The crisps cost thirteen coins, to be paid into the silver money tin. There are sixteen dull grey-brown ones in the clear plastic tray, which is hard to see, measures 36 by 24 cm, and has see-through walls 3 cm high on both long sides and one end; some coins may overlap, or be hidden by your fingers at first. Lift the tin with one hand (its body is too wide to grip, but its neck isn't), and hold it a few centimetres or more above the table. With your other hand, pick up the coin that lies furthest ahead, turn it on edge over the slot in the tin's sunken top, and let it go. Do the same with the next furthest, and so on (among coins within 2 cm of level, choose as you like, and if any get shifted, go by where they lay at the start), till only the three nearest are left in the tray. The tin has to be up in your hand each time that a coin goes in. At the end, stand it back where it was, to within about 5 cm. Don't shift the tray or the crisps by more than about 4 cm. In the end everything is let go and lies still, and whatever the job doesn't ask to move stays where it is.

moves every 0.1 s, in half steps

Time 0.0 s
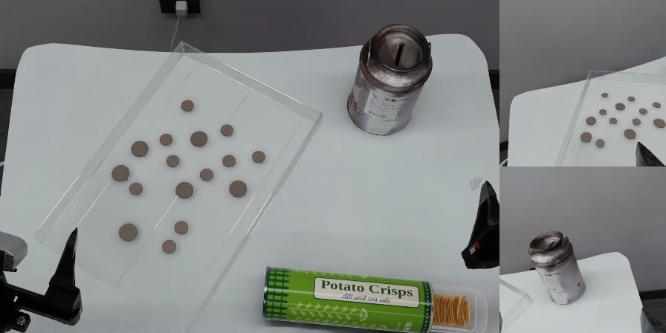C566 R570662318490518598597522506088 L444663307525522594595511472088

R495502512498496498500 L501500516498504504500
R493504524498490496500 L502502534494508506500
R482498547498476490500 L517500565489522514500
R473492565499462486500 L528494587487536519500
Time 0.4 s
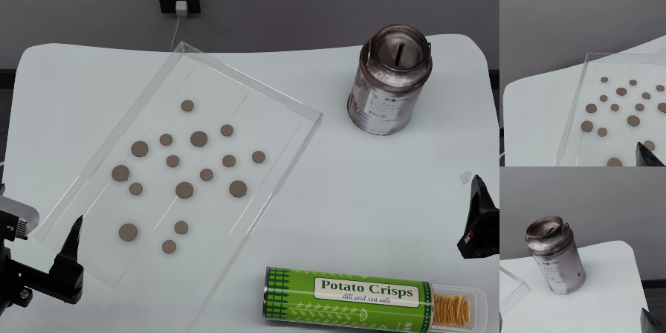C566 R569667323483527595597520512088 L444667315529537588592513464088

R469480573501450482500 L536498596485546523500
R467476572503444478500 L540506592481550527500
R467486567499442476500 L538520582475552531500
R469496559495442476500 L535532574470552533500
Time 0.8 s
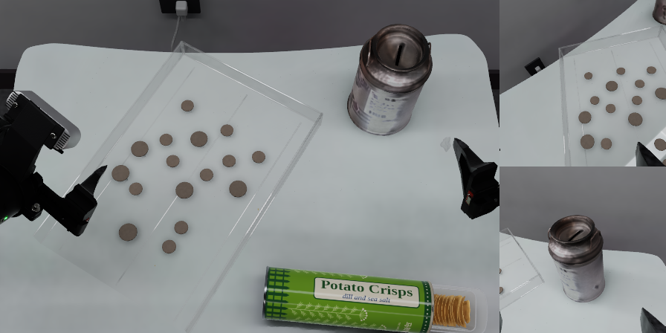C566 R564666337457535583590510543088 L450670334545556569575519436088

R471504555491442478500 L533540564466552532500
R472510551489442477500 L533542560464552532500
R472512551487442477500 L535544558462550532500
R472514549487442477500 L537546556462550532500
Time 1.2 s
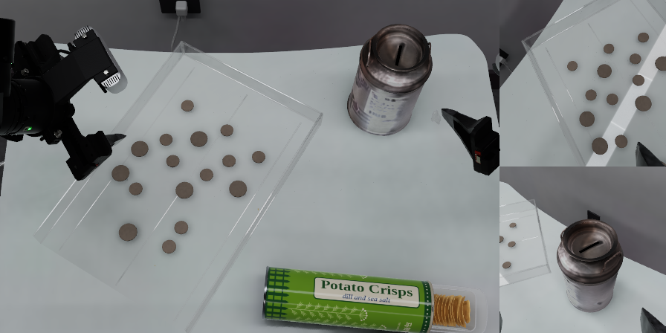C566 R561667350438549561571502570088 L456677350547579540548515413088

R472516547487446479500 L533548556465548530500
R470514545487448481500 L530550553465544530500
R472510539489458487500 L526544543471534525500
R477508529490468492500 L522536533477526519500
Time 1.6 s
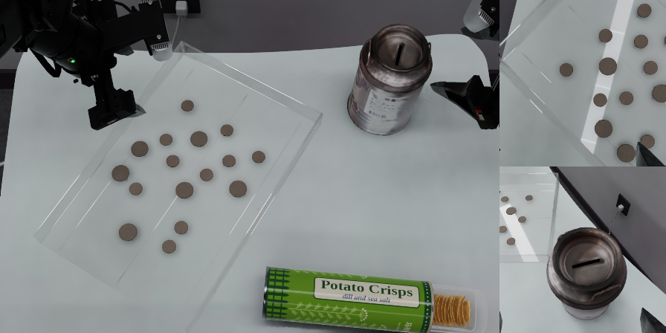C566 R557670361430561538549501587088 L462685363539591513523504403088

R481504517492480496500 L513522521483518511500
R488500509496486498500 L508512510490510506500
R494498502498492500500 L502504498494506502500
R496498498 L500498496
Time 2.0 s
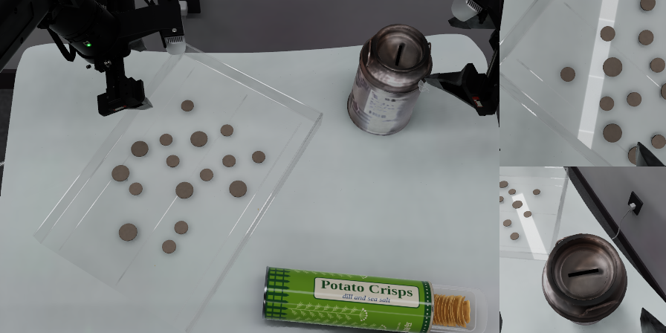C566 R556670364429563532542501591088 L464688366536593506516500401088

R496496496 L500498494
R496496496 L500498494
R496496496 L500498494
R496496496 L500498494
R496496498 L500498496
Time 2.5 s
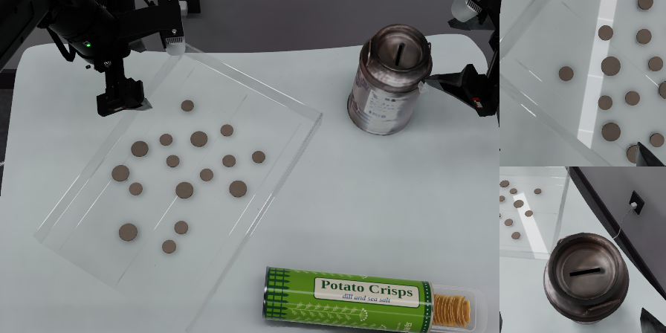C566 R556671363429563531542502591088 L464688366536593505516499401088

R498496498
R498496498
hold
hold
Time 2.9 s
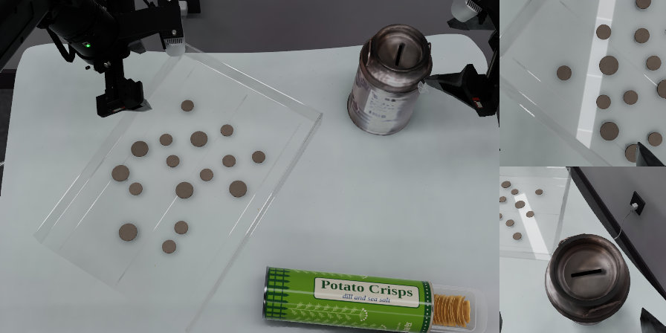C566 R555670363428563531541502591088 L464688365536593505516499401088

hold
hold
R494508508 L500498500500500500460
R487516517 L502498500500500500460
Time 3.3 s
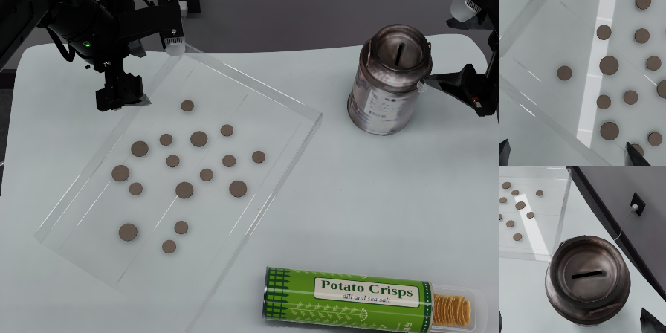C566 R555671364428562531541502591088 L464688366536593505516499401064

R475532529500502500500 L502500500500500500460
R464544534 L500500500500500500473
R464542532 L500500500498500500486
R471538527500506496500
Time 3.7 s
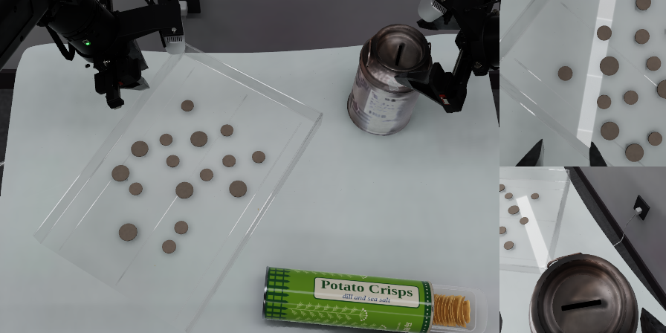C566 R547677368427562530540502592088 L464687366536593505516499401029

R483526519500506496500
R491520516 L500504498
R498516508
R504512506
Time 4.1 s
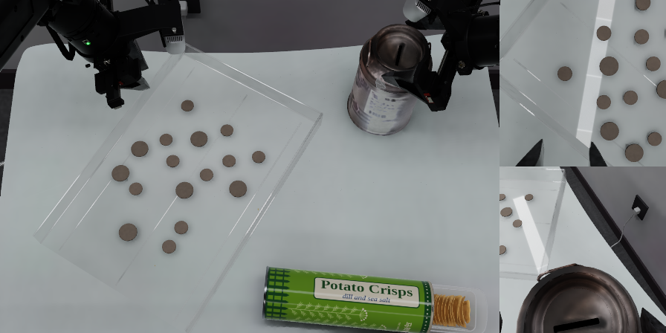C566 R545679370428562531541502591088 L464688366536593504516499401029

R504508504500502498460
R504508504500502498460
R504508504500502498460
R504508502500502498460
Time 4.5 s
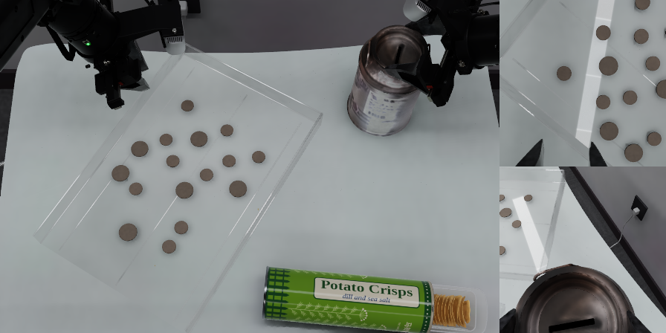C566 R545679370428562532542502591067 L464688366536593504516498401029

R504508502500502498460
R502508502500502498460
R502496502 L510506504500496504500
R504486500 L520512509500492508500
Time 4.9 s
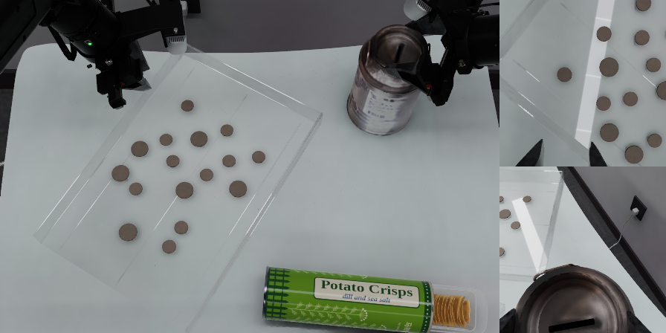C566 R545679370428561532542502591067 L465689366535593504516498401029

R502468498498484496490 L535530514495482524500
R502450498500468498490 L545546520492472536500
R494444492500454502490 L539564514490468540500
R493450484498448506490 L526572509490468538500
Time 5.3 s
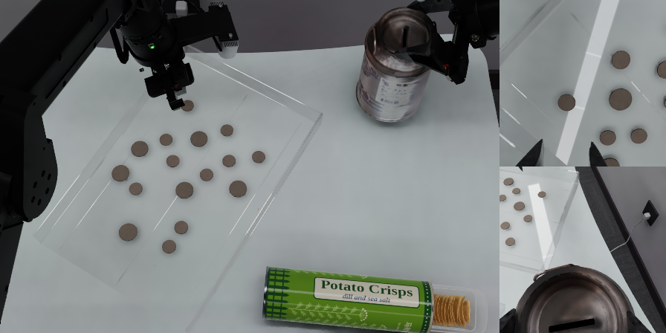C566 R546673373426565518524500597067 L476698369517599503529498404029

R491456480496454508490 L508566506495478524500
R489456477496460510490 L496556504497488512500
R491462482498474510490 L494534510502494506500
R491466484498484510490 L494522510504498504500
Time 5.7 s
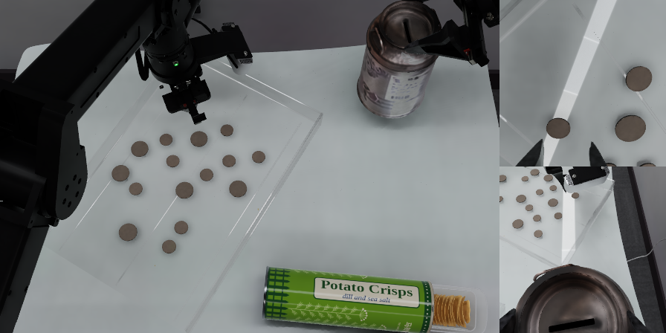C566 R546669371424565500502502600067 L477708369510600500535497406029

R492474490500494508490 L494508510
R492478494500498508490 L496502508
R492480496500500508490 L494500506
R492478496500500508490 L494500506
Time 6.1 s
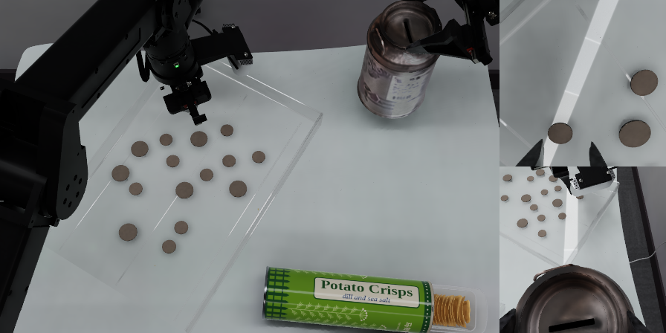C566 R546668371424565499500502600067 L477709369510600501535497406029

R492480496500500508490 L494498506
R492480496500500508490 L494498506
R494482498500500508490 L496498504
R496486500 L498498504
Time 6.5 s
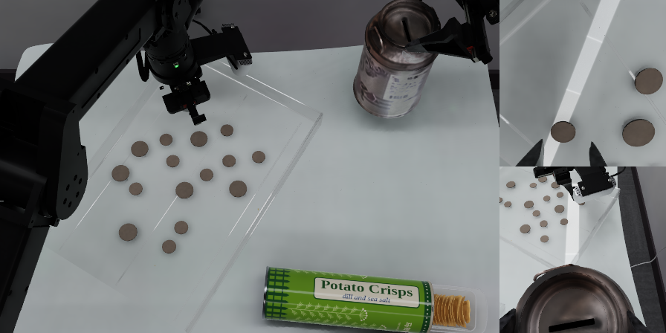C566 R545666370422562498500503600067 L476709369509600502535499406029

R498492500
hold
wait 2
L498516504
L496534508
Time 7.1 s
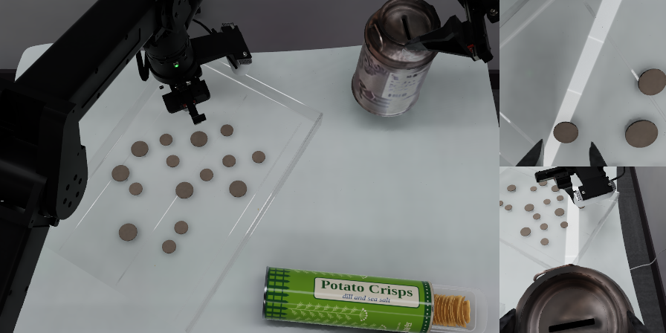C566 R545666370421562498500502600067 L476710370509600503536499407029

L496542506
L496540500
L500524500
L502520500
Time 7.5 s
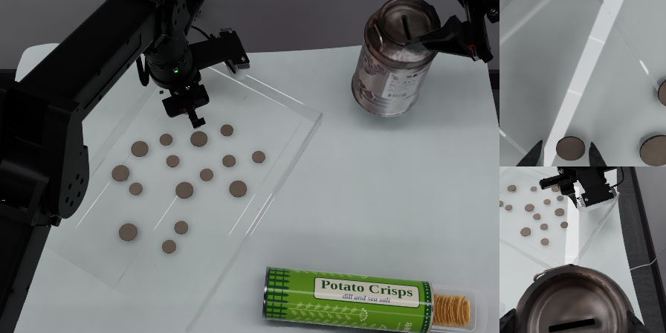C566 R545666370421562498500502600067 L476714371509600503536500407028

L500520498498500500472
L500520498498500500472
L500520494498500500483
L500518494498502500483
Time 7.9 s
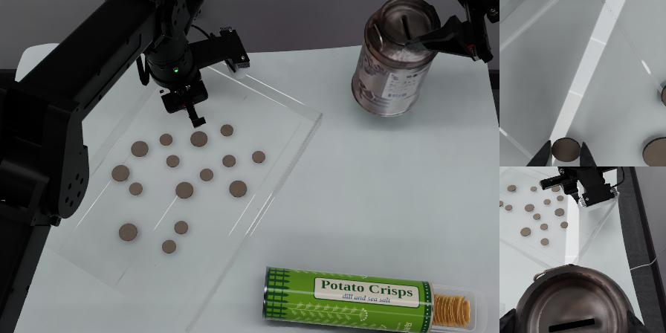C566 R545666370421562498500502600067 L476714371509600504536501407018

L500518494498502500483
L500502494
L500484494
L506438492498502494490
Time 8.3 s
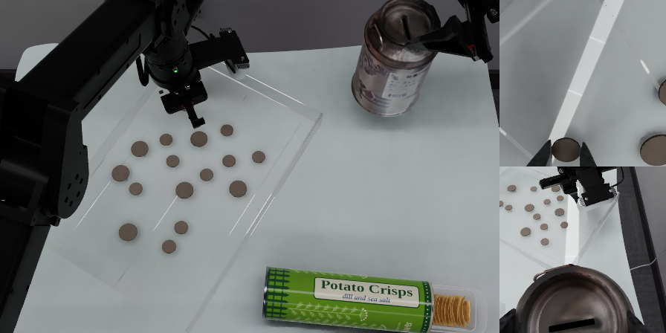C566 R545666370421562498500502600067 L475713370508600503536499407018

L512394495501504484490
L538362498510508458490
L558360495515510441490
L578376494519514427490
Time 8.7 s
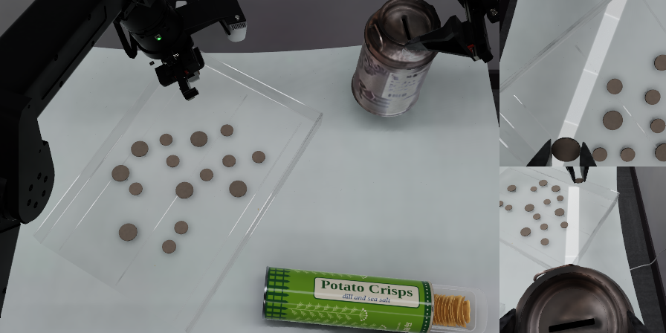C566 R545666370421562498500502600067 L481689370534594508533496406018

L590388494522516421490
L600392497524518417490
L604392497524518415490
L612392495524516419490
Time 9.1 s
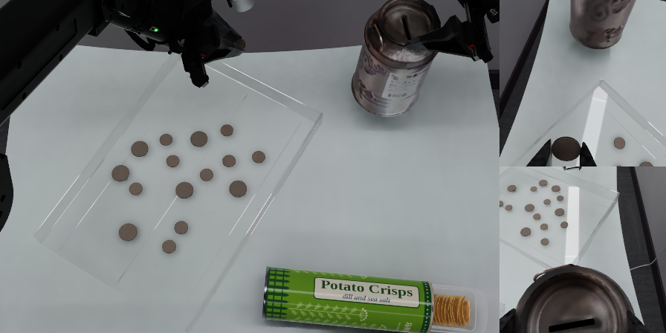C566 R545666370421562498500502600067 L497672369575564515523495403018

L616392493522516421490
L621402490519514435490
L615412489515512447490
L594436494510506468490
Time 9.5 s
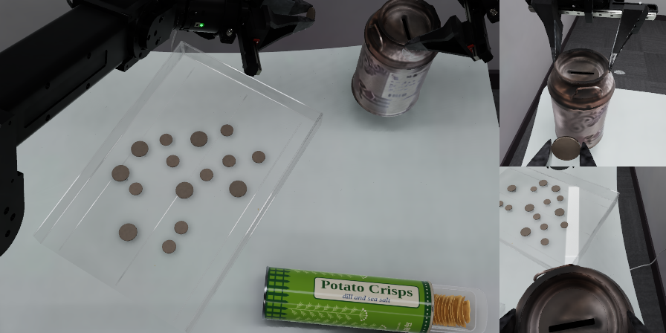C566 R545666370421562498500502600067 L518657368594531515516498401018

L578462498503504486490
L552488500
L532500504
L516506503
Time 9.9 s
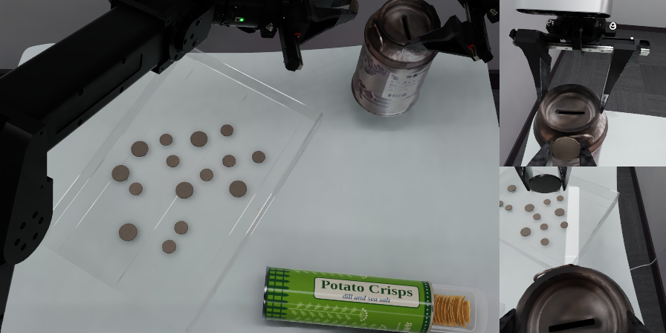C566 R545666370421562498500502600067 L528654367595528514515498401018

L506504502
hold
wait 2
L514496503502500492490
L524496505505500484490
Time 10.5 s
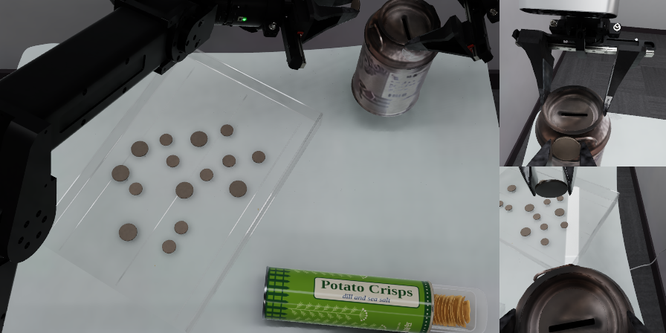C566 R545666370421562498500502600067 L529654368596525515516498401018

L542494508508502464490
L558494505508502448490
L562498503506504454490
L560496501506502468490
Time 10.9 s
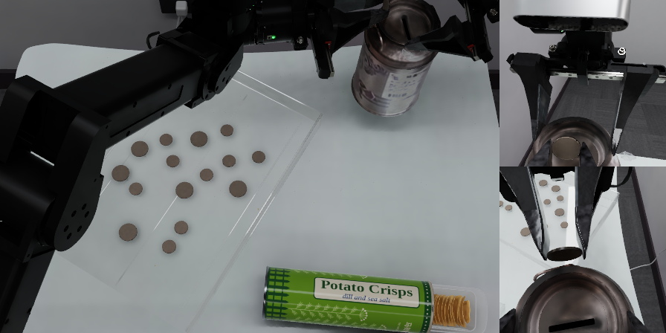C566 R545666370421562498500502600067 L539657370599501515515497401018

L546494504505500484490
L534500506504498492490
L520506505
L512510505
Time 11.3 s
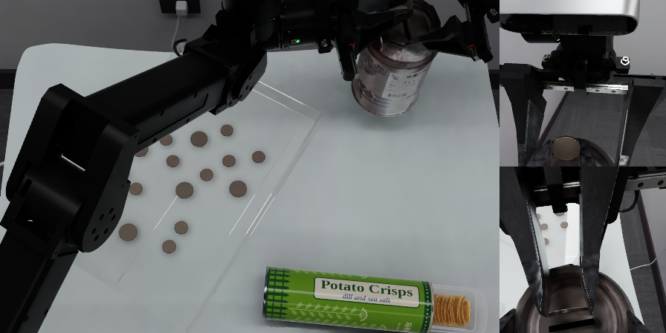C566 R545666370421562498500502600067 L545658371599496515515498401018

L506504502
L504498500
L504496500
L502498500
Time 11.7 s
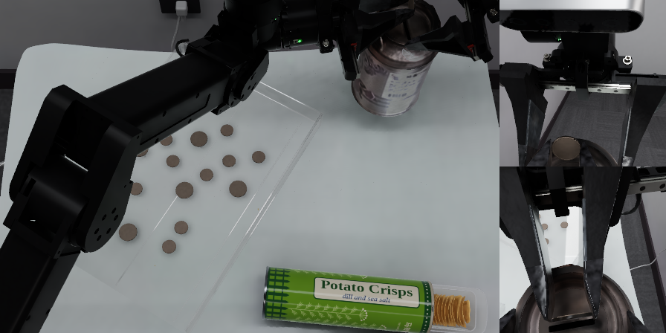C566 R545666370421562498500502600067 L546658371599496515515498401018

L502500498
hold
hold
hold
hold
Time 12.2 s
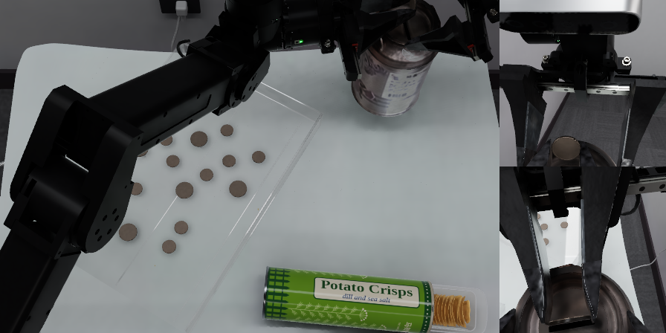C566 R545666370421562498500502600067 L546658371599496515515498401018

hold
L500502500500500500514
L500502500500500500511
L500500500500500500508
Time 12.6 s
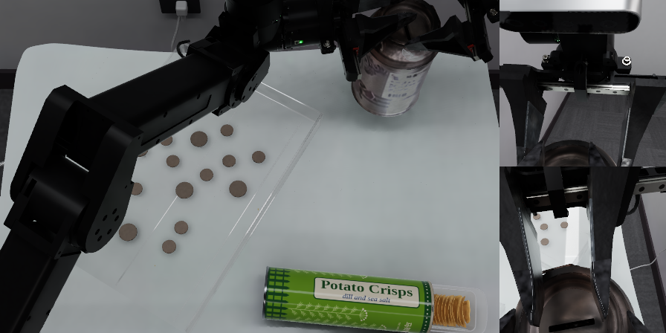C566 R545666370421562498500502600067 L546658371599495515515499401027

hold
L488490499
L476478497
L434460491
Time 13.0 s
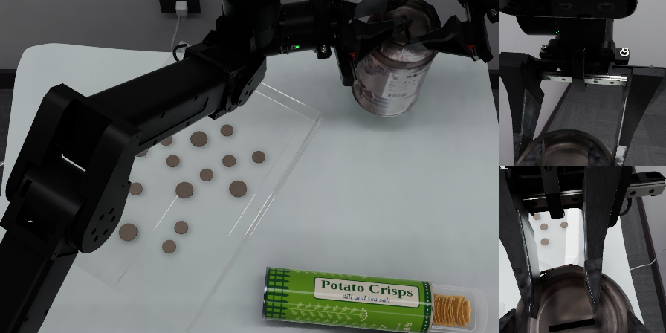C566 R545666370421562498500502600067 L543659369599497515515496401027

L396446487
L371476486506502498500
L367516480504502502500
L385556475496504532500
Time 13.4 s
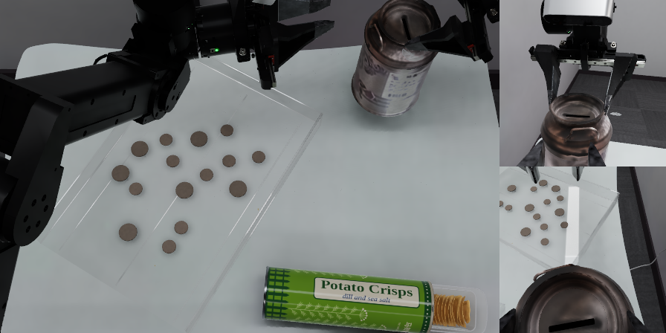C566 R545666370421562498500502600067 L519659367599501517517496402027

L403568477495504558500
L423574476492506576500
L431592475488506586500
L435604475486504593500
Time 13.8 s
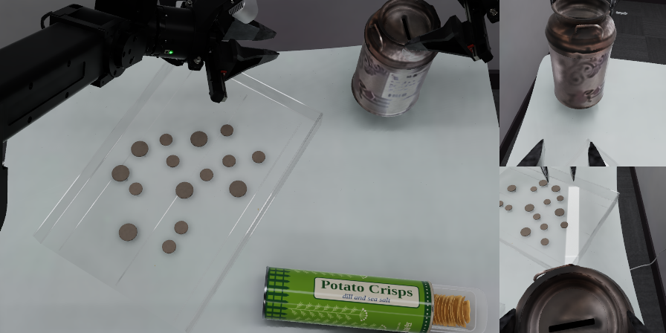C566 R545666370421562498500502600067 L505671365587546515517498402027

L437600475486504593500
L443602475484506591500
L445608471482504591500
L449608474482504587500
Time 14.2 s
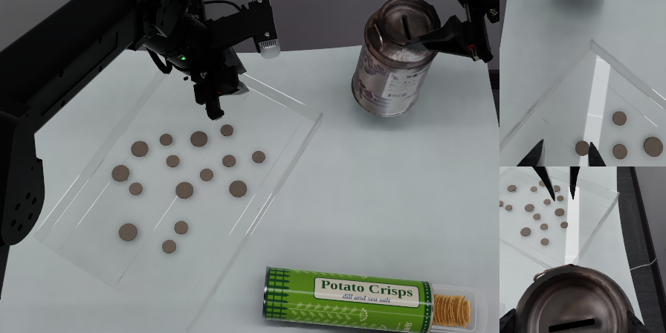C566 R545666370421562498500502600067 L496689363547588508516501401027

L453604478484502581500
L461592480485500563500
L469578483488500547500
L481552487493500526500
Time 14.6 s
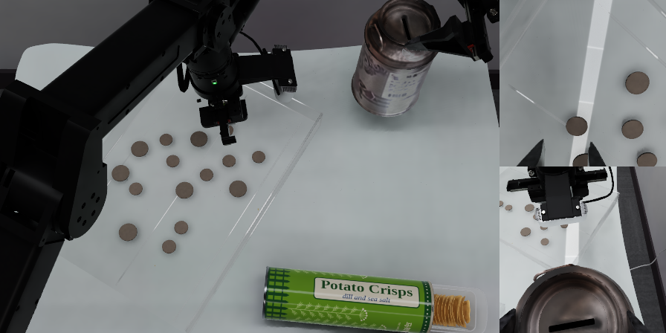C566 R545666370421562498500502600067 L491706361512599502513500401027

L486532491495498512500
L494512496
L496504496
L496500494
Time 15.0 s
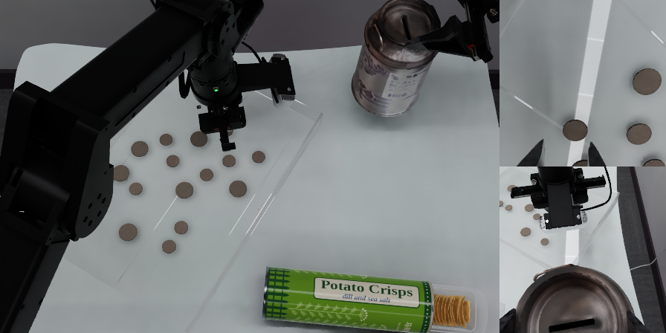C566 R545666370421562498500502600067 L490709361509600502514500401027

L496500494
L496500494
L496498494
L496498494
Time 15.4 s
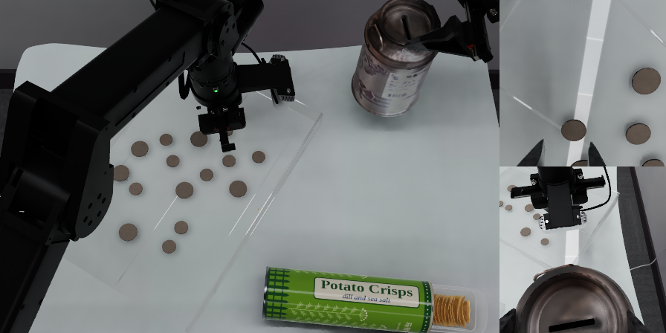C566 R545666370421562498500502600067 L490709361508600501514500401027

L498498496
hold
hold
hold
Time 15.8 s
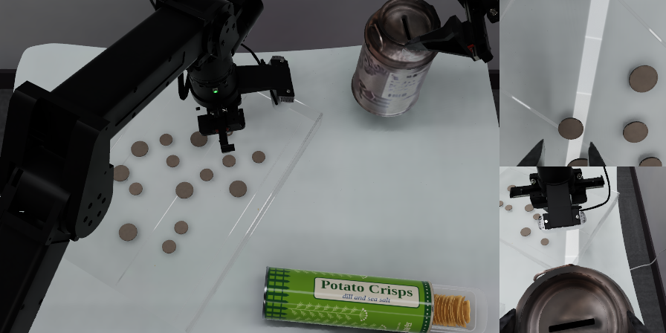C566 R545666370421562498500502600067 L490709360508600500514499401027

hold
L504514500
L504532500
L504538500
L502540498
L502526500
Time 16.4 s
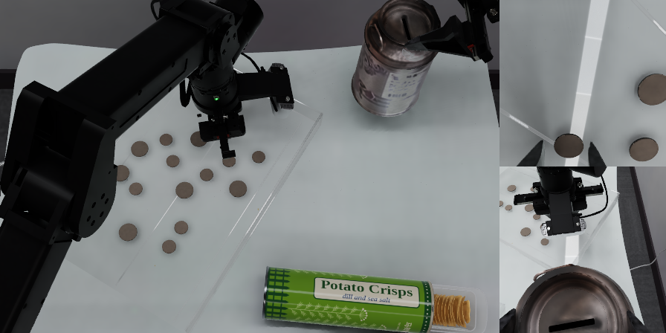C566 R545666370421562498500502600067 L490714360508600500514499401027

L504516502
L504516502500502498472
L502516500500502498472
L500516494498500500483
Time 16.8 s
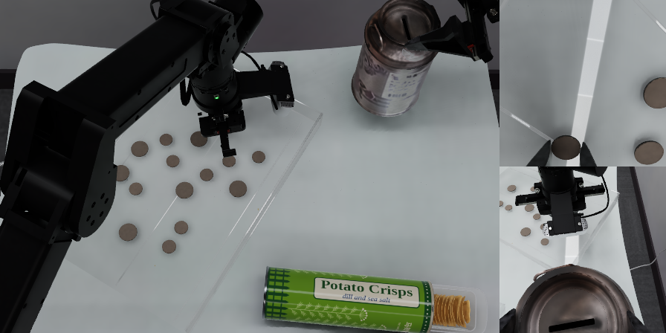C566 R545666370421562498500502600067 L490714361509600502515500401018

L502516494498500500483
L500516494498502500483
L500500494
L500484494
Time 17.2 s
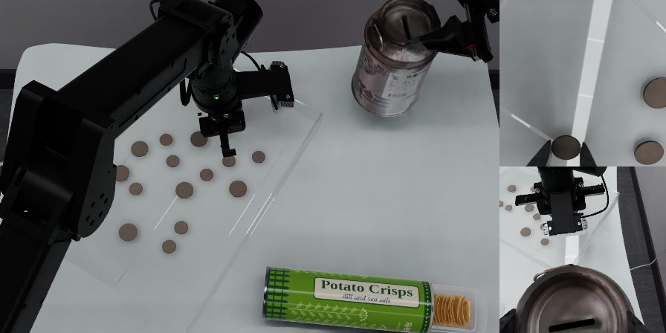C566 R545666370421562498500502600067 L490714361509600501515500401018

L504440494498500490490
L510398498501500478490
L528376507508502450490
L532384510511502432490
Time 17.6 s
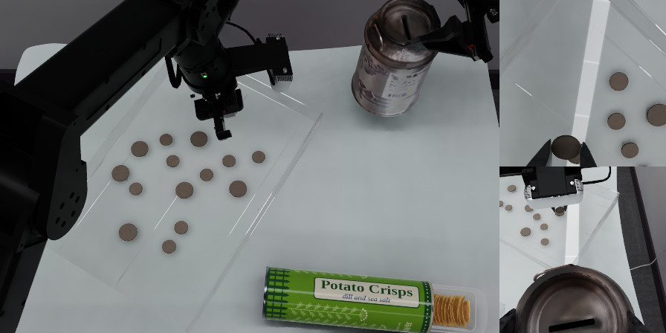C566 R545666370421562498500502600067 L492696360528596502515498401018

L541398512514502419490
L551402514516502413490
L559402517516502409490
L561400517516502409490
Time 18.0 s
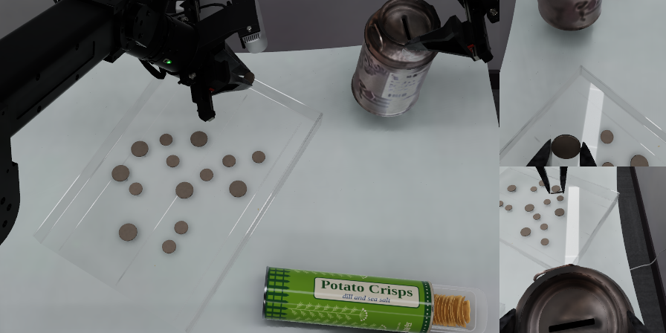C566 R545666370421562498500502600067 L499680362573568510516497401018

L565398515518502409490
L567394515518502409490
L579390518518502411490
L585386518518502415490
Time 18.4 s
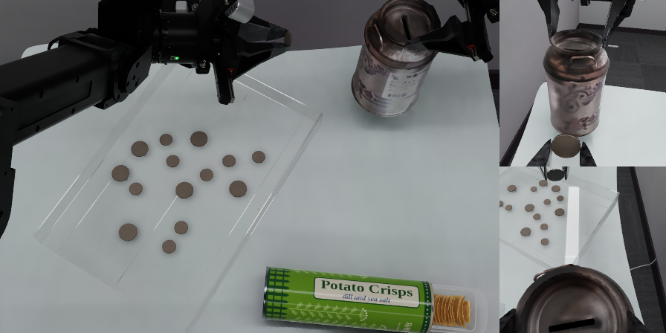C566 R545666370421562498500502600067 L512664365597518515516497401018

L603402515513502441490
L615414513508502464490
L617444520505498482490
L609486519500496494490
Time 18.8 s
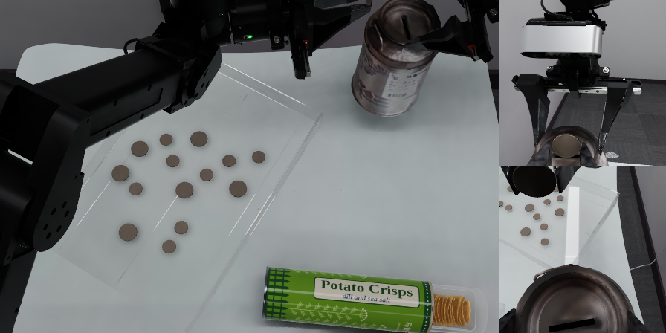C566 R545666370421562498500502600067 L534651367599495513513500401018

L581526520
L561538519
L537528514
L522520511
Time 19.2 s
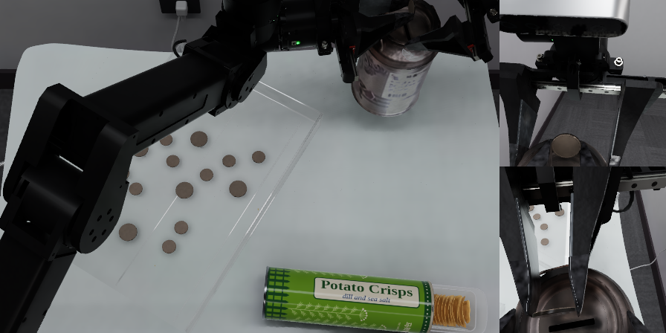C566 R545666370421562498500502600067 L545657369599497514514496401018

L508506508504498498490
L504500504504498498490
L502498502
L502498502
L502496502
L502496502
hold
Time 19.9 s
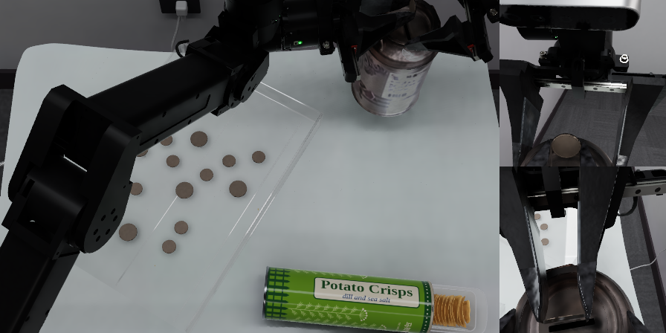C566 R545666370421562498500502600067 L546658370599497514514496401018

hold
hold
hold
hold
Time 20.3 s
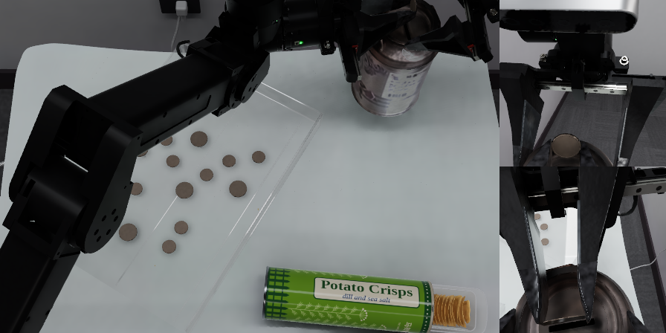C566 R545666370421562498500502600067 L546658370599496515515497401018

hold
L500502500500500500517
L500502500500500500517
L500502500500500500513
hold
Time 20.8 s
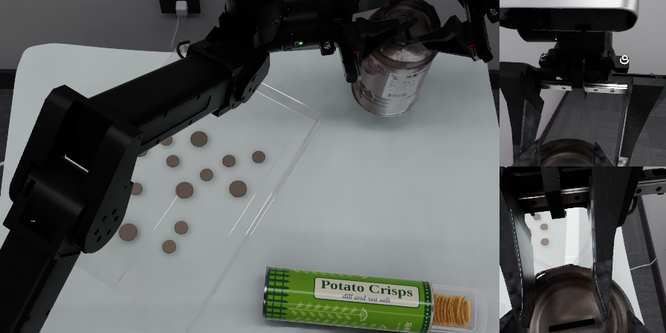C566 R545666370421562498500502600067 L546658370599496515515497401033

L488488499
L476478497
L438466491
L403452485
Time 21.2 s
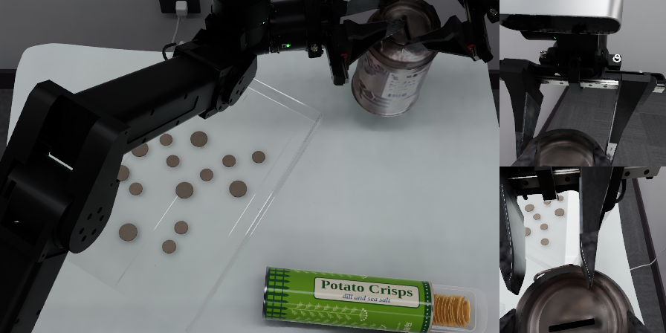C566 R545666370421562498500502600067 L539656368599497515515496401033

L375474484
L367504478
L379540472499502520500
L391556473496504542500
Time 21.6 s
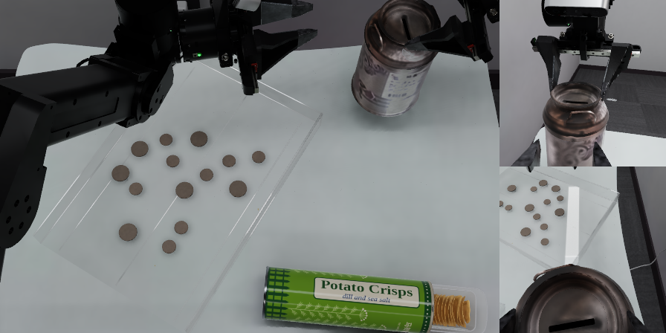C566 R545666370421562498500502600067 L514659366598504517517497402033

L407562474493504562500
L417578472488506576500
L425590470484504583500
L427592469484504587500
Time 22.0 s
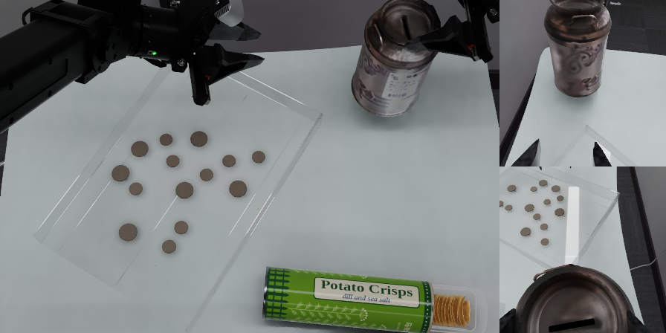C566 R545666370421562498500502600067 L500670363586549514517500401033

L431590469484504587500
L435590469482502587500
L437600467480502587500
L437600469480500587500
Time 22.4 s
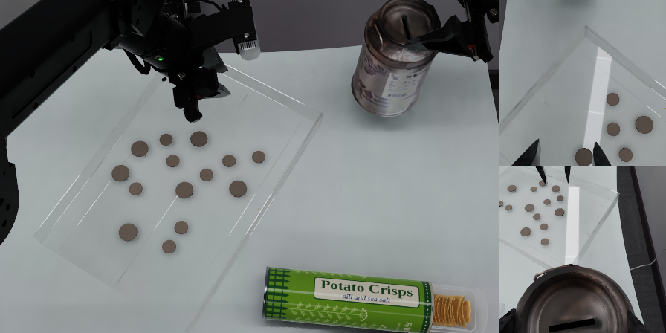C566 R545666370421562498500502600067 L490685361547588509515502401033

L441600473482500581500
L445600473482500575500
L457588478485498557500
L467576480488498543500
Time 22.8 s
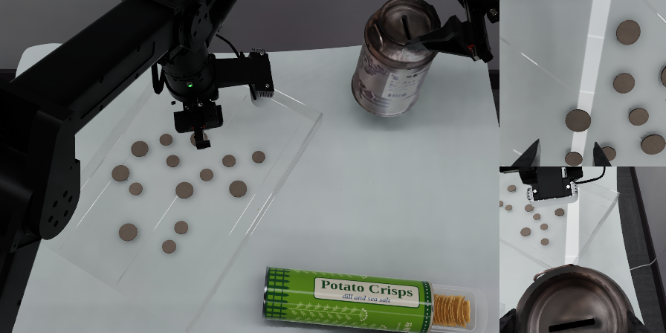C566 R545666370421562498500502600067 L483703358506600502513501401033

L479550487493496524500
L486532489496496510500
L492514492
L494508492
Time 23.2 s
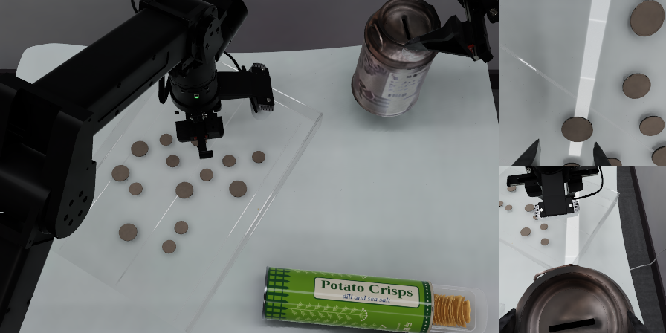C566 R545666370421562498500502600067 L481708358499600502513502401033

L492504490494498502500
L493504488494498502500
L493504488494498502500
L493504488494498502500
L494502490
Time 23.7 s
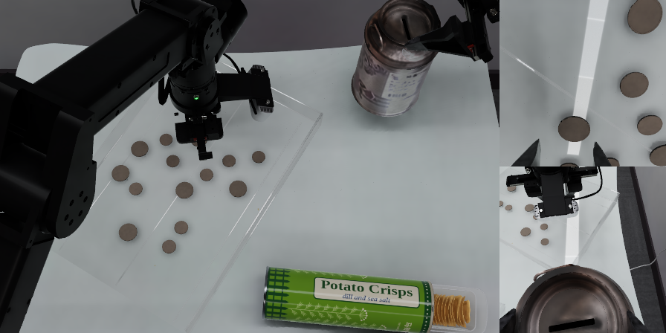C566 R545666370421562498500502600067 L481709357499600500513500401033

L498502494
L500502496
hold
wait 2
L500516500
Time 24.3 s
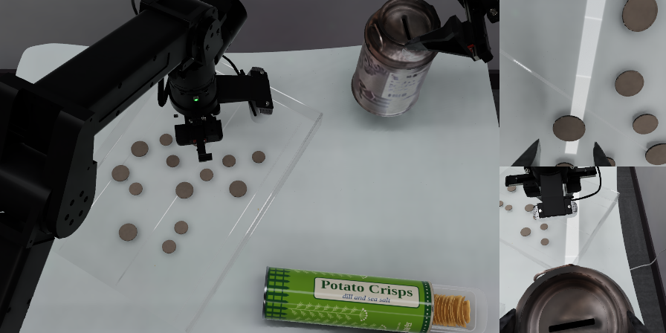C566 R545666370421562498500502600067 L481709357499600499514499401033

L498532502
L500538502
L500534502
L502518504
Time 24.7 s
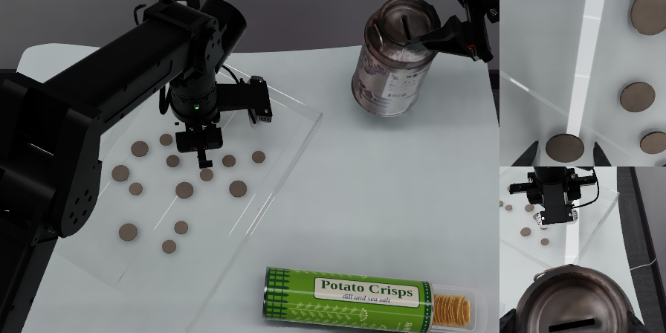C566 R545666370421562498500502600067 L481714356498600498514498401033

L502514504
L502514504502502498467
L502514504502502498467
L500514496498500500477
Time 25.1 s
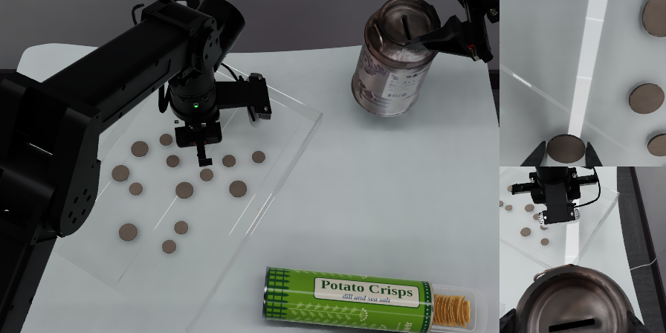C566 R545666370421562498500502600067 L480714357499600500515500401024

L500514498498500500477
L500514498498502500477
L500496496
L500480496
L506436496500500490490
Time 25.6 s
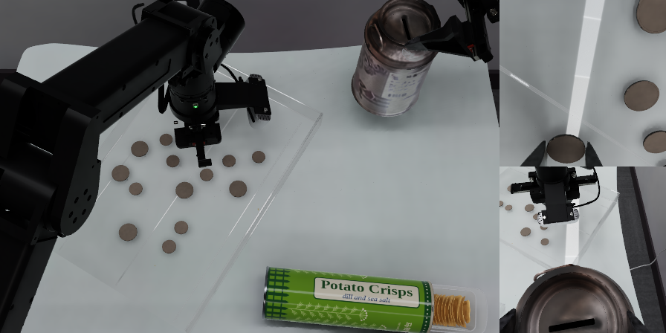C566 R545666370421562498500502600067 L480713356499600498515498401024

L512392503505500478490
L531366512510500450490
L541374514511502428490
L553392515514502415490
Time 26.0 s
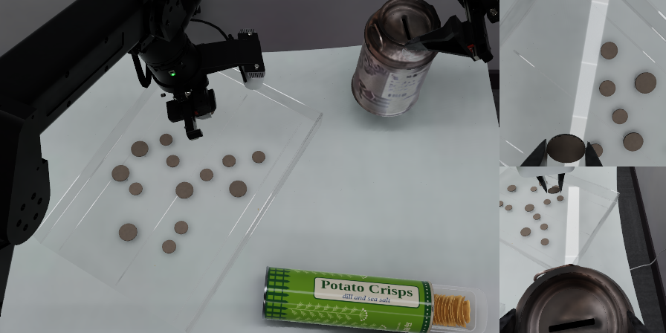C566 R545666370421562498500502600067 L485691357532595502516497401024

L563398517516502411490
L573398521518502407490
L579396522519502405490
L583396522519502405490
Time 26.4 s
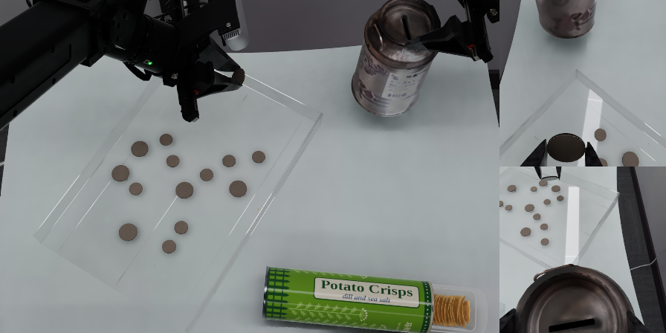C566 R545666370421562498500502600067 L497676360578562510516496401024

L585394522520502407490
L593390524520502409490
L603386525520502413490
L621400522515502439490
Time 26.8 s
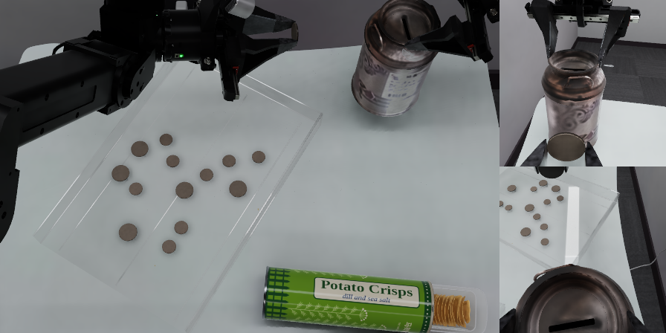C566 R545666370421562498500502600067 L515661365598513514515497401024

L629414520508500464490
L625442524505498484490
L613478525502496494490
L585516522
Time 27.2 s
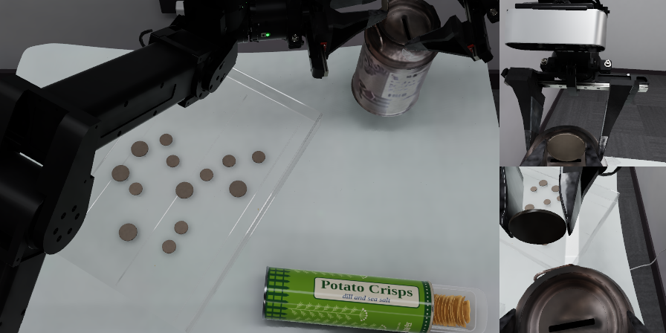C566 R545666370421562498500502600067 L539654368599502513513498401024

L565530519
L539520514
L522512511
L510498508506496496490
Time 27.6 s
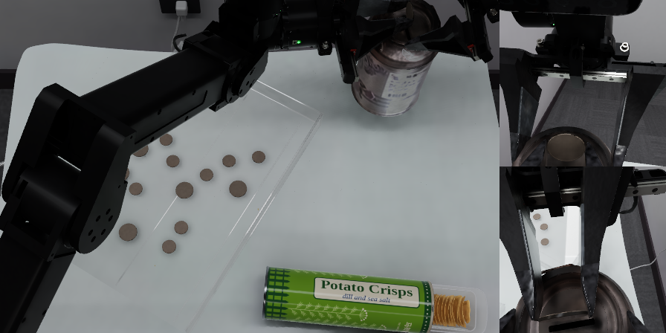C566 R545666370421562498500502600067 L545660370599504514514496401024

L504490506506498496490
L502486504506498496490
L502486504504498498490
L502486502
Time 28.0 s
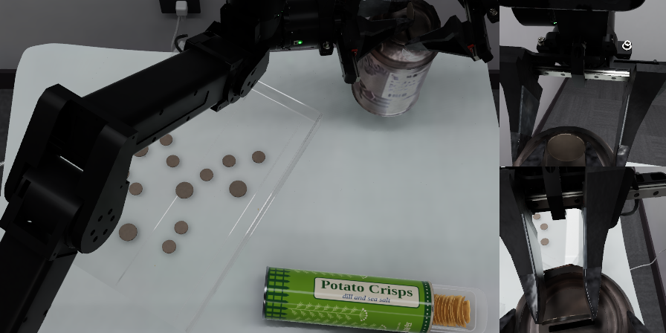C566 R545666370421562498500502600067 L546660370599503514514496401024

L502486502504498496490
L502488502
L502490502
L500496500
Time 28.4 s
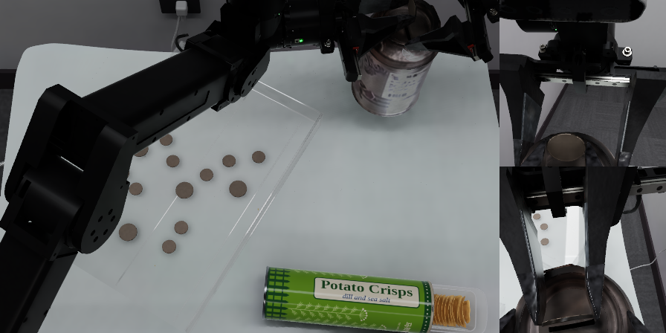C566 R545666370421562498500502600067 L546659370599502515515498401024

hold
hold
hold
hold
L500500500500500500514
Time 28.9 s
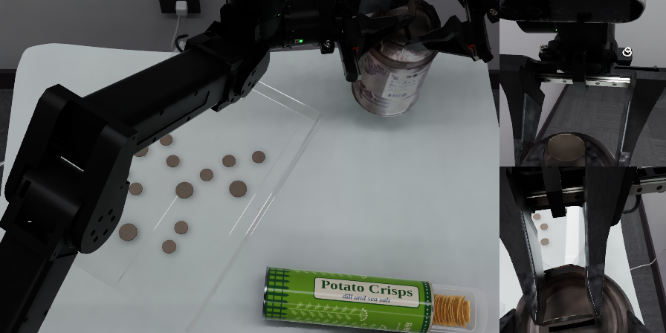C566 R545666370421562498500502600067 L546659370599502515515498401025

L500500500500500500509
L500500500500500500506
hold
L488488499500500500495
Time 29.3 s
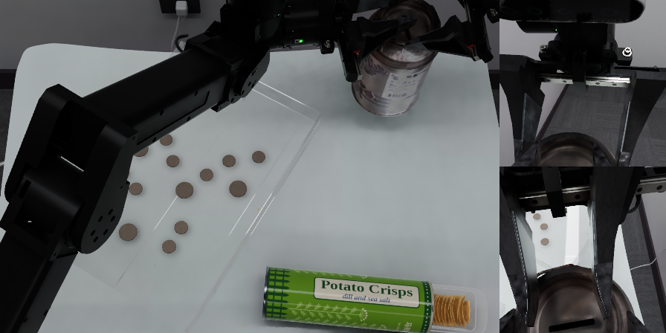C566 R545666370421562498500502600067 L546659370599502515515497401032

L476476497500500500495
L436464491
L400456487
L371480486
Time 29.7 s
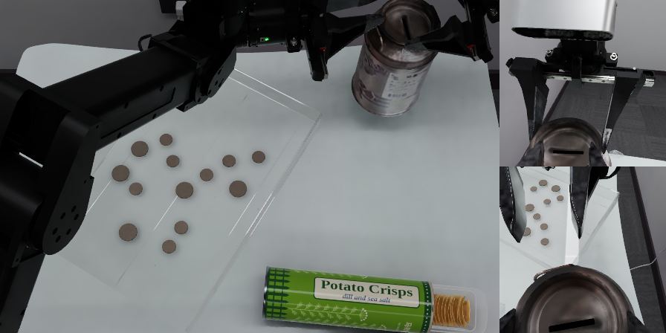C566 R545666370421562498500502600067 L533654368599502515516497401028

L363506481
L369536476501504516500
L377550476498504534500
L391558477495504556500
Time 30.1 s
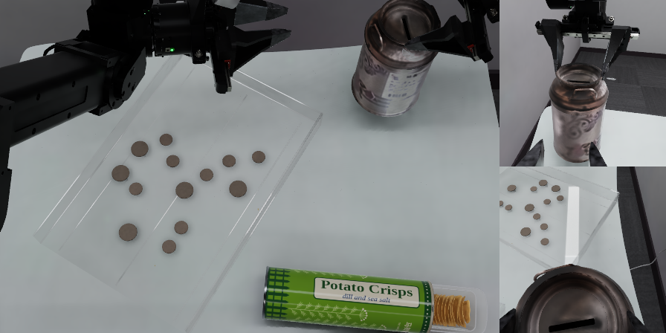C566 R545666370421562498500502600067 L507659366597516517517498402028

L399576473491504572500
L409590470486504581500
L411594470484504587500
L413592470484506587500
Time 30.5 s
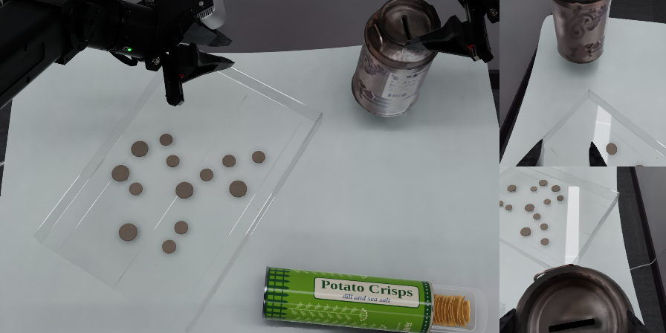C566 R545666370421562498500502600067 L491671363577562514517501401028

L415596470482504587500
L419604470480504587500
L423604472480504587500
L429604475482502579500
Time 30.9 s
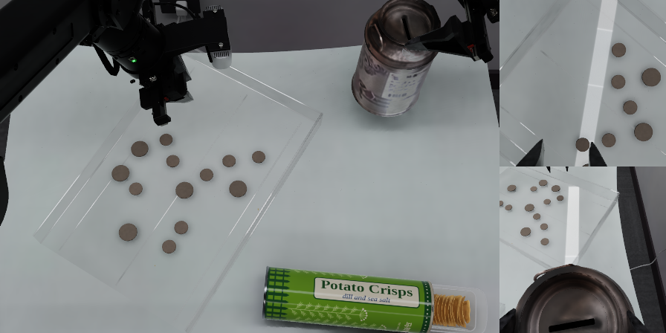C566 R545666370421562498500502600067 L477689360533594506515501401028

L433606475485500573500
L449594480487500555500
L463582484490500542500
L478556489493500522500
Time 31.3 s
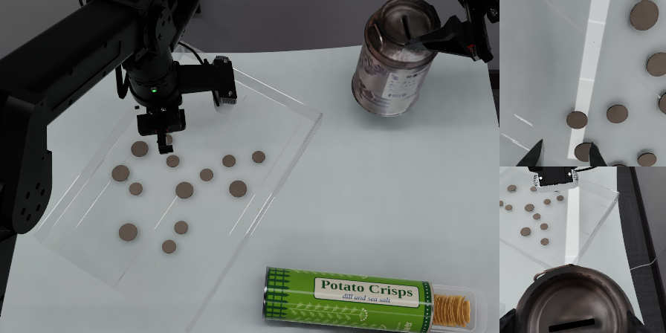C566 R545666370421562498500502600067 L470705358501600501513501401028

L488538491494498508500
L494520494
L494512492
L497508488
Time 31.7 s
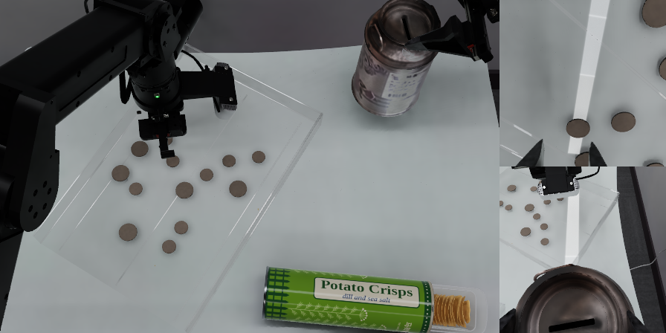C566 R545666370421562498500502600067 L469708358499600501514501401028

L497508488
L497508488
L496508490
L496506490
L498504492
hold
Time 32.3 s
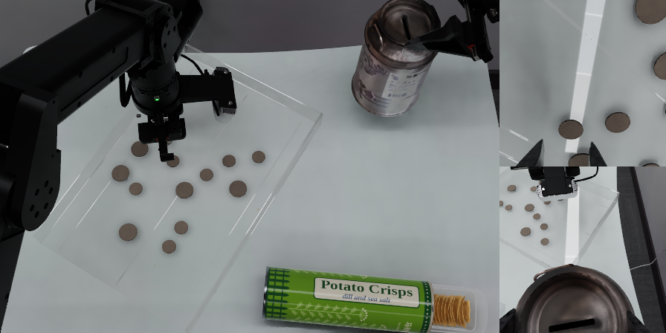C566 R545666370421562498500502600067 L469709357499600499514499401028

hold
hold
L498516500
L496534500
L498538500
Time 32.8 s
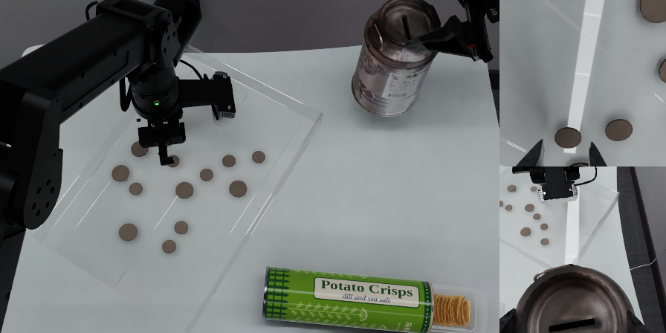C566 R545666370421562498500502600067 L469712356499600498514498401028

L500534502
L502518504
L502514506
L504514506504502500472
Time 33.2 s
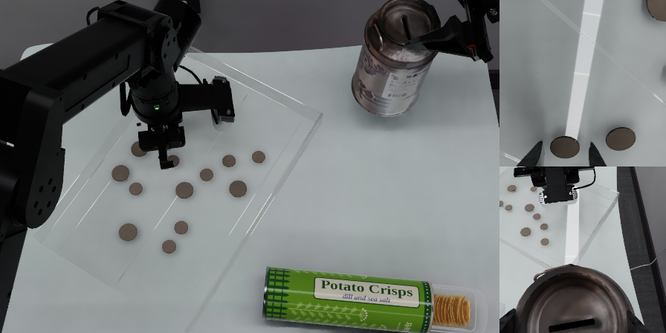C566 R545666370421562498500502600067 L468714356499600499514499401023

L502514506504502500472
L500514498500502500484
L500514498500502500484
L500514498500500502484
L500498498
L498482498
L504440498500502494490
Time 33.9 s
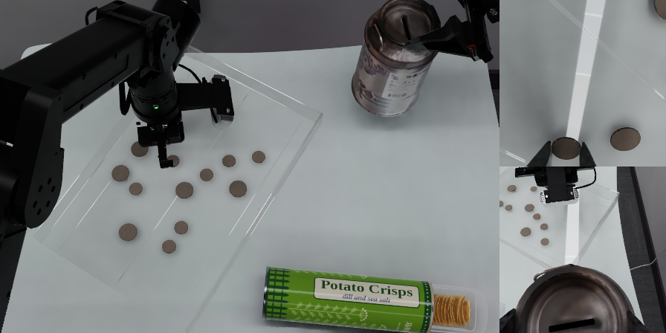C566 R545666370421562498500502600067 L468713356499600498515498401017

L512398501503502486490
L537372512508502458490
L551376514511502438490
L560394511512502424490
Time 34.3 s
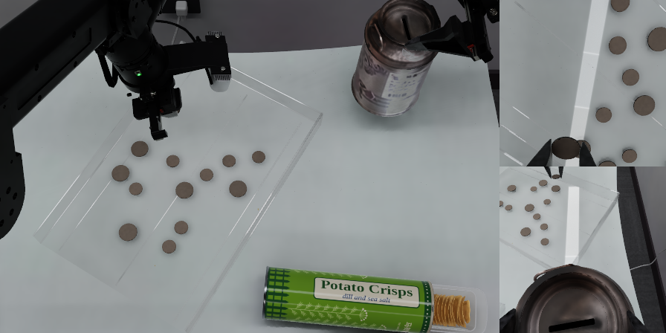C566 R545666370421562498500502600067 L474692357527596502515498401017

L569404513514502421490
L579408516514502417490
L583408518516502415490
L587408518516502413490
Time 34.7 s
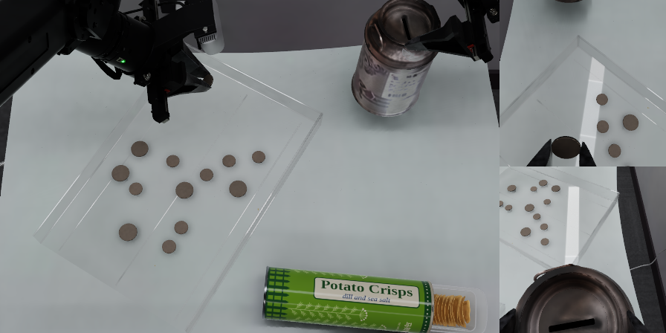C566 R545666370421562498500502600067 L487678359571570508515496401017

L589406522518502413490
L593404522518502413490
L597402523518500415490
L611400521518502425490
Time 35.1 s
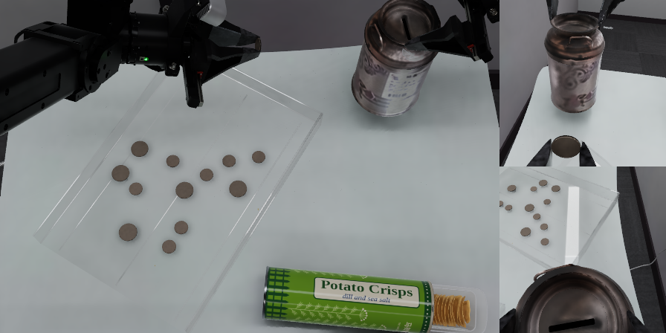C566 R545666370421562498500502600067 L504664363596525514516497401018

L619406522515502435490
L625424520508500460490
L629434524505498480490
L621462524504496494490
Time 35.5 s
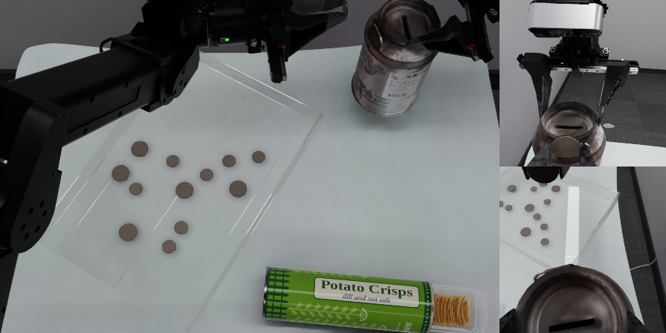C566 R545666370421562498500502600067 L528653367599501513513498401018

L607496523
L581524520
L561530517
L537520512
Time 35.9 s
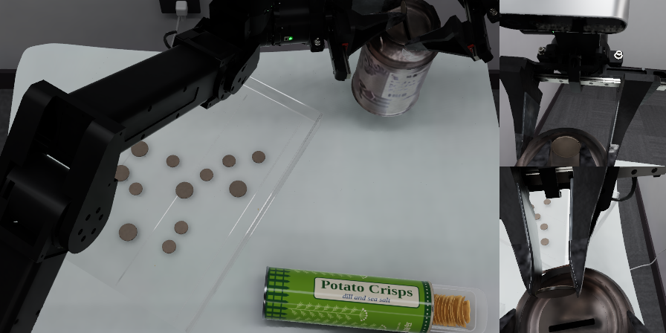C566 R545666370421562498500502600067 L544658369599503513513496401018

L522508509504496498490
L510496506506496496490
L506490506506498496490
L504488504506498496490
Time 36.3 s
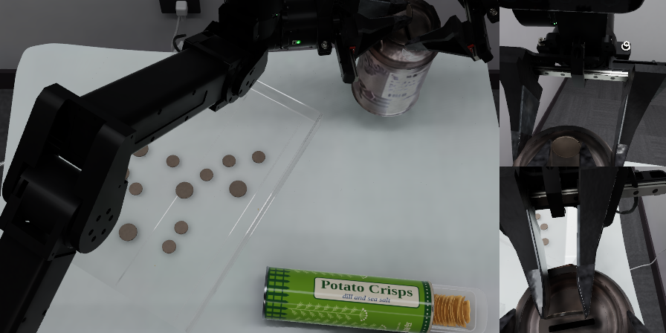C566 R545666370421562498500502600067 L545660370599503514514496401018

L504488502506498496490
L502488502506498496490
L502488502506498496490
L502490502
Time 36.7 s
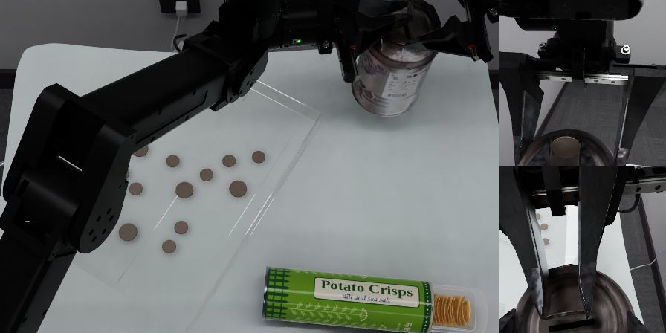C566 R545666370421562498500502600067 L545659370599502514514497401018

L502494502
L502496502
hold
hold
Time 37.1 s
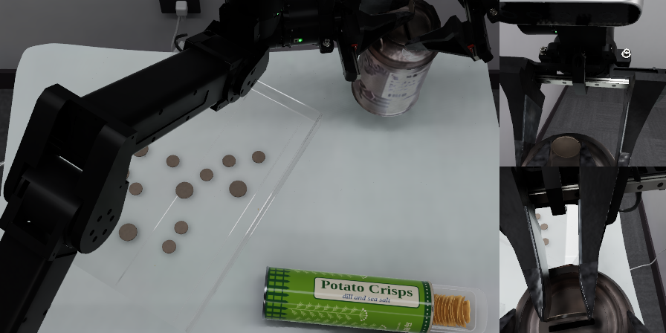C566 R545666370421562498500502600067 L546658370599501515515498401018

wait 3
L500500500500500500517
L500500500500500500517
L500502498500500502513
hold
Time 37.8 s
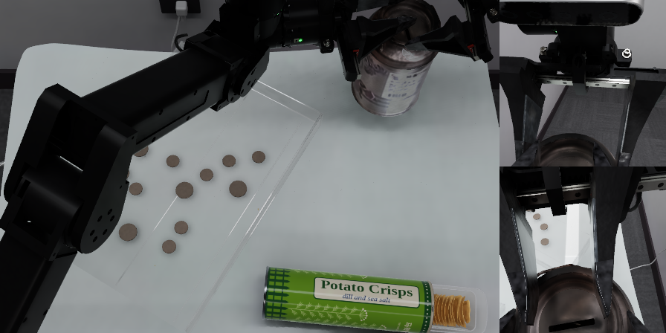C566 R545666370421562498500502600067 L546658370599502515515498401033

L486490497
L474476497
L432462489
L393454485
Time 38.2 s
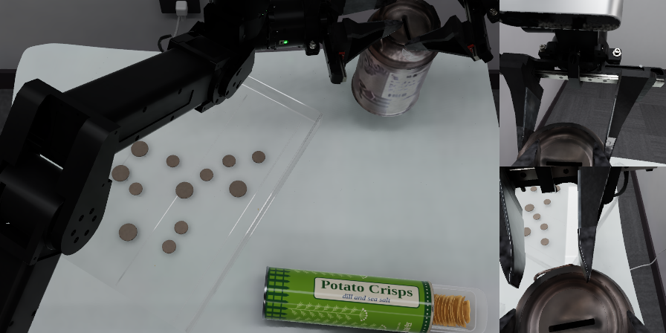C566 R545666370421562498500502600067 L538656368599504515515496401033

L365474482
L355500477
L361528469501504512500
L367542468499504528500
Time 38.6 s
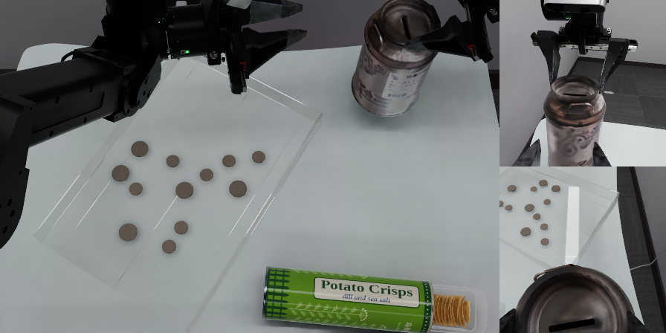C566 R545666370421562498500502600067 L511658365598508516516497401033

L379552470496504552500
L387568469491504570500
L396582463486506581500
L398590461484506587500
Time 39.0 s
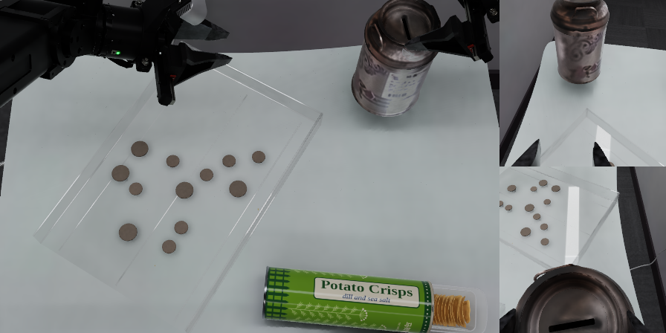C566 R545666370421562498500502600067 L490668362586549515517499401033

L400592461484506589500
L404592463484504589500
L406600463482502589500
L410600466482502587500
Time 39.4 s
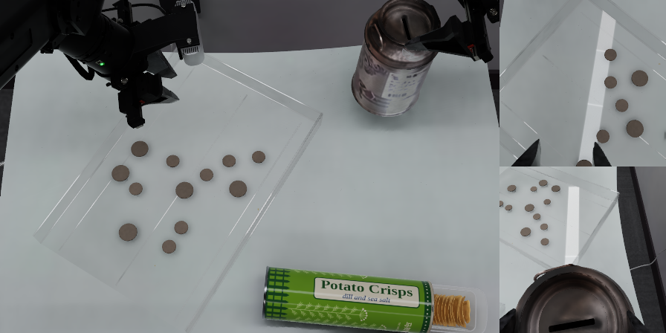C566 R545666370421562498500502600067 L473684358545589508515501401033

L417602470482502579500
L421604472485500573500
L441594479487500553500
L459582482490500540500
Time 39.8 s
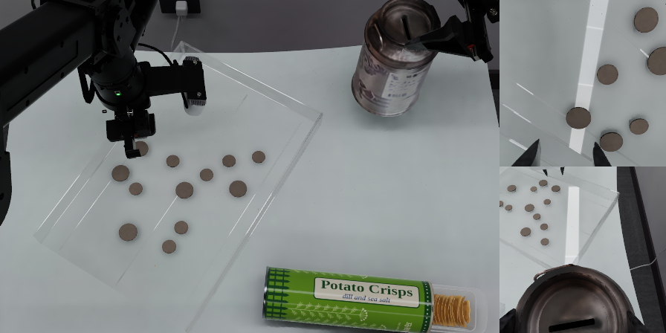C566 R545666370421562498500502600067 L461702354505600501513500401033

L477558487493500520500
L488538491498498508500
L494518492
L496508492
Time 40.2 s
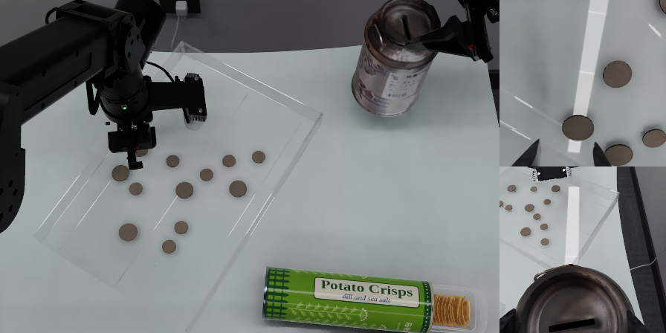C566 R545666370421562498500502600067 L460708354499600501513501401033

L494504490
L494504490
L495504488
L497504488
L496504490
L498502494
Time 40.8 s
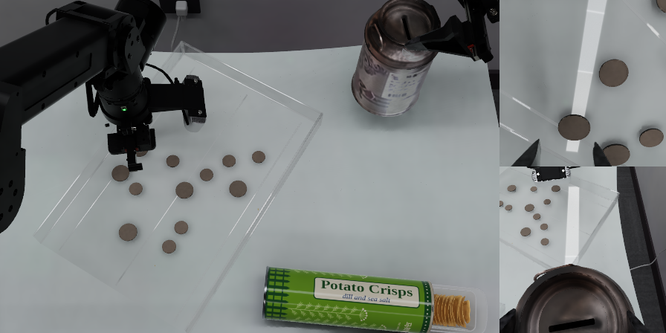C566 R545666370421562498500502600067 L459709353499600500514500401033

L498502496
hold
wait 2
L500516498
L500534498
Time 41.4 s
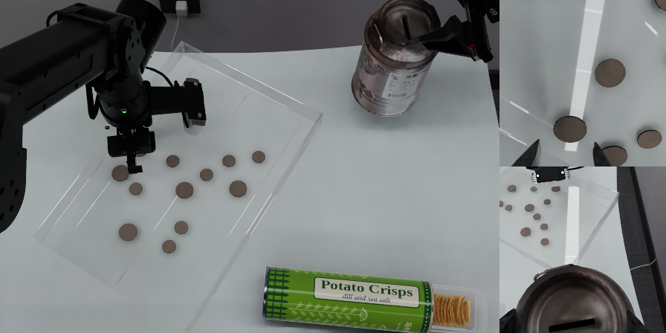C566 R545666370421562498500502600067 L459711353499600499514499401033

L502538500
L502530504
L502516506
L504514508
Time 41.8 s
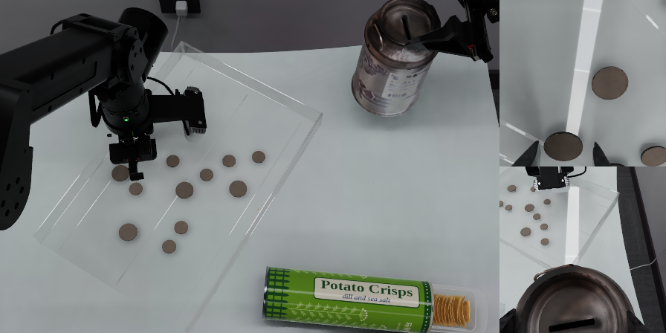C566 R545666370421562498500502600067 L459714352498600498514498401033

L504514506502500498467
L504514506502500498467
L502514496498500498477
L502514498498500498477
L502514498498500498477
L502496496
L504480496
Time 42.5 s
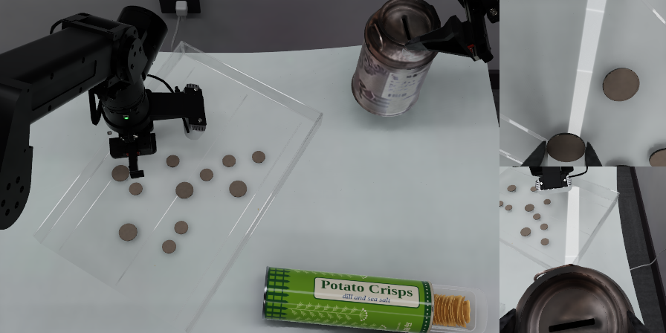C566 R545666370421562498500502600067 L459714353498600499514500401024

L510436496498502490490
L518394501501502482490
L545368516510500456490
L563374517511500438490
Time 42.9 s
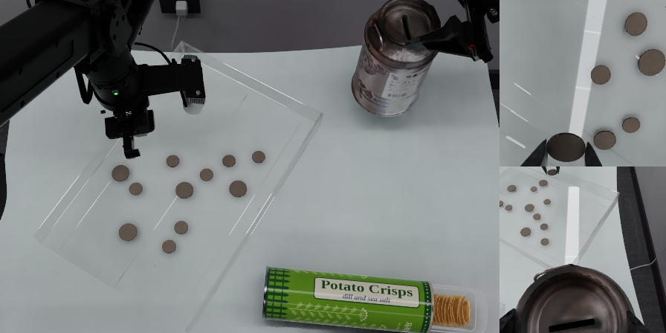C566 R545666370421562498500502600067 L464696354515599501515499401024

L577390516510502424490
L585398516512502416490
L591404520514502413490
L595404523516502411490
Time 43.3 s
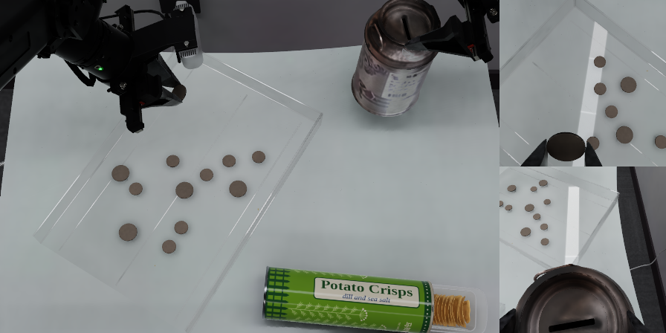C566 R545666370421562498500502600067 L478680356561579507515497401024

L599406523516502411490
L601404525518502409490
L605402527518500411490
L611398527518502413490
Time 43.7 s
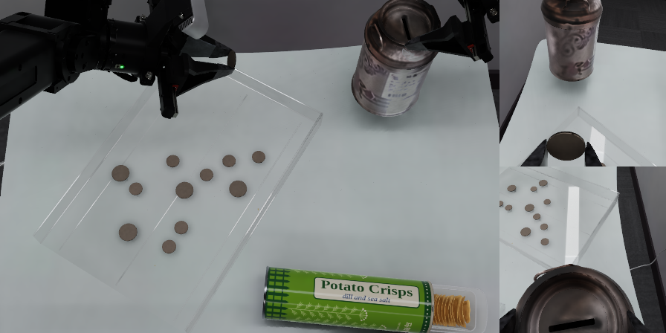C566 R545666370421562498500502600067 L496668361593535514516496401024

L623398526518504425490
L627408524513502439490
L633422524508500462490
L635432528507498482490
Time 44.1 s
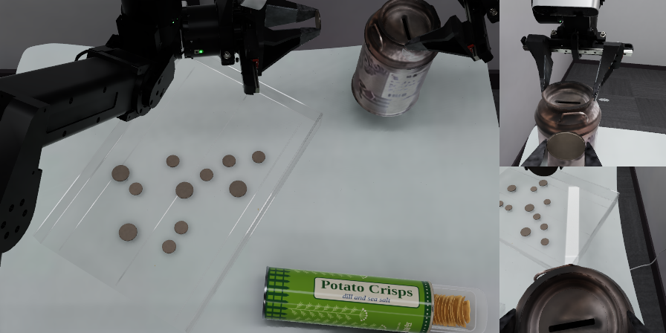C566 R545666370421562498500502600067 L521655365599503513513497401024

L623462528504498494490
L611494525
L583522520
L563526517
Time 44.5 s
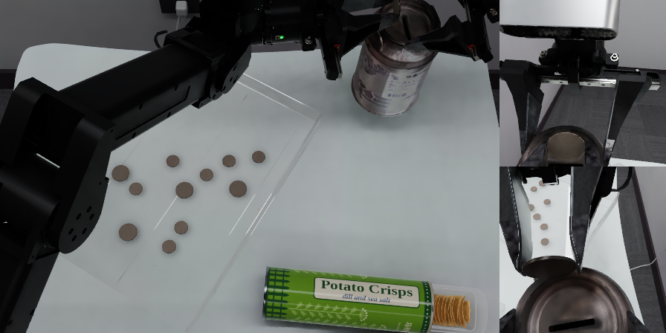C566 R545666370421562498500502600067 L542657369599503513513497401024

L537514512
L520504511504496498490
L508492506504496496490
L504486504506498496490
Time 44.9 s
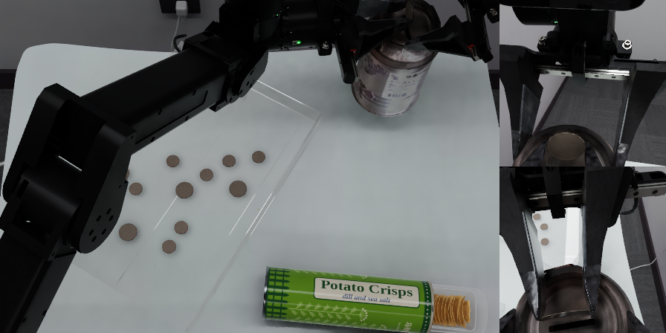C566 R545666370421562498500502600067 L545660370599504514514496401024

L504484502506500496490
L502484502506500496490
L502486502506500496490
L502486500506500496490
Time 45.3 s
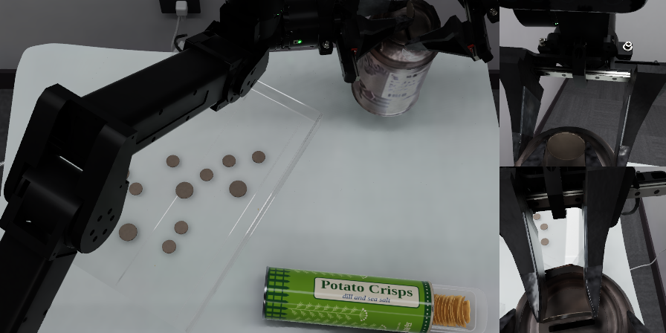C566 R545666370421562498500502600067 L546660370599503514514496401024

L502486500
L502490500
L500494500
hold
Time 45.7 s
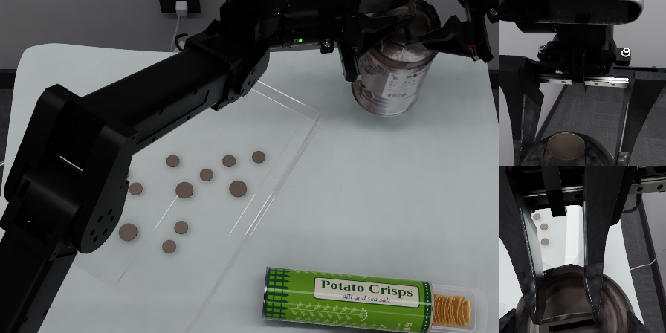C566 R545666370421562498500502600067 L546659370599502514514498401024

hold
hold
hold
L500500500500500500514
L500502500500500500509
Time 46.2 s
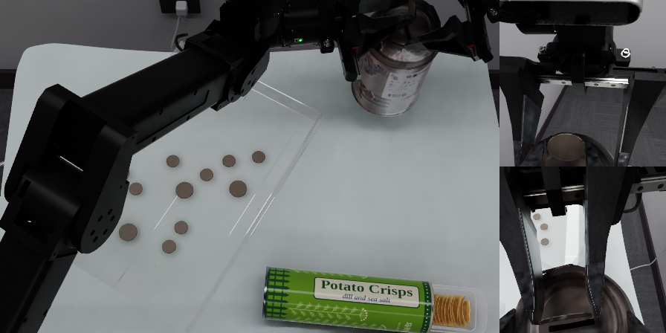C566 R545666370421562498500502600067 L546658370599502514514498401029

L500502500500500500506
hold
L488490499
L476478497
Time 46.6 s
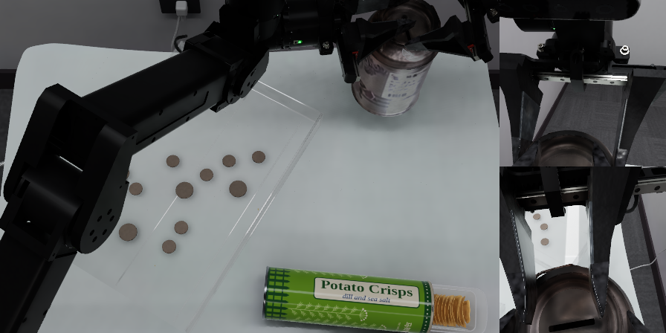C566 R545666370421562498500502600067 L545659370599502514514497401032

L437464485
L401454477
L383490468504500502500
L384532460502500508500
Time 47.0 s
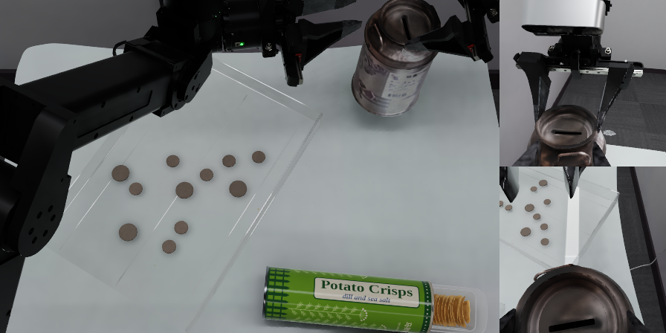C566 R545666370421562498500502600067 L526656365599504516516497401032

L406570456496502538500
L428582457495504564500
L444584459492504580500
L450600464488502588500
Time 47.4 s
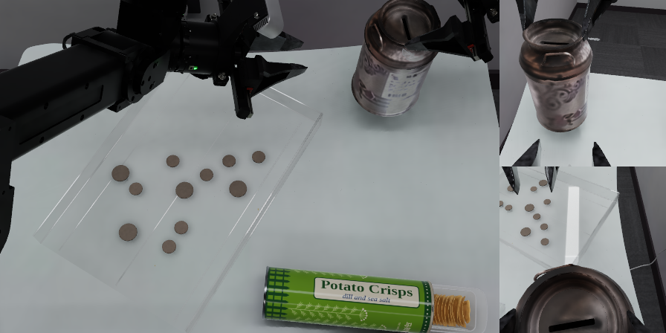C566 R545666370421562498500502600067 L513669359590541514516499401032

L454606464486502593500
L458600462486504593500
L458604464484504593500
L456608464481502595500
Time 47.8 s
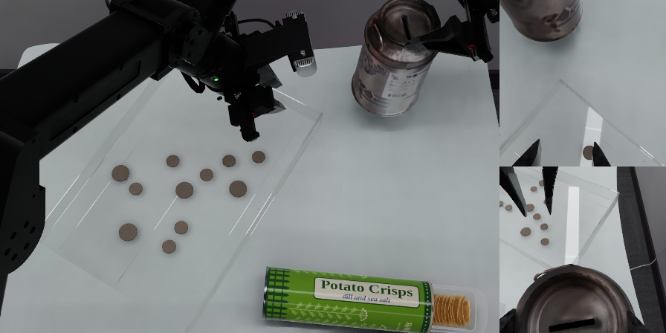C566 R545666370421562498500502600067 L507685355552585509515501401032

L458608466482500591500
L459604468482500585500
L465592472485500567500
L467580476488498551500
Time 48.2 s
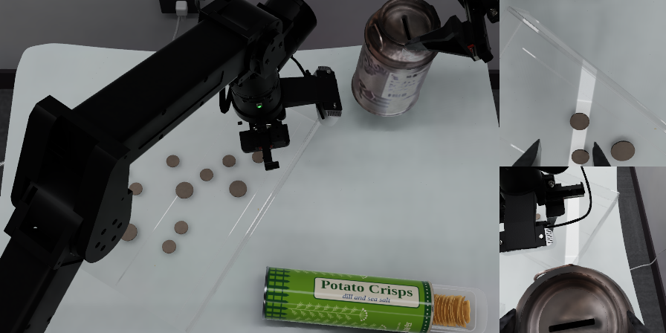C566 R545666370421562498500502600067 L504703351508600502513501401032

L477554485493498530500
L482536489495498514500
L490516494496498506500
L492508494
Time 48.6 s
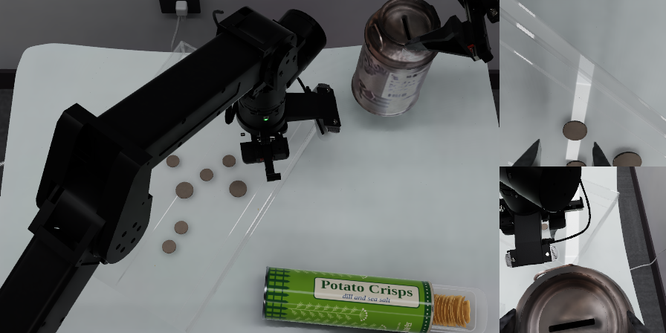C566 R545666370421562498500502600067 L503709350500600501513501401032

L492504494
L490504492
L490504492
L490504492
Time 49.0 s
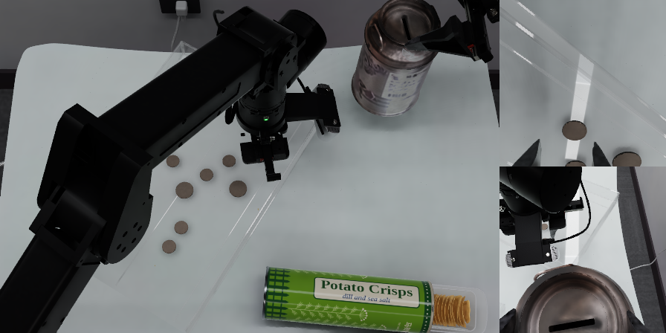C566 R545666370421562498500502600067 L502709350499600500513500401032

L492502494
L494502496
hold
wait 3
L500516500
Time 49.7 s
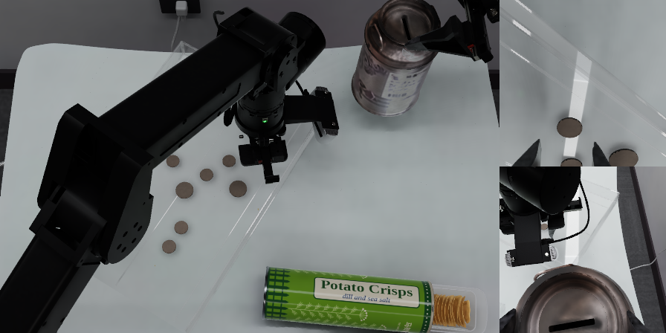C566 R545666370421562498500502600067 L502710349498600499513499401032

L502534500
L502538502
L502532502
L504518504
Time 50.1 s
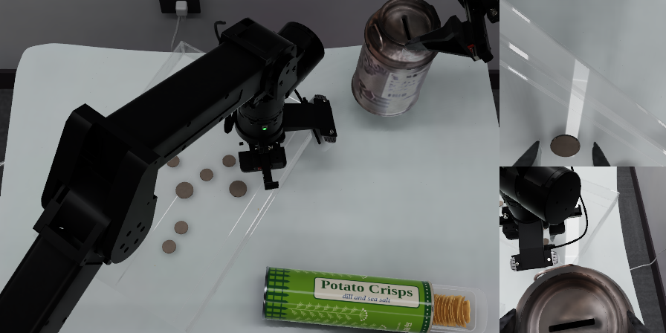C566 R545666370421562498500502600067 L501714349498600498514499401032

L504518504
L504518504502500498468
L504516504502500498468
L502516498498500498483
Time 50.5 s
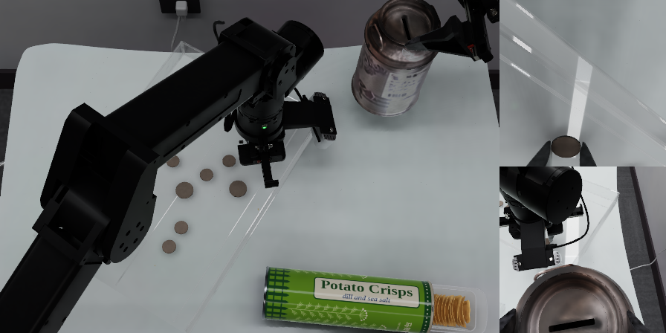C566 R545666370421562498500502600067 L501714350498600500514500401018

L502516498498500500483
L502516496498500500483
L502500496
L502484498
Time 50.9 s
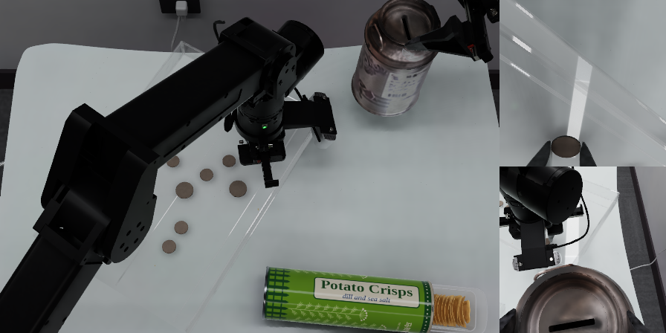C566 R545666370421562498500502600067 L501714350498600500514500401018

L504444498501500488490
L508404500503502476490
L521380513509502446490
L529378523513502427490
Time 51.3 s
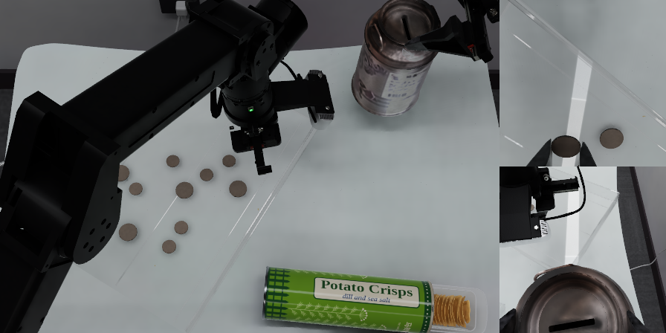C566 R545666370421562498500502600067 L502698349517599501515498401018

L535394528514502415490
L543400528516502409490
L551402526516504407490
L555398527519504405490
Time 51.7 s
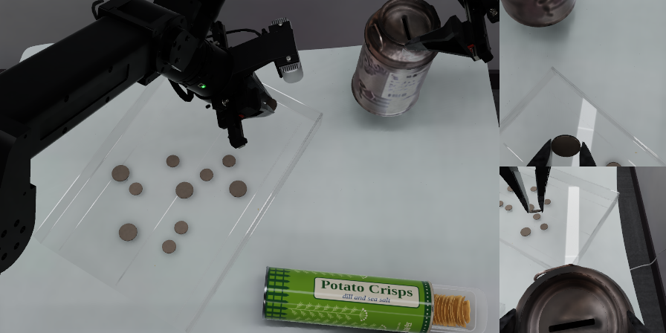C566 R545666370421562498500502600067 L506683354565575508516497401018

L555394529519504405490
L555388531518504407490
L561382533520504409490
L566378535520504409490
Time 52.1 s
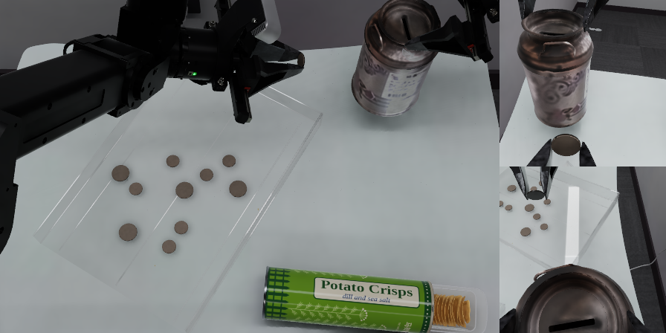C566 R545666370421562498500502600067 L515667360595528515516497401017

L584388536515504433490
L598398535508504456490
L607428531505504478490
L603470531502500490490
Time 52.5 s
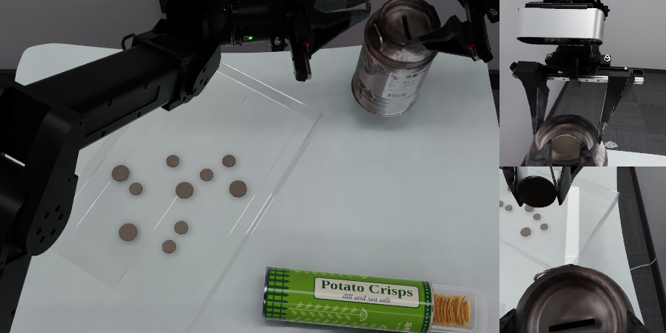C566 R545666370421562498500502600067 L534653368599502514514499401017

L581514522
L561530515
L538520508
L522510507
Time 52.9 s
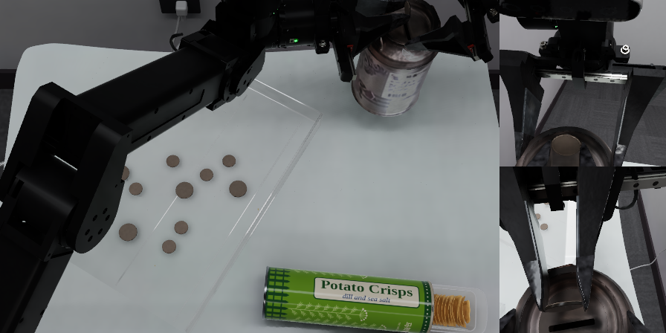C566 R545666370421562498500502600067 L544659370599503514514496401017

L510496502506500498490
L506490500
L504488500506500496490
L504486498506500496490
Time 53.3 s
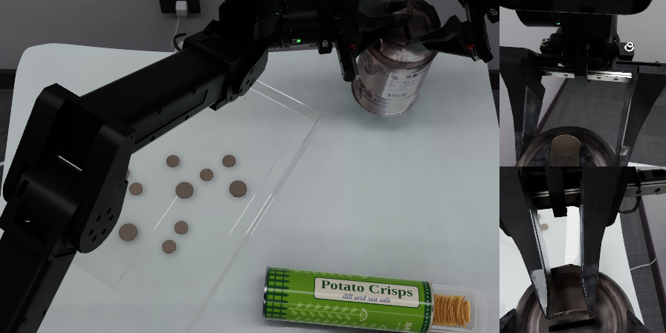C566 R545666370421562498500502600067 L545660370599503515515496401017

L504488498506500496490
L504488498506500496490
L502490498
L502492500
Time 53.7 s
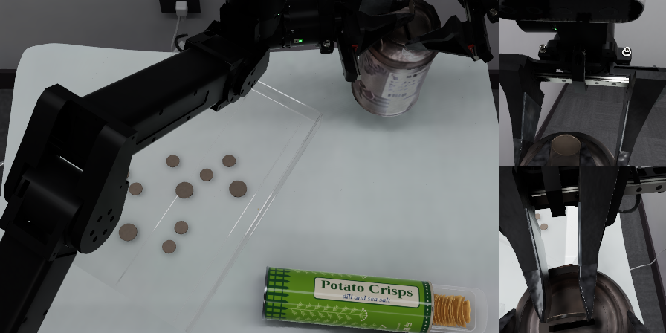C566 R545666370421562498500502600067 L546659370599502515515497401017

hold
hold
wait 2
L500500500500500500514
L500502500500500500511
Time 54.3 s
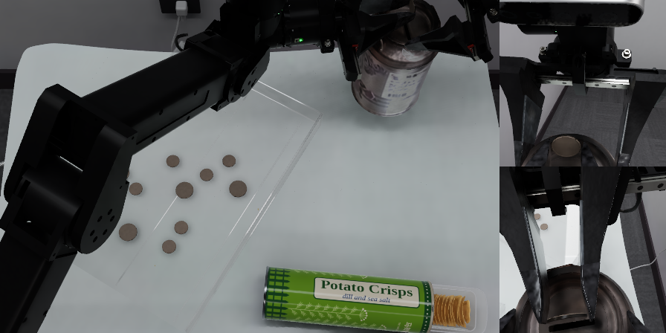C566 R545666370421562498500502600067 L546658370599502515515498401023

L500502500500500500508
hold
L486490497
L474478497
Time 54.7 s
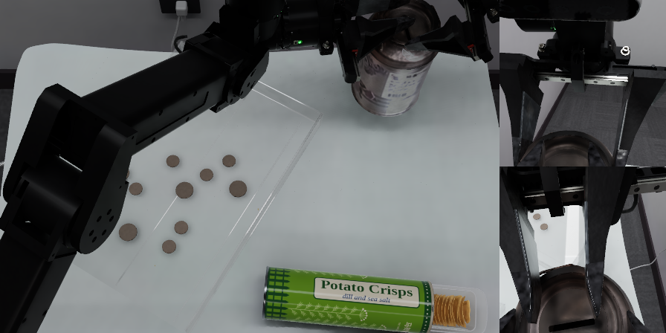C566 R545666370421562498500502600067 L545659370599502515515497401027

L433464487
L395454479
L373484468504502500500
L370522458502502504500
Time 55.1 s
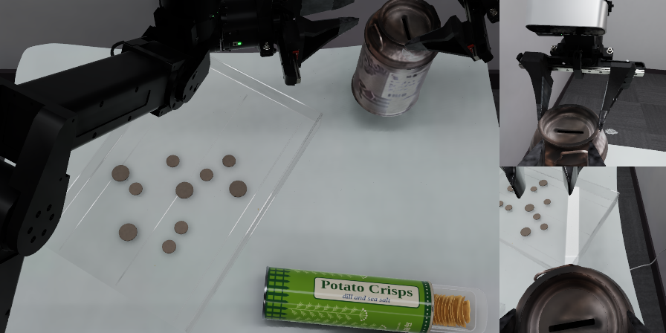C566 R545666370421562498500502600067 L525656366599503516516497401027

L388560453496504534500
L406574454493504560500
L424580454490506580500
L430598455488504590500
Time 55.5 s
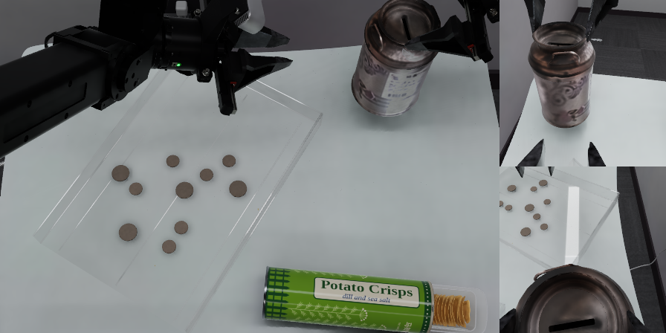C566 R545666370421562498500502600067 L508667359591540514516499401027

L434608455483502595500
L438602455483504595500
L444600459484504593500
L444610457479502595500
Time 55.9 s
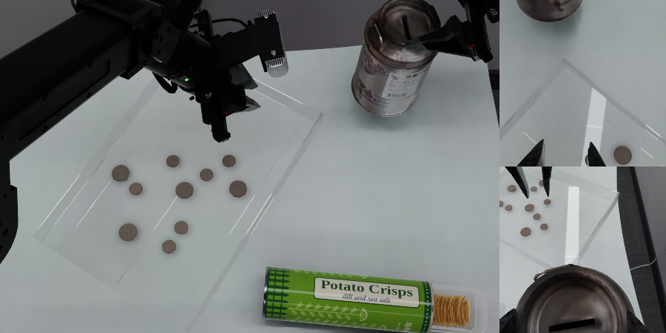C566 R545666370421562498500502600067 L499684354552585509514502401027

L446610461480500591500
L450606464482498585500
L457594470485498565500
L465582476488498549500
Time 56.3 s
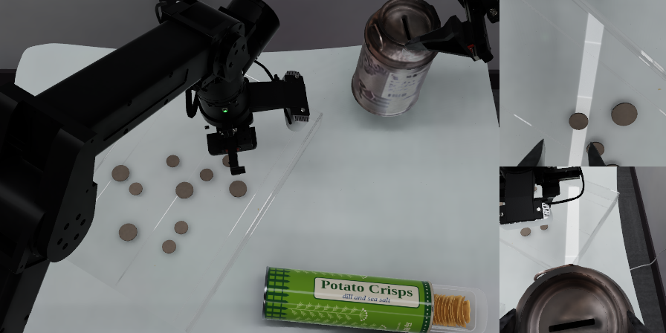C566 R545666370421562498500502600067 L494703349507600502512501401027

L477556485493496528500
L482536489495496514500
L490516492496498504500
L492508492
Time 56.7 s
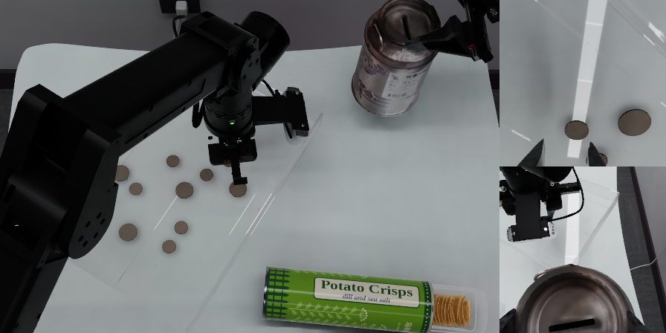C566 R545666370421562498500502600067 L492708349500600501512502401027

L490506490494498502500
L490506490494498502500
L492506490494498502500
L494504490
L496502492
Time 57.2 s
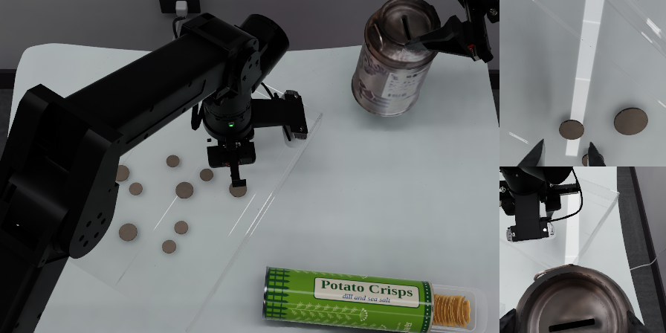C566 R545666370421562498500502600067 L492709348499600500513500401027

L498500496
hold
hold
hold
L500516502
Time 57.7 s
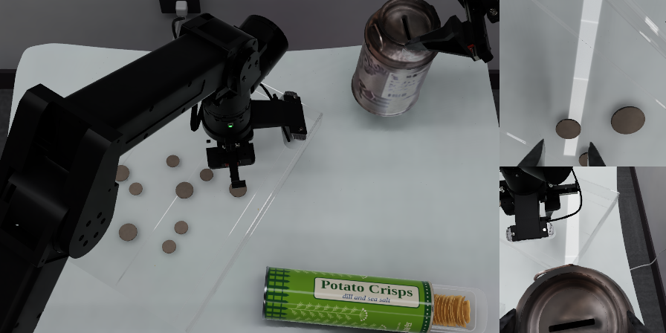C566 R545666370421562498500502600067 L491709348499600499513499401027

L498532502
L498538502
L500534504
L504518504
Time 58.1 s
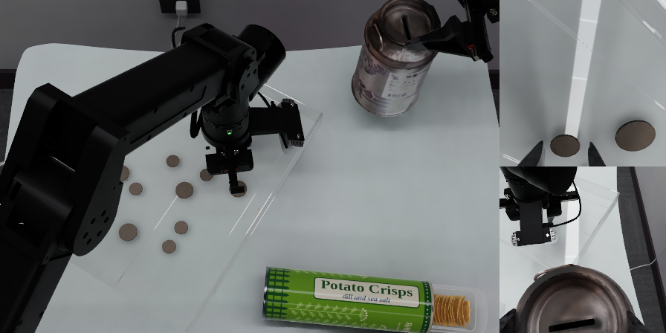C566 R545666370421562498500502600067 L491714347498600498513498401027

L504516506
L502516504502500500473
L502516504502500500473
L500516496498500500483
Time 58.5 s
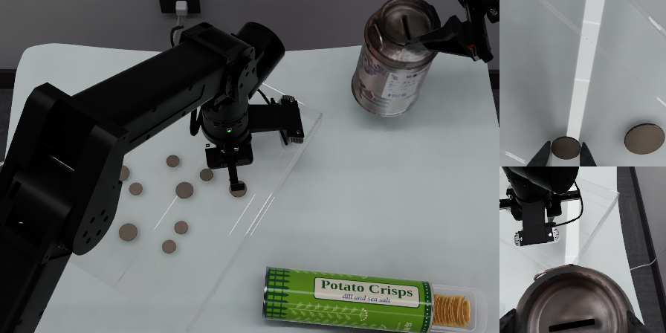C566 R545666370421562498500502600067 L491714349499600500514500401018

L500516496500502500483
L500516496500502502483
L500500496
L500482496
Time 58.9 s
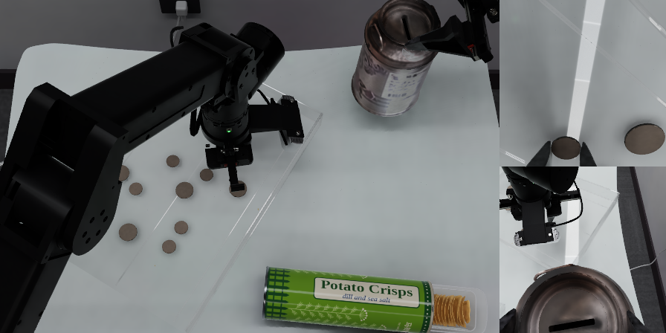C566 R545666370421562498500502600067 L491714348499600500514500401018

L502440498500502490490
L510396504503500478490
L527374515508500450490
L531378519511502430490
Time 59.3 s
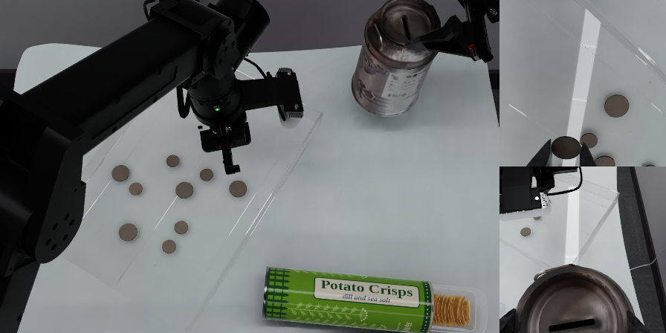C566 R545666370421562498500502600067 L493697349519598501515498401018

L541394524514502417490
L551398528516502411490
L559400531518504407490
L563400531518504407490
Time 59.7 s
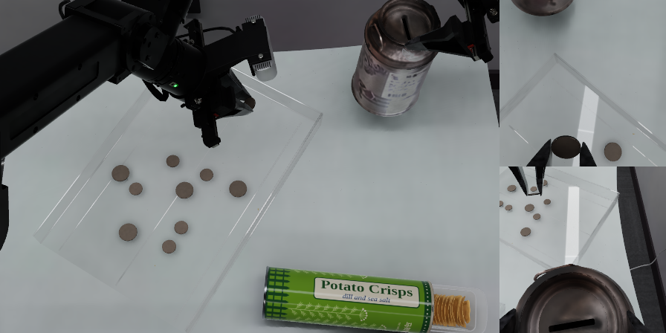C566 R545666370421562498500502600067 L499681353567574508515497401018

L567398533518502407490
L568394535518502407490
L578388538518502409490
L584386540518502411490
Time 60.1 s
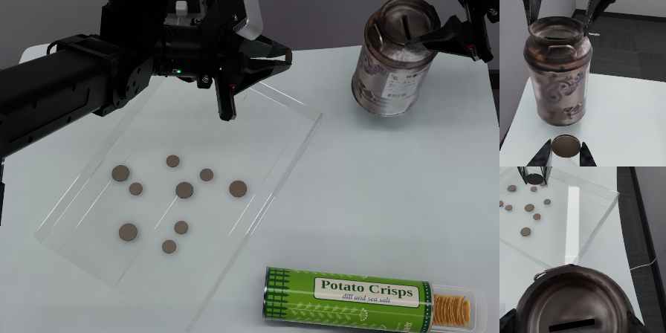C566 R545666370421562498500502600067 L512665360596525514515497401018

L600400539513502439490
L614406537510502462490
L616434538507500482490
L608476535502496492490
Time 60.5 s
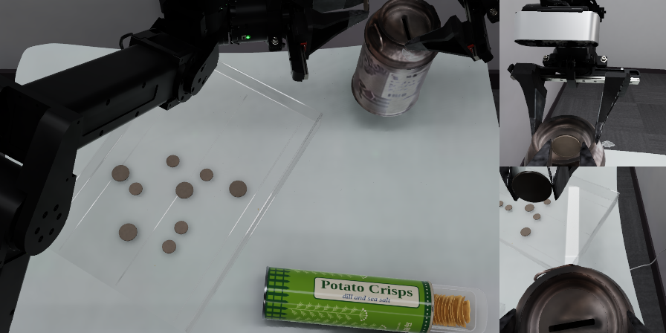C566 R545666370421562498500502600067 L534652367599501512512499401018

L583518526
L563530519
L539520514
L524510511
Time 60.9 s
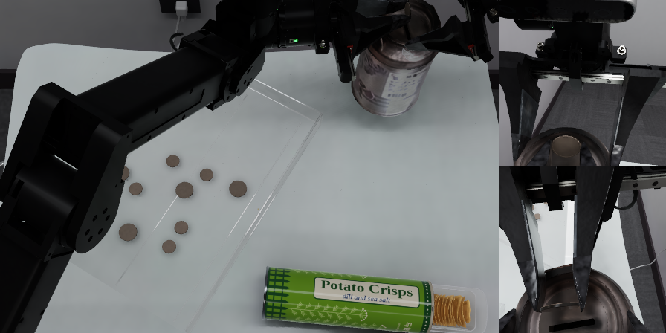C566 R545666370421562498500502600067 L545659370599503513513496401018

L510498506
L504490504504498498490
L502488504
L504488502506498498490
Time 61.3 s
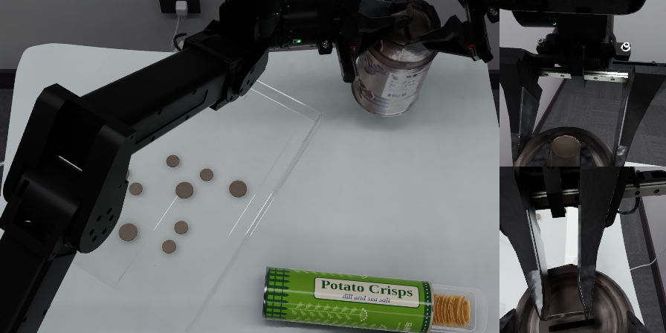C566 R545666370421562498500502600067 L545660370599503513514496401018

L502488502506498496490
L502488502504498496490
L502490502
L502494502
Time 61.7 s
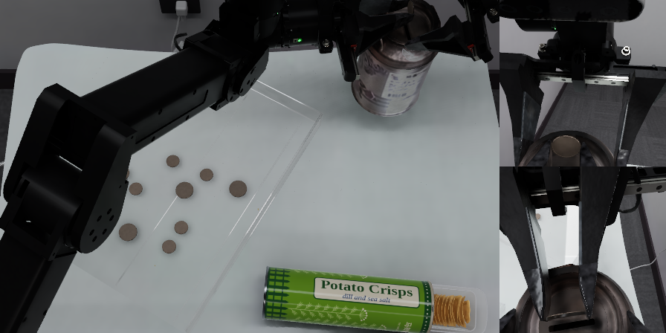C566 R545666370421562498500502600067 L546659370599502514514497401018

L502496500
hold
hold
hold
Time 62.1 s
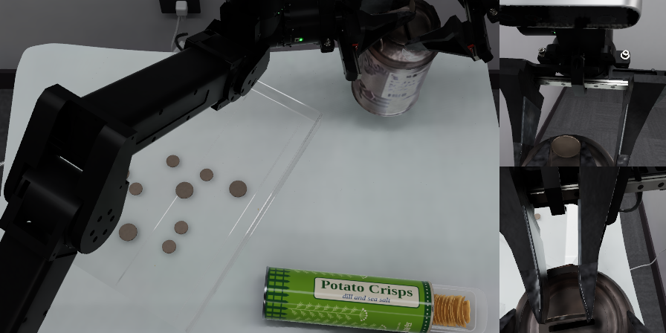C566 R545666370421562498500502600067 L546658370599501514514498401018

hold
L500502500500500500514
L500502502500500500511
L500502500500500500508
hold
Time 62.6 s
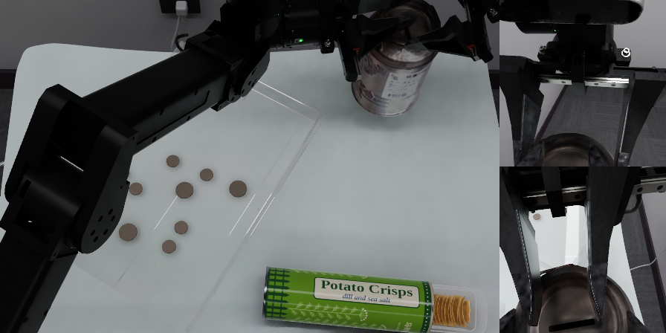C566 R545666370421562498500502600067 L546659370599502514514498401028

L486488499
L474476497
L436462489
L401448483
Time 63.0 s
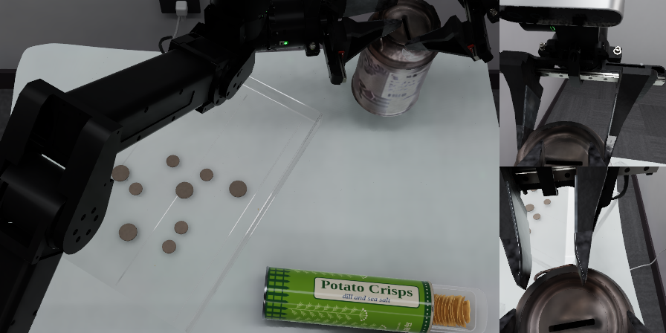C566 R545666370421562498500502600067 L539657368599503514515496401028

L375470476
L365500468
L374534460501504516500
L382546460498504534500
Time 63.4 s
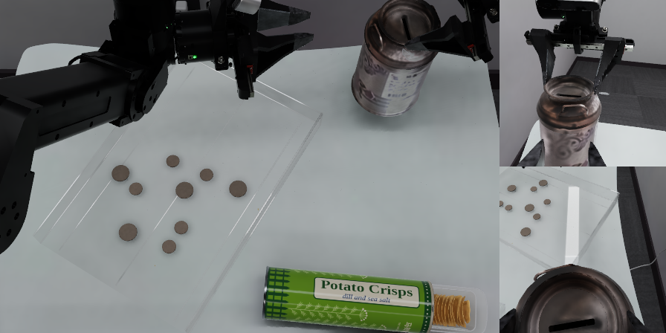C566 R545666370421562498500502600067 L513659363598509516516496401028

L394554463497504556500
L404570461493506570500
L412586458488506582500
L416590458486504585500
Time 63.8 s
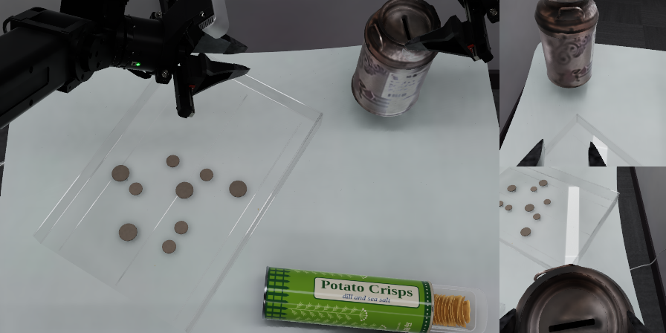C566 R545666370421562498500502600067 L495670358585551513516499401028

L418588458486504587500
L420584460486504587500
L426590462486504587500
L428600463482504585500
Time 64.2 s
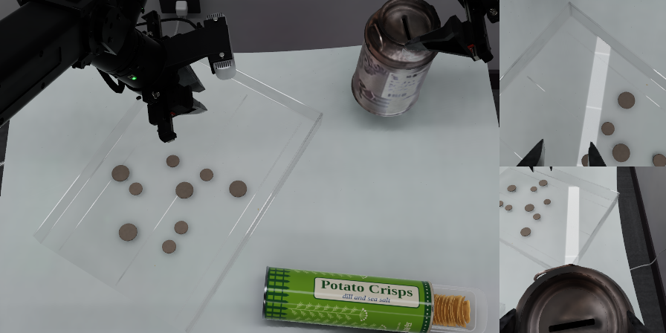C566 R545666370421562498500502600067 L482685353545589508515501401028

L432602465482502579500
L435602469485502573500
L451590476489500556500
L465578482492500540500
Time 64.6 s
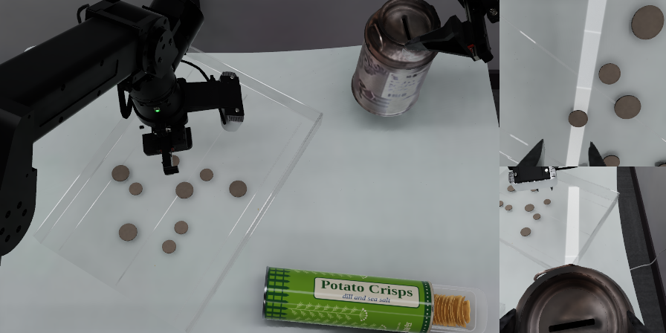C566 R545666370421562498500502600067 L473703349505600501513500401028

L480552489495498522500
L488536491496498510500
L496514494
L496508492
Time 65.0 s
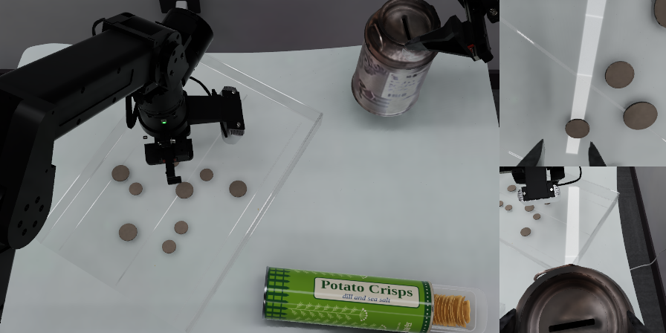C566 R545666370421562498500502600067 L472708349499600501513501401028

L494504490
L494504490
L494504490
L494504490
L494502492
L496502494
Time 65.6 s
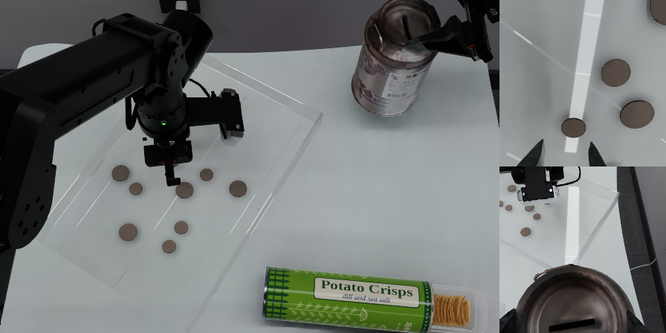C566 R545666370421562498500502600067 L471709348498600499513500401028

L498502496
hold
hold
L502516498
L502532498
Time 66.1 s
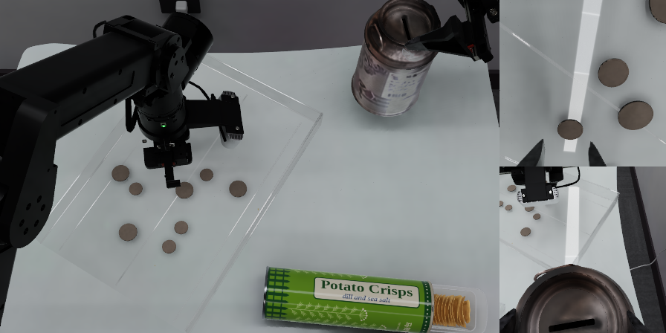C566 R545666370421562498500502600067 L471711348498600498513499401028

L502538500
L502530504
L502516506
L504516506
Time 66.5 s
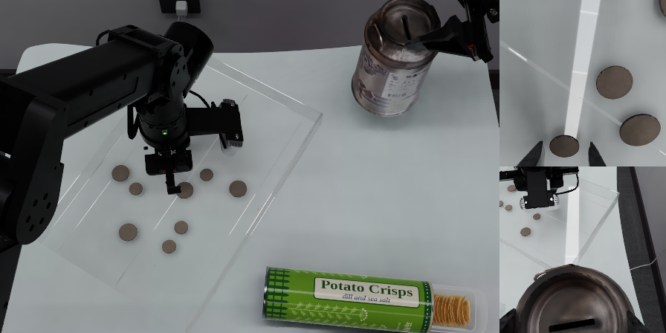C566 R545666370421562498500502600067 L471714347498600498513498401028

L504514506504500498472
L504514506504500498472
L504514496498502498483
L504514496498502498484
L504514496498500498484
L504498496
L504482496
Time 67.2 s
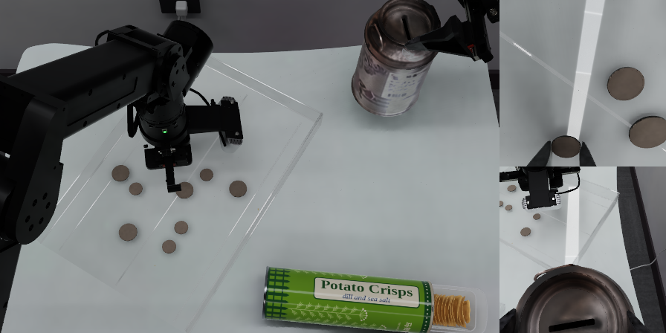C566 R545666370421562498500502600067 L471714348497600499514500401017

L508440496498502490490
L516400503501502482490
L537374516508500456490
L549378520511500436490
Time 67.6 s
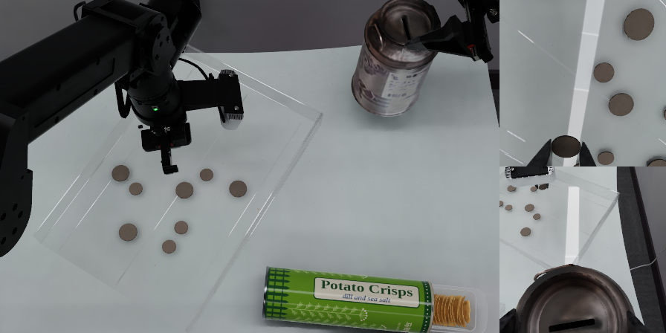C566 R545666370421562498500502600067 L475697349515599501514499401017

L559392519510502422490
L569400523512502418490
L577406524514504415490
L581406526516502413490
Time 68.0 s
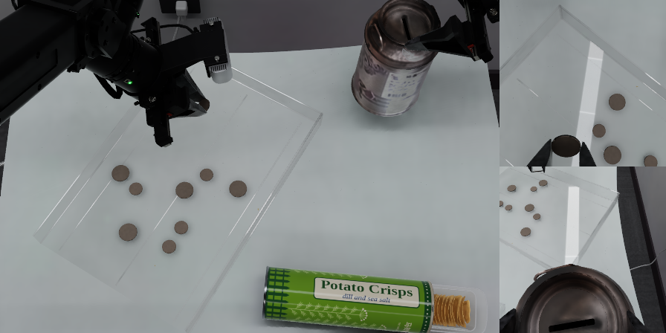C566 R545666370421562498500502600067 L485681352560580506514497401017

L585406528516502411490
L585402532516502411490
L590400534516502413490
L592398534518502415490
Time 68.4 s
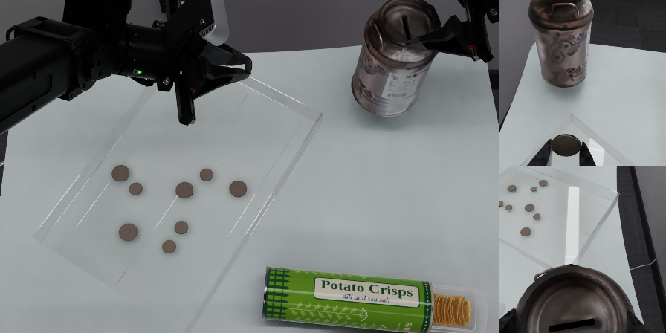C566 R545666370421562498500502600067 L500668359592537513516497401017

L605404533516502423490
L613408529513504433490
L623418532510502458490
L625428534507500480490
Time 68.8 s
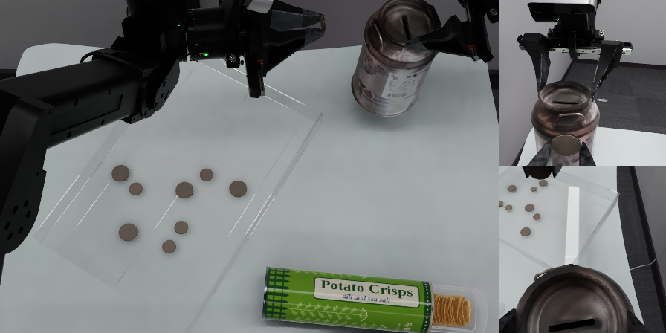C566 R545666370421562498500502600067 L523656365599503513513498401017

L617460532502498494490
L605494527
L579522522
L559526517
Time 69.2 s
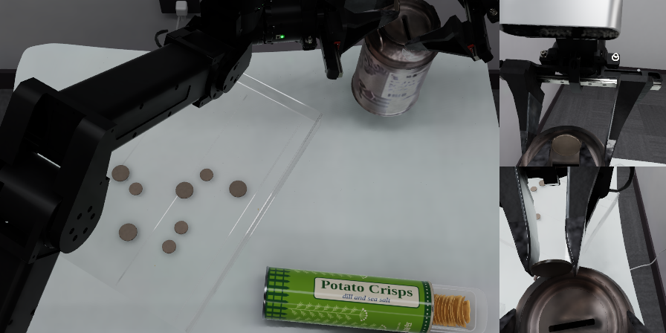C566 R545666370421562498500502600067 L542657369599503513513497401017

L537514512
L522504509504496498490
L510492504506498496490
L504486502506498496490
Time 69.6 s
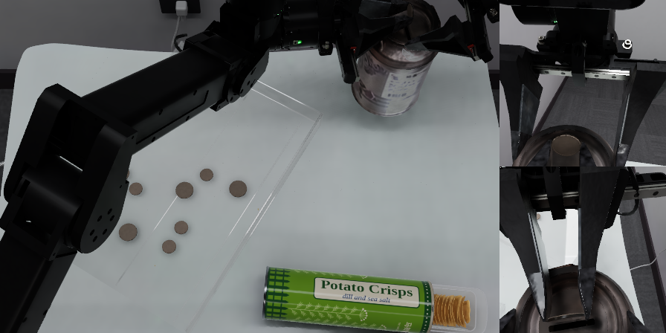C566 R545666370421562498500502600067 L546660370599504514514496401017

L502484502506500496490
L502484502506500496490
L502484502506500496490
L502486500506500496490
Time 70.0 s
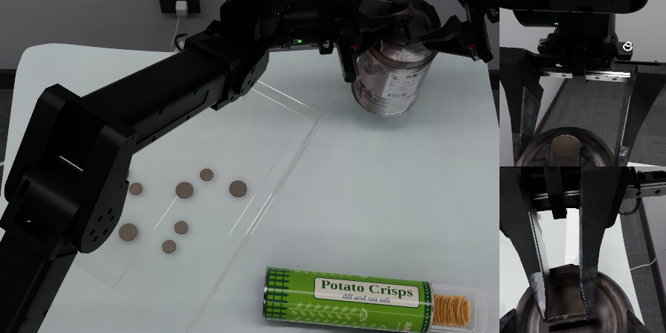C566 R545666370421562498500502600067 L546660370599503514514497401017

L500488500
L500492500
L500496500
hold
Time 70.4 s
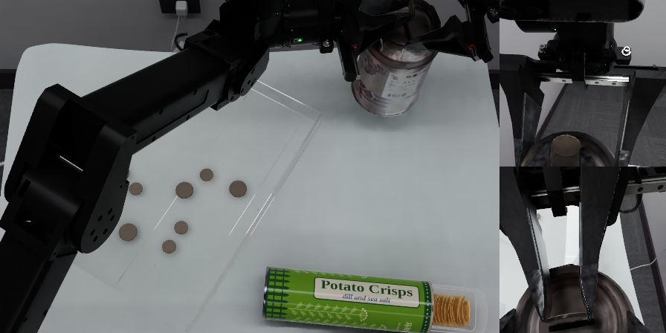C566 R545666370421562498500502600067 L546659370599502514514498401017

hold
L500498500500500500517
L500500500500500500517
L500500500500500500513
hold
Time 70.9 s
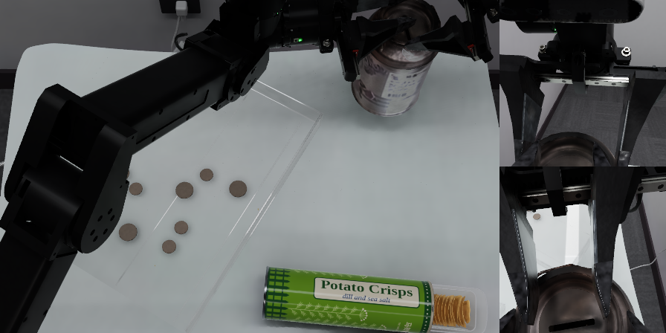C566 R545666370421562498500502600067 L546659370599502514514498401033

L488488497
L476476497
L438464489
L403456483
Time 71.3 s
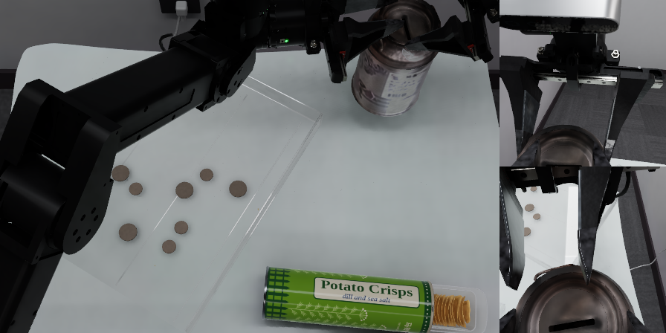C566 R545666370421562498500502600067 L539656368599503514514497401033

L375474478
L367496472
L370522464500502504500
L374532460500502510500
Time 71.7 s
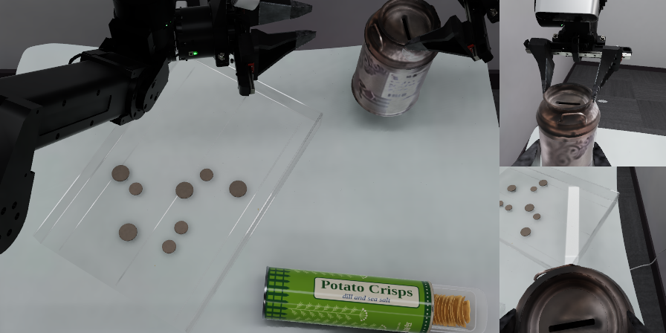C566 R545666370421562498500502600067 L513657363599504515515496401033

L382542460498502532500
L386552463496504552500
L394566459491504568500
L398580453486504575500
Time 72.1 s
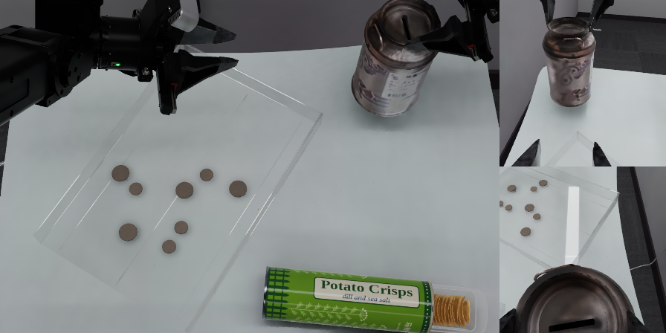C566 R545666370421562498500502600067 L492664358592536515516499401033

L400586453486504581500
L402584453486504583500
L406584456486504583500
L406582458486504581500
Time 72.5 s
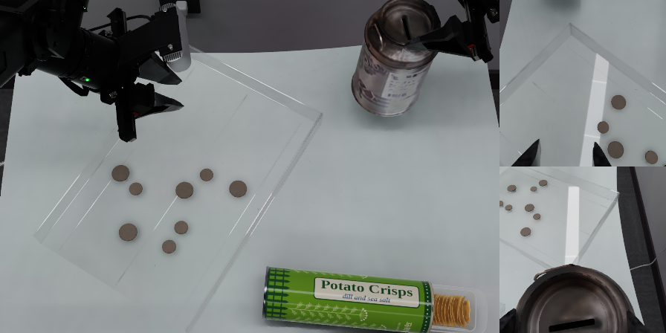C566 R545666370421562498500502600067 L475678352562578510515500401033

L408586460486502579500
L412592460484502579500
L418600462483502573500
L422604462485500567500
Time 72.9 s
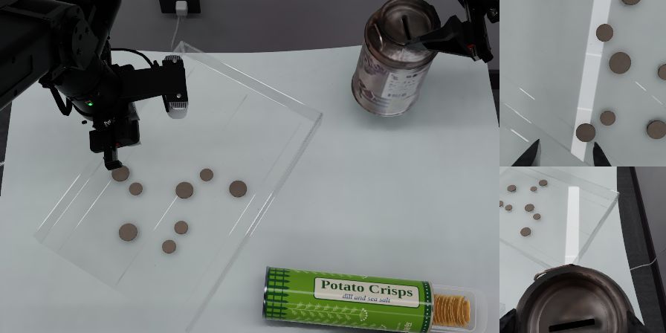C566 R545666370421562498500502600067 L462691348524597505514501401033

L441594469488500549500
L459582478492500534500
L477556487495498516500
L486538489496498508500
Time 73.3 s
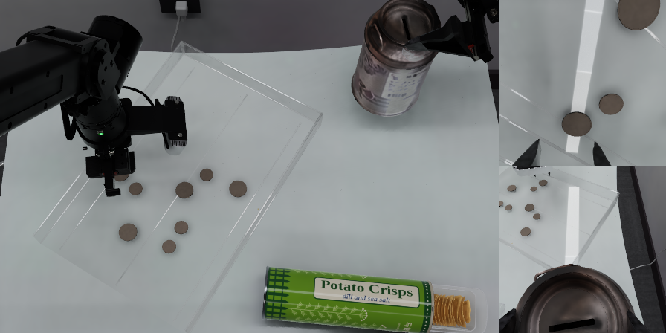C566 R545666370421562498500502600067 L454707345500600501513501401033

L494520492
L495512488
L493506486494500502500
L495506486
L495506486494500502500
L495506486494500502500
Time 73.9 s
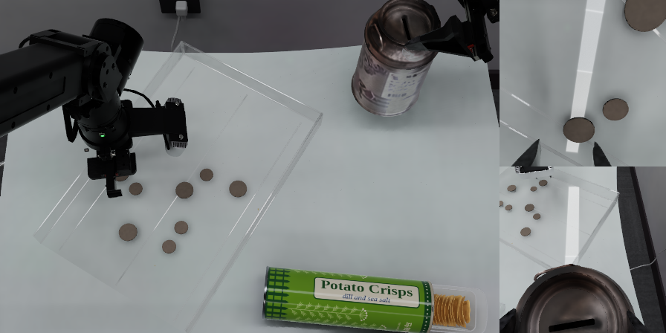C566 R545666370421562498500502600067 L454708345500600501513501401033

L495504488
L496504490
L498502494
hold
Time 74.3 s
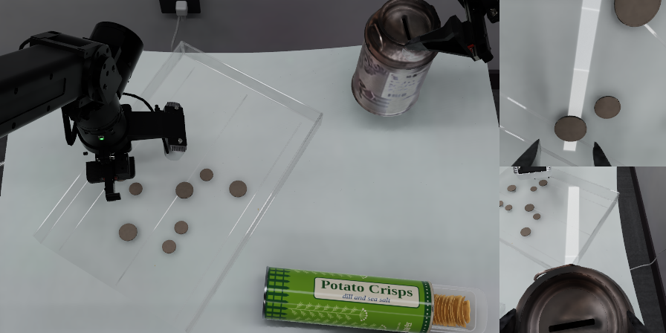C566 R545666370421562498500502600067 L454709343499600499513499401033

hold
hold
L500516500
L498534500
L498538502
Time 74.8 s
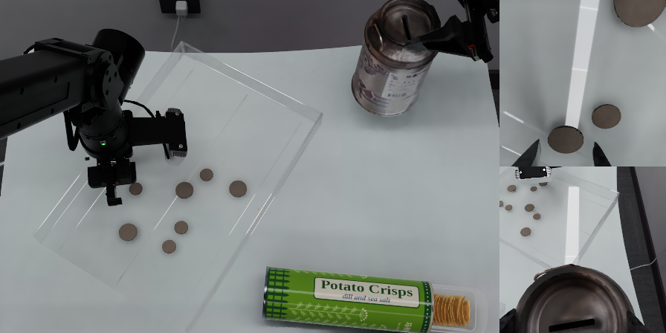C566 R545666370421562498500502600067 L453713343499600498513498401033

L500530504
L502516506
L502514506
L500514506504500500467
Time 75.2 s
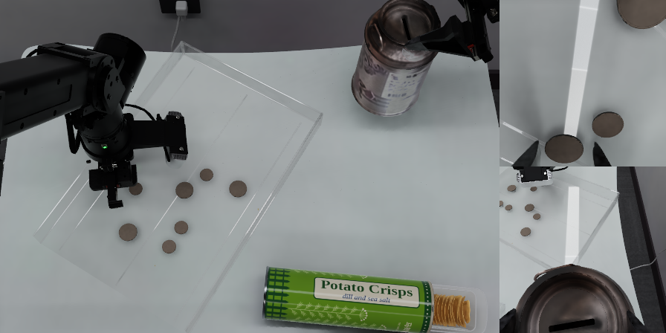C566 R545666370421562498500502600067 L453714343499600499513499401028

L500514506504500500467
L500514496498500498477
L500514496498500498477
L502514496498500498477
L502496496
L502478496
L510434498498500490490
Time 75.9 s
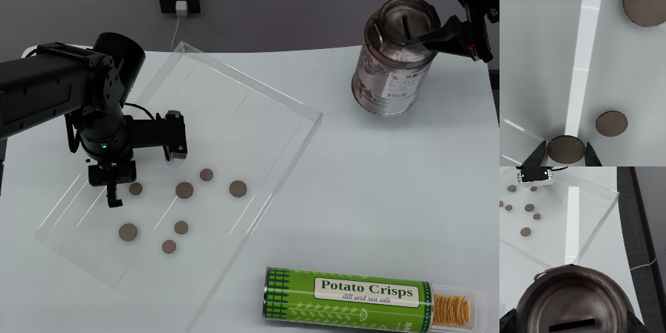C566 R545666370421562498500502600067 L453712343499600498513498401023

L522390505503500482490
L551368522510500456490
L571376523509500438490
L585390524508502422490
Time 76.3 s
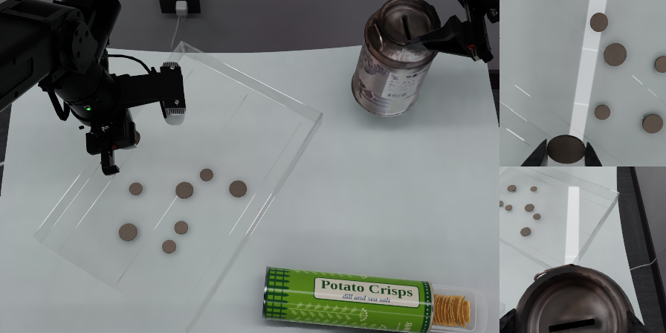C566 R545666370421562498500502600067 L462691347527596503514499401023

L593398524510502416490
L601404529514502413490
L605404533516502411490
L606406535514502409490
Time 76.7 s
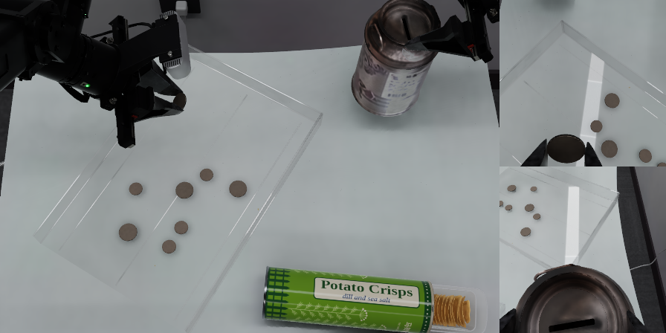C566 R545666370421562498500502600067 L479676351572569508514498401023

L606404537514500407490
L614406537514500411490
L620408538516502415490
L628410538513504429490
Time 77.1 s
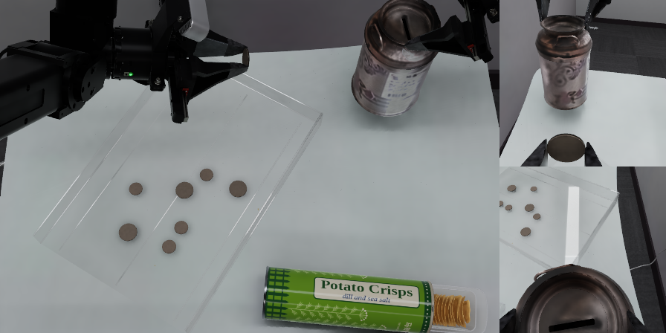C566 R545666370421562498500502600067 L500664359596522514515497401023

L630410538513502441490
L636420538508500464490
L638434541505498482490
L626464536502498494490
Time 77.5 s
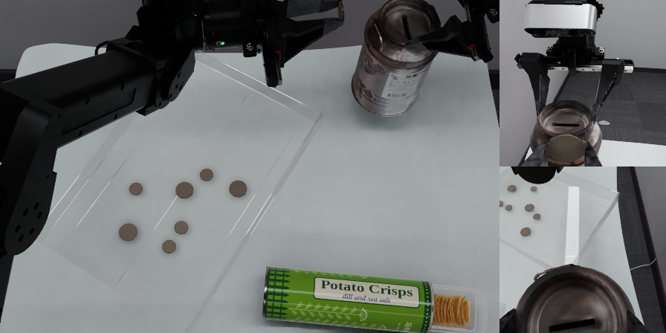C566 R545666370421562498500502600067 L527653366599501512512499401023

L613496531
L587520524
L567524517
L539514512
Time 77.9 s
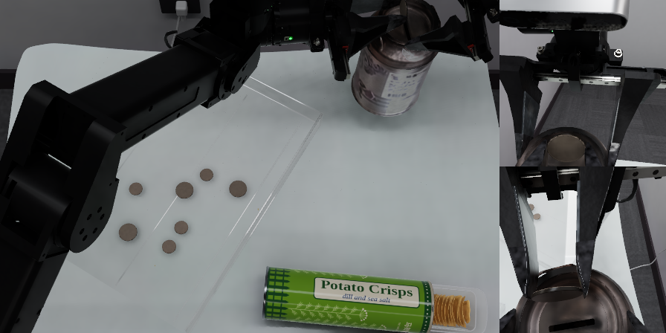C566 R545666370421562498500502600067 L544658369599503512513497401023

L522506509
L510494506504498496490
L504486506504498496490
L502482504504498496490
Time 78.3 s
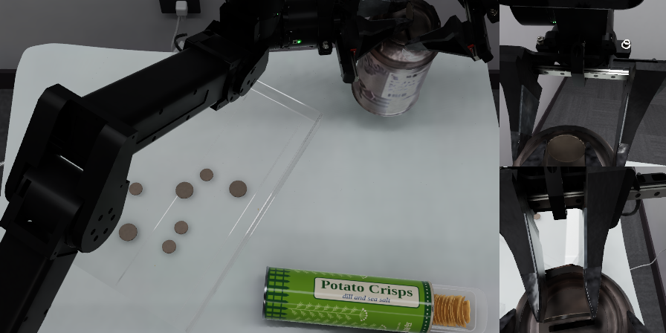C566 R545666370421562498500502600067 L546660370599503513513496401023

L502484502504498496490
L502484502
L502484502506498496490
L502486500
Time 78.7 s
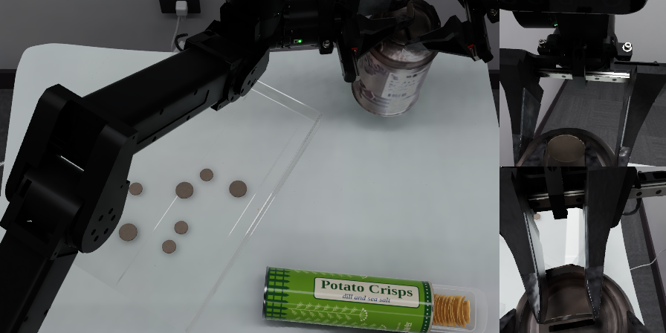C566 R545666370421562498500502600067 L546660370599503514514497401023

L500488500
L500492500
L500494500
L500496500
L500496500
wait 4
L500498500500500500514
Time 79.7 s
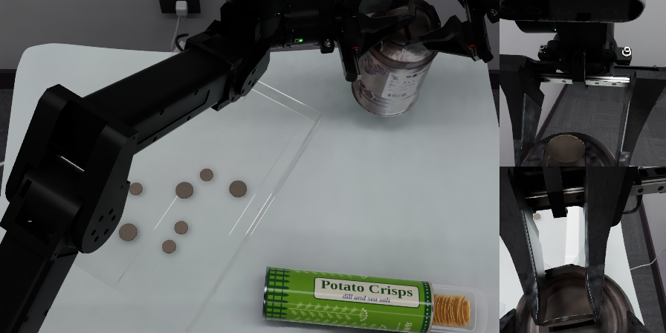C566 R545666370421562498500502600067 L546659370599502514514498401024

L500500500500500500509
L500500500500500500506
hold
L488490497
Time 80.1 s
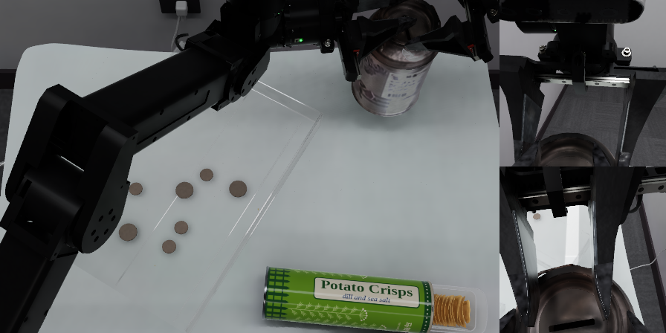C566 R545666370421562498500502600067 L546659370599502514514498401032

L476478497
L438468489
L405466481
L381492470
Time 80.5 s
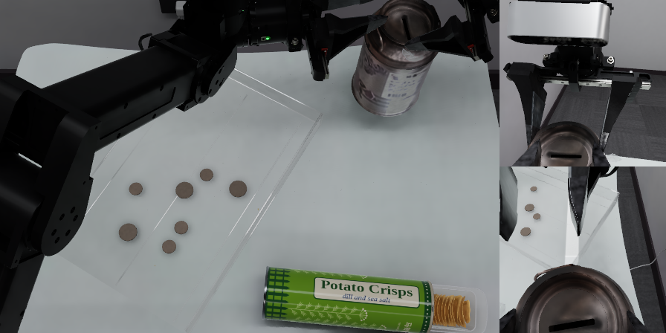C566 R545666370421562498500502600067 L533653367599502515515498401032

L376516460
L388550453497504520500
L398564451494504538500
L414572452493504560500
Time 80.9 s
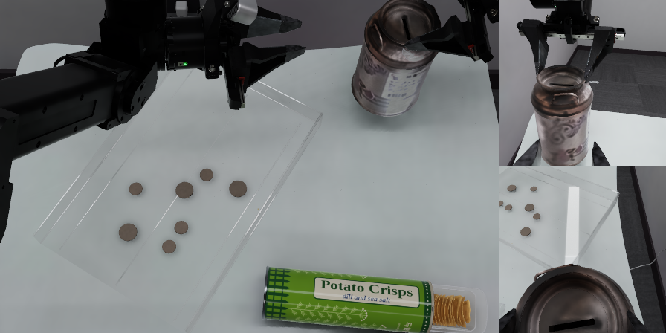C566 R545666370421562498500502600067 L511659359597517515516498401032

L422588454491504572500
L428600455486504581500
L430602457484504585500
L432600457484504587500
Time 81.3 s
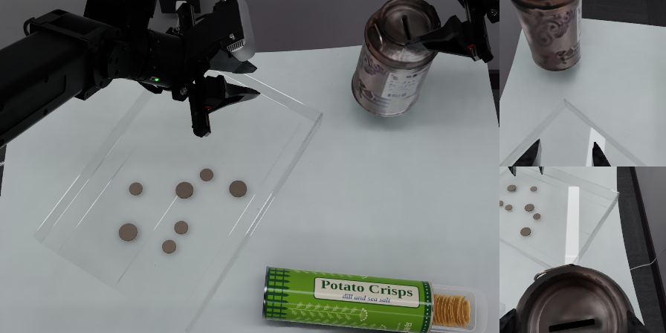C566 R545666370421562498500502600067 L499673353577563512516500401032

L436596455484504587500
L442600457484502587500
L440608457482500587500
L444610461482500579500
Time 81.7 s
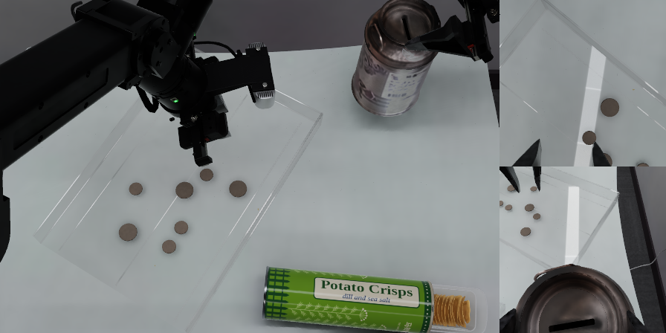C566 R545666370421562498500502600067 L490689347534594507514502401032

L448610465483500573500
L457598472485500557500
L467586476488498543500
L479560485493498524500
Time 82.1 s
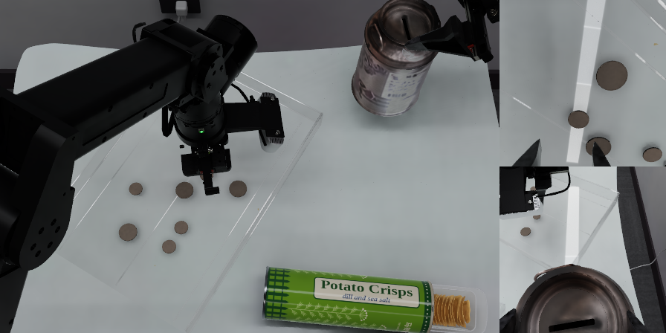C566 R545666370421562498500502600067 L485705344502600502512501401032

L487542487494498510500
L492524492494498504500
L492518490494498504500
L491514488494500504500
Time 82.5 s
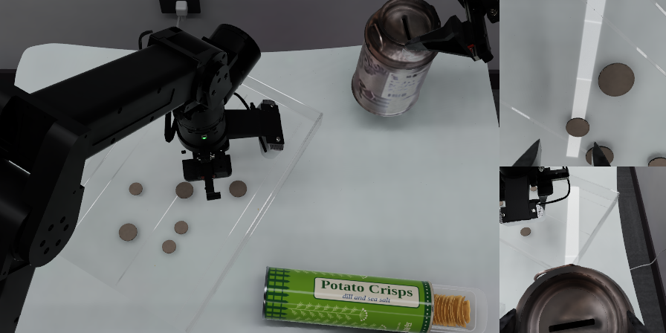C566 R545666370421562498500502600067 L484708344500600502513502401032

L490512490494500504500
L490512490494500504500
L490512490494500504500
L492510490
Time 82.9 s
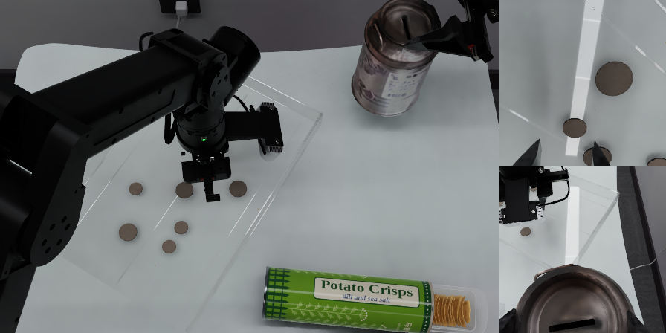C566 R545666370421562498500502600067 L484708343499600500513501401032

L496506492
L498504496
L498504498
hold
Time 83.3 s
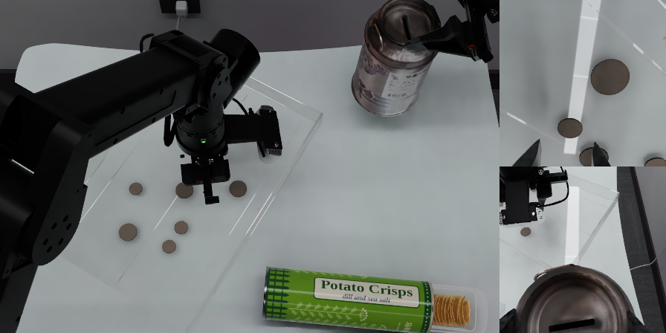C566 R545666370421562498500502600067 L483709343498600499513499401032

hold
hold
L500516500
L500532500
L502536502
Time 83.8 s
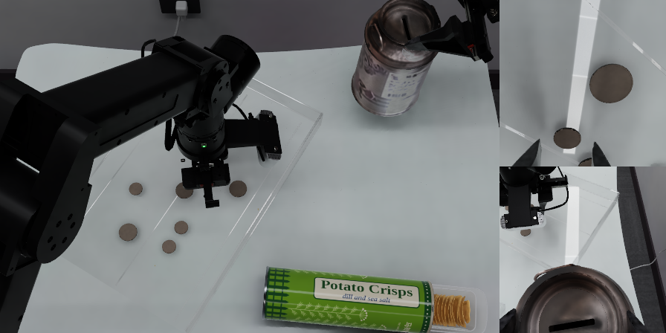C566 R545666370421562498500502600067 L483713342498600498513499401032

L502532502
L502518504
L504516504
L504516504502500498468
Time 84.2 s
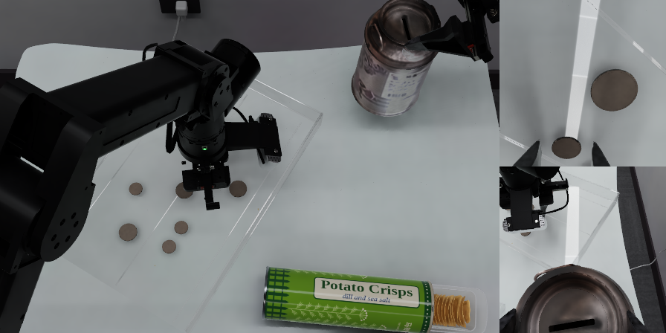C566 R545666370421562498500502600067 L483714343498600499513500401025

L502516504502500498468
L500516496498500498483
L502516496498500498483
L502514496498500498483
L502498496
L502480496
L508436498501500488490
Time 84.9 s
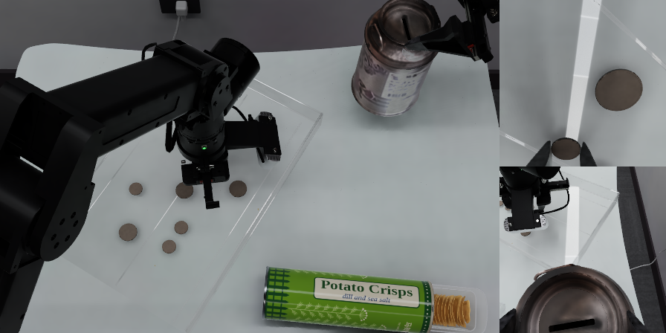C566 R545666370421562498500502600067 L483713342498600499513499401018

L514392503503500476490
L533370520508500448490
L543376522509500428490
L553392527510502414490
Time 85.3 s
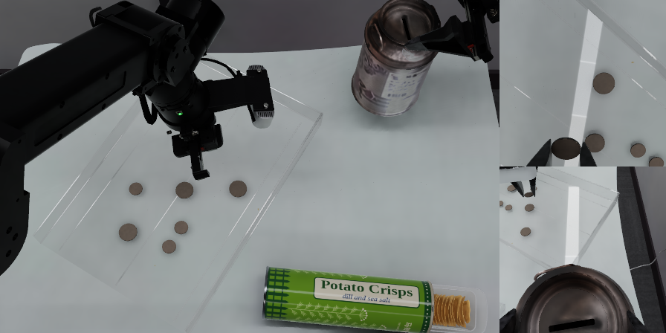C566 R545666370421562498500502600067 L487691345531595503515499401018

L565396531512504406490
L572398533515504405490
L574398536517504403490
L578394538517502403490
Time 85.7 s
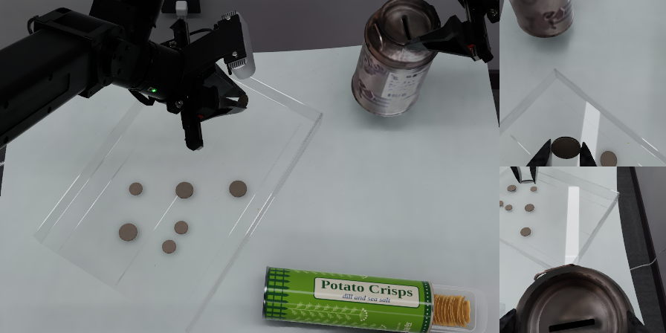C566 R545666370421562498500502600067 L498676352577562510515497401018

L582392540517502403490
L592388544516504407490
L598392545516504413490
L612402541511504440490
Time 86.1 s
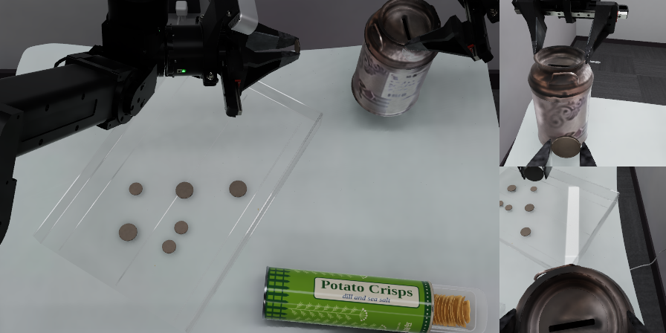C566 R545666370421562498500502600067 L515662361598513514515497401018

L622406544508504464490
L620438542505500484490
L610480535500498494490
L587518526
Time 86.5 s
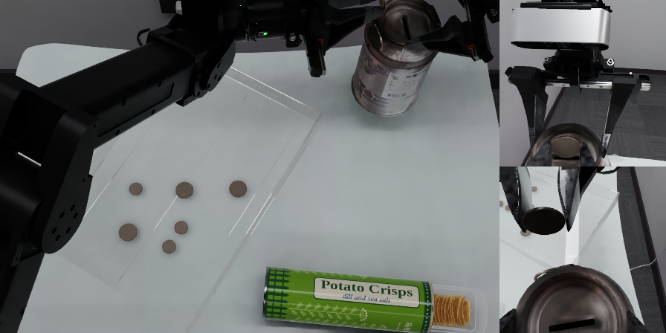C566 R545666370421562498500502600067 L538654368599502513513498401018

L567528517
L540520510
L522508507
L510494504
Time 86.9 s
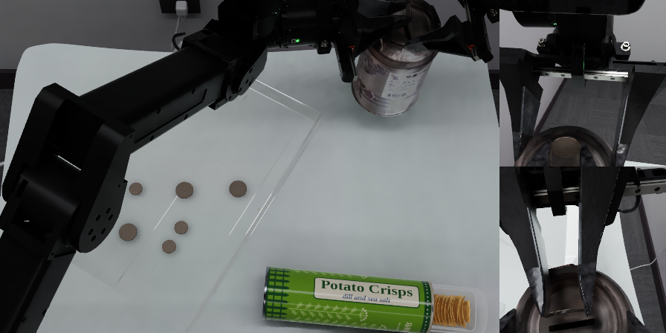C566 R545666370421562498500502600067 L545660370599504513513496401018

L506488502504498496490
L504488500
L504488500
L502488500504500496490
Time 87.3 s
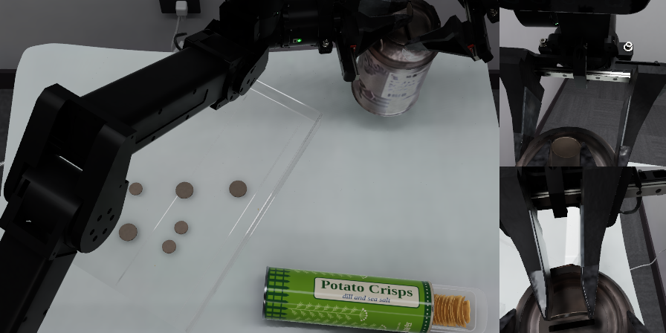C566 R545666370421562498500502600067 L545660370599503514514496401018

L502486500506500496490
L502488498
L502492500
L502494500
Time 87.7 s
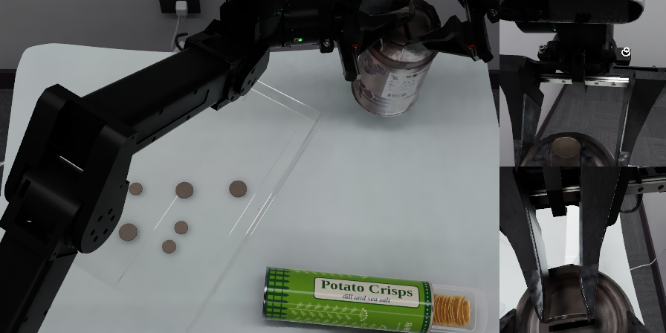C566 R545666370421562498500502600067 L546659370599502514514498401018

hold
hold
hold
L500500500500500500517
L500502500500500500517
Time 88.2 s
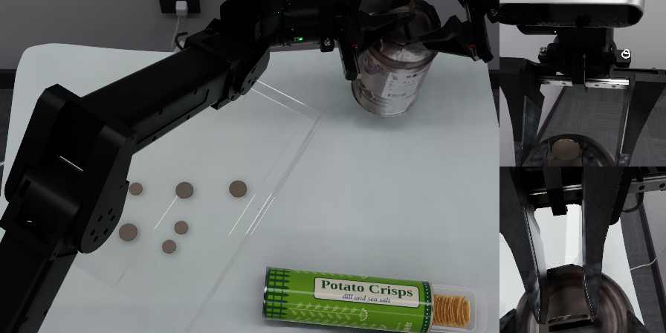C566 R545666370421562498500502600067 L546658370599502514514498401026

L500502500500500500513
hold
L486490497
L474478495
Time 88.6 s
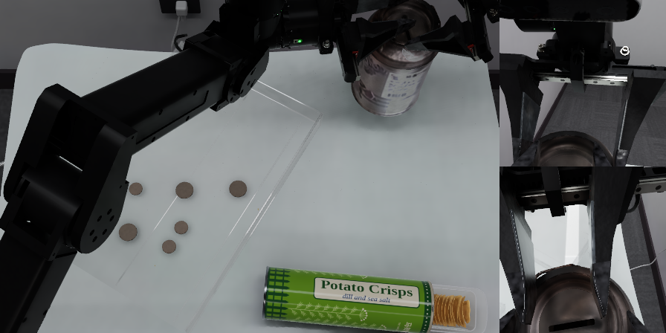C566 R545666370421562498500502600067 L545659370599502514514497401033

L433464483
L397452471
L376484454504502500500
L377522440504502502500
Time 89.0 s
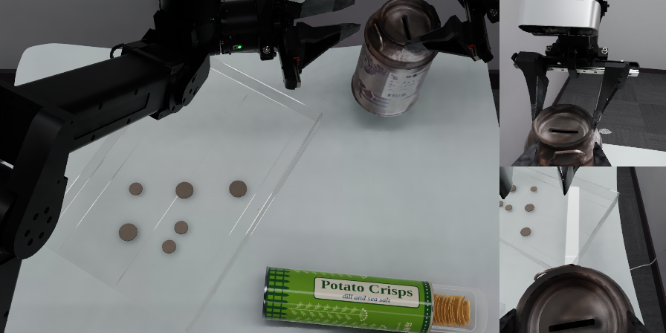C566 R545666370421562498500502600067 L525655364599503515515497401033

L397560433498504532500
L415572434495504560500
L431578439492504580500
L435598443490504590500
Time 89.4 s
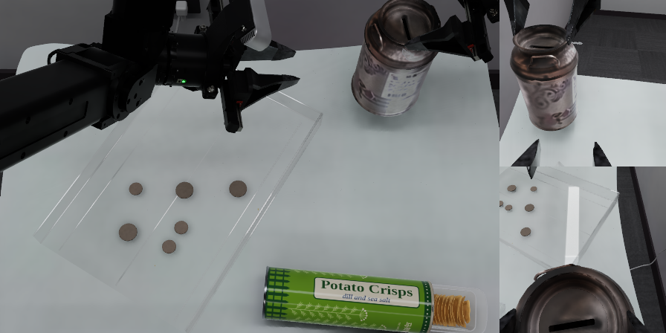C566 R545666370421562498500502600067 L510667353591539514516499401033

L439610443485504595500
L443604443483504597500
L448598448485504595500
L446604449483502595500
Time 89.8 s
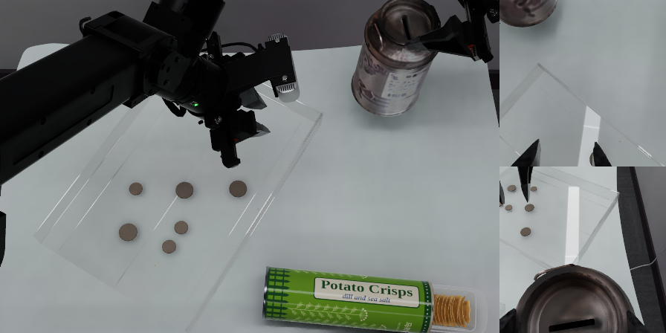C566 R545666370421562498500502600067 L502684345552585509514501401033

L448612451482500591500
L450610456484500585500
L460596466487500565500
L467582472490498550500
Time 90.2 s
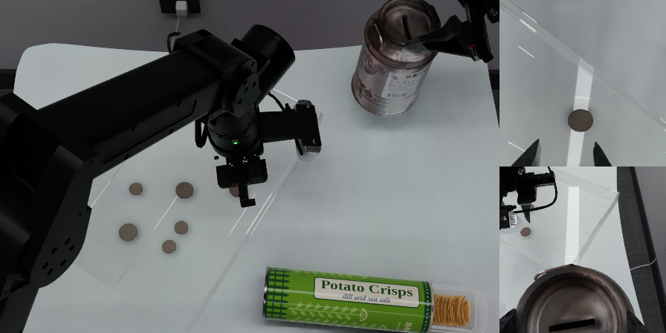C566 R545666370421562498500502600067 L497703339507600502511501401033

L479556483493498528500
L482538489495496514500
L488516491496498504500
L492506494
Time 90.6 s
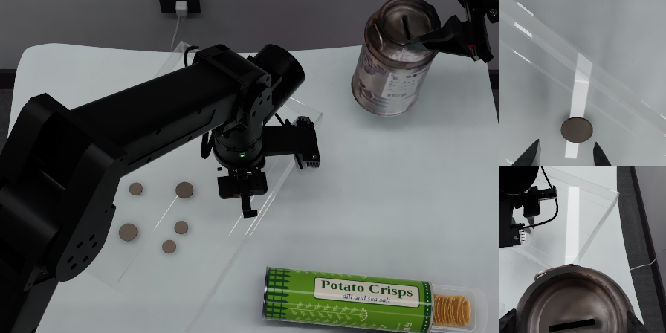C566 R545666370421562498500502600067 L495709338500600501512501401033

L492504492
L492504490
L492504492
L492504492
L494504490
L496502492
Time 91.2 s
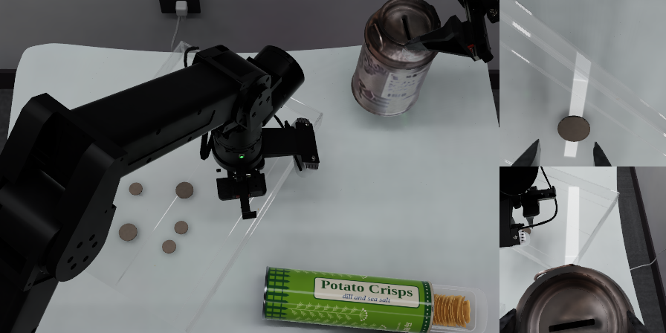C566 R545666370421562498500502600067 L495709338499600500512500401033

L496502496
hold
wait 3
L500516498
L502534498
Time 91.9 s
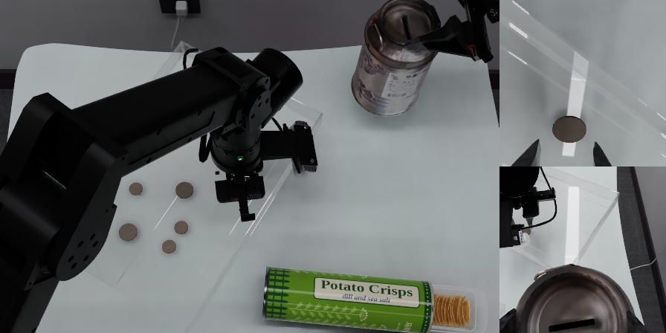C566 R545666370421562498500502600067 L494711337498600499512499401033

L502536502
L504530504
L506516506
L506516506
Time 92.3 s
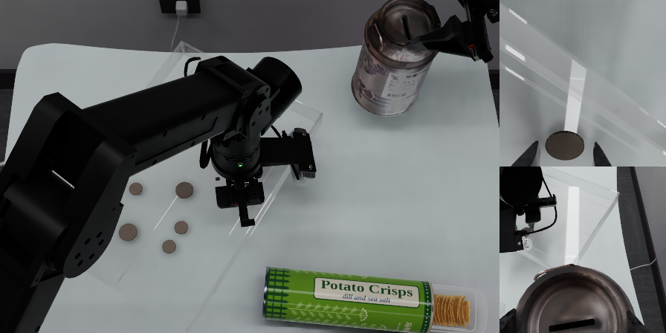C566 R545666370421562498500502600067 L494714337498600498512499401033

L504516506502500498467
L504516504502500500467
L502514498500500500477
L502514498500500500477
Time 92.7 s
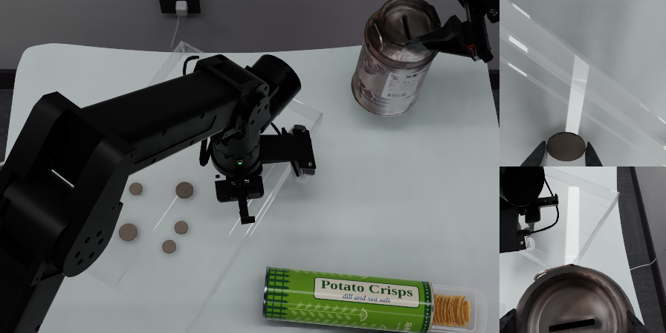C566 R545666370421562498500502600067 L494714338499600500513500401024

L502516498500500500477
L502498498
L502480498
L506438500500500490490
L510396504503500478490
L525372521508500448490
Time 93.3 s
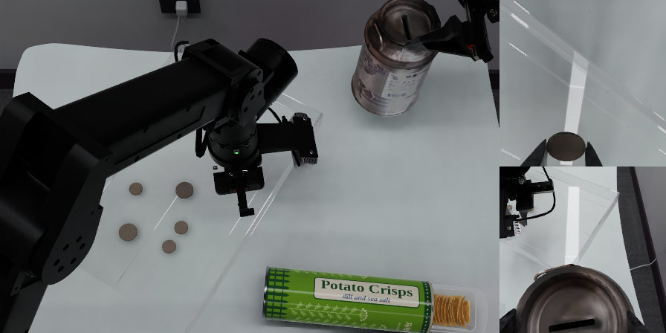C566 R545666370421562498500502600067 L496702337508600500513498401024

L531378531511500428490
L538392538514502417490
L548396540516502411490
L556398543516504407490
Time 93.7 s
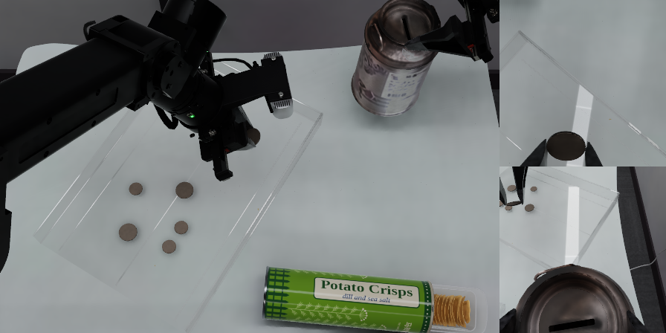C566 R545666370421562498500502600067 L500684344556583506515497401024

L558398545519502405490
L562396547519502405490
L564390549519502405490
L571386555518502409490
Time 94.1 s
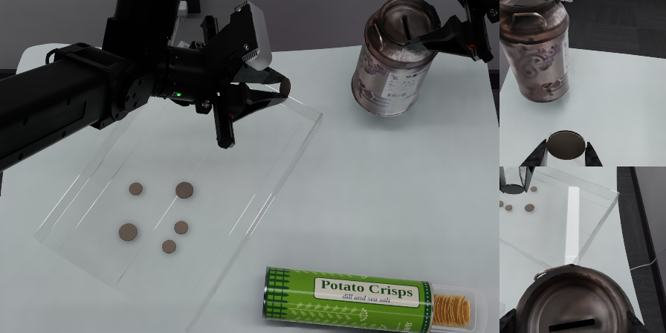C566 R545666370421562498500502600067 L510669353592537513515497401024

L575392558516502413490
L591398560511502438490
L605398561510502462490
L610430551505500482490
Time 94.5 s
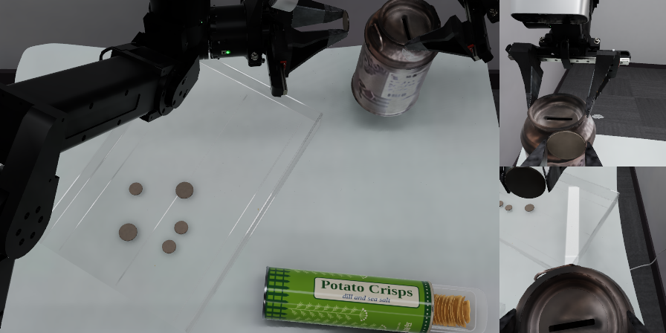C566 R545666370421562498500502600067 L528654364599503512512499401024

L606474545502498492490
L583516532
L563528521
L539516516
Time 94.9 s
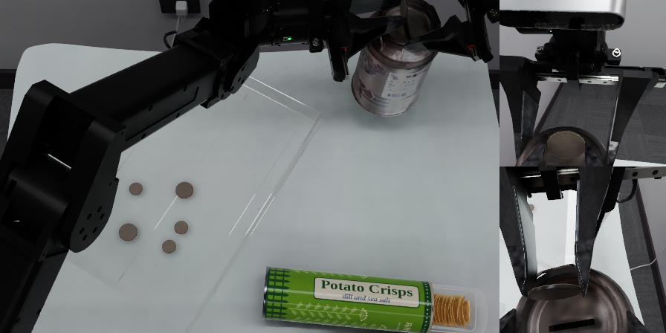C566 R545666370421562498500502600067 L544658369599503512512497401024

L524504511
L510492506
L504486506504496498490
L504484504
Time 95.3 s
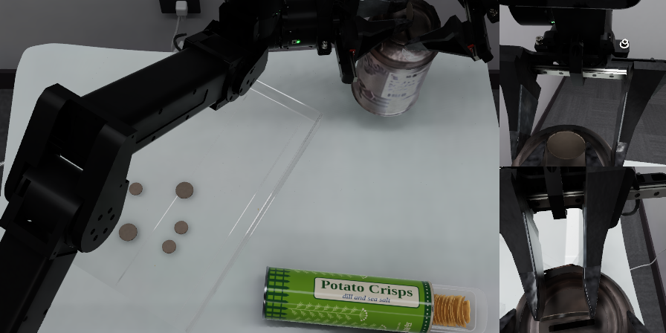C566 R545666370421562498500502600067 L545660370599503512513496401024

L504484504504496496490
L504484502504498496490
L502482502504498496490
L502486502
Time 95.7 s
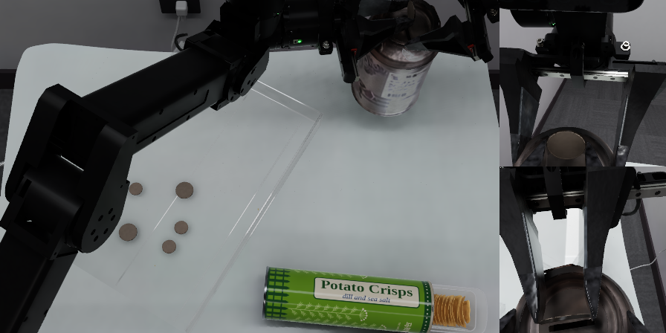C566 R545666370421562498500502600067 L546660370599503513513497401024

L500488502
L500490502
L500494500
L500496500
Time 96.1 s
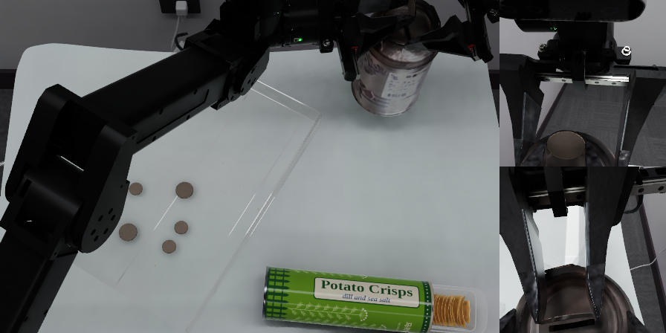C566 R545666370421562498500502600067 L546659370599502514514498401024

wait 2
L500498500500500500514
L500500500500500500509
L500500500500500500506
hold
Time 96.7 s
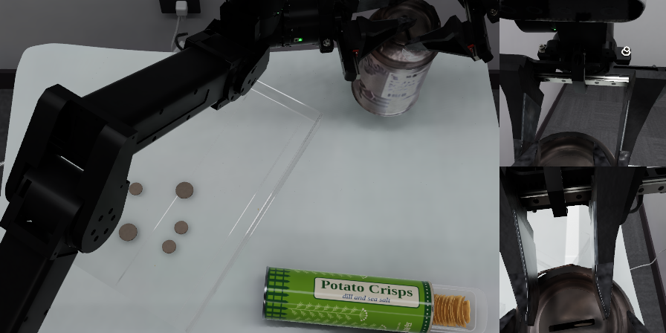C566 R545666370421562498500502600067 L546659370599502514514498401033

L488488497500500500495
L476476497500500500495
L438468489
L405468481
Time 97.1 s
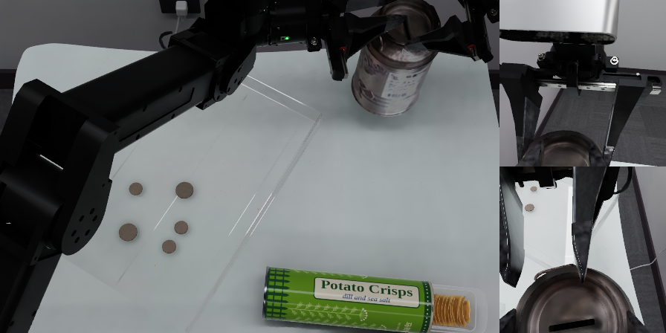C566 R545666370421562498500502600067 L539654368599502514514497401029

L379486474
L372504464
L376530454502504506500
L380542452499504512500
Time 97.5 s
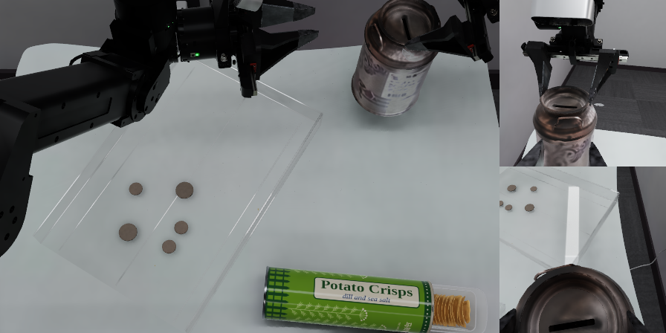C566 R545666370421562498500502600067 L514655362599504515515497401028

L388552453498504534500
L394562453495504554500
L400574451491504568500
L404588449486504575500
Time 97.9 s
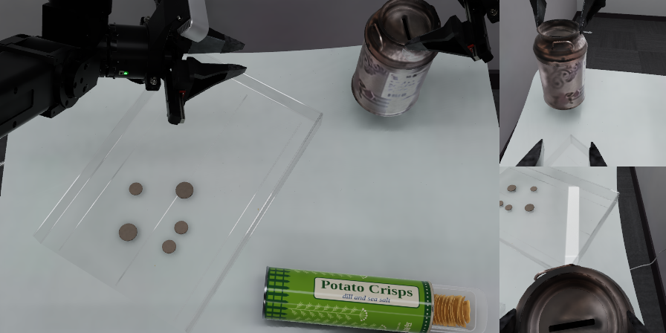C566 R545666370421562498500502600067 L494663355592536514516500401028

L406594450484504581500
L408590448484504581500
L412588450484504581500
L414586452484504581500
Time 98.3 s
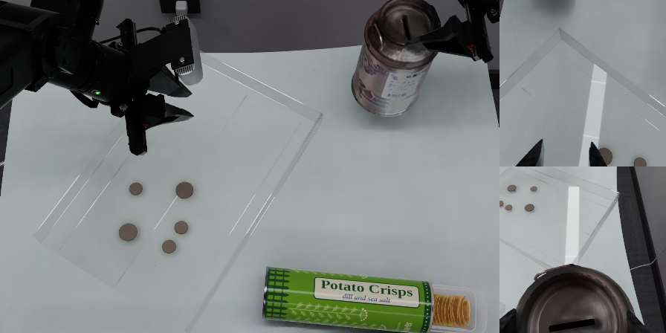C566 R545666370421562498500502600067 L478677348561578510515501401028

L418590454484504579500
L418596454484502577500
L424604456485500571500
L428608459485500567500
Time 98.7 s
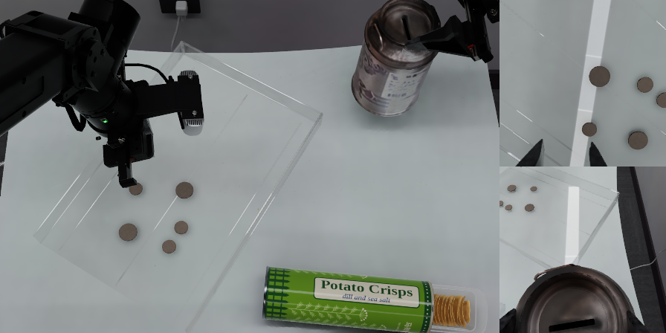C566 R545666370421562498500502600067 L465693342519598505513502401028

L448598465486500549500
L461586474488498533500
L479562483493498516500
L487544487494500508500
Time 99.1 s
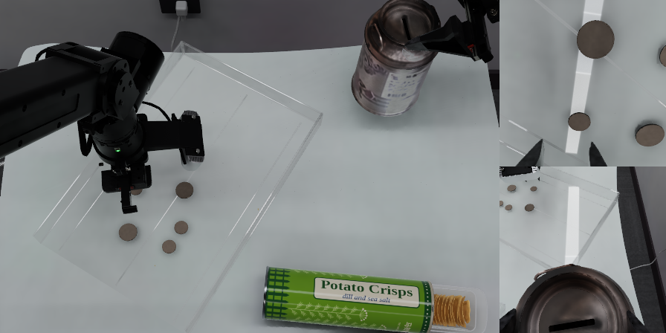C566 R545666370421562498500502600067 L460706339500600502513502401028

L495526488494500504500
L495516486494500502500
L495512486494500502500
L495510484492500502500
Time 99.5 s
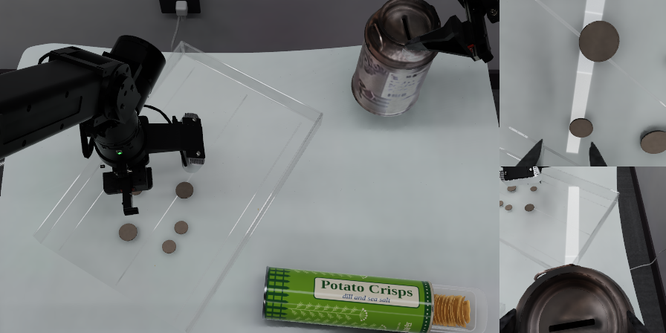C566 R545666370421562498500502600067 L460708339500600502513502401028

L495510484492500502500
L495510484492500502500
L497508488494500502500
L496506490
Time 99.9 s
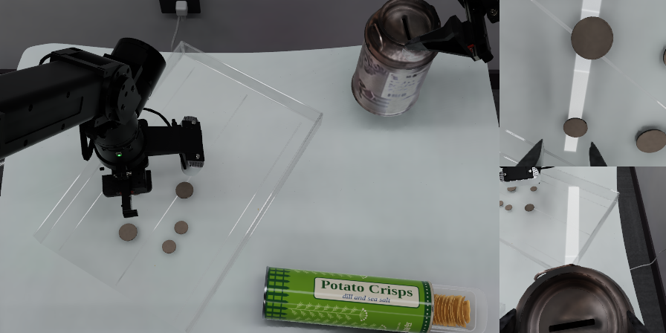C566 R545666370421562498500502600067 L459708338499600500513500401028

L498504494
hold
hold
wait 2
L502516500
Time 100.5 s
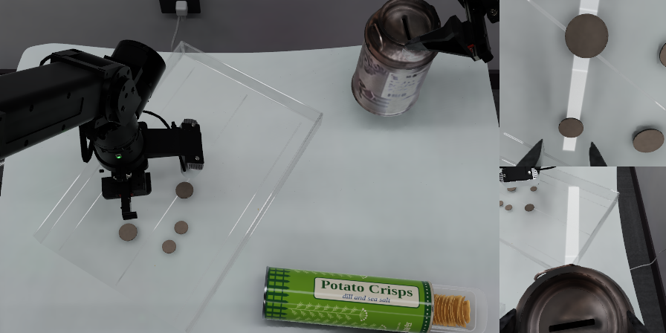C566 R545666370421562498500502600067 L459709337499600499513499401028

L502532500
L500536500
L500532502
L502518504
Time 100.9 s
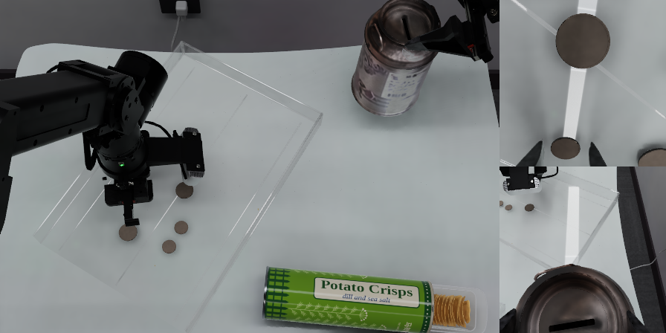C566 R545666370421562498500502600067 L459714337498600498513498401028

L502514504
L502514504502500498472
L502514504502500498472
L502514494498500500483
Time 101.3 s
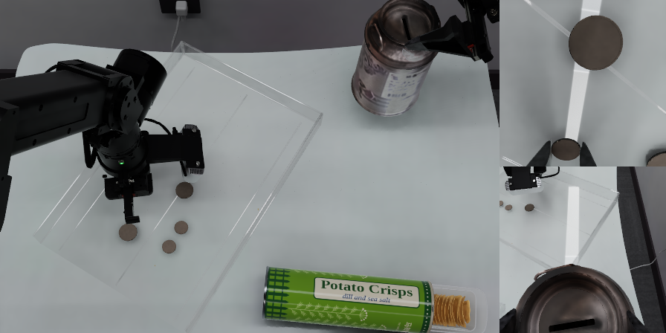C566 R545666370421562498500502600067 L459714338499600500513500401018

L502514494498500500483
L502514494498500500483
L502496494
L502478494
L510434496498500492490
L518392507503500482490
L545374524508500458490
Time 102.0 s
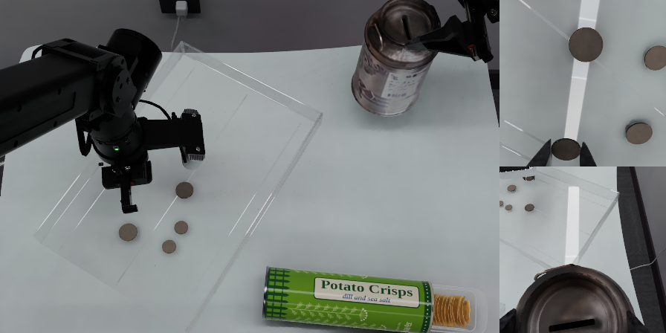C566 R545666370421562498500502600067 L462701339507600500513499401018

L561380527509502440490
L575392528510502424490
L583398532510502418490
L590406538512502414490
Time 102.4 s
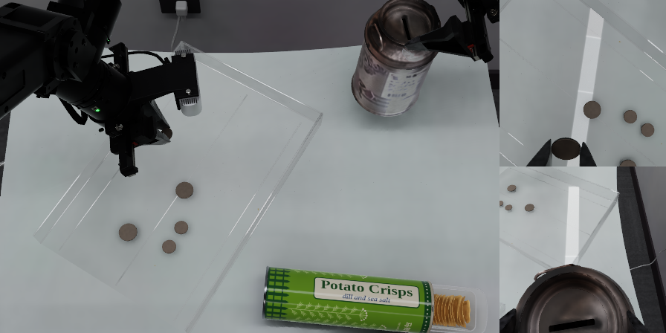C566 R545666370421562498500502600067 L474683344551586505514497401018

L592408540514502411490
L598408543516502411490
L598408543516500411490
L604410547514500413490
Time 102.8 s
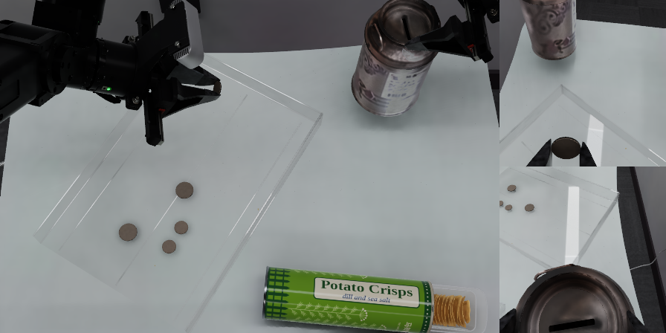C566 R545666370421562498500502600067 L491669352588546512514498401018

L610412545512502414490
L618412548513502429490
L622410548513502441490
L630422550508500464490
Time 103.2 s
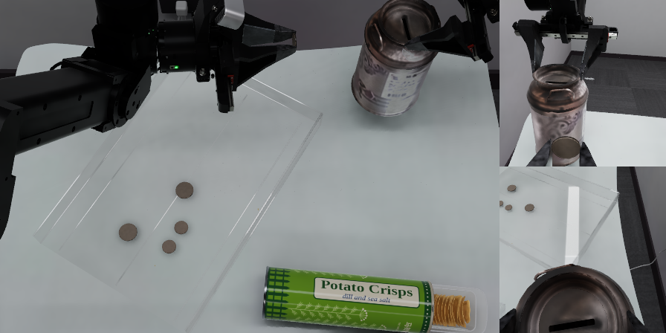C566 R545666370421562498500502600067 L515658361599506511512497401018

L632436550505496484490
L622466546500494494490
L610496539
L585522530
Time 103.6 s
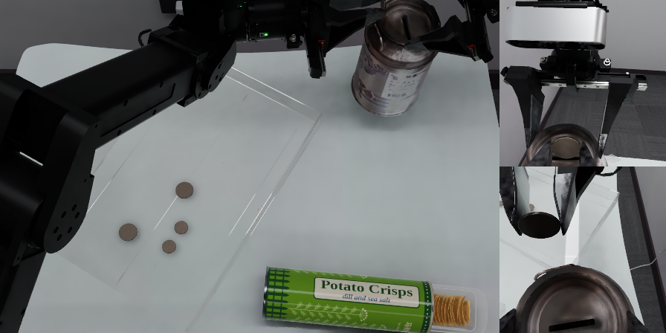C566 R545666370421562498500502600067 L538654368599502512512498401018

L565528521
L539516514
L522506511
L508494508504496498490
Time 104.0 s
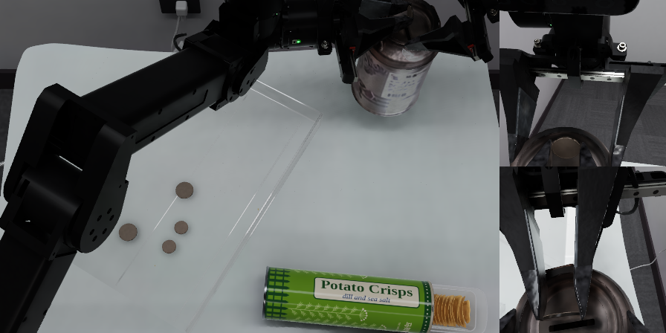C566 R545666370421562498500502600067 L545660370599503512512496401018

L502488506506496498490
L502486504506498498490
L502486504506498496490
L502486504504498496490
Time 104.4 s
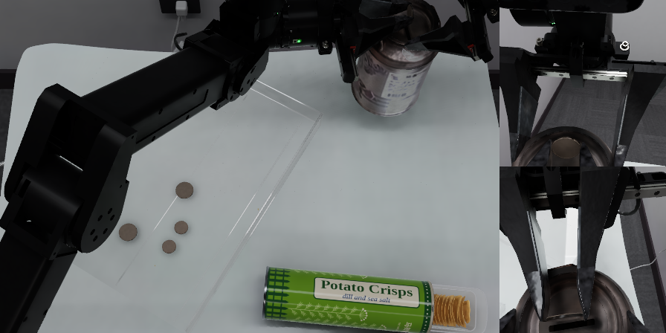C566 R545666370421562498500502600067 L546660370599503513513496401018

L502486504504498496490
L502488504
L500492502
L500496500
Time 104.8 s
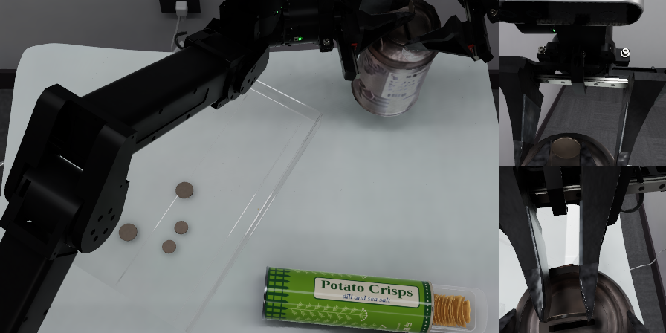C566 R545666370421562498500502600067 L546658370599502513513498401018

hold
hold
hold
L500500500500500500517
L500500500500500500517
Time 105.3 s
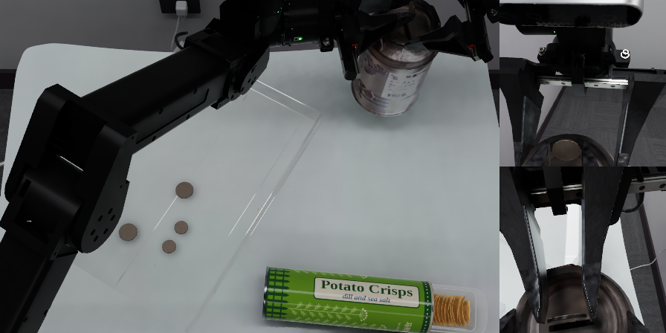C566 R545666370421562498500502600067 L546658370599502513513498401026

L500500500500500500513
hold
L488490499
L476478497
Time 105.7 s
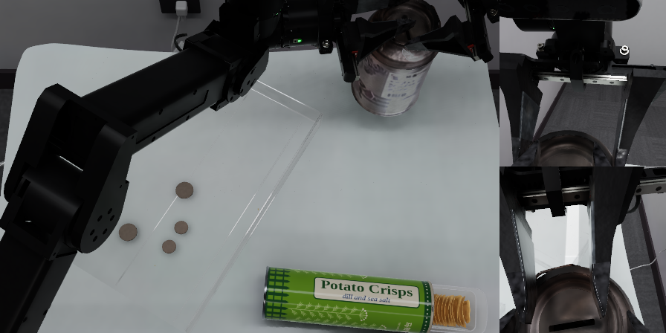C566 R545666370421562498500502600067 L545659370599502513513497401033

L437464487
L401450477
L377472466506500498500
L372500454
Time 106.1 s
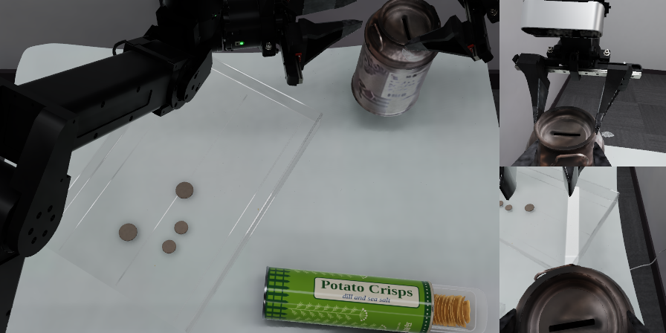C566 R545666370421562498500502600067 L526655365599503515515496401033

L380534446501504516500
L391548443500504532500
L402558445497504554500
L410574446493506570500
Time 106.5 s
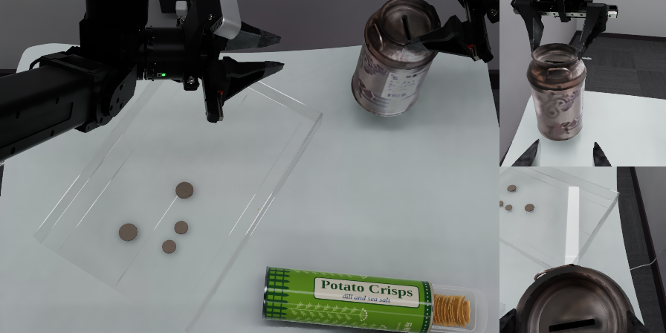C566 R545666370421562498500502600067 L505662356595526515515498401033

L418588446488504582500
L420592446488504588500
L424590448488504588500
L428586449486504587500
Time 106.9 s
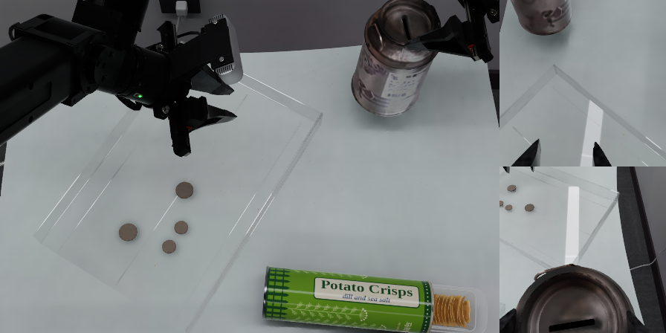C566 R545666370421562498500502600067 L492677347568573510515500401033

L432588451486504587500
L432594455486504585500
L434604457484502579500
L438604461485500573500
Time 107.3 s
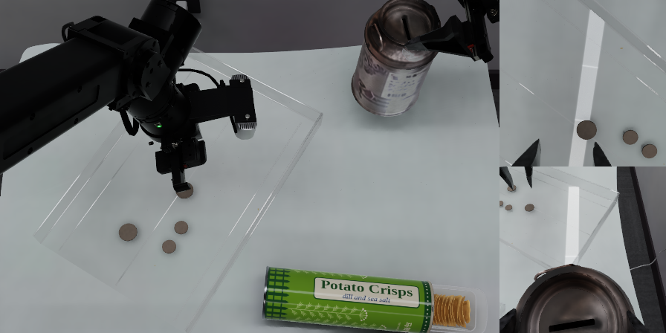C566 R545666370421562498500502600067 L481694340522597503512501401033

L455590470489500556500
L467578476492498542500
L481554487495498522500
L488536493496498510500
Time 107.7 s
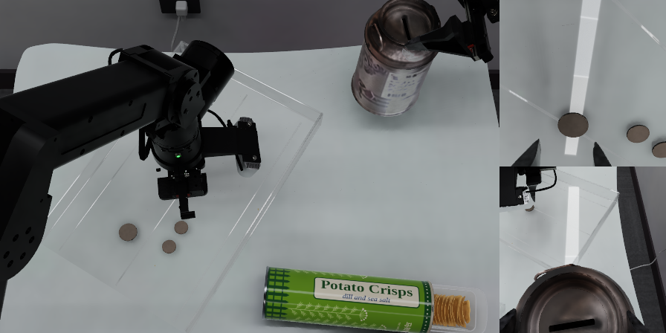C566 R545666370421562498500502600067 L477707337499600500512501401033

L494516496
L494508492
L494504492
L492504492
L492504492
L492504492
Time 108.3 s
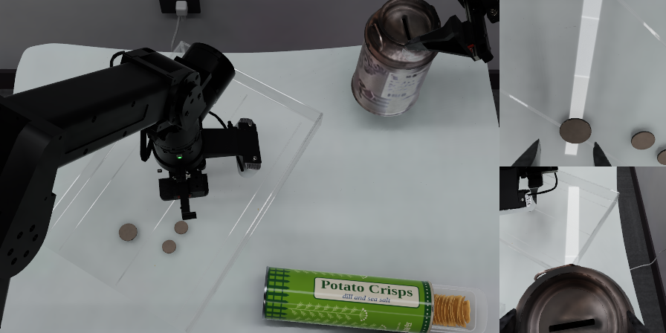C566 R545666370421562498500502600067 L477709338499600501512501401033

L494504492
L496502494
L498500496
hold
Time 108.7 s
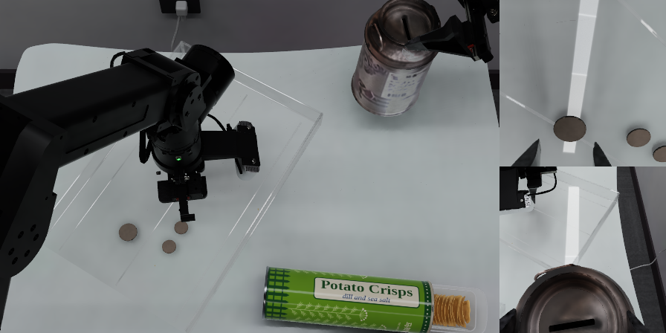C566 R545666370421562498500502600067 L476709337498600499512499401033

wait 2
L498518500
L498534500
L500538502
L502530504
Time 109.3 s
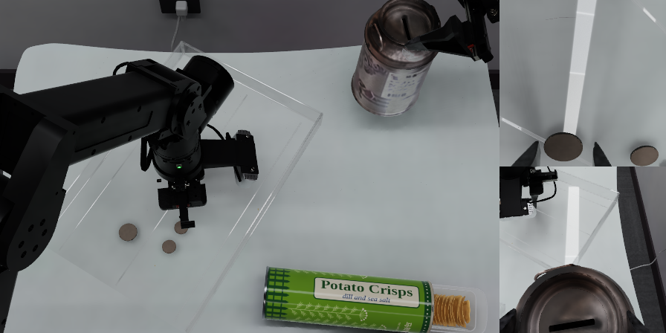C566 R545666370421562498500502600067 L476714336498600498512498401033

L504516506
L504516506
L504516506504500498467
L504514506504500498467
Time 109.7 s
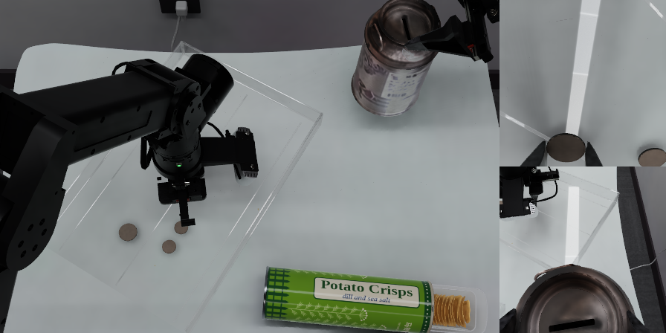C566 R545666370421562498500502600067 L476714337498600500513500401024

L502514498500500498477
L502514498500500498477
L502514498498500498477
L502498498
L502482498
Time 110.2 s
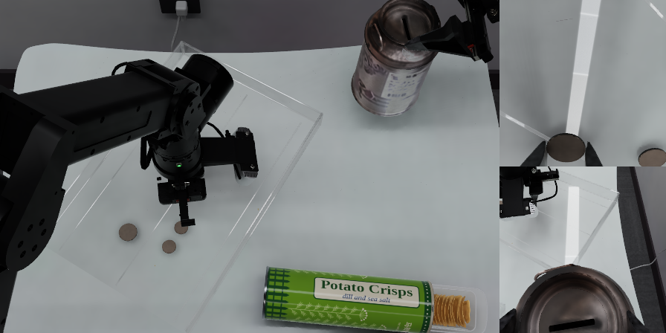C566 R545666370421562498500502600067 L476714337498600499513500401024

L508440498498502490490
L514398505503502482490
L533376522508500456490
L547382528509502436490
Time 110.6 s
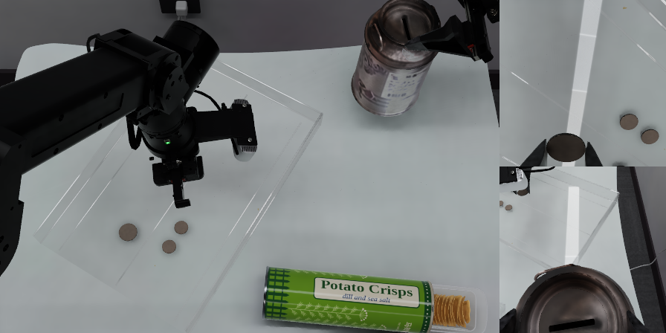C566 R545666370421562498500502600067 L479697339515599501514499401024

L557396531510502424490
L565402533512504418490
L572406537512504414490
L574406540514504413490
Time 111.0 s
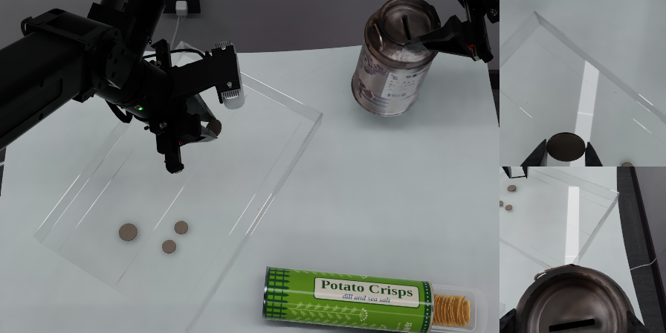C566 R545666370421562498500502600067 L488681345560580506514497401024

L576406540514502411490
L580404542516502411490
L586402546516502413490
L588404548516504415490
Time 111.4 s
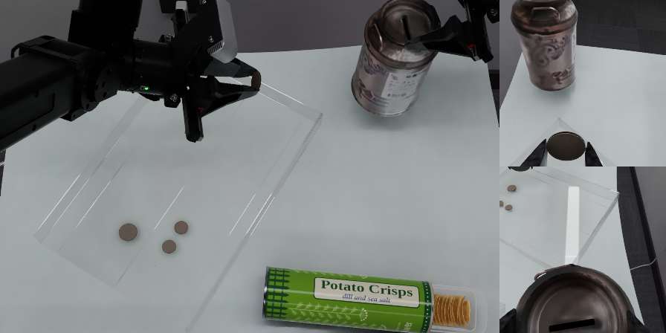C566 R545666370421562498500502600067 L500669352590543513515497401024

L596408547514504425490
L606406547513504433490
L616414550510502458490
L620428550507500480490
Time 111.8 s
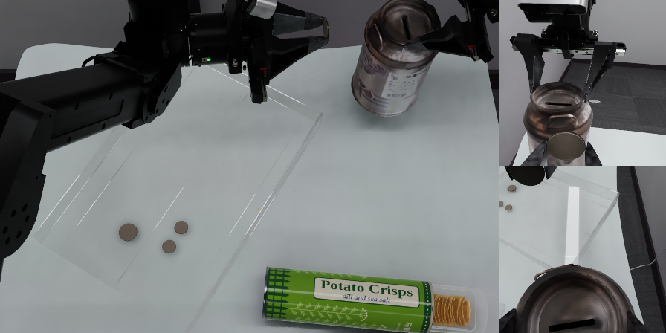C566 R545666370421562498500502600067 L523656363599503512513497401024

L612460543504498494490
L602496535
L579522526
L561526519
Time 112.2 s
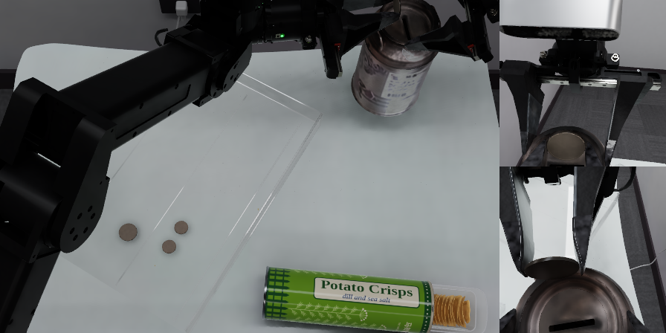C566 R545666370421562498500502600067 L542657369599503512512497401024

L537514512
L522504507
L510494504504498496490
L504488502504498496490
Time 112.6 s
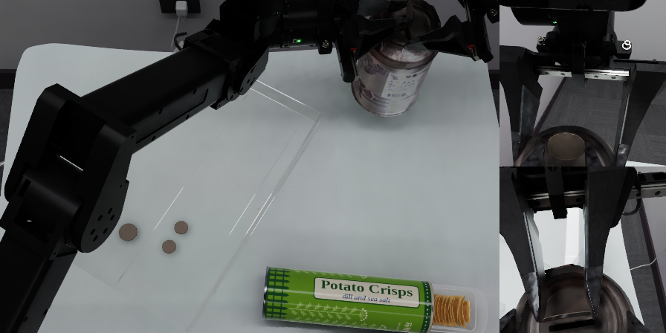C566 R545666370421562498500502600067 L545660370599504513513496401024

L502484502506500496490
L502484500506500496490
L502484500506500496490
L502484500506500496490
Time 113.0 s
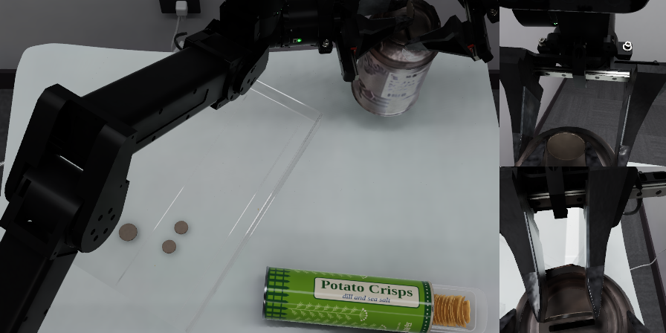C566 R545666370421562498500502600067 L546660370599503513513496401024

L502486500506500496490
L502490500
L502494500
hold
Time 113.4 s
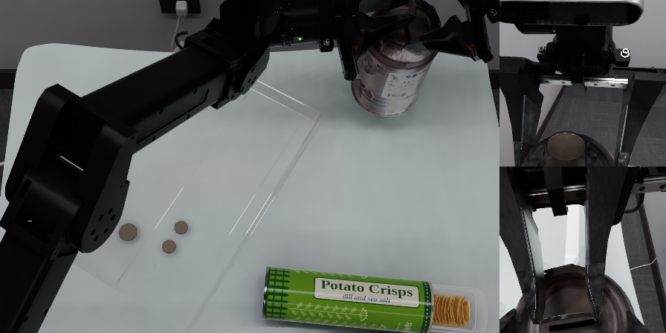C566 R545666370421562498500502600067 L546658370599502513513498401024

hold
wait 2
L500502500500500500514
L500502500500500500511
L500502500500500500508
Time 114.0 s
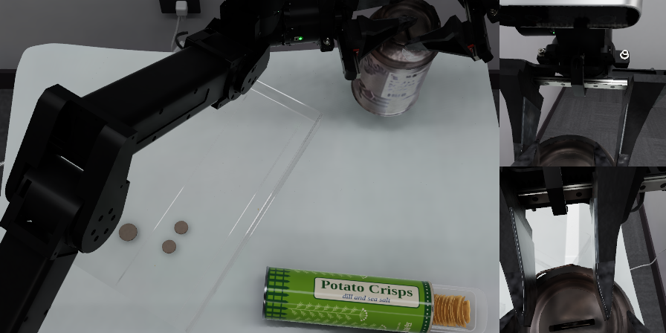C566 R545666370421562498500502600067 L546658370599501513513498401034

hold
L484498499
L470496497
L434488491
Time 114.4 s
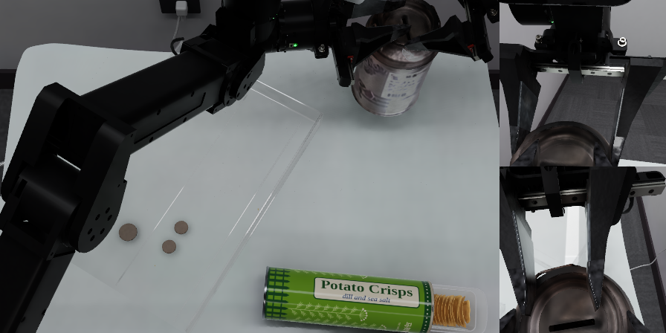C566 R545666370421562498500502600067 L543661369599503513513497401034

L402472489
R500508500 L390466489
R500516500 L392470487
R500534500 L413478486
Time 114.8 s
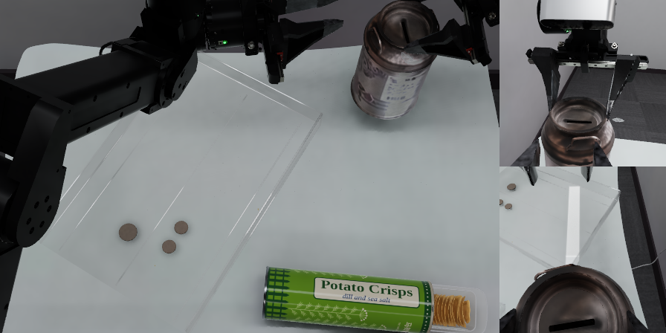C566 R545668370421562498500503600067 L522656368599502515515498401034

R500548500 L431482485
R500550502 L455486486
R500546504 L471488489
R500538504 L484490491
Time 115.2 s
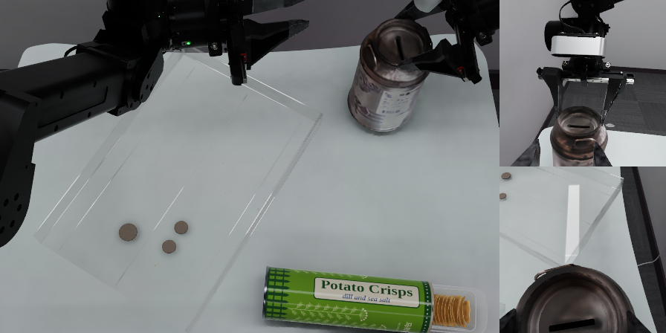C566 R545677370421562498500503600067 L514655367599501514514498401034

R500534502 L494492494
R500524502 L496494496
R500518502 L496494496
R500512500 L498494496
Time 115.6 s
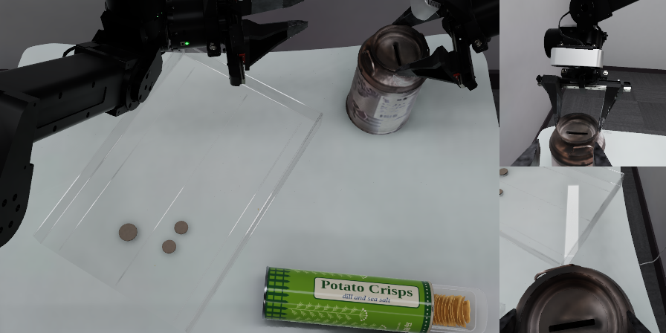C566 R545679370421561499500502600067 L514655367599501514514498401034

R502512500 L498494496
R502512500500500496522 L498494496
R502512500500500496522 L498496496
R504512500498500496518 L500500498
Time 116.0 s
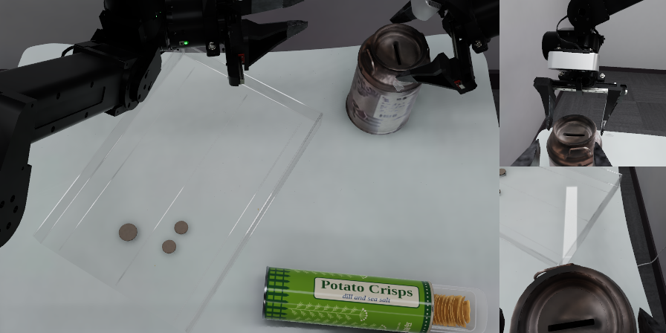C566 R545680370420560500500501600086 L514654366599501513513499401034

R504510498
R504510498
R504510498
R504508498
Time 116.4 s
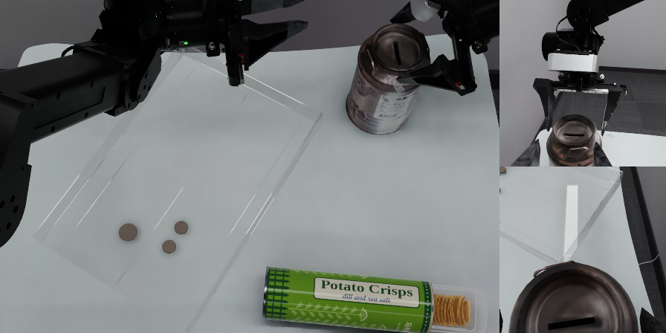C566 R545680370421561499500502600087 L514654366599501513513499401034

R510496498
R518486499
R536466500
R554450499
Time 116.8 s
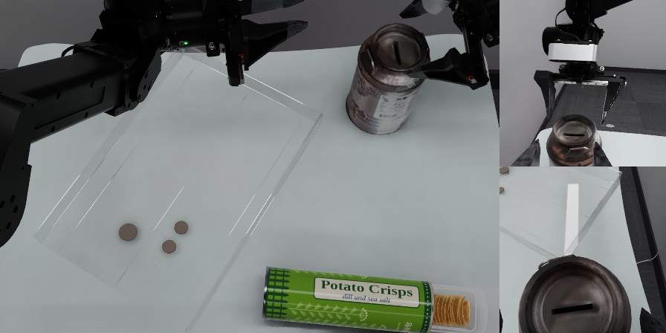C566 R549676371421562499500502600087 L514654366599501513513499401034

R562446495
R560446493
R551458490
R541466490
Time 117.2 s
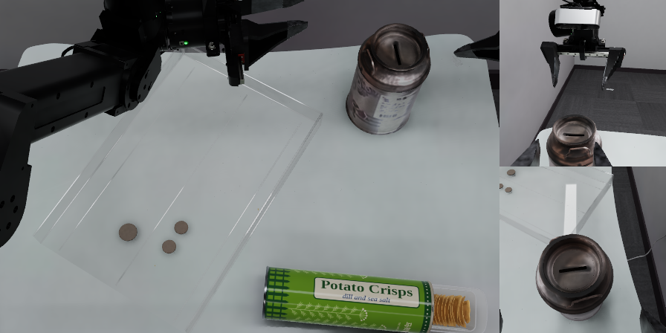C566 R561666371421562500501501600087 L514654366599501513513499401034

R526478491
R516484495
R508492496
R504492498
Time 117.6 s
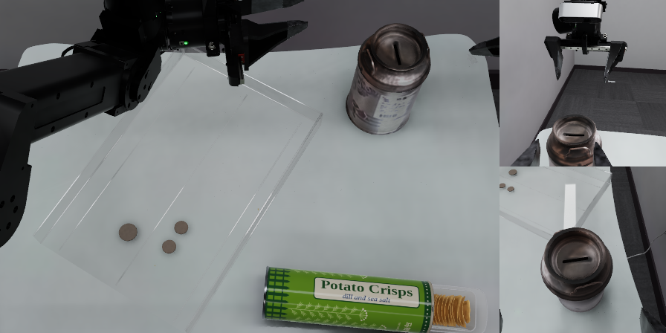C566 R564665370421562501502501600087 L514654366599501513513499401034

R502492498
R502492498
R502492498
R502494498
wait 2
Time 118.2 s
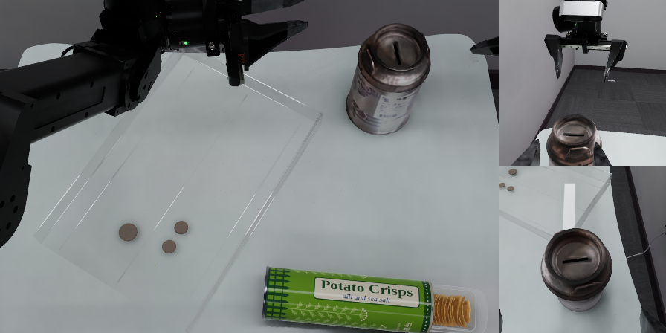C566 R564664370421562501502501600087 L514654366599501513513499401034

hold
hold
hold
hold
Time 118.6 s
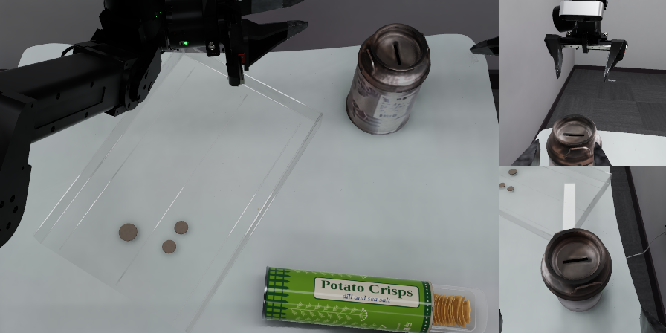C566 R564664370421562501502501600087 L514654366599501513513499401034

hold
hold
hold
hold
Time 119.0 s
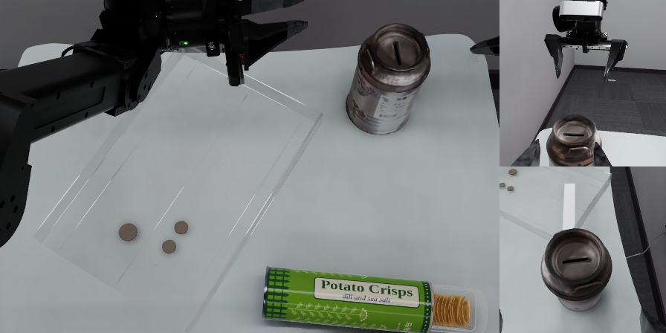C566 R564664370421562501502501600087 L514654366599501513513499401034

hold
hold
hold
hold
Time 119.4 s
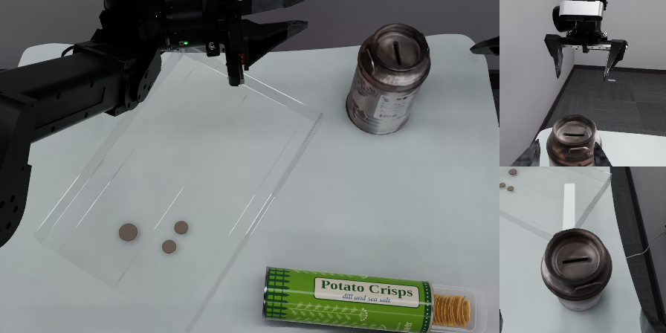C566 R564664370421562501502501600087 L514654366599501513513499401034

done
